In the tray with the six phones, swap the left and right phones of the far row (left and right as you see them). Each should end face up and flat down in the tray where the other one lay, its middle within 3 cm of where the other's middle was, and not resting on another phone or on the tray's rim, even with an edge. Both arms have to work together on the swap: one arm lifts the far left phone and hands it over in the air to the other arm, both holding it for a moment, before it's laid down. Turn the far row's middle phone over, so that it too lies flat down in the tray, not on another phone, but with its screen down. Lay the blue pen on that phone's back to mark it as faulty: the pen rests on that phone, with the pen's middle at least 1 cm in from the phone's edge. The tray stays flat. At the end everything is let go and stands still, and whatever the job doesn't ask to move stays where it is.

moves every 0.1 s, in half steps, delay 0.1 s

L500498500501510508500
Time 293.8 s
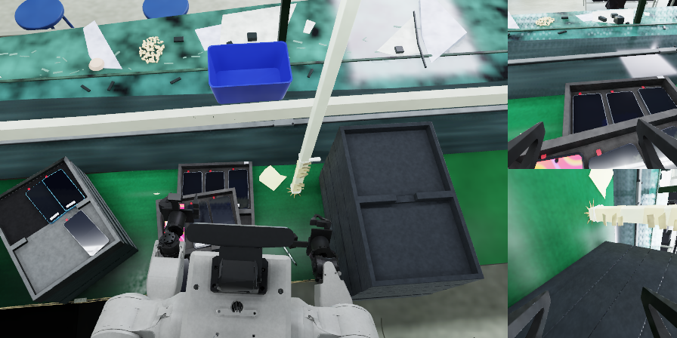C563 R562807347504563578506422563089e568784197 L444805377509535593600499491089e437793219

R500504496 L504492500501522514500
R500504496 L502488498501530522500
L498486498502532526500
L500484498502534526500
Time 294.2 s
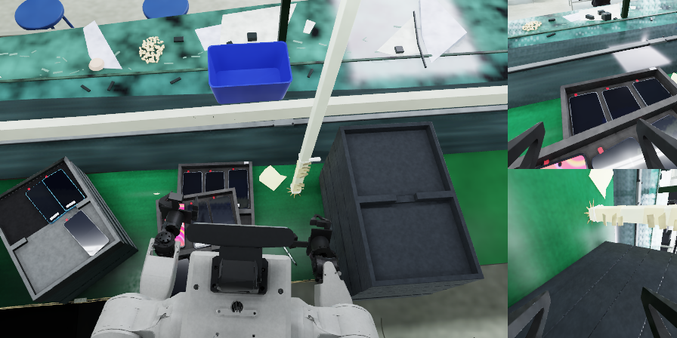C563 R562807347504563578506422563089e568784197 L445804377519537591597507477089e426792220

L500486498502534526500
L500488498502534526500
L500488496504534526500
L500486498504534526500
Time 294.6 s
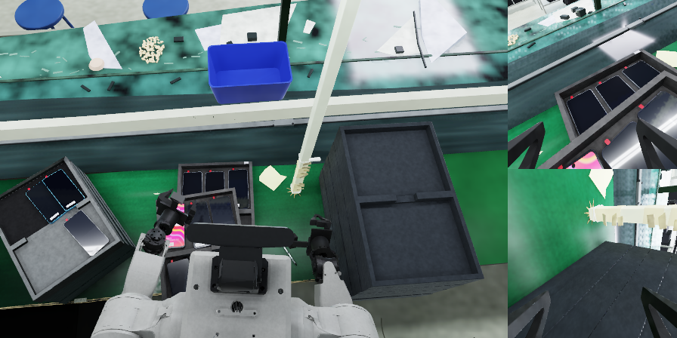C563 R562807347504563578506422563089e568784197 L444803376533541585587522456089e406788223

L500484498504536526500
L500484500504536524500
L500486498502534524500
L498488498502534526500
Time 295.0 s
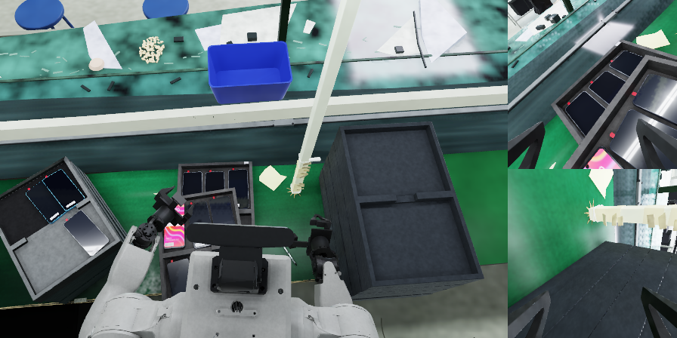C563 R562807347504563578506422563089e568784197 L445801375545546576570535437089e388782230

L500490496504534526500
L500492496504534526500
L500494494502536526500
L498494494502536524500
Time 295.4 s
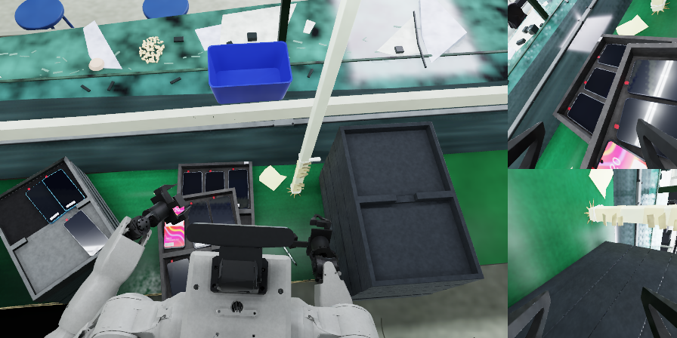C563 R562807347504563578506422563089e568784197 L444799374552552567551544426089e375775237

L494494496502534526500
L496498492502534526500
L497498492502534524500
L494498494502534524500
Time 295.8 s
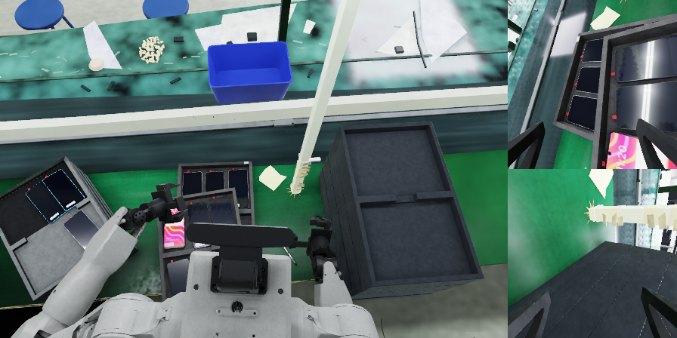C563 R562807347504563578506422563089e568784197 L444798373558561554525550417089e363766246

L494498492502534526500
L492496493504534526500
L490496493504534526500
L490500493502534524500
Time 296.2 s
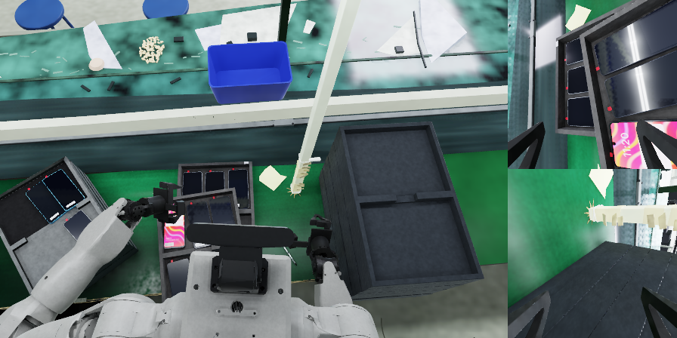C563 R562807347504563578506422563089e568784197 L444798371558571540493553415089e355756256

L490500493502534524500
L488500495504534526500
L488500493504534526500
L488500493502532524500
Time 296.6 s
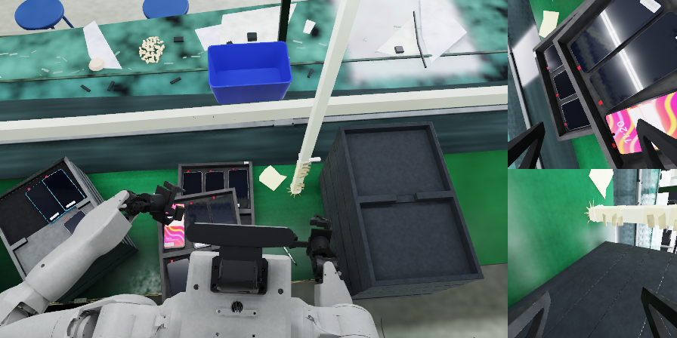C563 R562807347504563578506422563089e568784197 L443799368554580526465550420089e350750265

L486500493502532524500
L486500493504534524500
L486502493504534524500
L486504493504532524500
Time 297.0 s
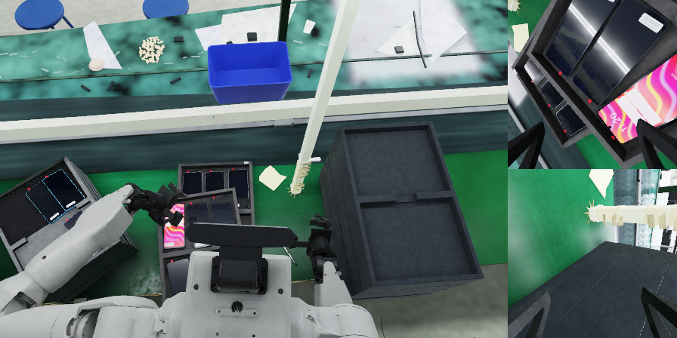C563 R562807347504563578506422563089e568784197 L442801365546588515441543432089e349747271

L486504493504532524500
L485504489502532524500
L485502489502532524500
L485504491504532524500
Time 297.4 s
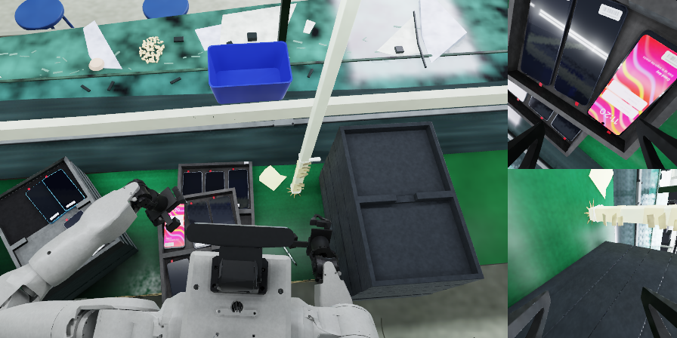C563 R562807347504563578506422563089e568784197 L439803362533594506421531447089e350747276

L485504491504534524500
L489506489502534524500
L489506489501532522500
L494500496503520514500
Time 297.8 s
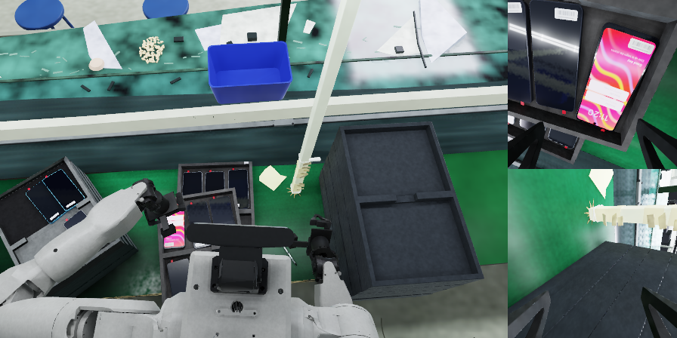C563 R562807347504563578506422563089e568784197 L437805359518598501407517468089e351748279

L492500497503516512500
L488504493503520516500
L489506491501522516500
L493504490501522514500
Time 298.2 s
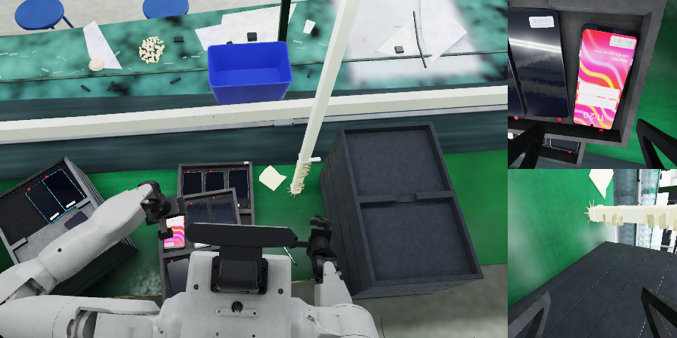C563 R562807347504563578506422563089e568784197 L436806358510599500403510479089e352749281

L492504495501522516500e495486520
L490502497503518514500e493478520
L490492505504510508500
L487488513504502506500
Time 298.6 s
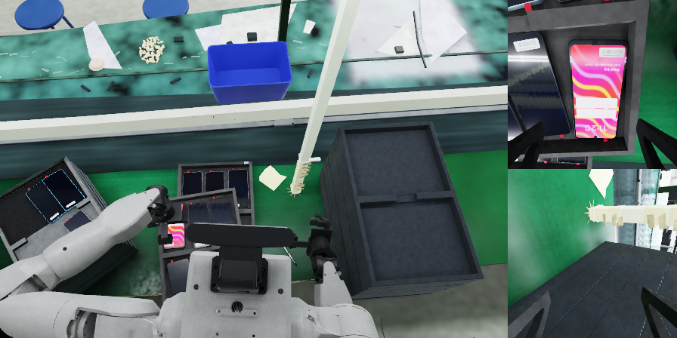C563 R562807347504563578506422563089e568784197 L436808354502600498400502493089e352748283

L492496504
L494498502
L496498500
L496500500
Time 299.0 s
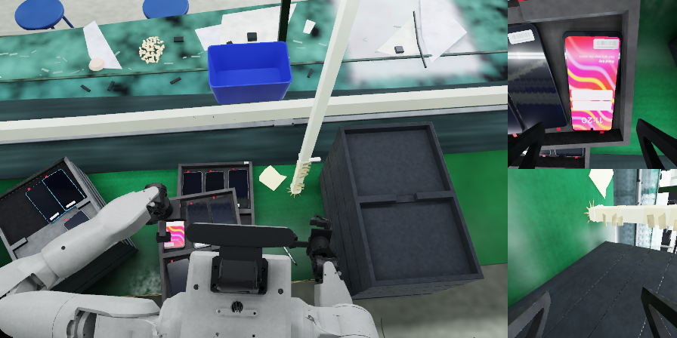C563 R562807347504563578506422563089e568784197 L435807356501600499400501493089e352748284

L497512518
L496522536
L497528550502502500500
L499526548e514508531
L500518534e506494530
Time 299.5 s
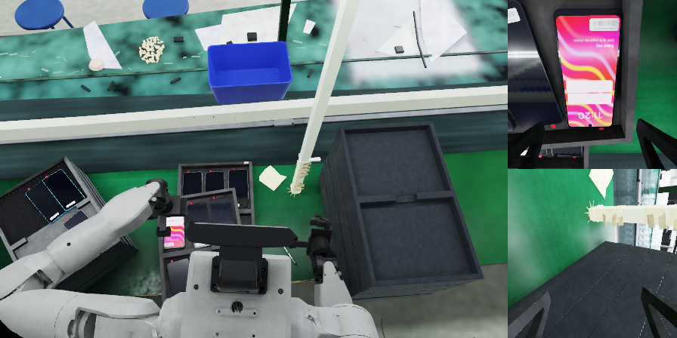C563 R562807347504563578506422563089e568784197 L434811361500600500400500494089e354750286

L496514530
L492514529
L495520514
L504518504e501496512
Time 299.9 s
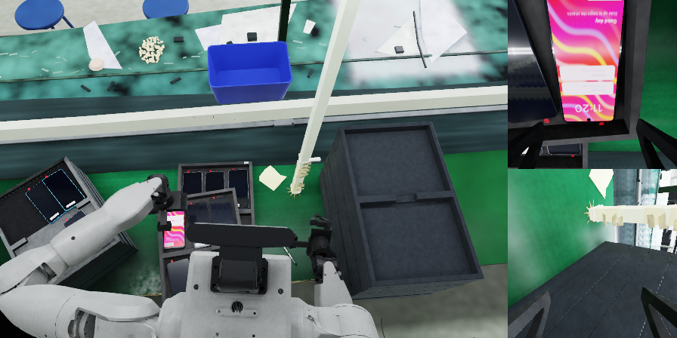C563 R562807347504563578506422563089e568784197 L433815367499600501400499494089e355750290

L504518500e499490512
L500512504
L493506512
L496512504
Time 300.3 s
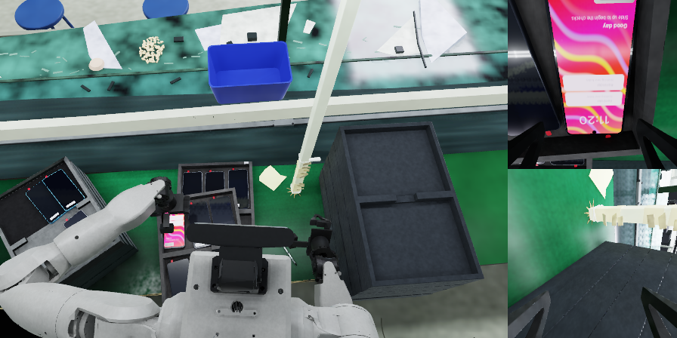C563 R562807347504563578506422563089e568784197 L435819366500600500400500495089e356751291

L498516500
L500510500e499492508
L502506498e499492510
hold
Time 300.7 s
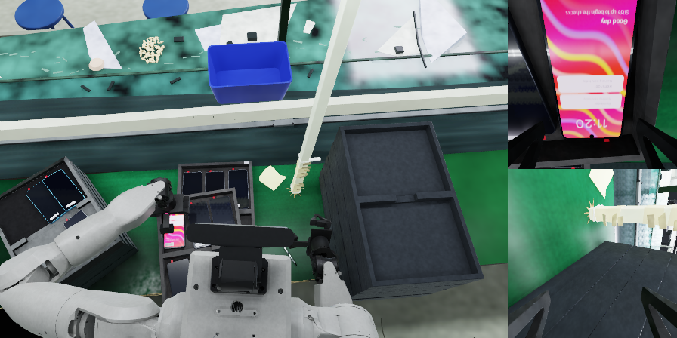C563 R562807347504563578506422563089e568784197 L435822366500600499400500495089e356750291

L495492510
L496496506
hold
hold
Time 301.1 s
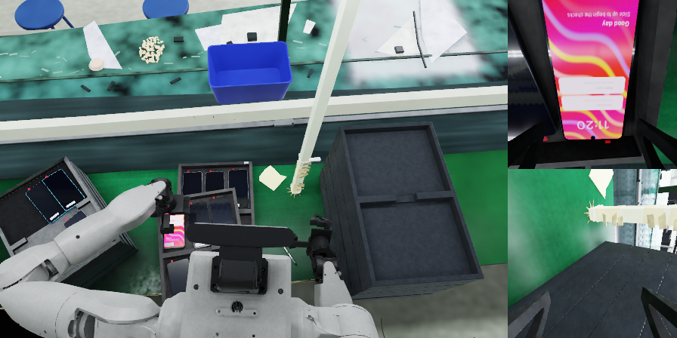C563 R562807347504563578506422563089e568784197 L434821366500600500400500495089e356750292

L496502504498500500494
L494506506498500500494
L496510504
L500514500
L502512500
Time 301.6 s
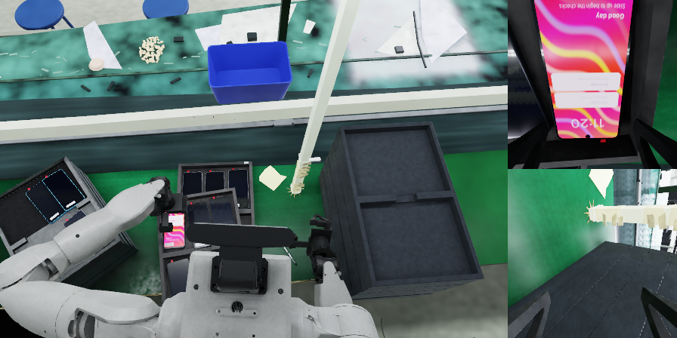C563 R562807347504563578506422563089e568784197 L433822368500600500400500494084e356750292

L502514498e498494506
L502518496e499492508
L500510502
L495504508
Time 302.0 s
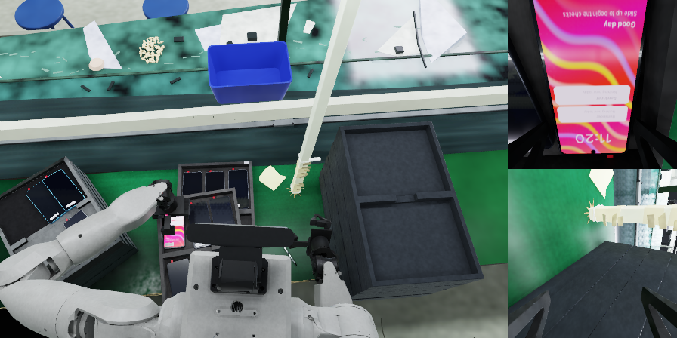C563 R562807347504563578506422563089e568784197 L434826367501600498400500495084e356750293

L496508504
L500510500
L500512498
L500514498
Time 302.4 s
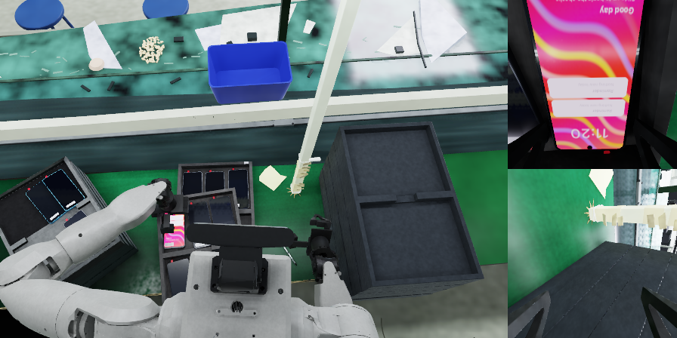C563 R562807347504563578506422563089e568784197 L433826368500600500400500495084e356750293

L500514498e499494508
L500514498e499492508
L500500500
L500500500
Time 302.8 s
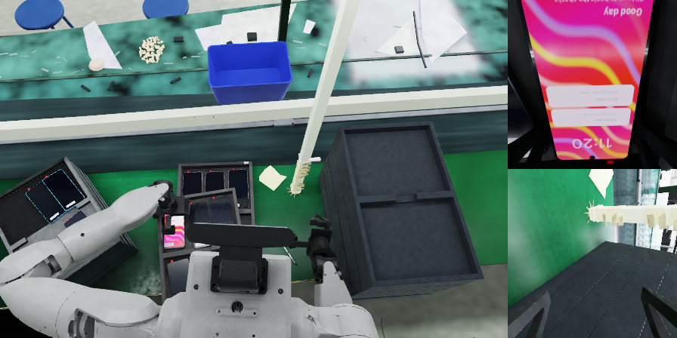C563 R562807347504563578506422563089e568784197 L434828368500600499400500495083e356750294

hold
hold
L500502498500500500460
L500502498500500500460
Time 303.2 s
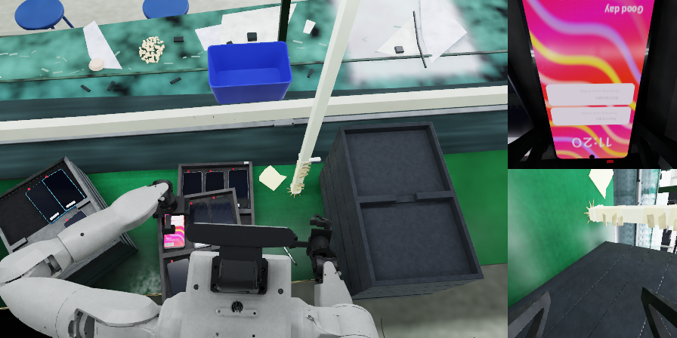C563 R562807347504563578506422563089e568784197 L434828368500600499400500495081e356749294

L500502498500500500460
L500502498500500500460
L500500500500500500460
hold
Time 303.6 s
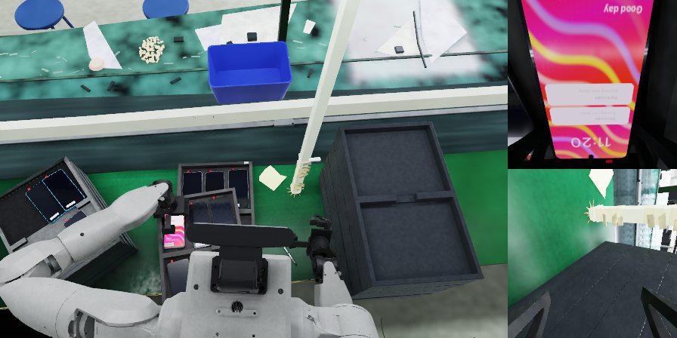C563 R562807347504563578506422563089e568784197 L434828368500600499400500495079e356749294

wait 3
R500500500500500500463 L500496498
R500500500500500500463 L500492498
R500500500500500500478 L500470498
L500448498
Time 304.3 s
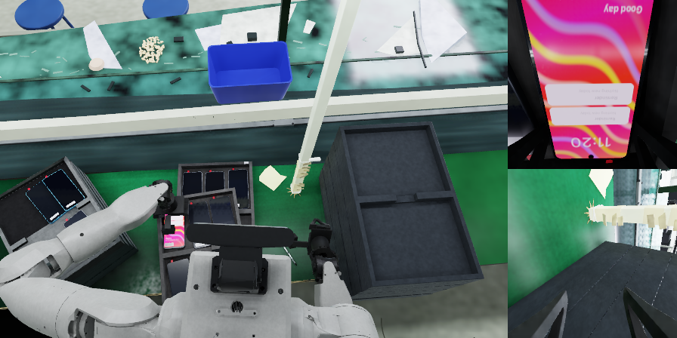C563 R562807347504563578506422563052e568783197 L434828367500600499400500495079e356749294

R484500497508496499500 L504428502
R470500494516494501500 L507416514
R473506488508494501500 L507442512
R463512484512492501500 L529460508502498500490
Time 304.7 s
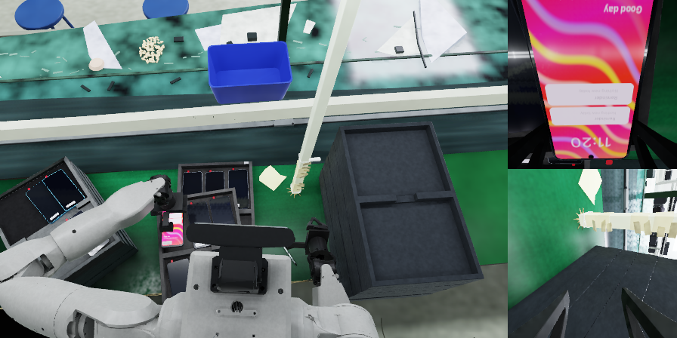C563 R559804348502556583505417556051e568782195 L434817366499600498400499495079e354745295

R443502488526488500500 L546466503500494500490
R435508482526486502500 L573468507500494496490e531520542
R446516475520488503500 L591474510502496494490e539528552
R457510483518490501500 L579478513502494498490
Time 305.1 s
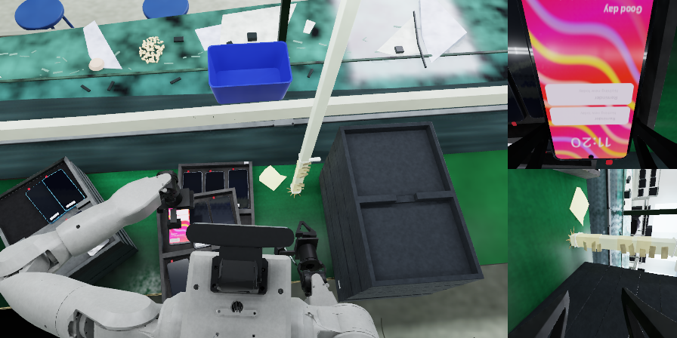C563 R549804346495543590502410543051e566778189 L441811367499600498400499490079e356746299

R459506487518490501500 L579480511502494498490
R453506487520490501500e520488493 L581484507500494498490
R453508487520490501500e524492496 L583484507500494498490e548520555
R455510487520490501500 L585484507500494498490e548510559
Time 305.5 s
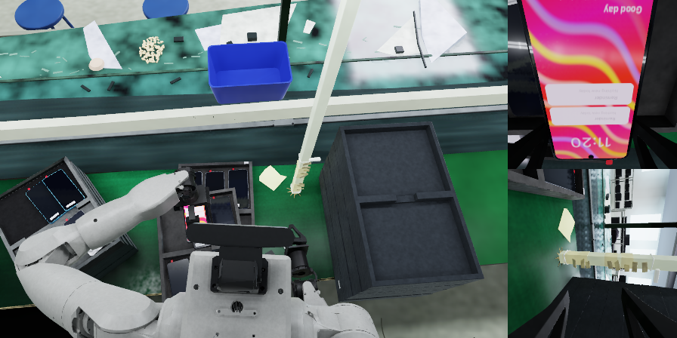C563 R538804344487525596501403526051e566775186 L457809369499600499401499484079e366753308

R459506489520490501500 L581476515502494498490
R457506489520490501500 L579472521504492498490
R459506491518490501500e523504511 L583482513502492498490
R468506496516492499500e529508516 L585488509500494498490e554498561
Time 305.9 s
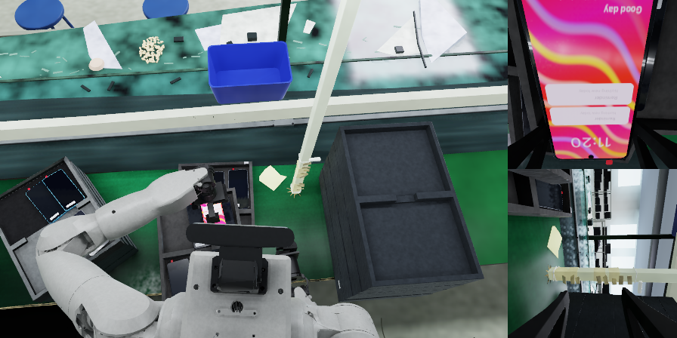C563 R530804341481510598500401511051e569775186 L471806370499600499403499478079e376757318

R476502500518492499500 L583488511500494498490e552484567
R482500507514494499500 L583482521e556482569
R484504507508496499500 L582478535
R485500509506496500500e515512521 L586484525
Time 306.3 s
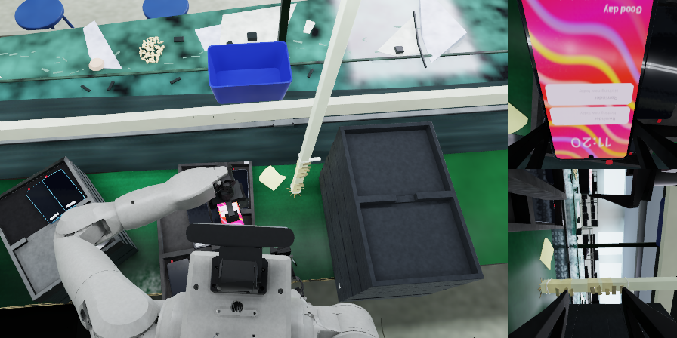C563 R525805341476501597499400500051e572776188 L486806372499600498404498474079e386756329

R479500521e512520529 L581494515e562486554
R480500533 L571500512e552474555
R486498537 L560490522
R488496531 L550480529
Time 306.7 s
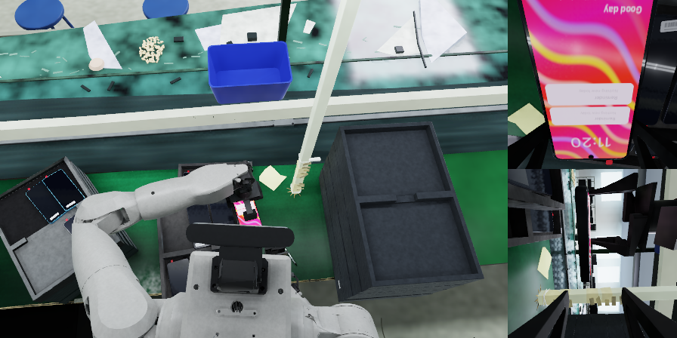C563 R520805345473499596499400499051e573779193 L500807373499600497403498475079e397755337

R491498519 L533490514e522472533
R493502518 L526498504e516466533
R493502520 L523488511
R493500522 L523482521
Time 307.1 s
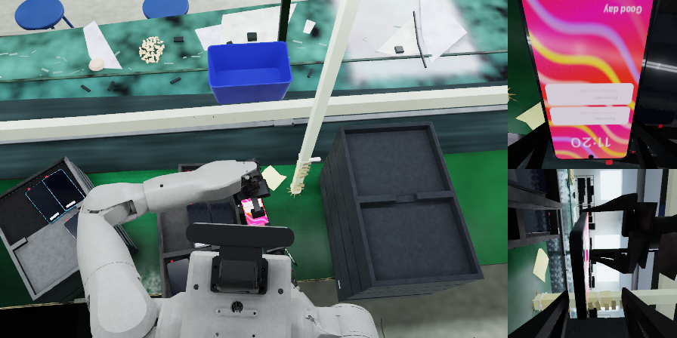C563 R519805349474499597500400499051e571782196 L506808375499600498403499475079e402752343

R493498518e503512520 L523490511
R495500516e503510518 L522496503e514470525
R495502514 L520496503e512462529
R497502516 L519486511
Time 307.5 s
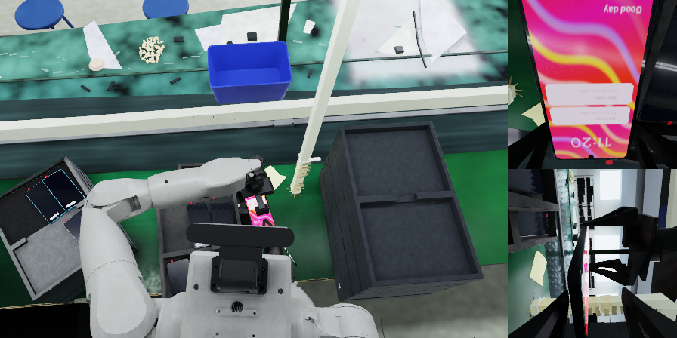C563 R518805352474498597500400498051e570785199 L509808376499600498403499474079e405749346

R499502512 L517482517
R499500508 L512490505
L506496500e503486510
L504496502e501486508
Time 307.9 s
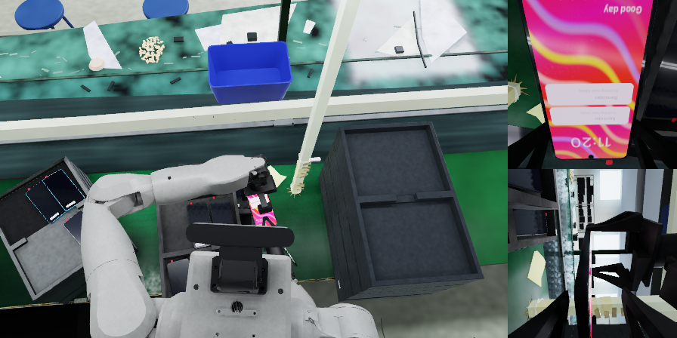C563 R518805354474498597499400498051e570786201 L511807378499600499403499474079e406746348

L502490504
L504488504
L502496500
hold
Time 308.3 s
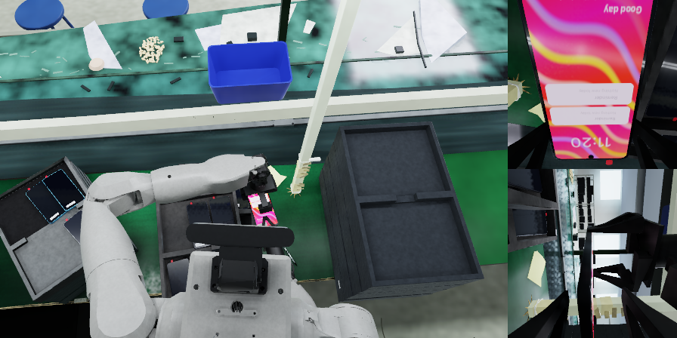C563 R518805354474498597499400498051e570786201 L511806378500600499403500474079e406745349

hold
R500502500500500500460
R500500500500500500460
R500500500500500500463
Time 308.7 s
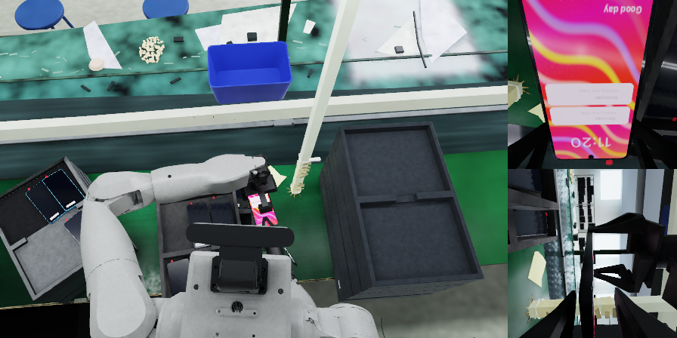C563 R518805354474498597499400498038e570786201 L511806378500600499403500474079e406745349

R500498500502500500483
R500498500502500500492
R500496500502500500492
R500496500502500500492
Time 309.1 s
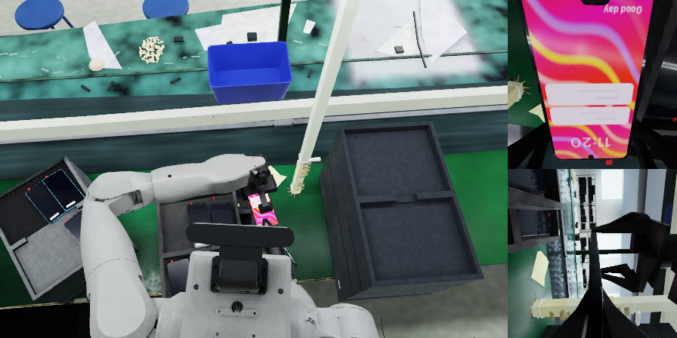C563 R518806354474499597500400499009e570786201 L512806378500600499403500474079e406745349

hold
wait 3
L500498500500500500514
L500496498500500500512
L498480498500500500511
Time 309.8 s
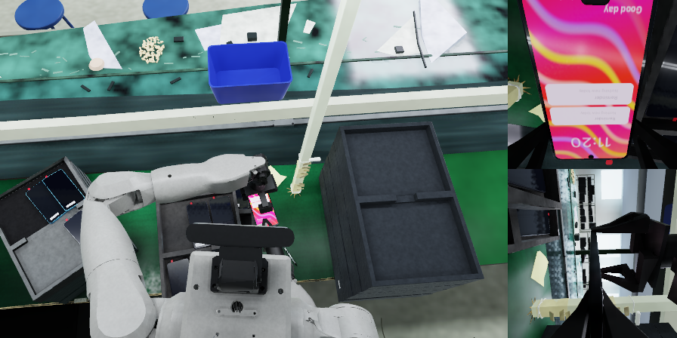C563 R518806354474499597500400499009e570786201 L512806378500600499403500474079e406745349

L496464500e491462517
L484464499e479454513
L468470506
L446488499502502500500
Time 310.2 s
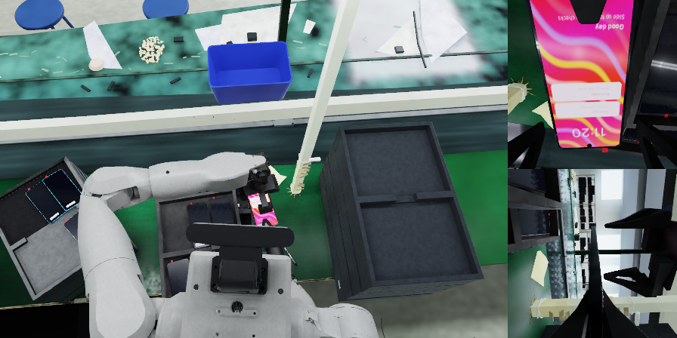C563 R518806354474499597499400499009e570786201 L511800376500600499403499476089e404739351

L429502486
L443506486
L441506488500502500500
L437504482
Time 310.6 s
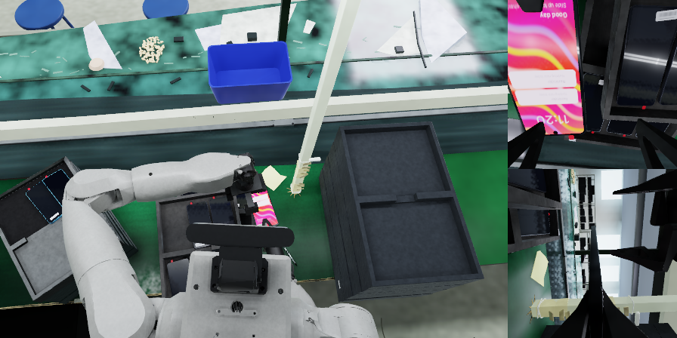C563 R518806354474499597499400499009e570786201 L500799375500600500403500477089e394736347

L432504476500504500500
L423512483500504500500
L425516485
L445514485498502500500
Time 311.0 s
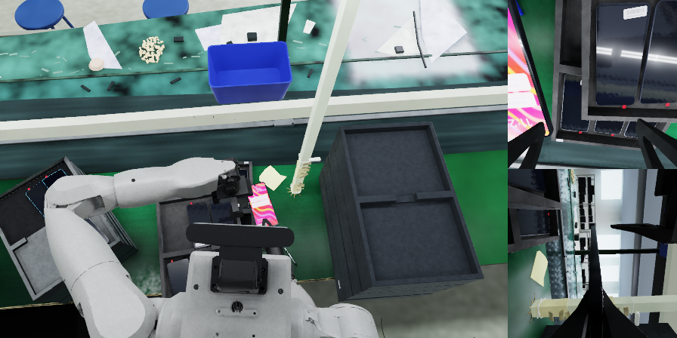C563 R518806354474499597499400499009e570786201 L488799372500600501402501481089e383734342

L459528489
L469542490
L477558489
L481560491
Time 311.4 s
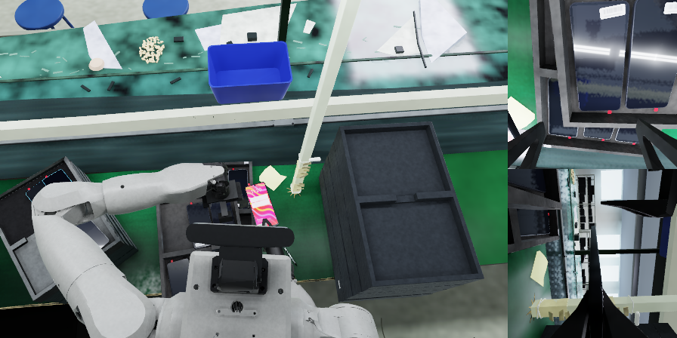C563 R518806354474499597499400499009e570786201 L481803370501600501402501482089e377734337

L492552497e503540478
L498540498e505540480
L499530490
L497526490
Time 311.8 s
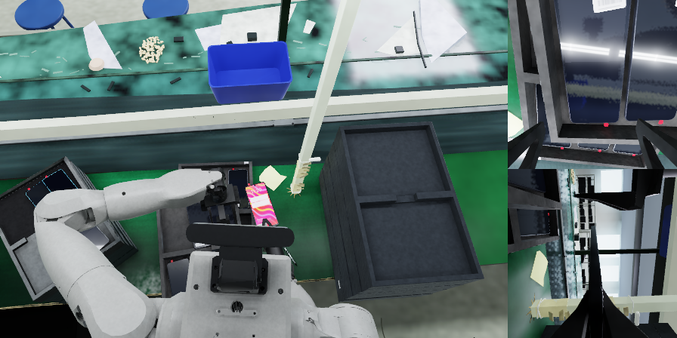C563 R518806354474499597499400499009e570786201 L478813370501600500402501481089e376740333

L500522498
L500520500
L500520500
L500522496e503522488
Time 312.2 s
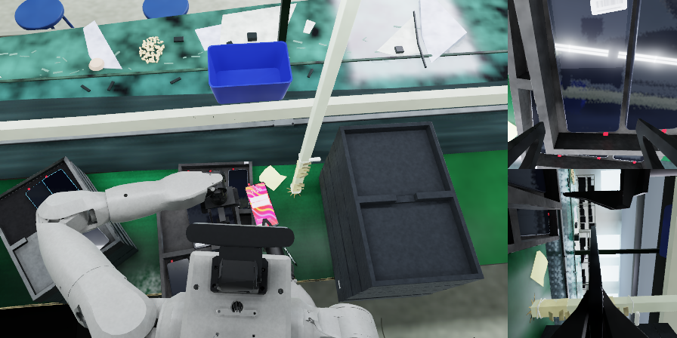C563 R518806354474499597499400499009e570786201 L478816370500600500402500481089e377742332

L500522496e503524488
L499524492
L498516496
L498508500
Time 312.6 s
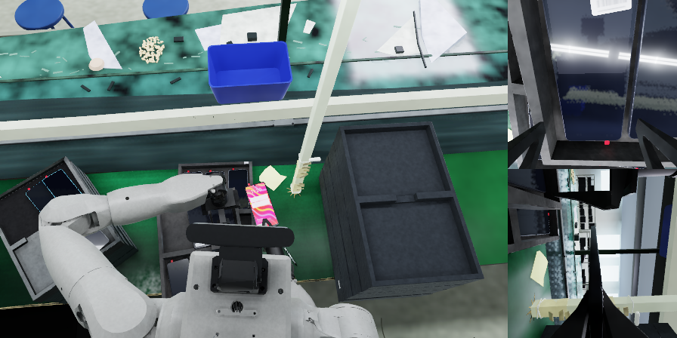C563 R518806354474499597499400499009e570786201 L478819369501600500402500481089e377744331

hold
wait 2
L501504492500500500494
L501504486500500500494
L503504482
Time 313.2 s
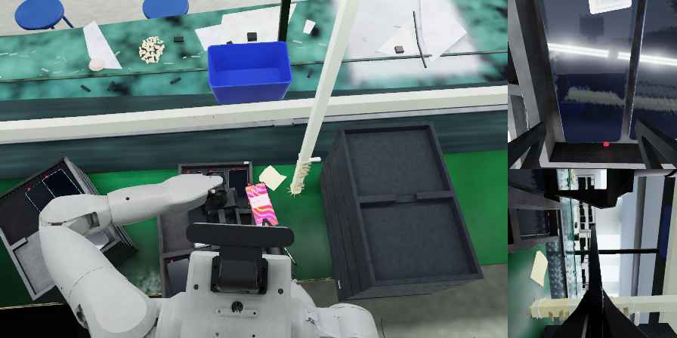C563 R518806354474499597499400499009e570786201 L478820369500600500402500481085e377745331

L503504482
L501504484
L499504484
L499508488
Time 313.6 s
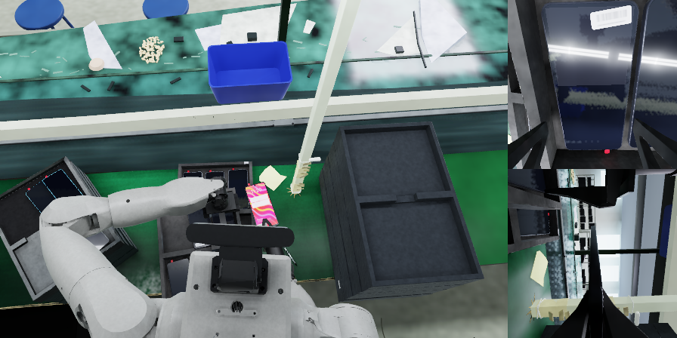C563 R518806354474499597499400499009e570786201 L479820366500600500402500482083e377745330

L498514494
L498512498e501514490
L498512498e501516490
L498516496
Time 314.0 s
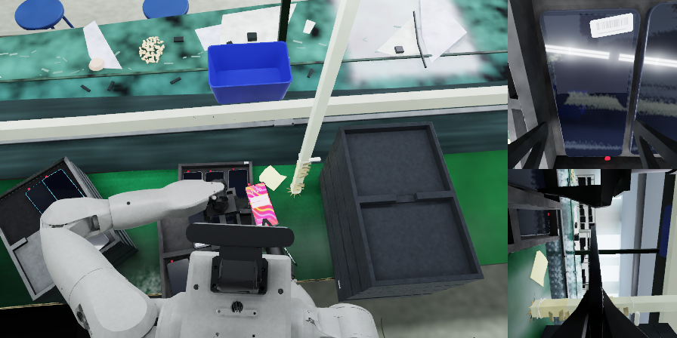C563 R518806354474499597499400499009e570786201 L479822365501600500402501482083e377747329

L498512498
L498512500
L500514498
L500514496
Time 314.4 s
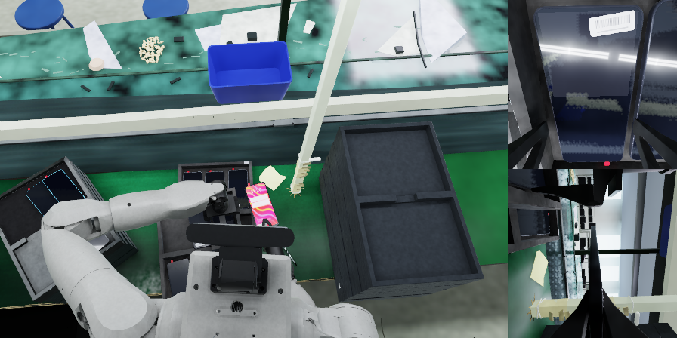C563 R518806354474499597499400499009e570786201 L479824365500600500402500481083e378748328

L500512496
L500510500
L500510500
L500512498
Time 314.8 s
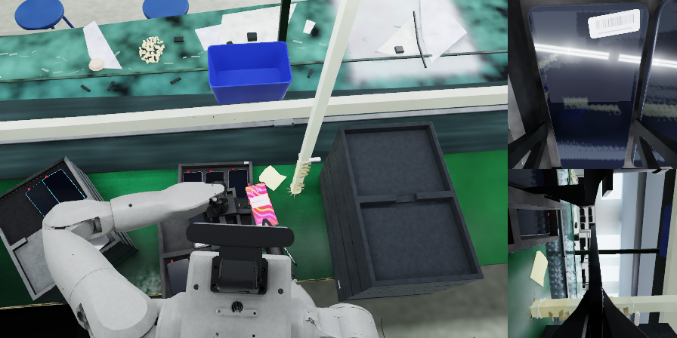C563 R518806354474499597499400499009e570786201 L479826365500600500402500481083e378749328

L500512496
L500512498
L498512498
L500512498
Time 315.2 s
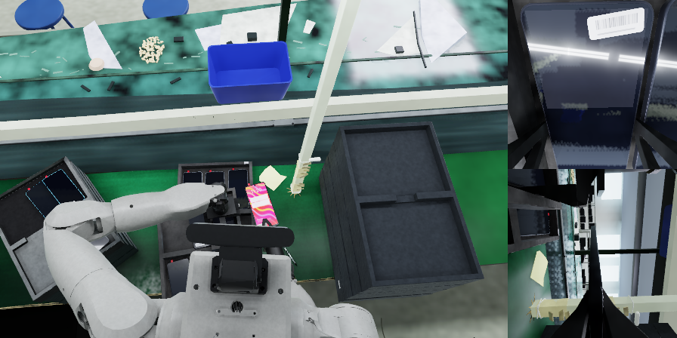C563 R518806354474499597499400499009e570786201 L479828365500600500402500481083e378750328

L500512498
L500516498
L500518498e503516490
L500500500
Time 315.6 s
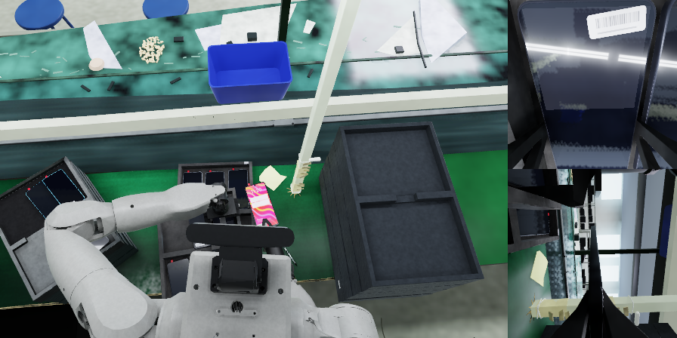C563 R518806354474499597499400499009e570786201 L479829365500600500402500481083e379750328

L500500500
hold
hold
hold
L500502500500500500460
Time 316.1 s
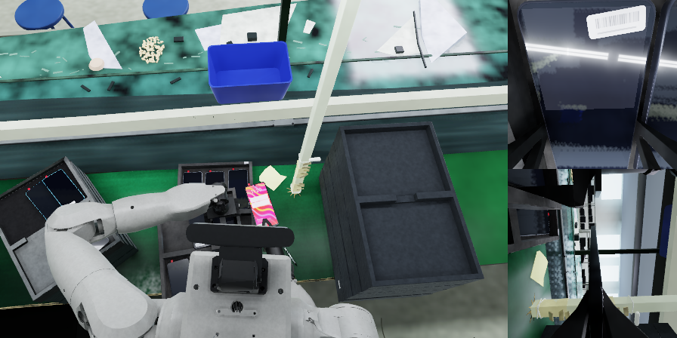C563 R518806354474499597499400499009e570786201 L479829365500600500402500482083e379751327

L500502500500500500460
L500502500500500500460
L500502500500500500460
L500502500500500500460
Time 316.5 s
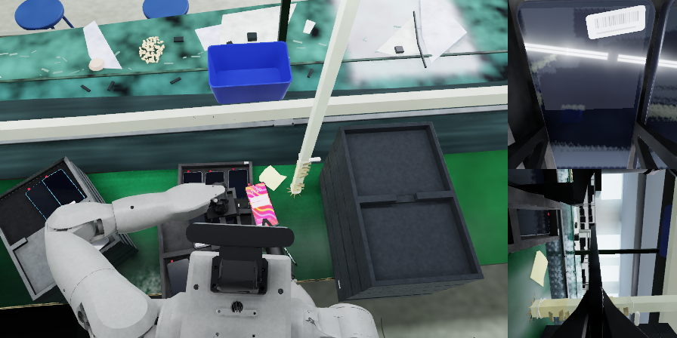C563 R518806354474499597499400499009e570786201 L479829365500600500402499482079e379751327

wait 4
L500498500
L500494500
L500472500
L502450500
L498428498
L493410508
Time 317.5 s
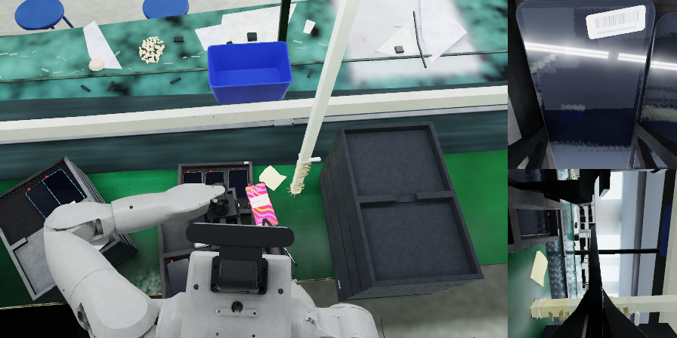C563 R518806354474499597499400499009e570786201 L479825363500600498402499482079e378750327

L477420509
L462440504
L438468496
L423482493
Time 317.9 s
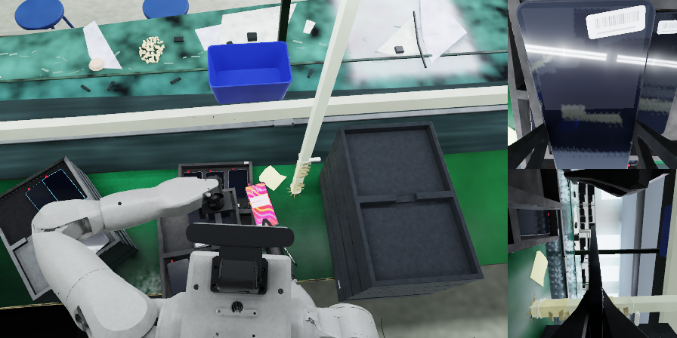C563 R518806354474499597499400499009e570786201 L475813363500600499402500482079e373744326

L436486496
L437490494500500502490
L435492490
L431492488
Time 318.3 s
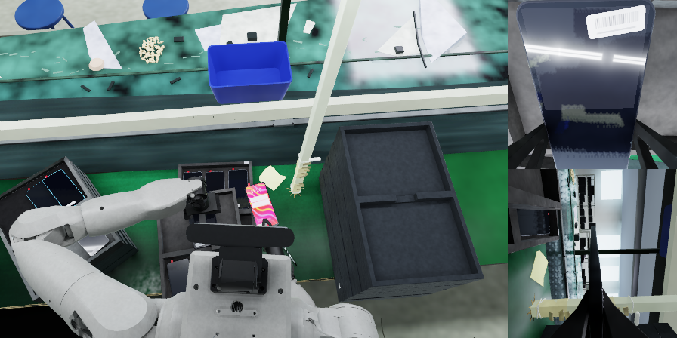C563 R518806354474499597499400499009e570786201 L462812362500600499402500482079e363738319

L417494493502500502490
L419494491
L425494487
L427494489
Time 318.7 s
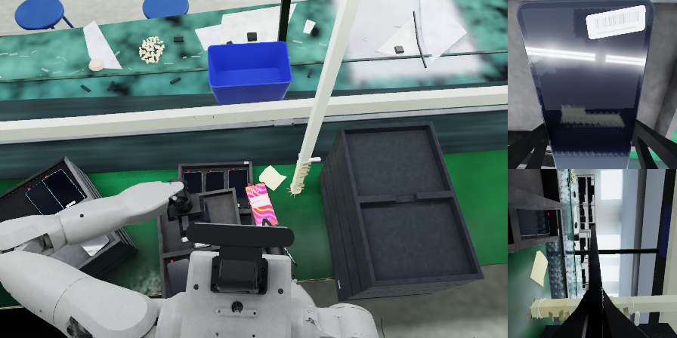C563 R518806354474499597499400499009e570786201 L450811361501600500401501483079e355733311

L435496490500502502490
L451496493
L466508494
L476516496
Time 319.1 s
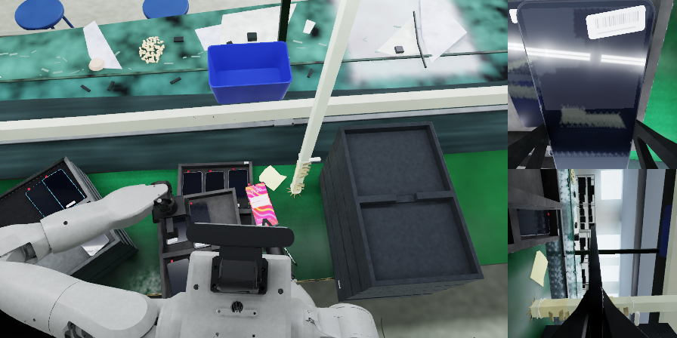C563 R518806354474499597499400499009e570786201 L437812360500600500401501484079e349727302

L486514495
L490514497
L496512500
L498512502
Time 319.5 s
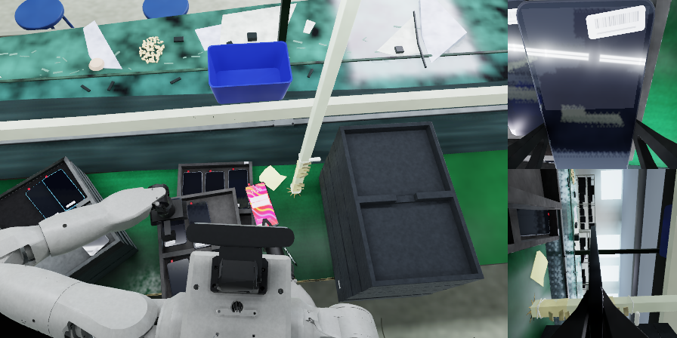C563 R518806354474499597499400499009e570786201 L435815359501600500401501484079e348727300

L498512500
L502512500
L502512500
L502510500
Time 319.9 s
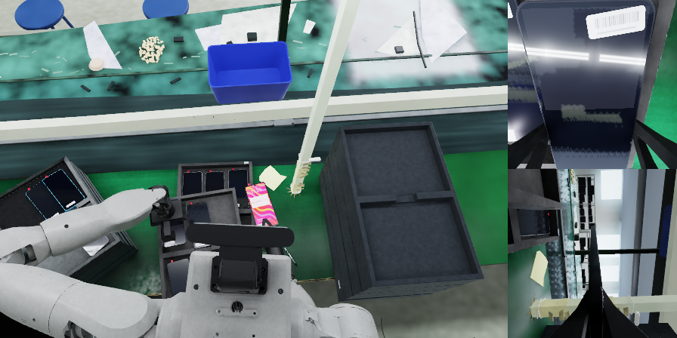C563 R518806354474499597499400499009e570786201 L434819359500600500401500484079e348728300

hold
Le502510496
L500494502e502508496
hold
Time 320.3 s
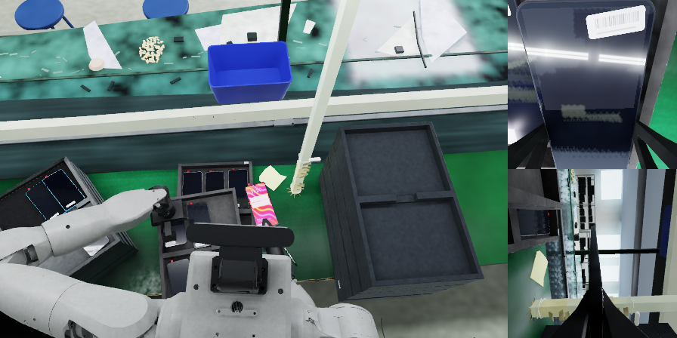C563 R518806354474499597499400499009e570786201 L435820360501600501401501484079e349729300

L500500494
L500494500
L502496500
L502496502
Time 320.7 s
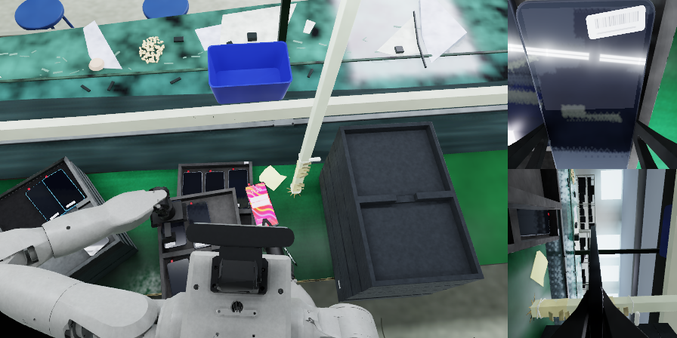C563 R518806354474499597499400499009e570786201 L434820358500600500401500484079e349730300

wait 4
L502502498
L502506496
L502510496
L500516498
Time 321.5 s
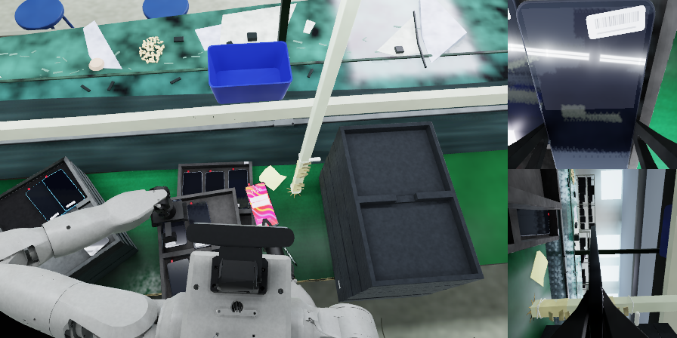C563 R518806354474499597499400499009e570786201 L435820359500600500401500484079e349730300

L500514498
L500514498
L498516498
L498514500
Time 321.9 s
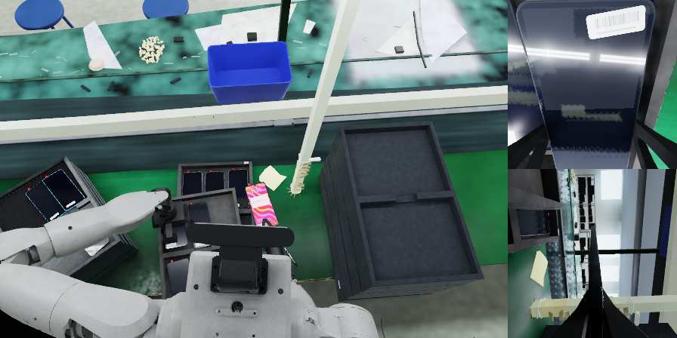C563 R518806354474499597499400499009e570786201 L435822358500600500401500484079e349731300

L498516500
L498518500
L500514498
L500512498
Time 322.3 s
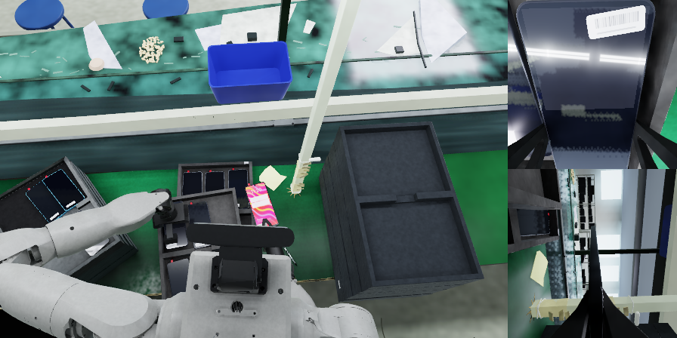C563 R518806354474499597499400499009e570786201 L435824359500600500401500484079e350732300

L498512500
L500514500
L498514500
L498514498
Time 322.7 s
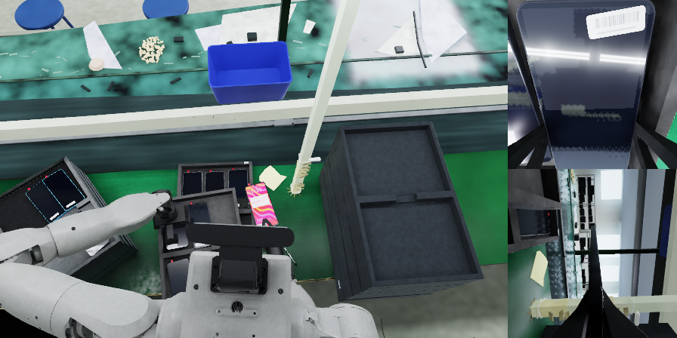C563 R518806354474499597499400499009e570786201 L435826359500600500401500484079e350732301

L498514498
L498514498
L500514500
L500514500
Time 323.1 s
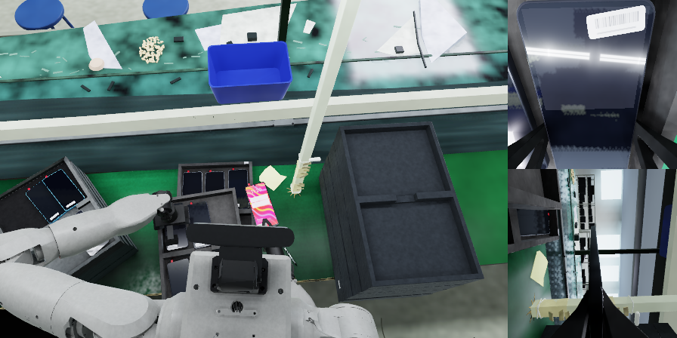C563 R518806354474499597499400499009e570786201 L435828358500600500401500484079e350733301

L500514500
L500510500
L500500500
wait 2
L498504500
L498502500500500500514
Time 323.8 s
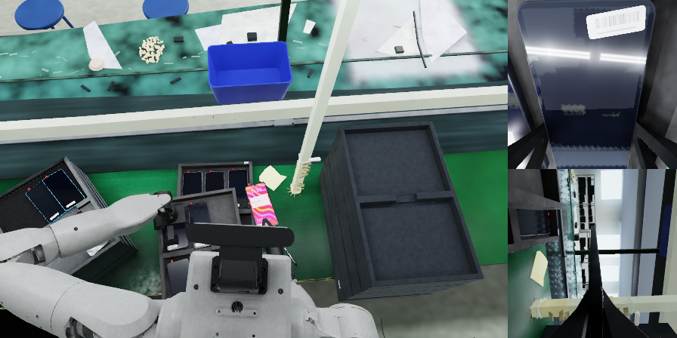C563 R518806354474499597499400499009e570786201 L435829359500600500401500484079e351734301

L500500500
L500478500
L496458498498500502496
L500438498498500502495
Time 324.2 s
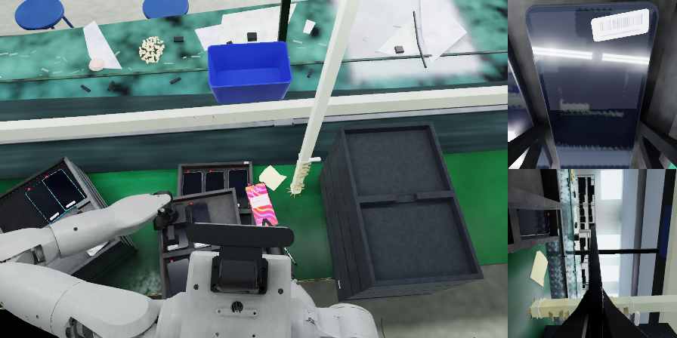C563 R518806354474499597499400499009e570786201 L436827358501600499401501484087e350733301

L506424508
L529432508502498500500
L546448505
L564464502500496500500
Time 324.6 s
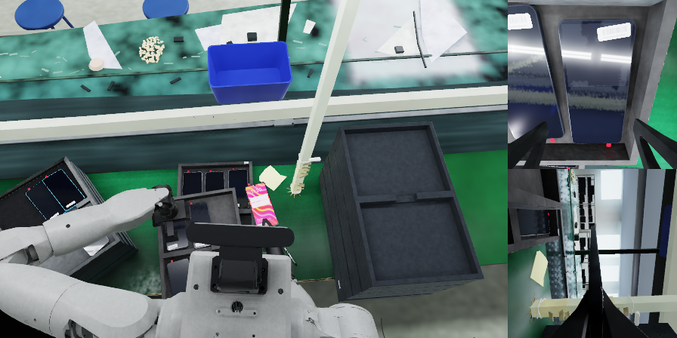C563 R518806354474499597499400499009e570786201 L438815358500600499401499483083e350730302

L578472501
L574476503502498498500
L570476504e539538540
L570474504500498500500e543538541
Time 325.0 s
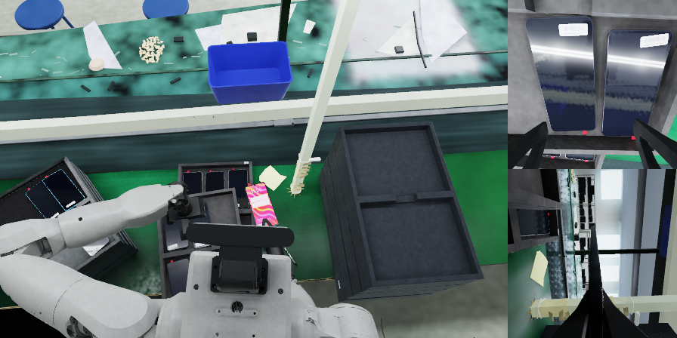C563 R518806354474499597499400499009e570786201 L451809359500600500402500481083e356735310

L572478499498496500500
L577486489
L576478499500498500500
L572476501
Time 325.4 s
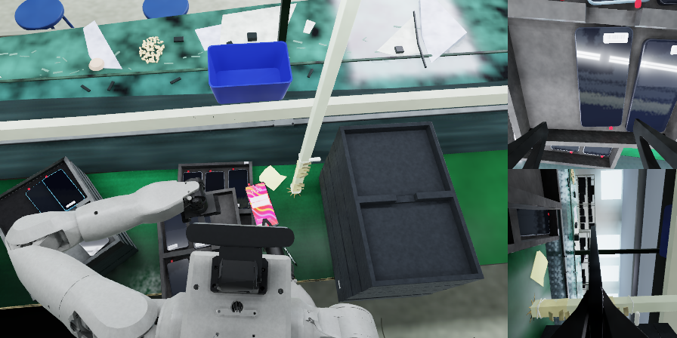C563 R518806354474499597499400499009e570786201 L463806358500600499402500478083e363740317

L572476505500496500500
L575478507e556506559
L573480509500496498500e554496561
L573480515
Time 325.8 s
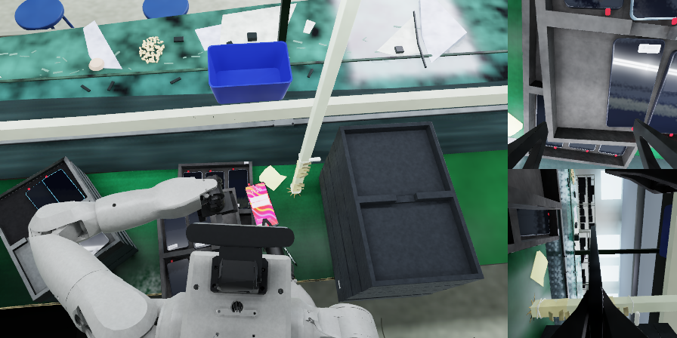C563 R518806354474499597499400499009e570786201 L477802358500600499403499475083e373745326

L573482517
L571488512
L575492511e566488558
L575492515e568476562
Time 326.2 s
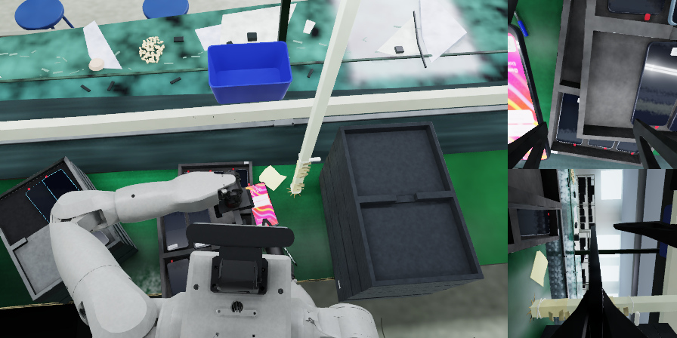C563 R518806354474499597499400499009e570786201 L492800361501600499403500474083e386746337

L570488526
L547486521
L537496510
L531502508e532472532
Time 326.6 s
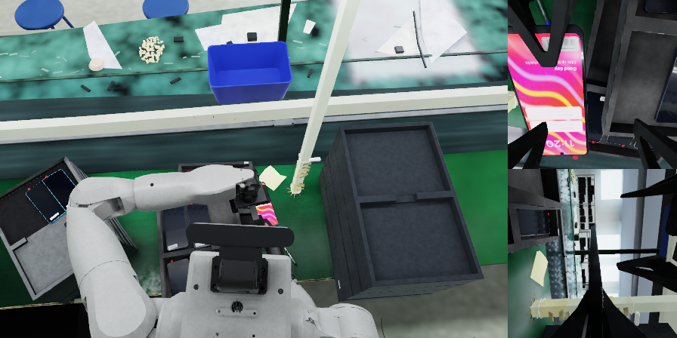C563 R518806354474499597499400499009e570786201 L504798364501600500403501475083e396743346

L533502510e534466536
L533492512
L531484520
L516496507
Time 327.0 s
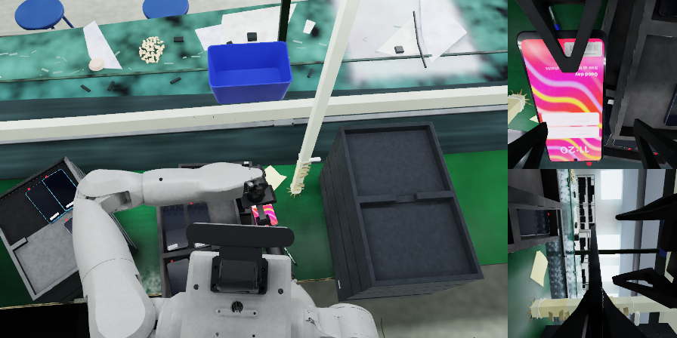C563 R518806354474499597499400499009e570786201 L510798365500600499403500475083e401740350

L510504503e515488513
L510508501e515486513
L508508503
L517498509
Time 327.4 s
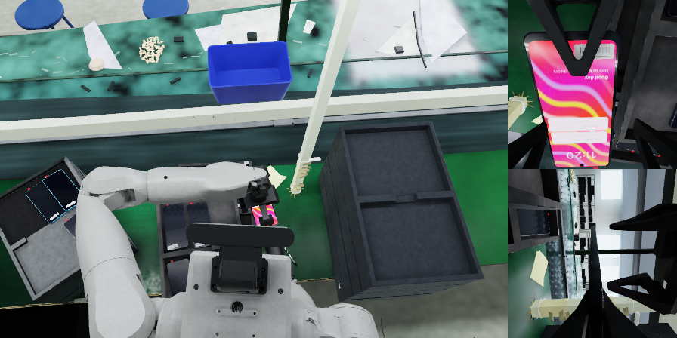C563 R518806354474499597499400499009e570786201 L512801365500600498403499475083e404739351

L514502505
L506502502
hold
hold
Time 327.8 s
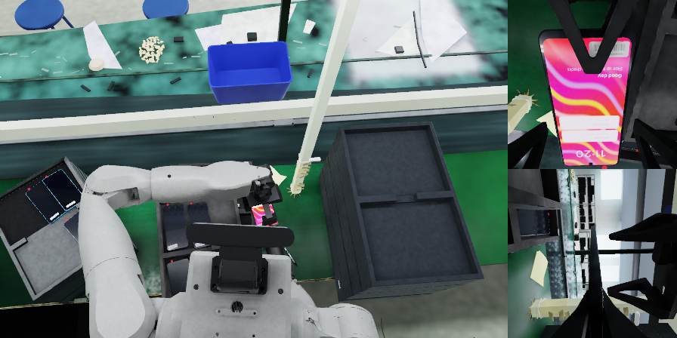C563 R518806354474499597499400499009e570786201 L514801366500600499403500475083e406739352

hold
L500508502500500502506
L500514504500500502506
L500516506
L502514502
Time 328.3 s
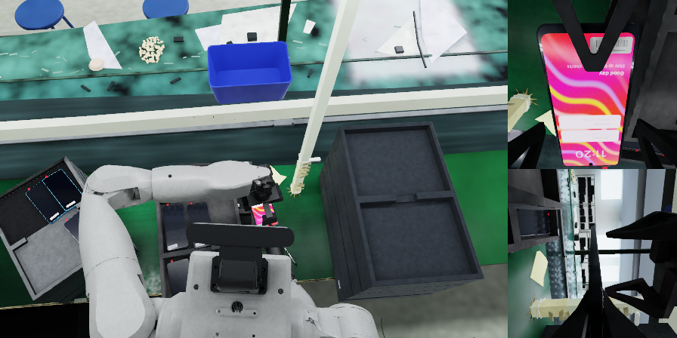C563 R518806354474499597499400499009e570786201 L514802368500600499403500474088e406739352

L500516500
L500518498
L500518496
L500512496
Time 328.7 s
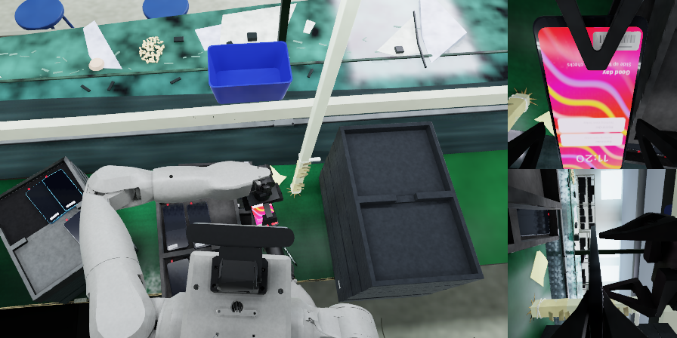C563 R518806354474499597499400499009e570786201 L514804368500600500403500474088e407739352

L500506498
hold
hold
L500502498500500500460
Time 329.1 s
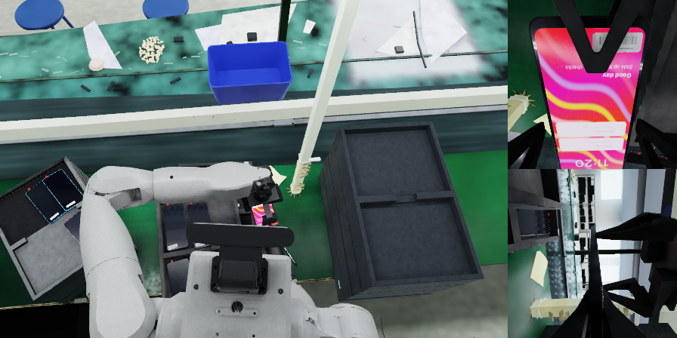C563 R518806354474499597499400499009e570786201 L514805368500600500403500474088e407740352

L500502498500500500460
L502502498500500500460
L502502498500500500460
L502502498500500500460
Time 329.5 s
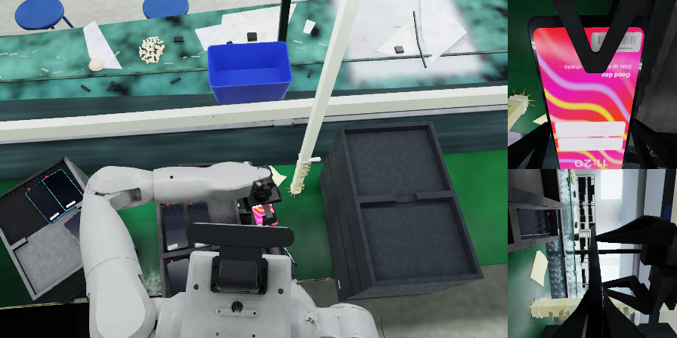C563 R518806354474499597499400499009e570786201 L514805368500600500403500474079e407740352

hold
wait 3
L500500498500500500514
L500500500500500500506
L500500500500500500505
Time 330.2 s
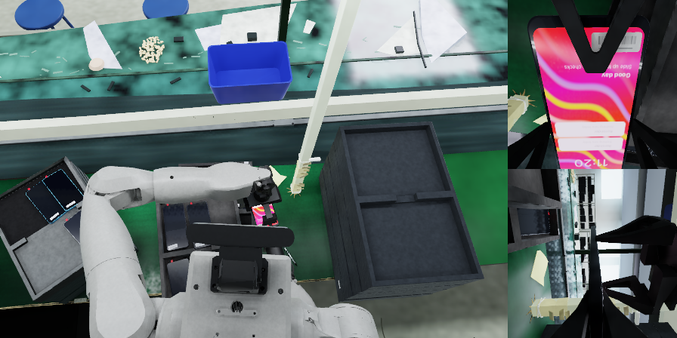C563 R518806354475499597499400499009e570786201 L515805368500600500403500474081e407740352

hold
L496498502
L496498502
L498502502
L500506502
L500504502
L498504500
hold
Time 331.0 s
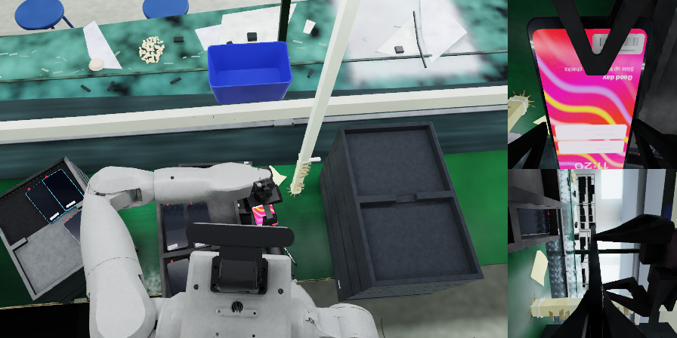C563 R518806354475499597499400499009e570786201 L515806368500600500403500474084e407740352

hold
L500502500500500500460
L500502500500500500460
L500502500498500500460
L500502500500500500460
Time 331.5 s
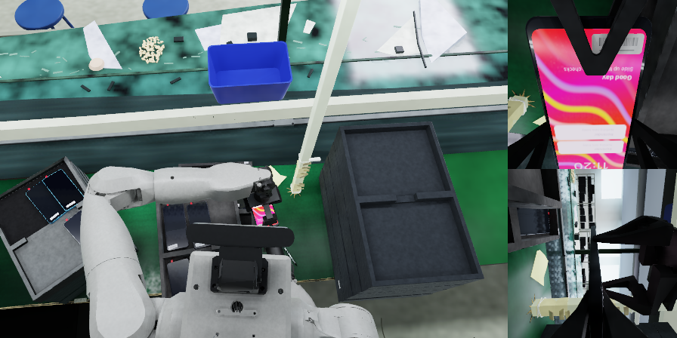C563 R518806354475499597499400499009e570786201 L515806368500600500403500474079e407740352

L500502500500500500460
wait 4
R500498500500500500540
R500498500500500500540
R500504500498500500536
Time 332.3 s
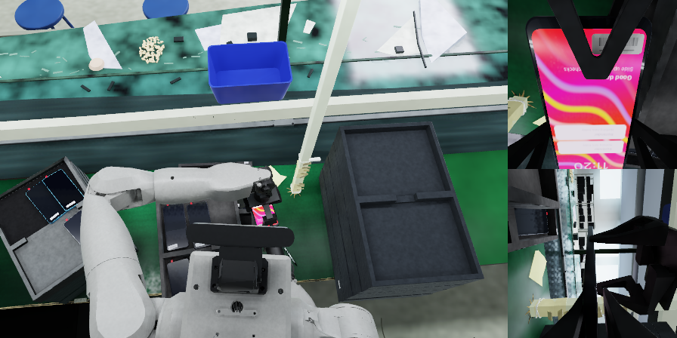C563 R518805354475497597499400497026e570786201 L514806368499600500403499474079e407741352

R500514498496500498515 L500496502
R500512498 L500494502
R500508498 L500496502
R500506498 L502496502
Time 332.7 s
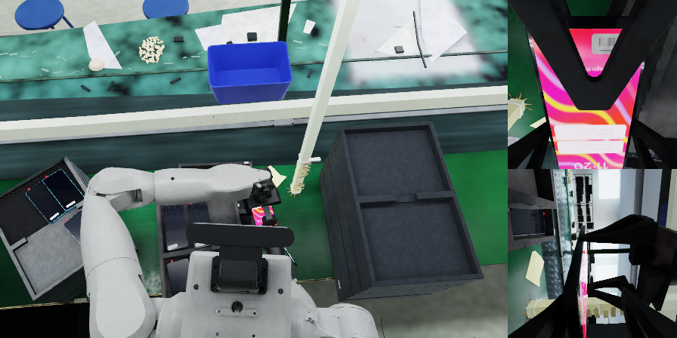C563 R518804355475497597499400497051e570786201 L514807367499600499403499474079e407741351

R500504498
L484498497
L466500494
L439500492500502500490
L423504493500502502490
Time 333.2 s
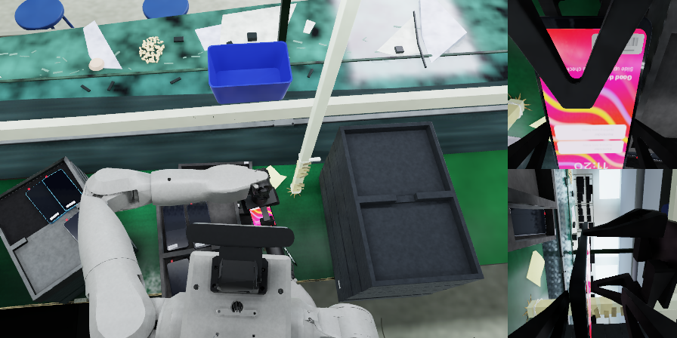C563 R518804355475498597499400497051e570786201 L511806366500600499403500475079e404741350

L427504493e436504464
L429504492500502500490e437506460
L427502489
L423506481498504500490
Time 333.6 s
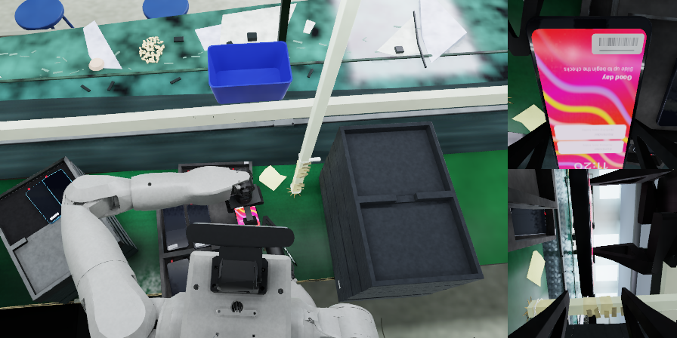C563 R518805355475498597499400497051e570786201 L498806366500600501403500476079e391740344

L445504491
L448506495
L445508489500504500490e453504459
L455508489e462508462
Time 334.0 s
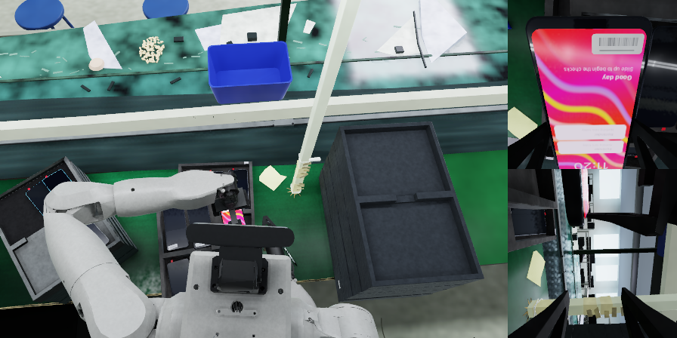C563 R518805354475498597499400498051e570786201 L488807364500600500403500477079e382738339

L459530493
L475540492
L486534493
L490530495
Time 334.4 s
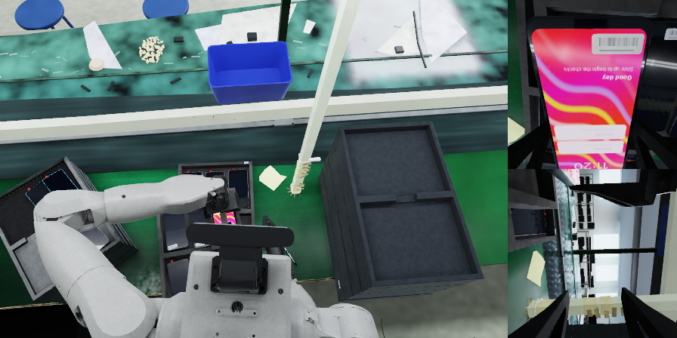C563 R518805354475498597499400498051e570786201 L480810363500600500402500479079e376739333

L494528500e501524486
L498524500e503526486
L498524494
L497522492
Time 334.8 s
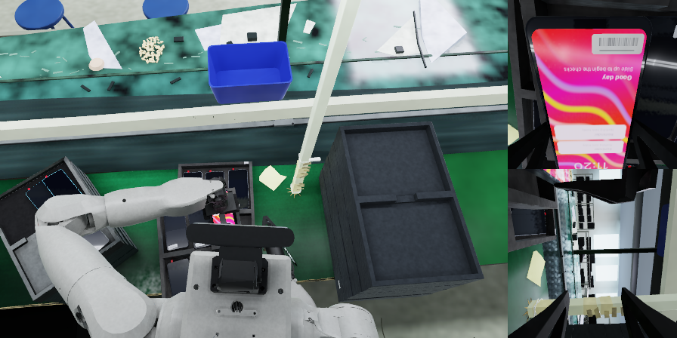C563 R518805354475498597499400498051e570786201 L479815363500600500402500478079e376743331

L502518496
L502518500
L502514500
L500508498
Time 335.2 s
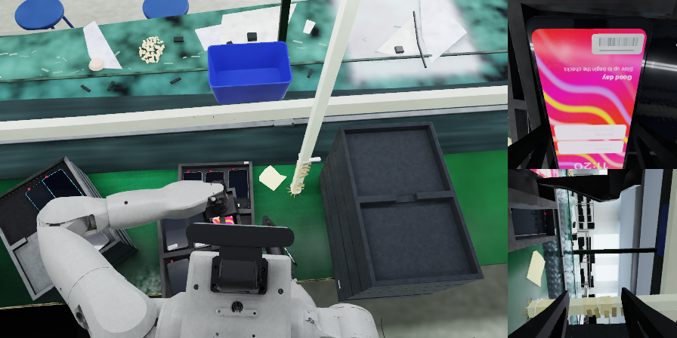C563 R518805354475498597499400498051e570786201 L479819362500600499402500479079e376744330

L500504498e502510494
Le502510494
L500504496
L500502496
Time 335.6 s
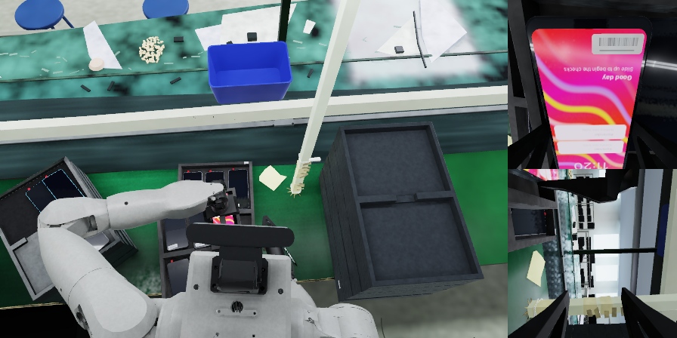C563 R518805354475498597499400498051e570786201 L479819363500600500402500479079e376745329

hold
hold
hold
hold
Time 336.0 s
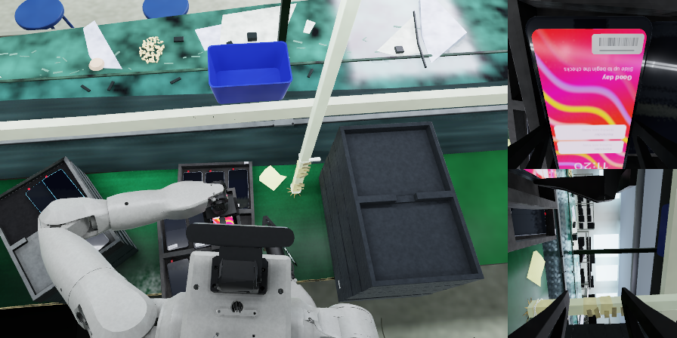C563 R518805354475498597499400498051e570786201 L479820363500600500402500479079e377746329

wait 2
L500504502
L502506504
L502510504
L502514502
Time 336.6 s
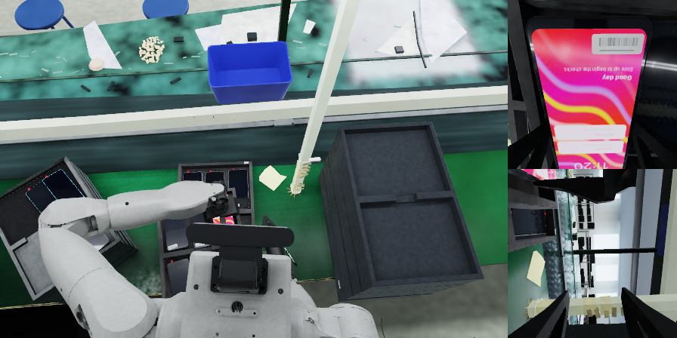C563 R518805354475498597499400498051e570786201 L479820363500600499402500479079e377746329

L500516500
L500518498
L500518498
L500518498e501516490
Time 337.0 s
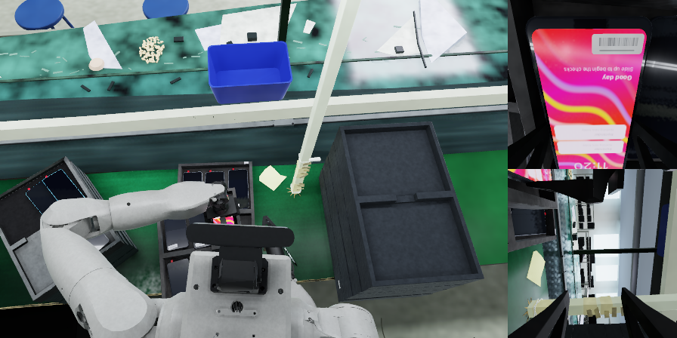C563 R518805354475498597499400498051e570786201 L479822363499600500402499479079e377747329

L502516498e501516490
L500516498
L500514496
L500512500
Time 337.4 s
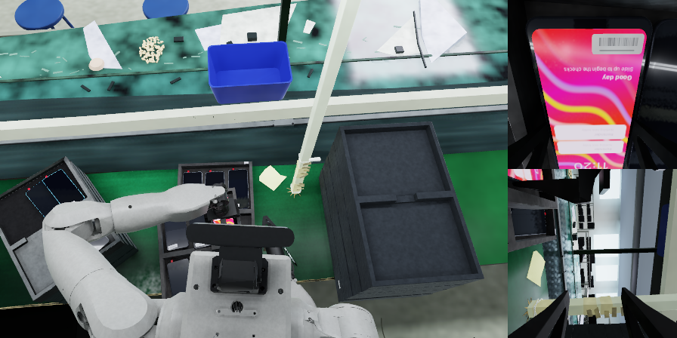C563 R518805354475498597499400498051e570786201 L479826363499600499402499479079e378749328

L500512500
L500512500
L500512500
L500512500
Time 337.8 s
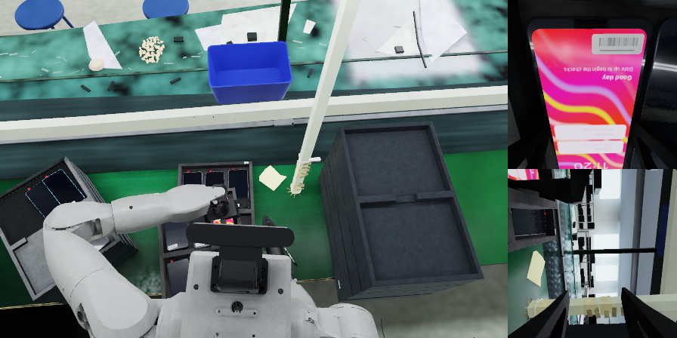C563 R518805354475498597499400498051e570786201 L479827363499600499402499479079e378750327

L500512500
L500500500
L500500500
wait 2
L500502500500500500514
L500500500500500500505
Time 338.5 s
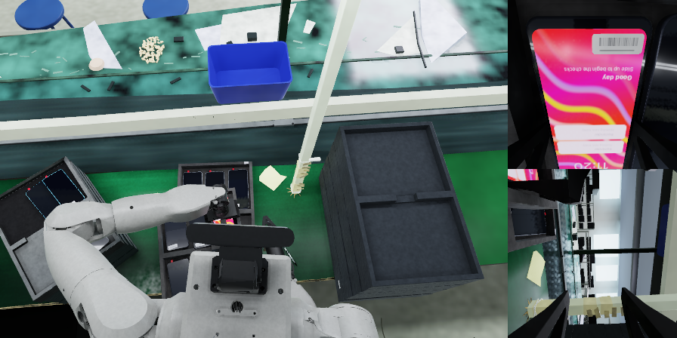C563 R518805354475498597499400498051e570786201 L479828363499600500402499479079e378750327

L500476500
L498452500
L490436497
L480428505
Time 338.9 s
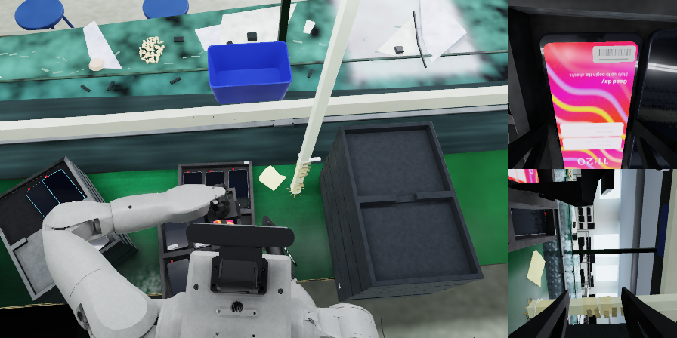C563 R518805354475498597499400498051e570786201 L480823361500600498402500480083e377749327

L454450497
L435472488
L421490483
L423498483
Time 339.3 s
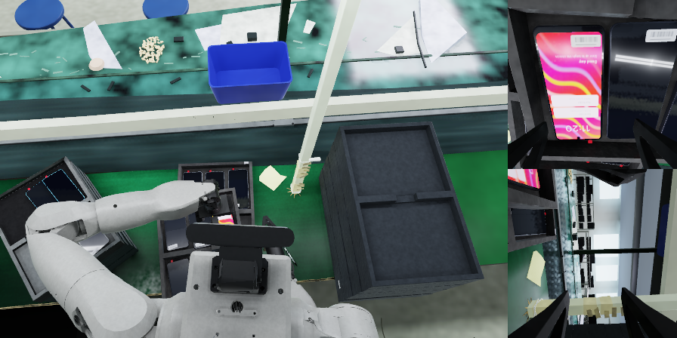C563 R518805354475498597499400498051e570786201 L472813361500600500402500480083e370742324

L435502482
L451510483
L463516486
L477514489
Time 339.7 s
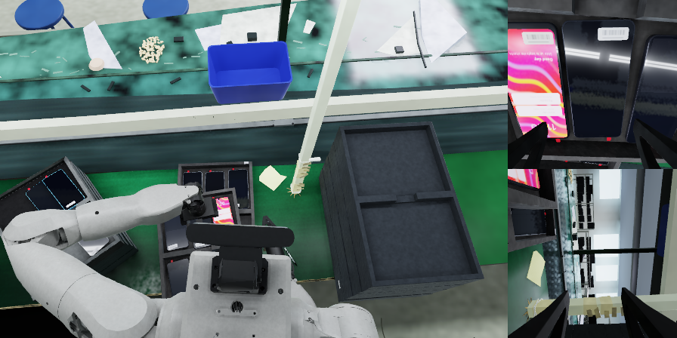C563 R518805354475498597499400498051e570786201 L460814359500600500402500479083e361738317

L488516493
L496520496
L498522496
L498520496
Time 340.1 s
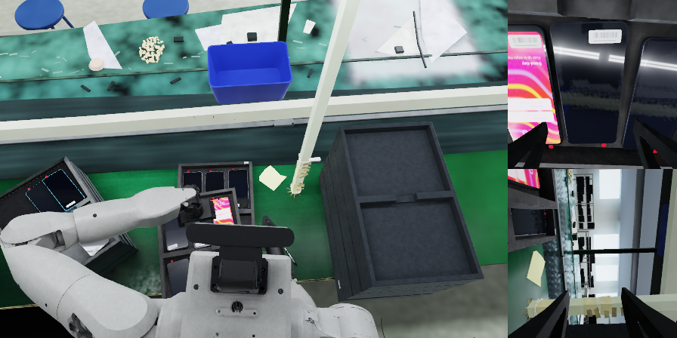C563 R518805354475498597499400498051e570786201 L458816358500600500402500479083e360737315

L500518496
L500518498
L498518496
L500512496e501512492
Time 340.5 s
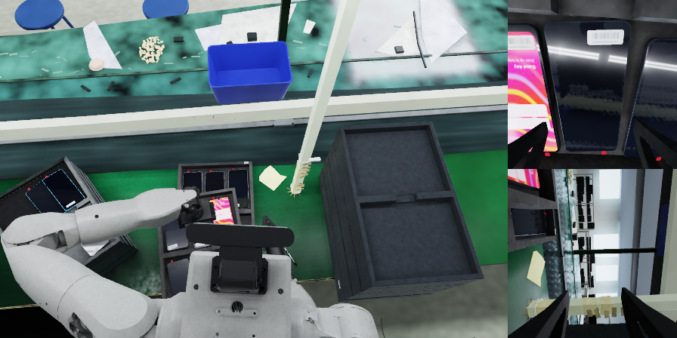C563 R518805354475498597499400498051e570786201 L458819358500600500402500479083e361739315

L500506496e501510492
L500506496
L496504498
L496502498
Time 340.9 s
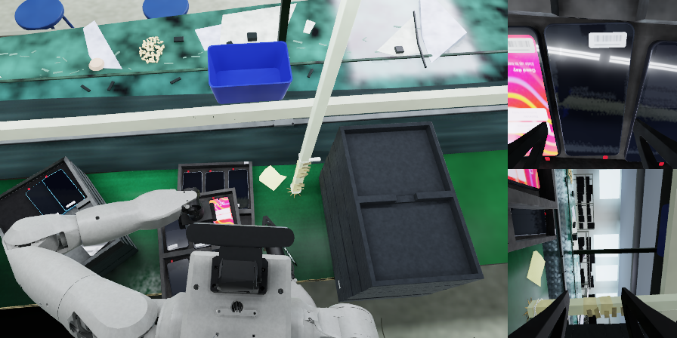C563 R518805354475498597499400498051e570786201 L458820358500600500402500479083e361740314

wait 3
L500504498
L502506496
L502512496
L502516498
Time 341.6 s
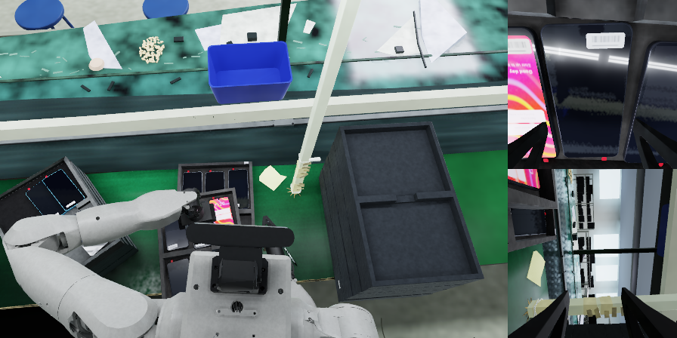C563 R518805354475498597499400498051e570786201 L458821357500600500402500479083e361740314

L500516498
L502516498
L502516500
L502516500
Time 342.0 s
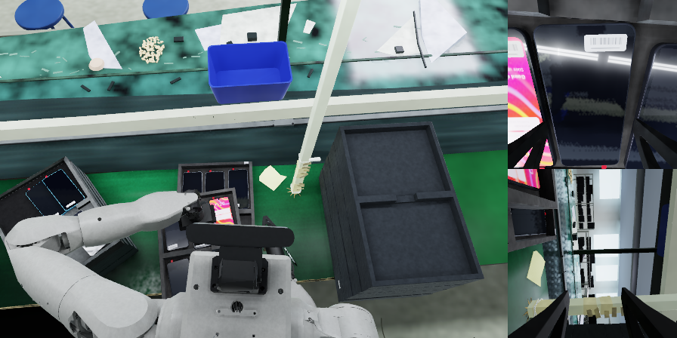C563 R518805354475498597499400498051e570786201 L458824357499600500402499479083e361741314

L502514500
L502512498
L502512498
L502510498
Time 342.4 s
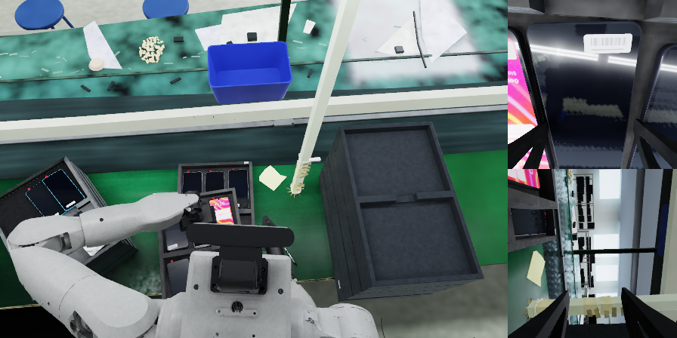C563 R518805354475498597499400498051e570786201 L458826357499600500402499479083e362742314

L502510498
L500512498
L502512500
L500512500
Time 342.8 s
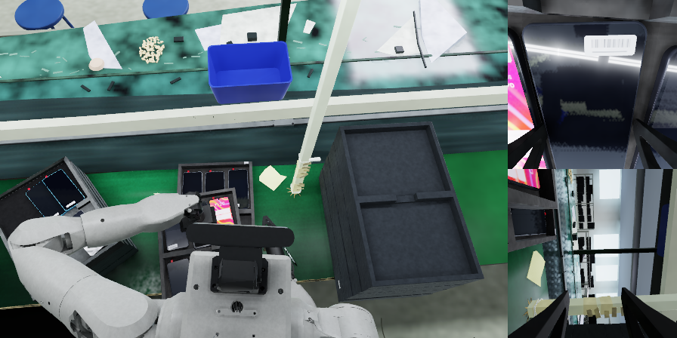C563 R518805354475498597499400498051e570786201 L458828357499600500402499479083e362743314

L500512498
L500514498
L500516498
L500500500
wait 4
L500502500500500500460
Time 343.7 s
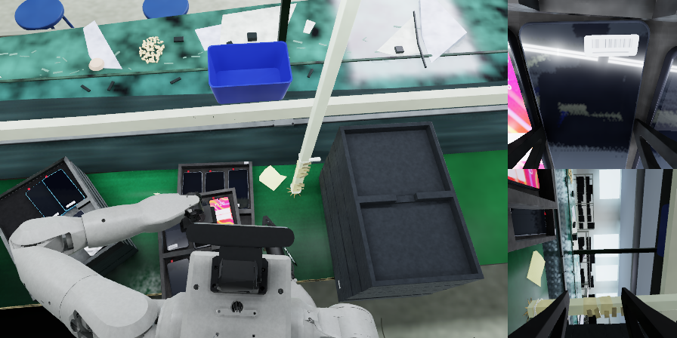C563 R518805354475498597499400498051e570786201 L458829357499600500402499479083e363743314

L500502500500500500460
L500502500500500500460
L500502500500500500460
L500502500500500500460
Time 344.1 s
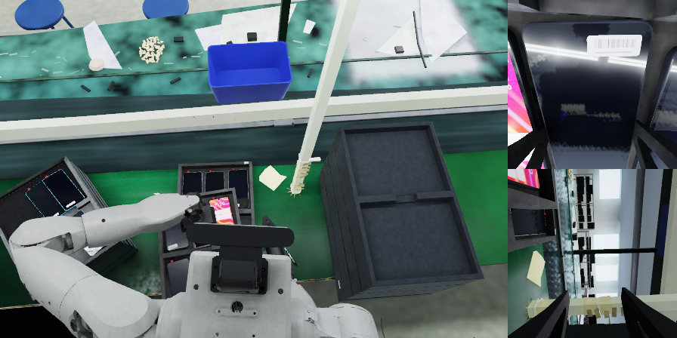C563 R518805354475498597499400498051e570786201 L458829357499600500402499479079e363743314

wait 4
L498498506
L497494514
L499470512
L499450508
L504426508
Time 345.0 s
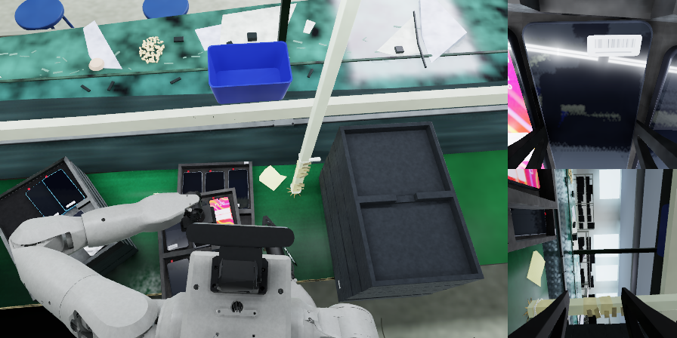C563 R518805354475498597499400498051e570786201 L458828357499600499402499479079e362743314

L513408511
L533418514
L553436513504496498490
L571456510
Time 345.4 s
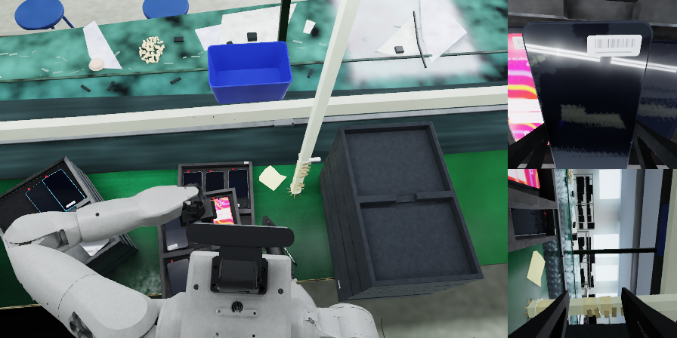C563 R518805354475498597499400498051e570786201 L460814358498600499403498478079e363740317

L585464507500498496490
L583468507
L579472511502498498490
L577474515
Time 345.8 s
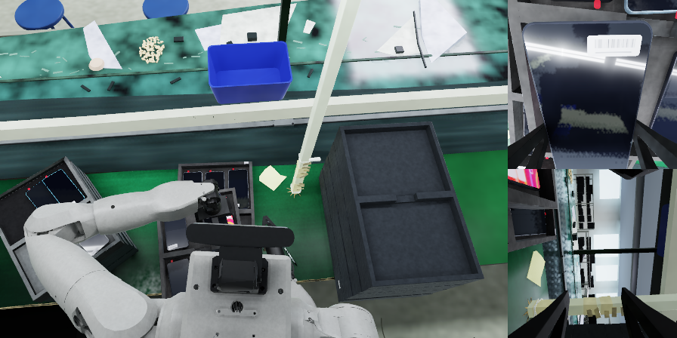C563 R518805354475498597499400498051e570786201 L475809359499600498403499476079e372744325

L579474513502498498490
L553478509
L553482513
L559488516e549488547
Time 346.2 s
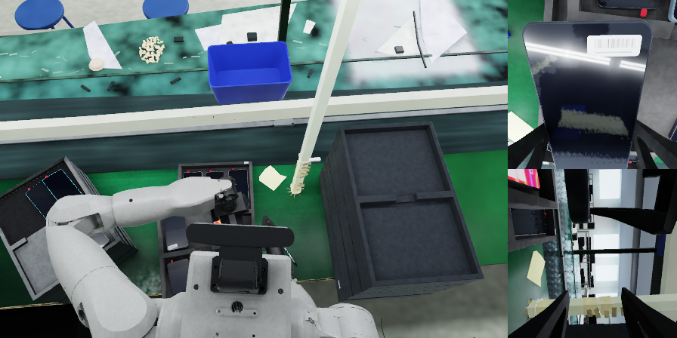C563 R518805354475498597499400498051e570786201 L487807360500600499403499475079e383747333

L577488521e566486558
L559478518
L555480519
L547492517
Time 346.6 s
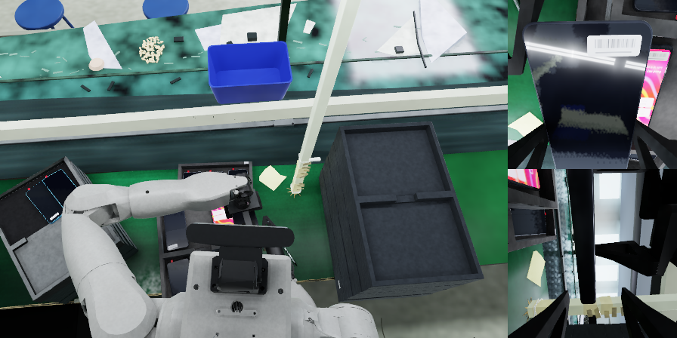C563 R518805354475498597499400498051e570786201 L499806362500600499403500475079e392746341

L549496517e546486535
L551492511e542480535
L535484512
L529484516
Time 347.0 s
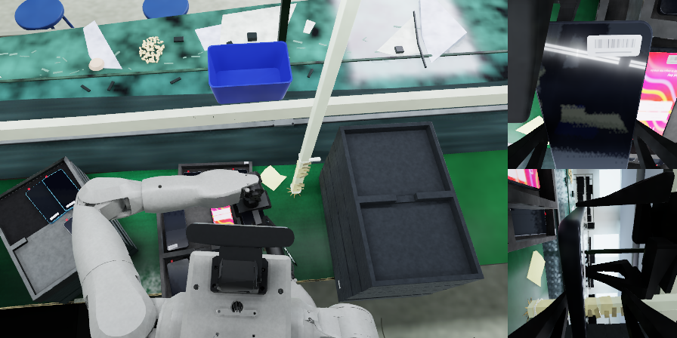C563 R518805354475498597499400498051e570786201 L507808364499600498403498475079e399745346

L525490512
L523492511
L522490507e517486515
L520488507e515482515
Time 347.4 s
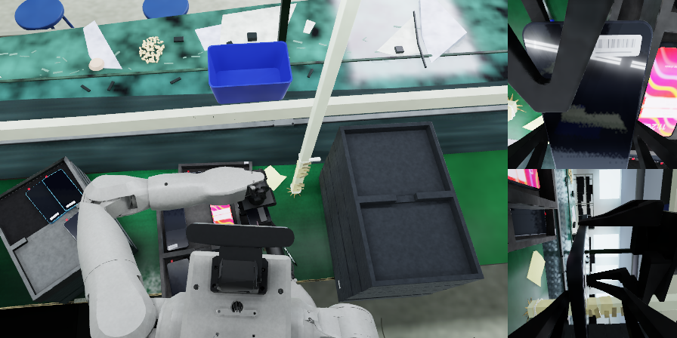C563 R518805354475498597499400498051e570786201 L510808366499600499403499474079e403745348

L519486511
L519486511
L516490507
L512490503
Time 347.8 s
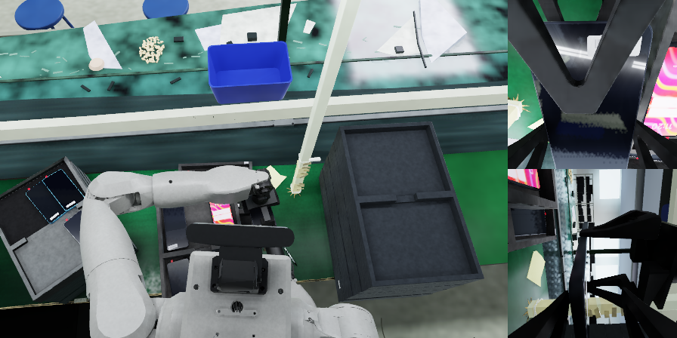C563 R518805354475498597499400498051e570786201 L513808367499600499403498475079e406744350

L506488502
L504488502
L504488502
L504488502
L502490502
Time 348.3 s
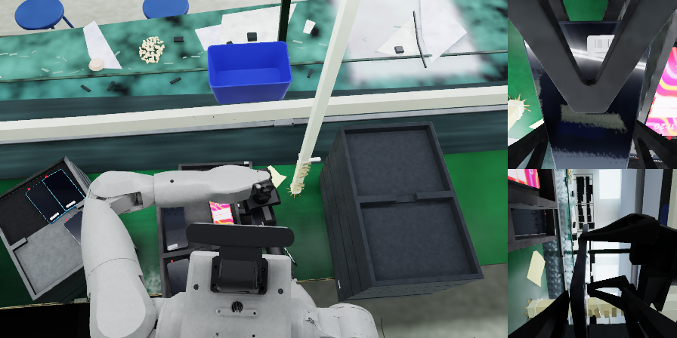C563 R518805354475498597499400498051e570786201 L514808367499600499403499474079e407744350

L500494502
hold
hold
hold
R500500500500500500460
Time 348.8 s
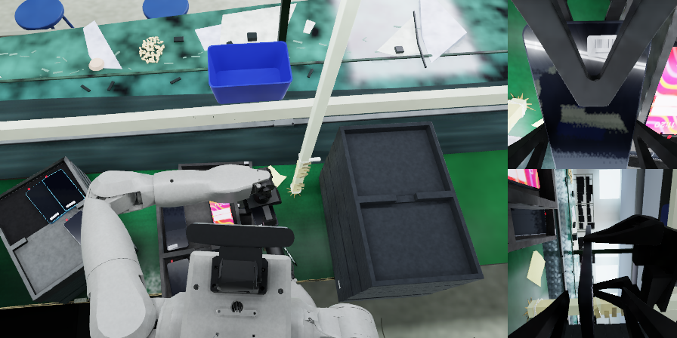C563 R518805354475498597499400498051e570786201 L514807367500600499403499474079e407744350

R500500500500500500460
R500500500500500500463
R500498500500500500484
R500498500502500500492
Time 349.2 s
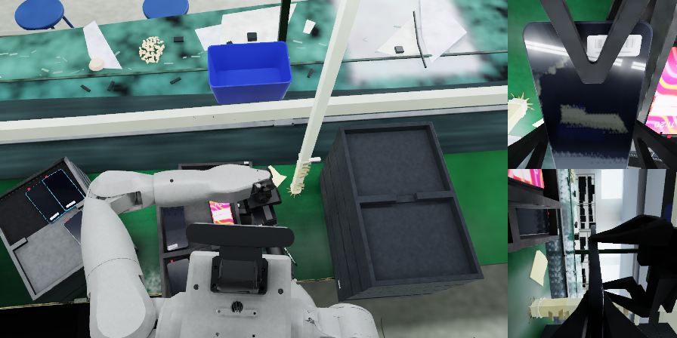C563 R518806354475499597499400499009e570786201 L514806367500600499403499474079e407744350

R500498500500500500492
R500496500500500500492
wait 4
L500498500500498500514
L500494500500498500511
L500478500500500500510
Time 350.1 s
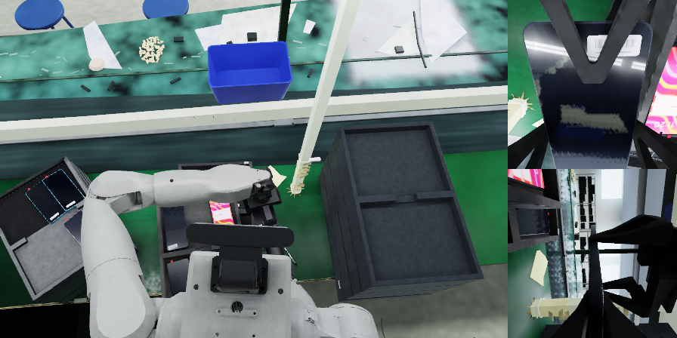C563 R518806354475500597499400499009e570786201 L514806367500600499403500474083e407743350

L500462500
R500496500493500543492 L500454500
R500498500483502573492 L498458502
R498502500482502563492 L498472500e495466514
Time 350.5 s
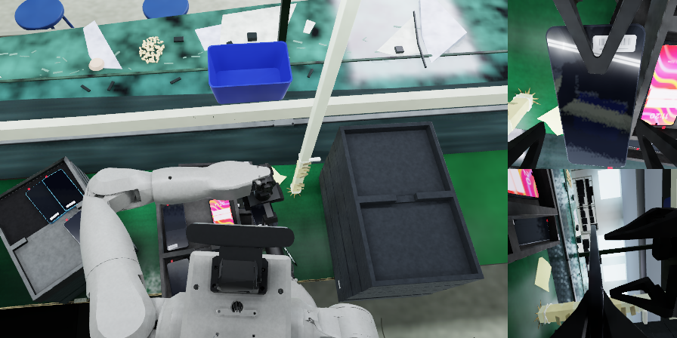C563 R517805354474499596509400501009e569786201 L515800367500600499403500475088e407741351

R498502498480502571492 L498482500e497466514
R498500498487500549492e484498495 L498488504e499480508
R502500500484502561492 L500488504
R500498500489500545492e500500500 L500494498e498494502
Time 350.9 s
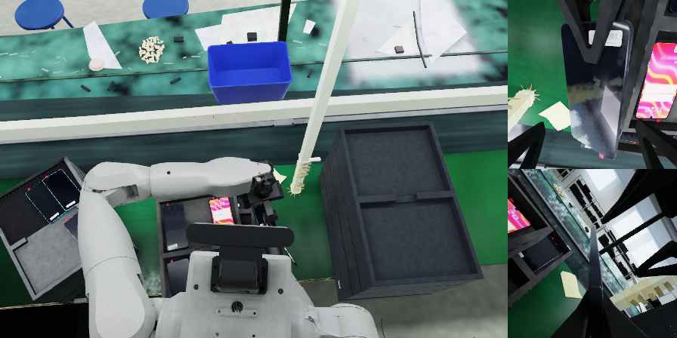C563 R517807354476500597557419514009e560785198 L514796368499600499403499475088e406736354

R498496500486500563492
R500498502478500590492
R496500498473498606492
R498496498471500614492
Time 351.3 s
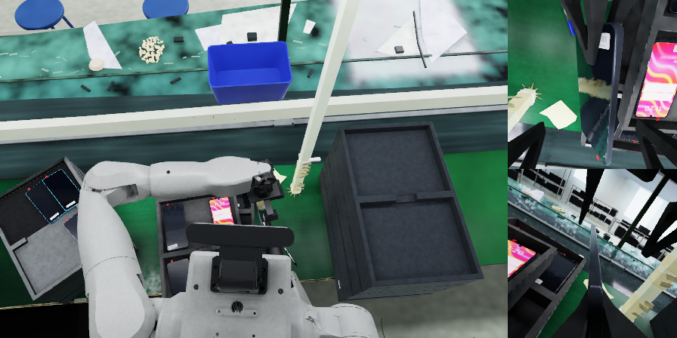C563 R517807354476501597587457522009e557785197 L515795368500600500403500474088e406735354

R496496498473500614492
R498492500483502579492e482498497 Le498492502
R498490500491502553492e496500500
R496492500499498518492e520502505 Le498492502
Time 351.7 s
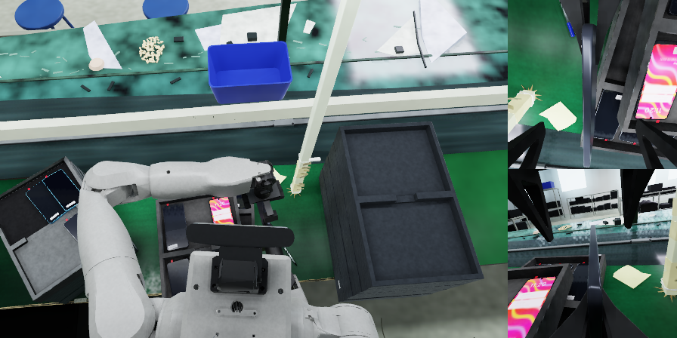C563 R517808354478503597597514521009e551784196 L514795367500600499403499474088e406735354

R496494498e541504509 Le498496502
R496494500491496545492
R498492502493496545492e516502505 Le498496502
R494492502497498522492e527504508 Le498496500
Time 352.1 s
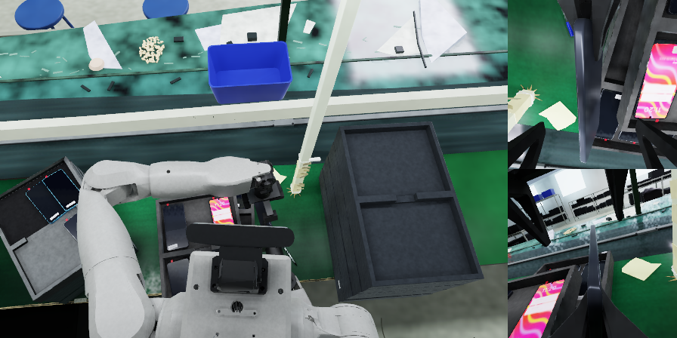C563 R517808353477504597592532521009e556785196 L514795367500600499403499474088e406734354

R498492502491500547492
R496492502493498543492e514502507 Le498498500
R494492500490500557492
R498492502494498538492e510502505 Le500498500
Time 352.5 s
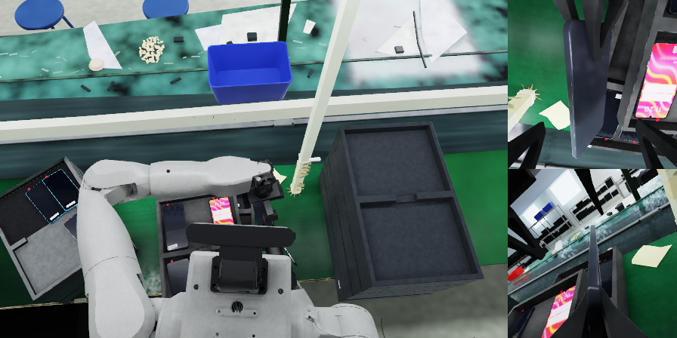C563 R516808353477504597579559516009e558785197 L514795367500600499403499474088e406734354

R496492500497498520492
R498492502489500553492 L500506500
R496490502482500591492 L500514500
R494490500481500587492 L500518500
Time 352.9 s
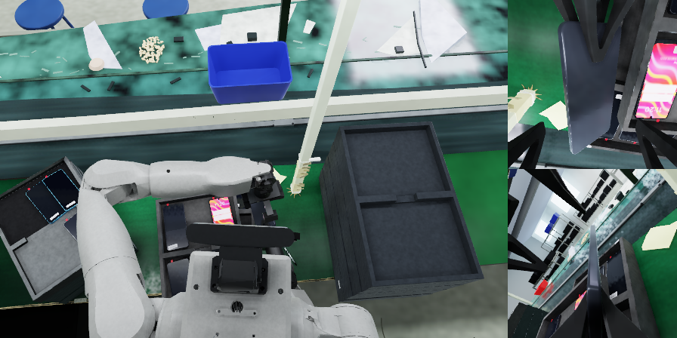C563 R515807354475505597557582510009e557785197 L515795367500600499403500474088e406734354

R498492500485500573492 L500518500
R498494498490502557492 L500518502
R498490498491502553492 L500518500
R500492500496500532492e490498499 L500514498
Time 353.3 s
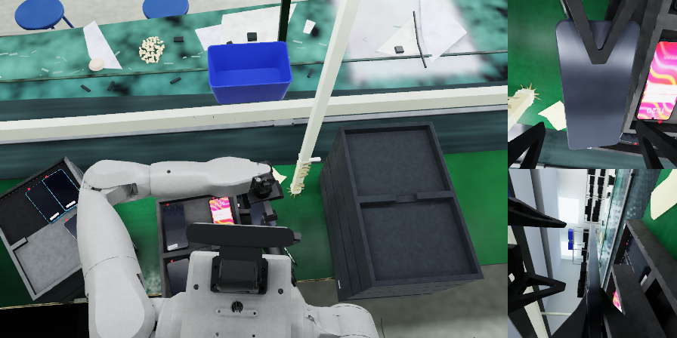C563 R515807354474505596516599499009e549784196 L514797368500600500403500474088e406734354

R500492500503500510492e506502502 L500508498
R502494500 L502504498
R502494500 L502504498
R500492502
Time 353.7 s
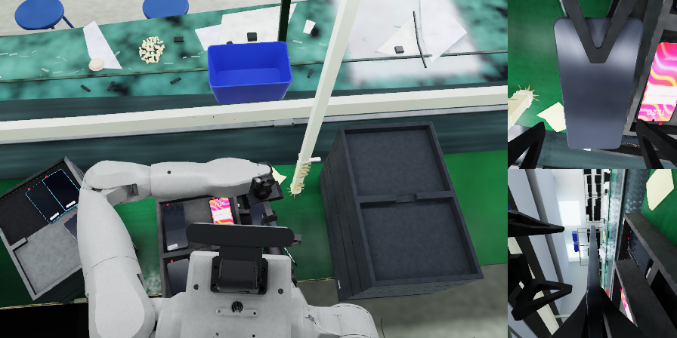C563 R515807353473505596502600495009e548784195 L514798368500600500404500474088e406735354

R500492502 L500504498
R500496502
hold
hold
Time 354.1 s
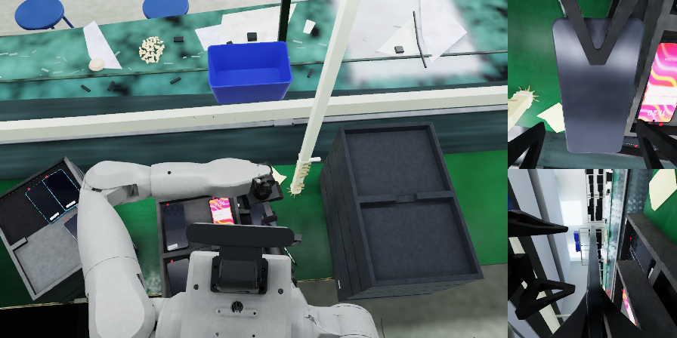C563 R515806353473504596502600497009e548784195 L514799368500600500403500474088e406735354

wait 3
L498512494500502500500
L495522488500504498500
L491526485
L493524490
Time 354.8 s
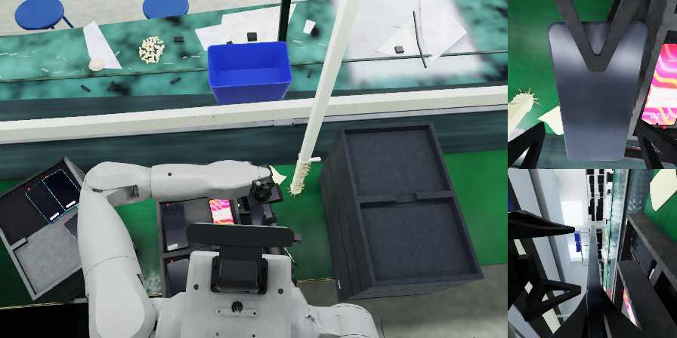C563 R515806353473503596502600497009e548784195 L514801367501600500403501476088e406736353

L496518498e497526486
L498514500e499526488
L498518496
L496518498
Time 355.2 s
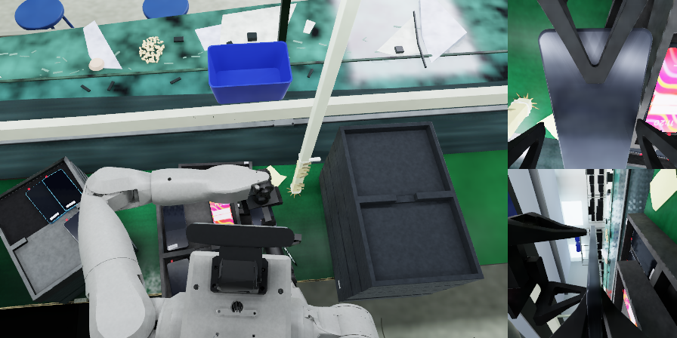C563 R515806353473503596502600497009e548784195 L514805365501600500403501476088e406740351

L496514502
L498508502
Le502514494
Le502512494
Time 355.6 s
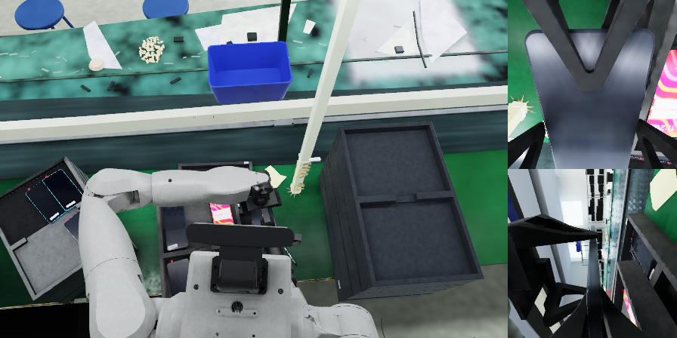C563 R515806353473503596502600497009e548784195 L514807365501600500403501476088e405741351

hold
hold
hold
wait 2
L500498502500500500460
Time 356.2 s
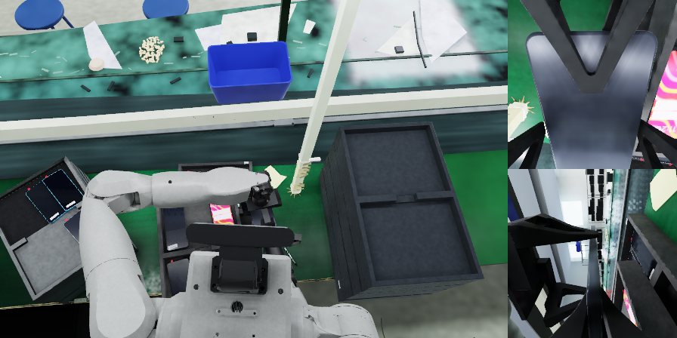C563 R515806353474503596502600497009e548784195 L514808365501600500403501476088e406743350

L500500500500502500460
L500500500500502500460
L500500500500500500460
L502500500500500500460
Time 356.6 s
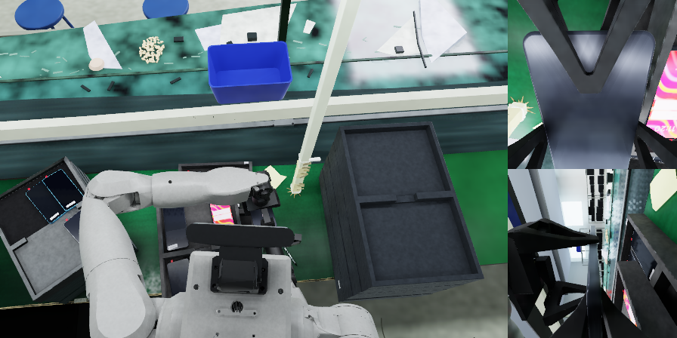C563 R515806353474503596502600497009e548784195 L514808365501600500403501476079e405743350

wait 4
R500500498500500500540
R502500500500500500540
R500504500498500500536
R500506498498500498515
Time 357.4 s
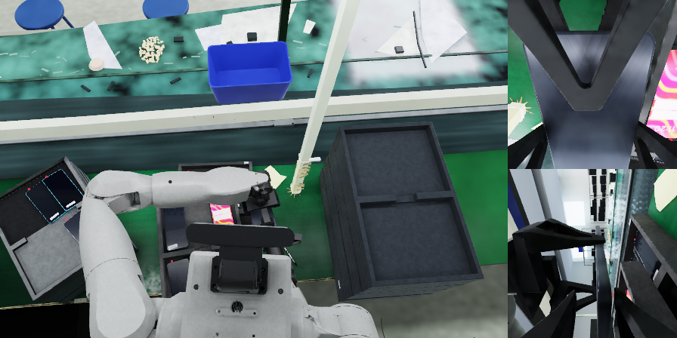C563 R515805354474502596501600499042e548784195 L513808366500600499403500476079e405743350

R500506498
R500504498
R500504498
hold
R505500482 L484498497
R510498465 L468498496500502500490
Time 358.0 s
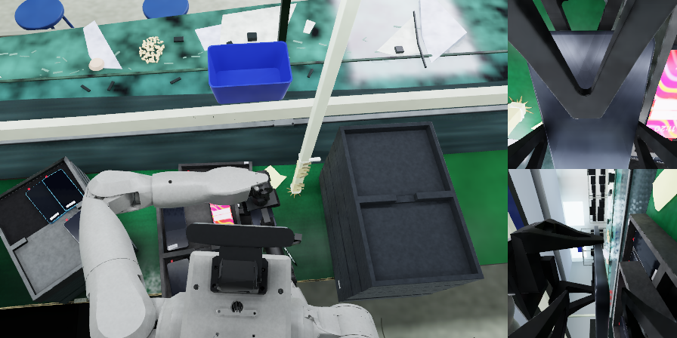C563 R515805353474502596501600498051e548783194 L513808365501600499403500476079e404743349

R514498443 L441500494
R520506429 L424504495500502502490
R518506441 L434502494
R519504445 L436502496e442504464
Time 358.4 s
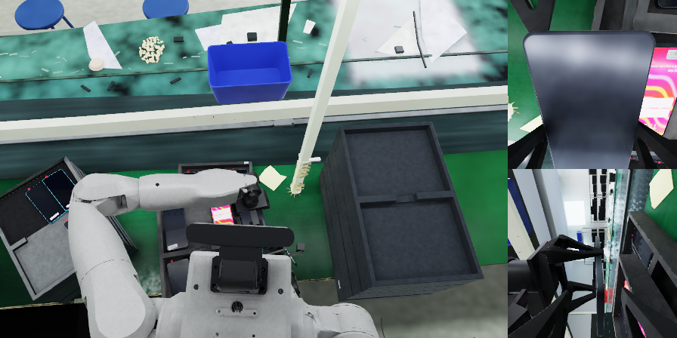C563 R517805343473502596501600498051e551778187 L503808364500600499403500478079e396741346

R520498443 L433502492500502500490e437504458
R524496440e545454457 L427504487
R524500436e553450457 L417508485498502502490
R524502434 L419504489
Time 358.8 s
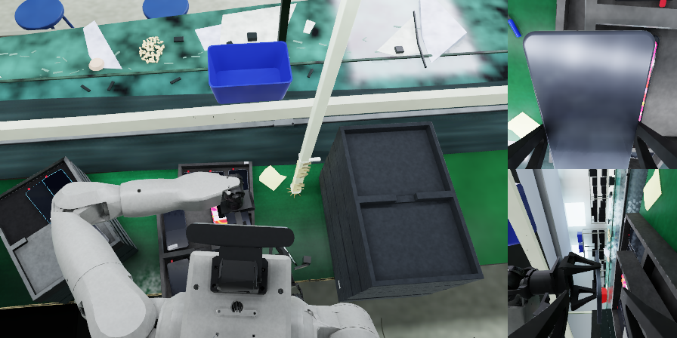C563 R522804333474502597501600499051e556770179 L490808362500600500402500479079e384740339

R522498436 L423500491500502500490
R524498438 L421500491e436492444
R526498438e597446480 L421500491500502500490e438492440
R528498438e689446514 L421506487
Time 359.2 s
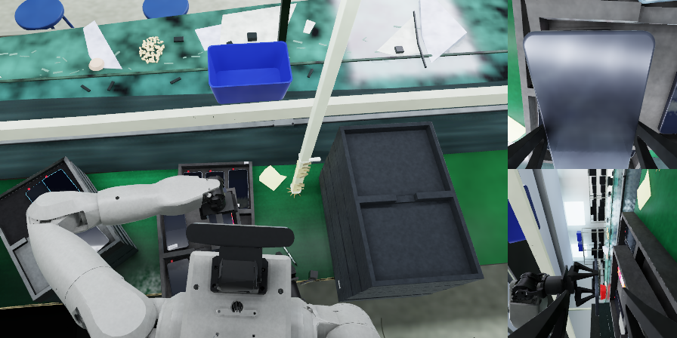C563 R526804321474502597501600498051e564761172 L476807361500600501402501481079e372737330

R532498430e762438554 L427512483496502502490
R537492418e788424584 L433508488
R539494413e793418608 L447506493500502500490
R544498405e786410620 L464518494
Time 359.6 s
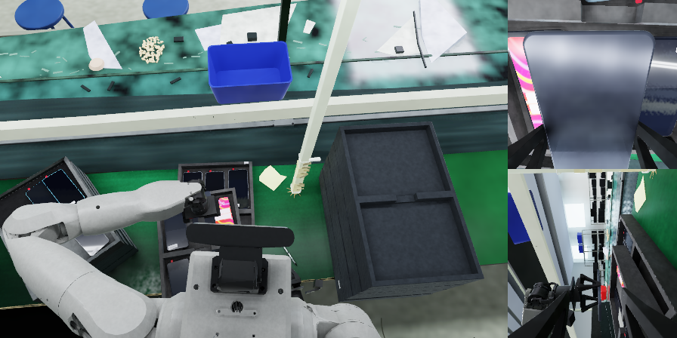C563 R530804315475501597500600499051e582755173 L462809358500600499402499482079e362734321

R548498401e770406625 L474528496e488512473
R550500403496498496500e748408627 L482530497e495518478
R547502415496498494500e718418624 L489524491
R542504429496498494500e692430622 L494522492
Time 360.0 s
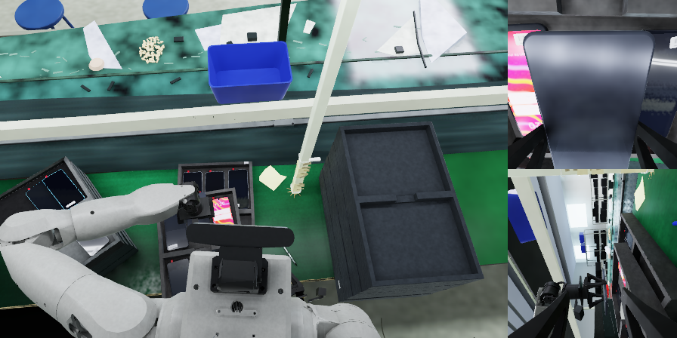C563 R531803309475500597499600499051e600750178 L458812359500600500401500483079e359735316

R537504444496498492500e664444618 L498520500
R531504458497498492500e637456610 L498520502
R526502470497498492500e610466599 L498518500
R521500483500498494500e586476585 L502518498
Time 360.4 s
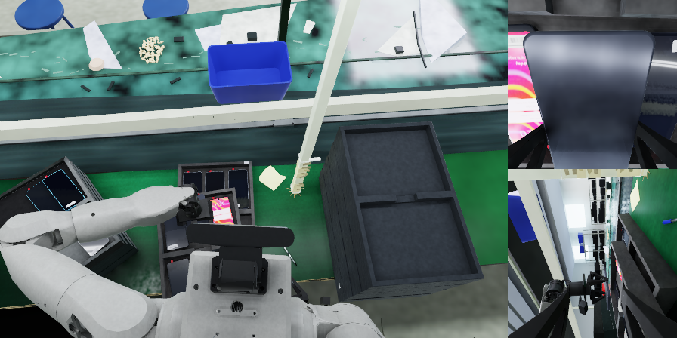C563 R534803303475502597499600498051e617745189 L457816358500600500402500482079e359736315

R514498493e560486568 L502518498
R506496504 L502518498
R503496508 L500514498
R500496504e511500517 L502506498
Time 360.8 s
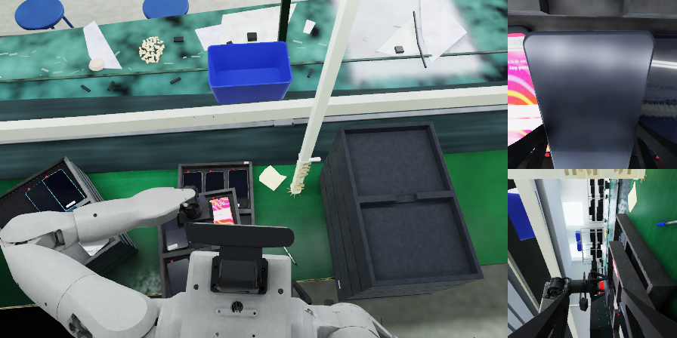C563 R536803300474503596502600498051e629742201 L457819358500600499402500483079e360737315

R500498500e511500517 L500502500
R500498502
R504498504
hold
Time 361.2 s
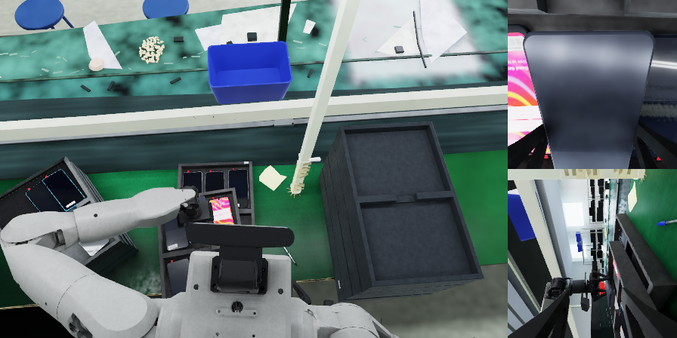C563 R536803300474503597501600497051e630743202 L457819358500600499402500482079e360737315

hold
hold
hold
hold
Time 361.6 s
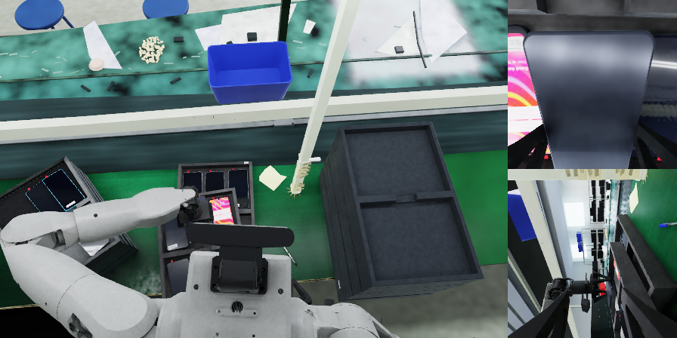C563 R536803301474502597501600498051e630743203 L457819358500600499402500483079e360737315

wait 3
L500504500
L500506500
L500512498
L500516498
L500512498
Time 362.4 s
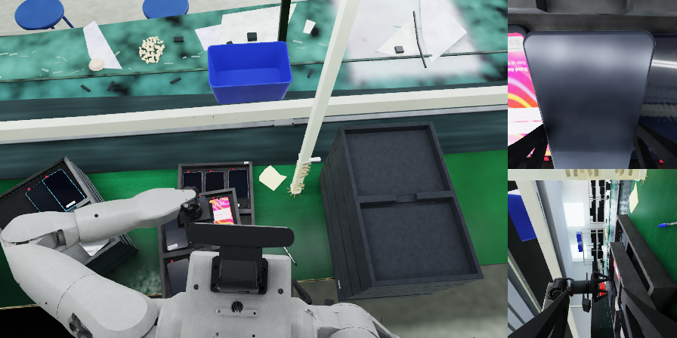C563 R536803301474502597501600498051e630743203 L457821358500600500401500483079e360738315

L500512498
L500512500e503516492
L500510500e501516492
L500514494
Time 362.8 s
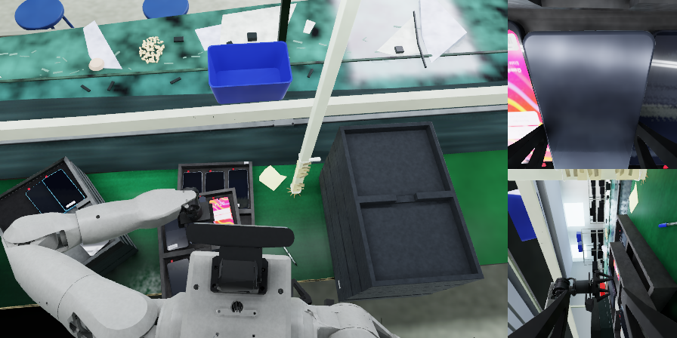C563 R536803301474502597501600498051e630743203 L457823359500600500401500483079e361739315

L500516494
L500510500
L502508500
L500510500
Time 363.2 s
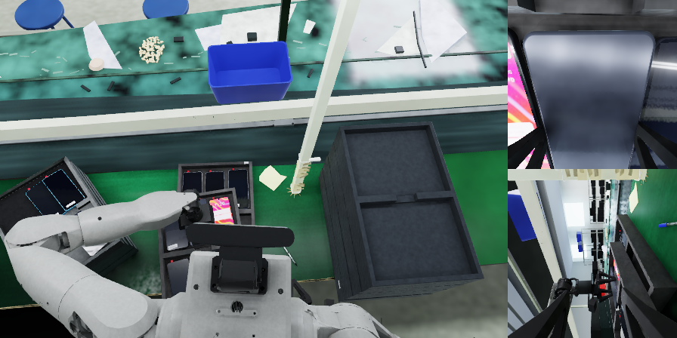C563 R536803301474502597501600498051e630743203 L457826358500600499401500483079e361741314

L500510500
L500510498
L500510498
L500512498
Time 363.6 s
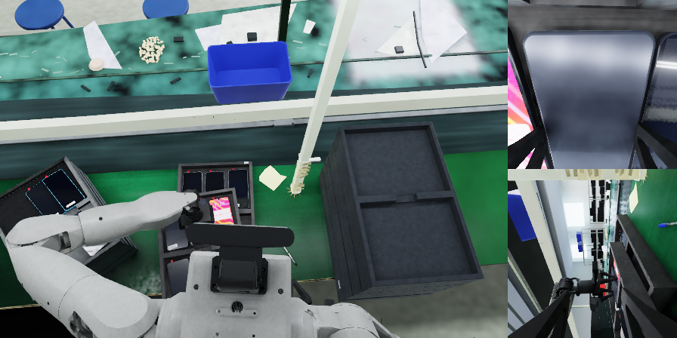C563 R536803301474502597501600498051e630743203 L457827358500600500402500483079e362741314

L502512498
L500510498
L500510500
L500500500
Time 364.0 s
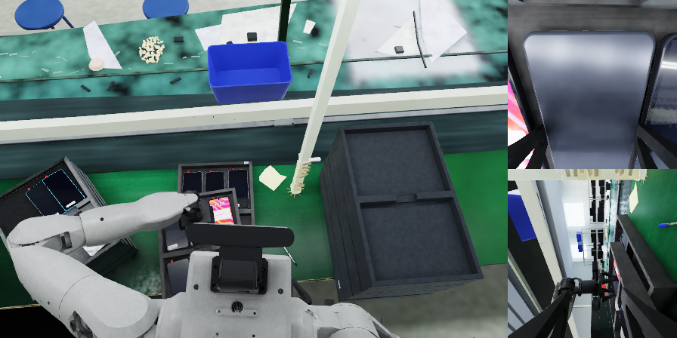C563 R536803301474502597501600498051e630743203 L457829358500600500401500483079e362742314

L500500500
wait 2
L500500498500500500514
L500498498500500500505
L500476500
L498454500
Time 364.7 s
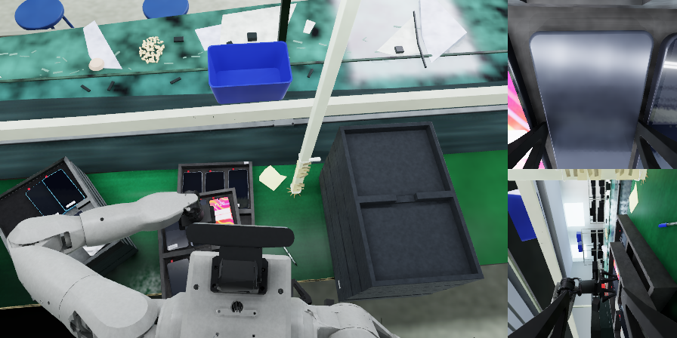C563 R536803301474502597501600498051e630743203 L457828358500600500401500483083e362742314

L506442498
L510440503
L526460500502496500500
L536480494500492500500
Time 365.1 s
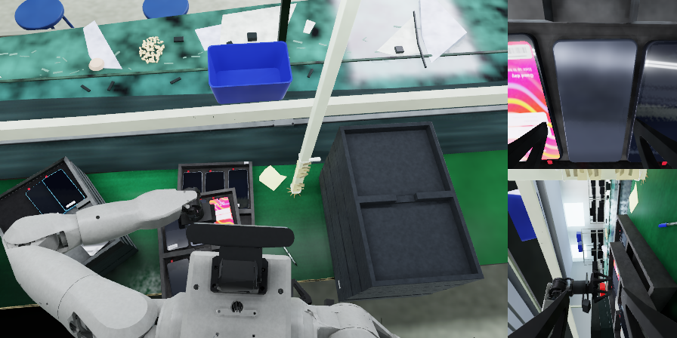C563 R536803301474502597501600498051e630743203 L459819357500600499401500483083e361740315

L557492484500490500500
L571498479500492500500e546544527
L567498482500494500500e546542525
L567502476498494500500
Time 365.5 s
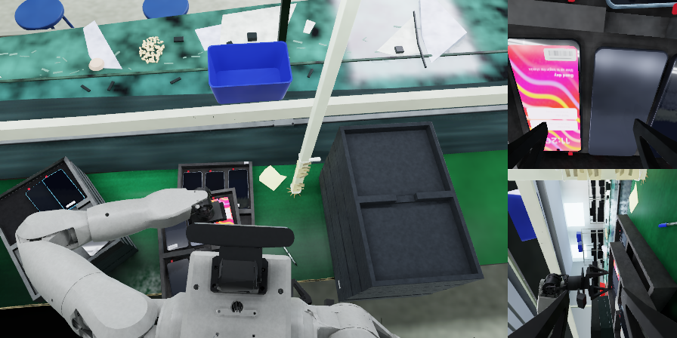C563 R536803301474502597501600498051e630743203 L469816356500600501403501476083e367744320

L568504474496492502500
L575502477498490500500
L553502483
L549502481498496500500
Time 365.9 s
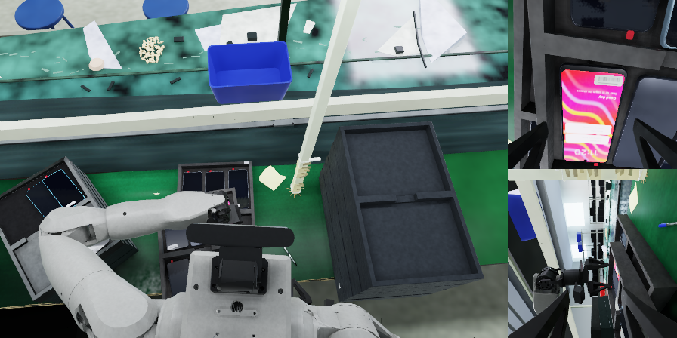C563 R536803301474502597501600498051e630743203 L481816353501600500404501470083e376750325

L551502483498492504500
L571502479500490502500e561518538
L557500480e544504535
L551496483498496500500
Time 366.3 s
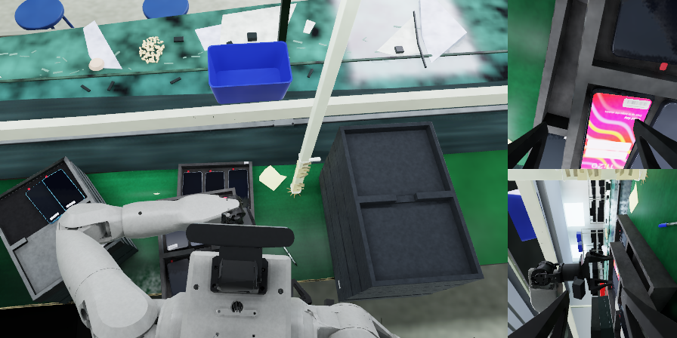C563 R536803301474502597501600498051e630743203 L493818347500600499406499465083e386756329

L556490498502490500500
L571496489502490502500
L555496484
L553496483498496500500e548500529
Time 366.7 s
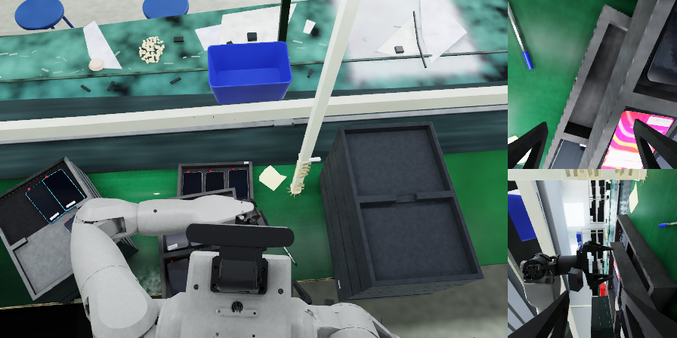C563 R536803301474502597501600498051e630743203 L505817346501600500408500460083e396758335

L553502485498490502500e552498531
L567498488500490502500
L556490492
L551494483500496500500
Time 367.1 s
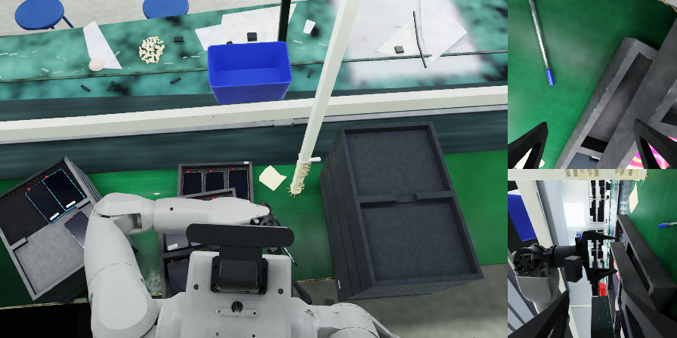C563 R536803301474502597501600498051e630743203 L516818343500600499410500456083e407760339

L553500485500490502500
L565502486500490500500e568502524
L573502477500490500500e572502522
L563506480500488502500
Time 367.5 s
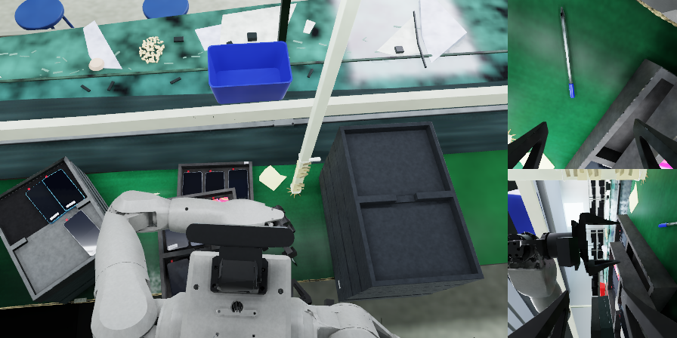C563 R536803301474502597501600498051e630743203 L525818341500600499413500450083e416762341

L552520493500492500500
L533534490
L519538491
L509526489
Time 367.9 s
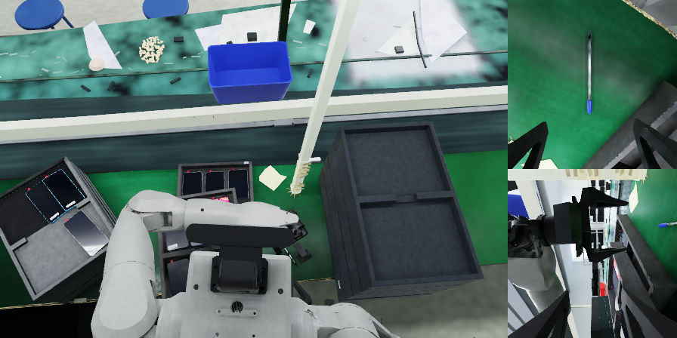C563 R536803301474502597501600498051e630743203 L536821339501600500416501446083e427764342

L505520492
L504520498
L500520496
L498522496
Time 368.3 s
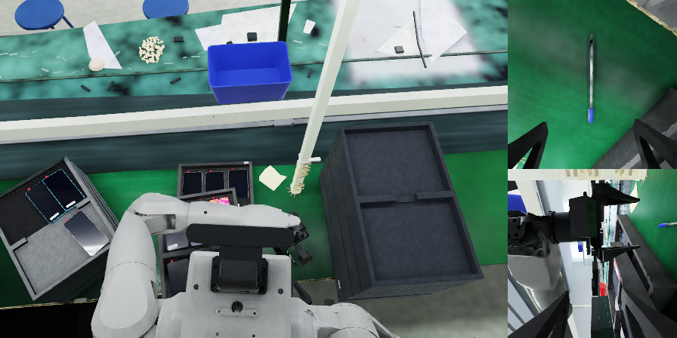C563 R536803301474502597501600498051e630743203 L537826338501600500416500446083e428766341

L498518494
L500516496
L500516496e501518484
L500514496e501518484
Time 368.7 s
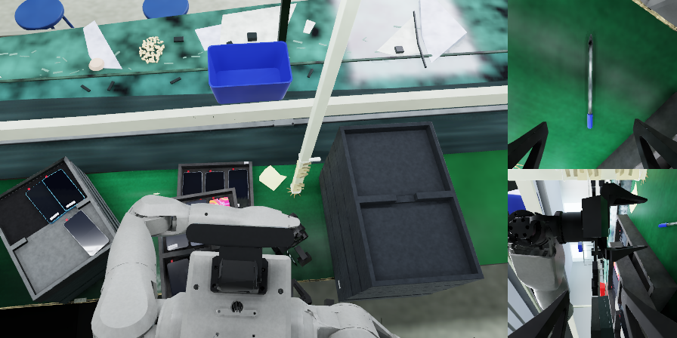C563 R536803301474502597501600498051e630743203 L537829338501600500416500446083e429767339

L497510492
L498504494
L496502496
L496500498
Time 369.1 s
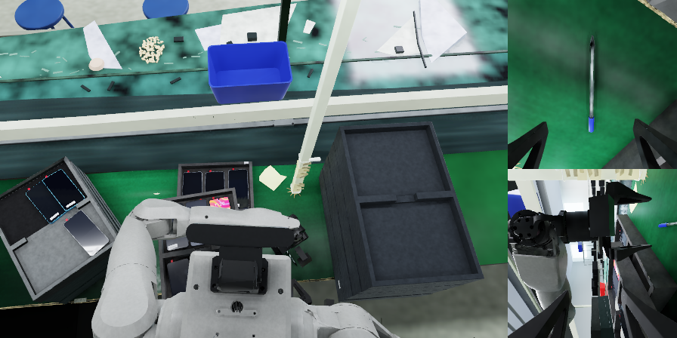C563 R536803301474502597501600498051e630743203 L538831338501600500416501446083e429769337

L498500498
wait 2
L500504498500502500460
L500506500500502500460
L500510502500502500466
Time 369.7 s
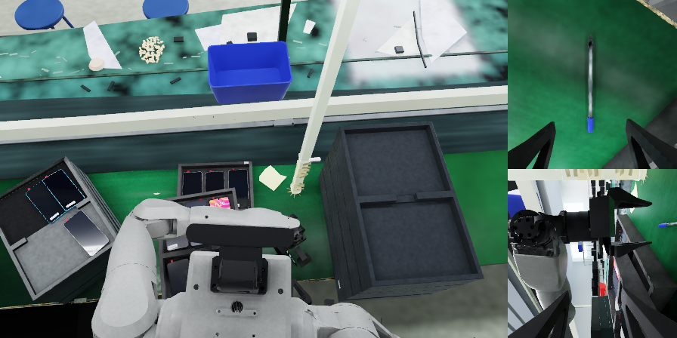C563 R536803301474502597501600498051e630743203 L537831338501600500416500446068e429769337

L500516500500502500486
L500516498
L500516496
L502516498
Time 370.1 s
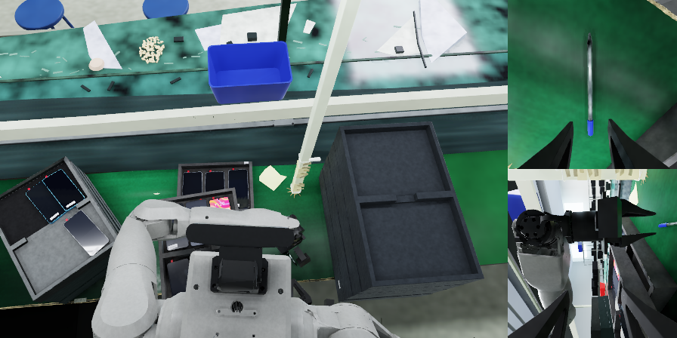C563 R536803301474502597501600498051e630743203 L537833338500600500415500447034e429770337

L502514500500502500500
L502514498
L502514498e501514486
L502514498500502500500e501516484
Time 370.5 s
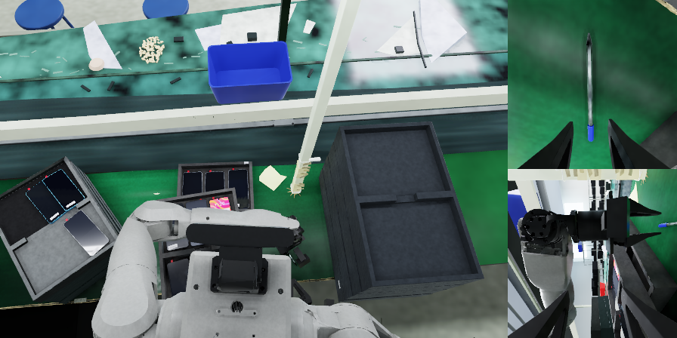C563 R536803301474502597501600498051e630743203 L537836338500600500415500448034e429771336

L500518496
L500516498
L500512502
L502512500
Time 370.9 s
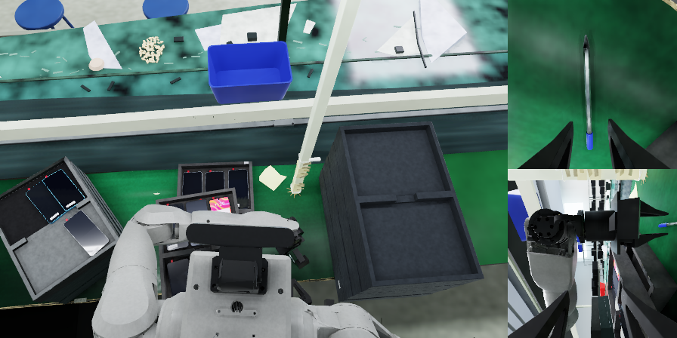C563 R536803301474502597501600498051e630743203 L537839338500600499414499449034e429773334

L502516500
L502514500
L502514498
L502516498e501516482
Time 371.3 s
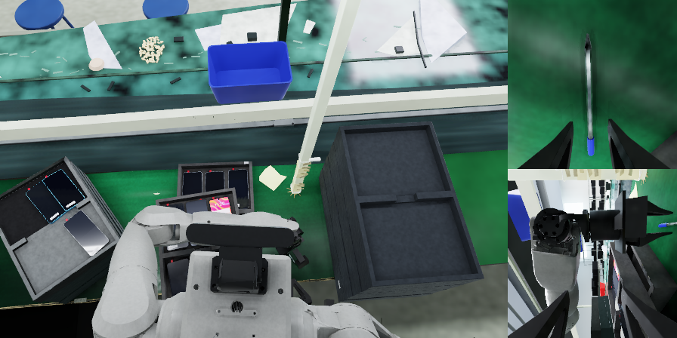C563 R536803301474502597501600498051e630743203 L537841338500600499414499448034e429774333

L502514500e501518480
L500514494
L500512496
L500510500
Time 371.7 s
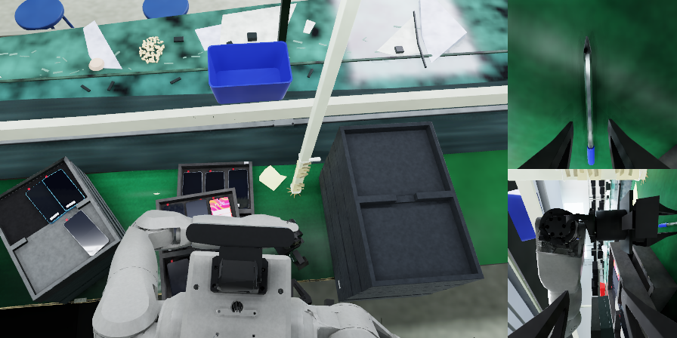C563 R536803301474502597501600498051e630743203 L537844338500600499414500449034e430776330

L500512500
L502512498
L502512500
L502510500
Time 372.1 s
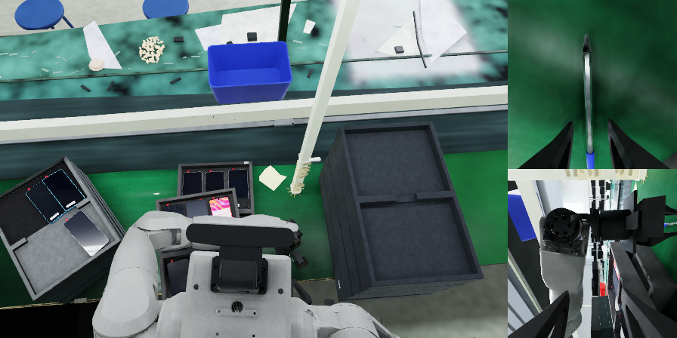C563 R536803301474502597501600498051e630743203 L537845338500600499414499449034e430777330

L502510500
L502512498e501514484
L500500500
L500500500
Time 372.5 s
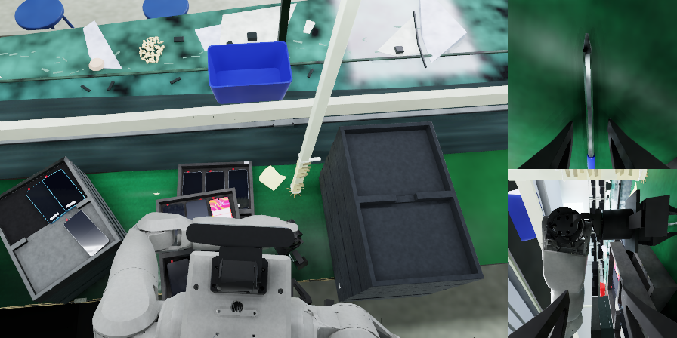C563 R536803301474502597501600498051e630743203 L537846338500600499414499449034e430778329

hold
hold
L502500502500500500466
L500500502500500500466
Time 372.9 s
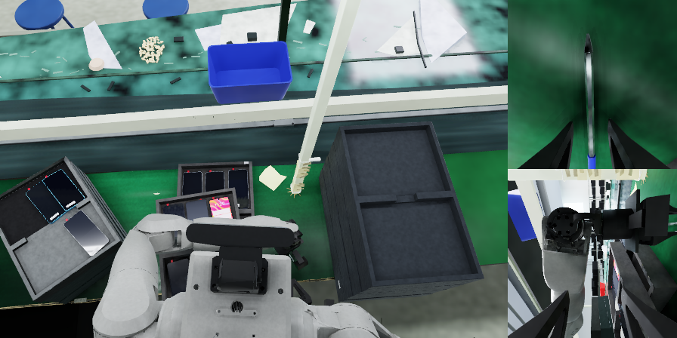C563 R536803301474502597501600498051e630743203 L537846339500600499414500449026e430778328

L498500500500500500481
L498500500500500500495
L500500500500500500495
L500500500500500500495
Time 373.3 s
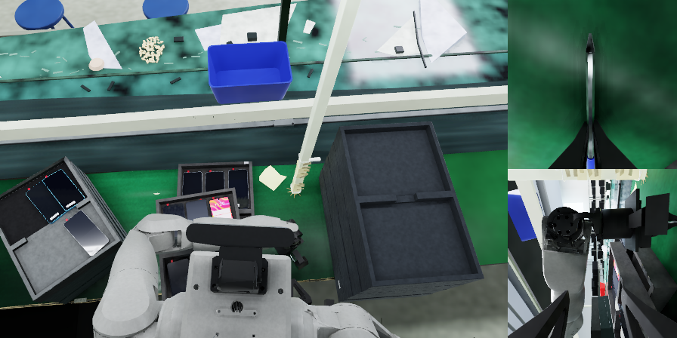C563 R536803301474502597501600498051e630743203 L538846339500600500414500449006e430778328

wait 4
L500478500
L502456500
L502424502
L505398512
L501386516
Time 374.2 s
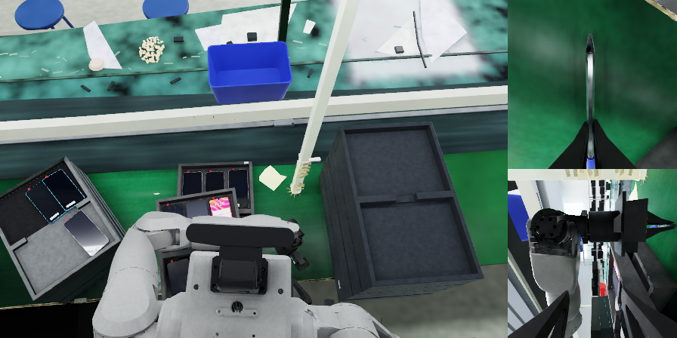C563 R536803301474502597501600498051e630743203 L537837336499600497414498449006e429776331

L497388512e492438561
L475414512e476436558
L457430523502502502495
L436458530504506502495
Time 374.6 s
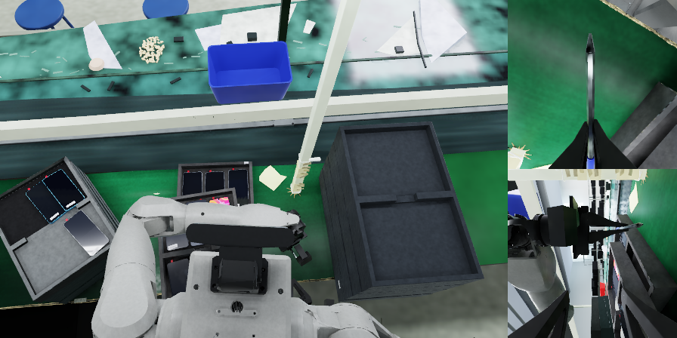C563 R536803301474502597501600498051e630743203 L535818337500600498413499450006e426767339

L428482529502510500495
L429496519500508500495e429454515
L429498519500506500495e431452514
L426492531504508502495
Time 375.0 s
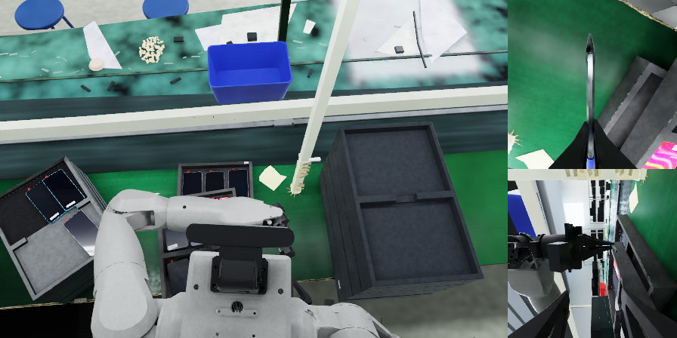C563 R536803301474502597501600498051e630743203 L522815340499600497411498455006e413760342

L430488538506508498495
L449498519
L447500517500504500495
L443500516500508500495
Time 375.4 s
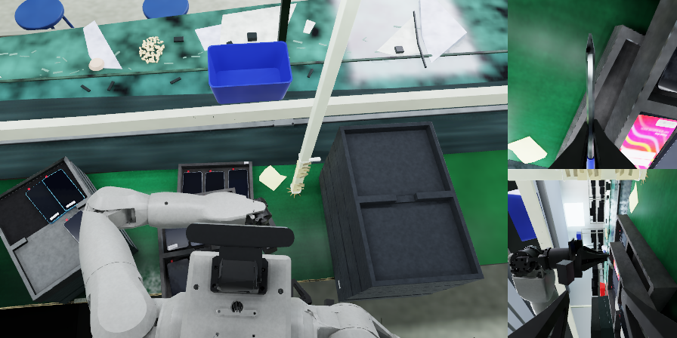C563 R536803301474502597501600498051e630743203 L510814345499600499408499460006e401753341

L427500517500508500495
L445500520
L447500517502504500495
L443498516502508500495
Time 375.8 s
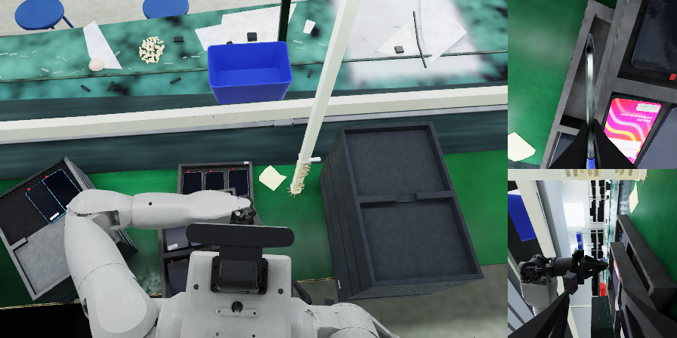C563 R536803301474502597501600498051e630743203 L499814348499600499407499464006e390750337

L427496519500510500495
L443500518
L445500520502502500495e456490469
L443498518502508500495e452490463
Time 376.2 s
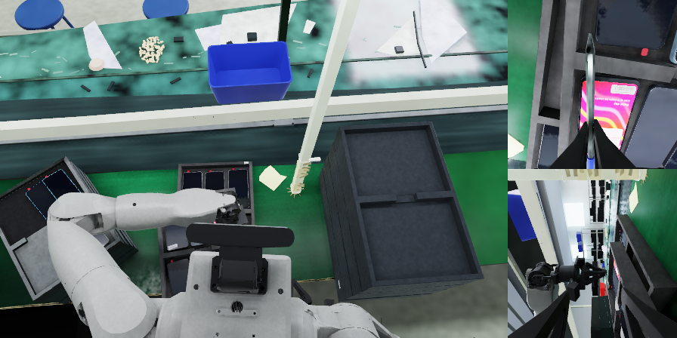C563 R536803301474502597501600498051e630743203 L487814351499600499405499470006e380745333

L429498519502508500495
L442508508
L447504511500502500495
L443502514500508498495
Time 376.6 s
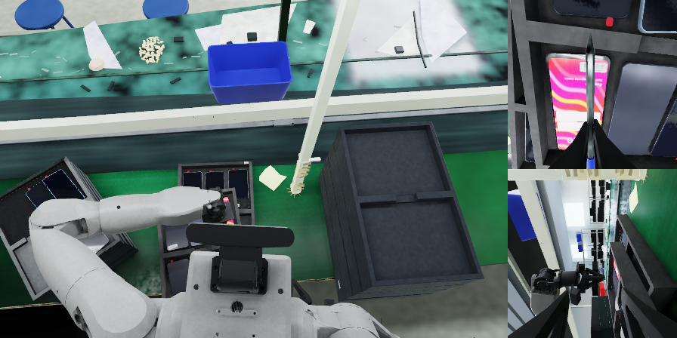C563 R536803301474502597501600498051e630743203 L476813354499600500403499474006e372742327

L427500517500510500495
L443500514e466488464
L453500515502502500495e472492468
L461500515502506498495
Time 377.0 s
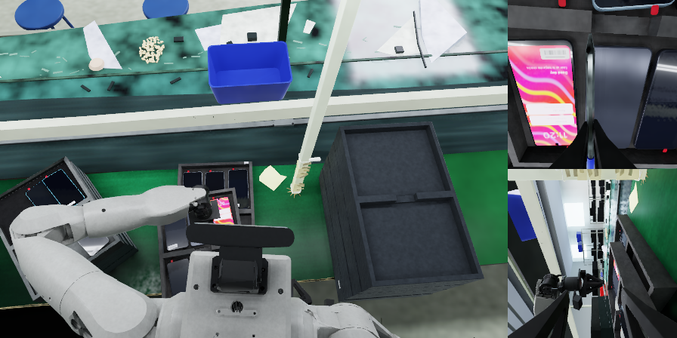C563 R536803301474502597501600498051e630743203 L466813357499600500402499480006e364738321

L458508501
L460512505498502502495
L472516506
L484514505
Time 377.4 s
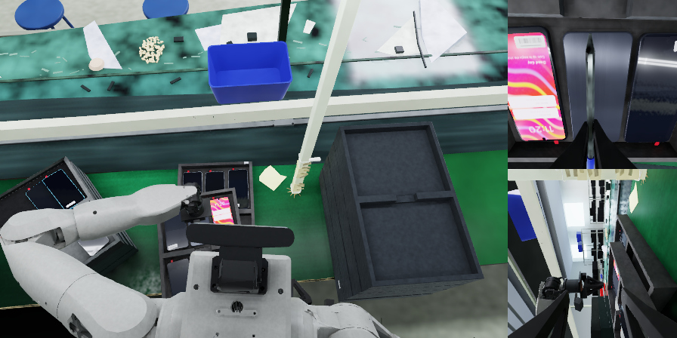C563 R536803301474502597501600498051e630743203 L459813359499600500402499483006e360736317

L490518503
L496520500
L498522498
L500520498
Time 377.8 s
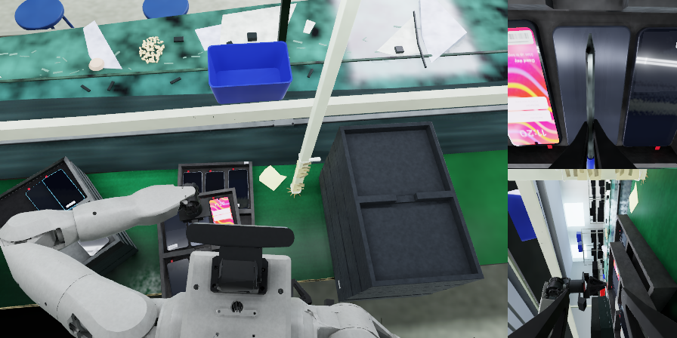C563 R536803301474502597501600498051e630743203 L457816359499600500401499483006e360736316

L500518498e501516492
L500518498e501516492
L502520496
L500512498
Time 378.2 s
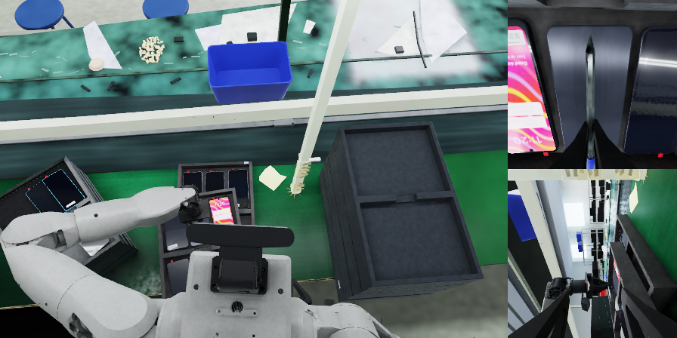C563 R536803301474502597501600498051e630743203 L457820359499600500402499483006e360738315

L502504500
hold
hold
L502504500502502498495
L502508500
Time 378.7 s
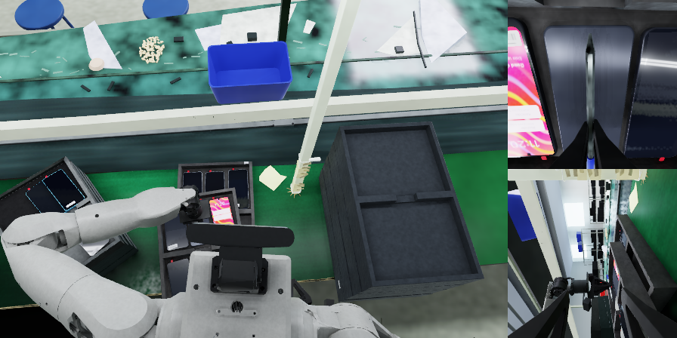C563 R536803301474502597501600498051e630743203 L457821359500600500401500483006e360739315

L500512496
L500514498
L500514500
L500512500
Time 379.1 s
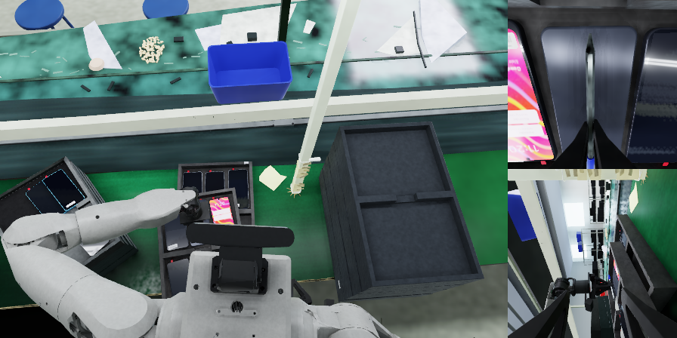C563 R536803301474502597501600498051e630743203 L457822359500600500401500483006e360739315

L502512500
L500510500
L502510500
L502510500
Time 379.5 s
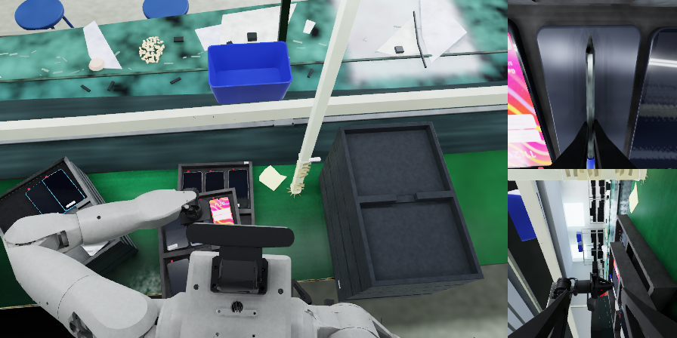C563 R536803301474502597501600498051e630743203 L457824359500600500401500483006e361740315

L502512500
L500510500
L500510500
L500510500
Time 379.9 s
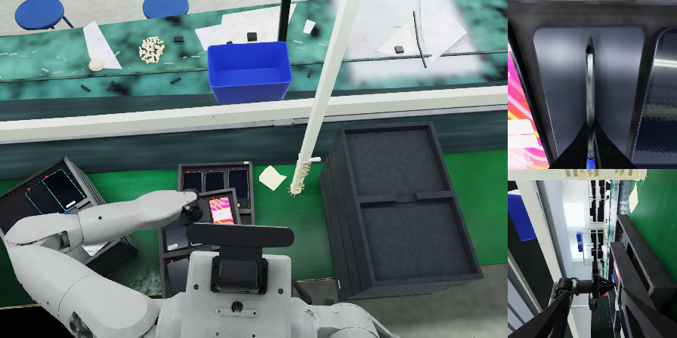C563 R536803301474502597501600498051e630743203 L457826359500600500401500483006e361740315

L502512500
L500500500
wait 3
L500500500500500500526
L500500500500500500526
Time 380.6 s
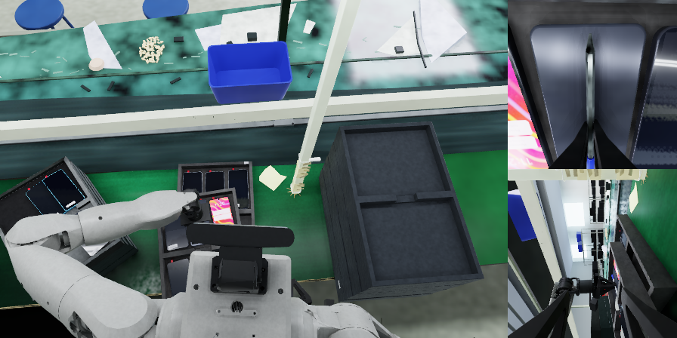C563 R536803301474502597501600498051e630743203 L456827359500600500401500484008e361741315

L502500500500500498520
L508500499
L510500501
L510500501
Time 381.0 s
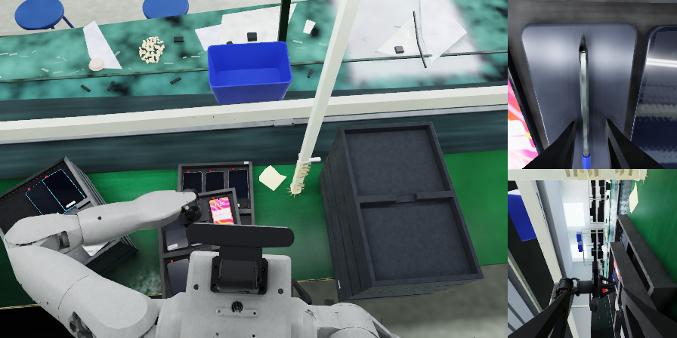C563 R536803301474502597501600498051e630743203 L455827359498600500401498483030e361740314

L510500501
L510498501
L508496501
L508484501
L508474501
L502454500
L496436506
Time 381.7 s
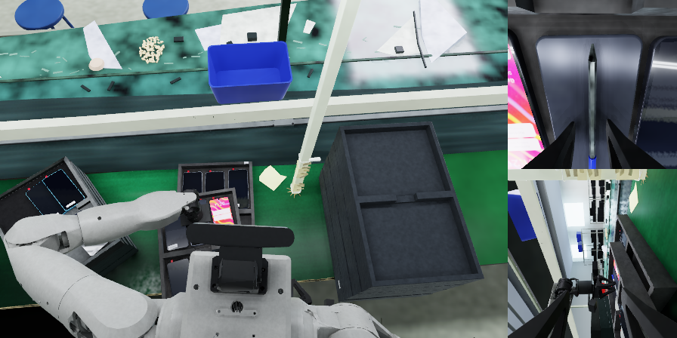C563 R536803301474502597501600498051e630743203 L457826358501600499401501484030e361740314

L493426510
L493430508
L494448504
L494464504e496496494
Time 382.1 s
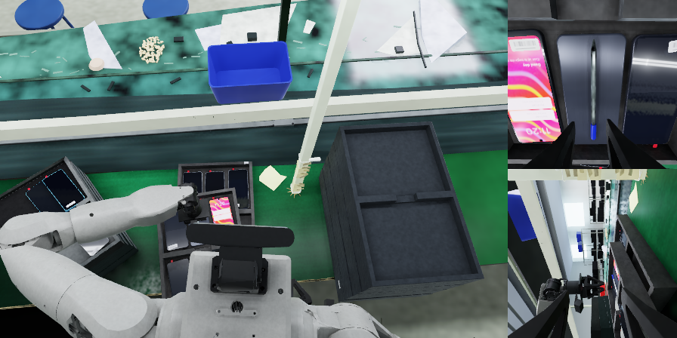C563 R536803301474502597501600498051e630743203 L458812358501600499401501484030e359736315

L494482504e498502494
L494494500
L493506490
L494502496
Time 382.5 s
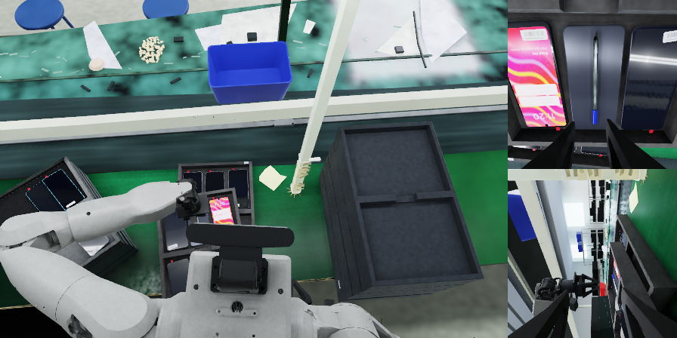C563 R536803301474502597501600498051e630743203 L458808360501600501401501484030e358735314

L494498500
L494500498
L496500500
hold
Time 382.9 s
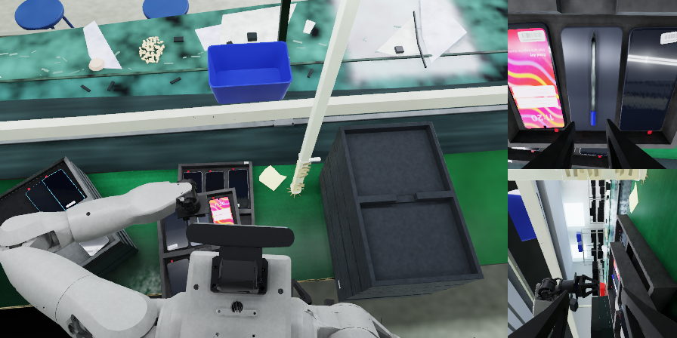C563 R536803301474502597501600498051e630743203 L457808359501600500401501484030e358735314

hold
hold
hold
hold
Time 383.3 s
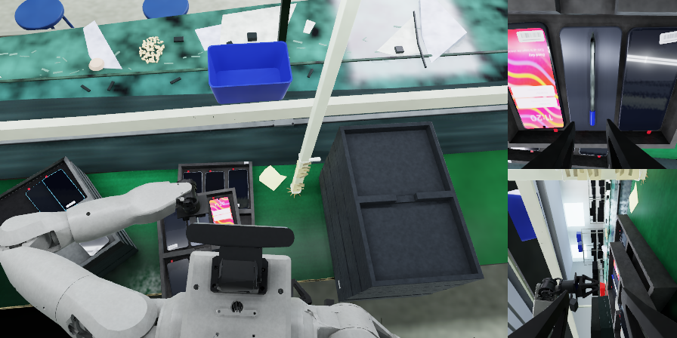C563 R536803301474502597501600498051e630743203 L457808359500600500401501484030e358735314

hold
hold
hold
hold
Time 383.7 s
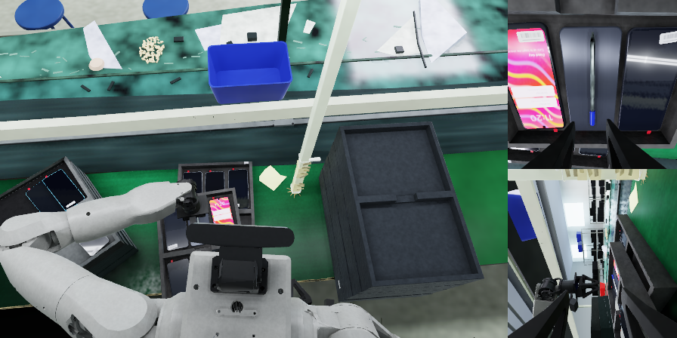C563 R536803301474502597501600498051e630743203 L457808359500600500401500484030e358735314

hold
hold
hold
hold
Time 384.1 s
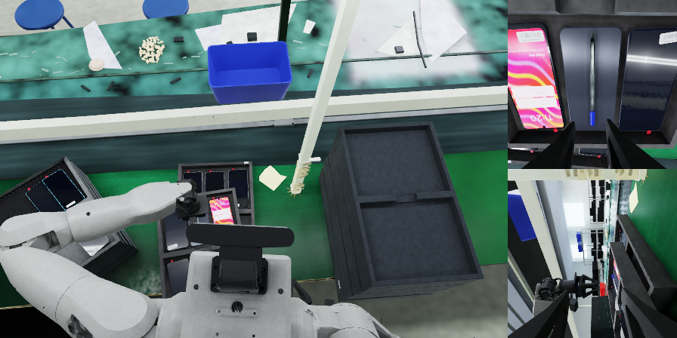C563 R536803301474502597501600498051e630743203 L457808359500600500401500484030e358735314

done
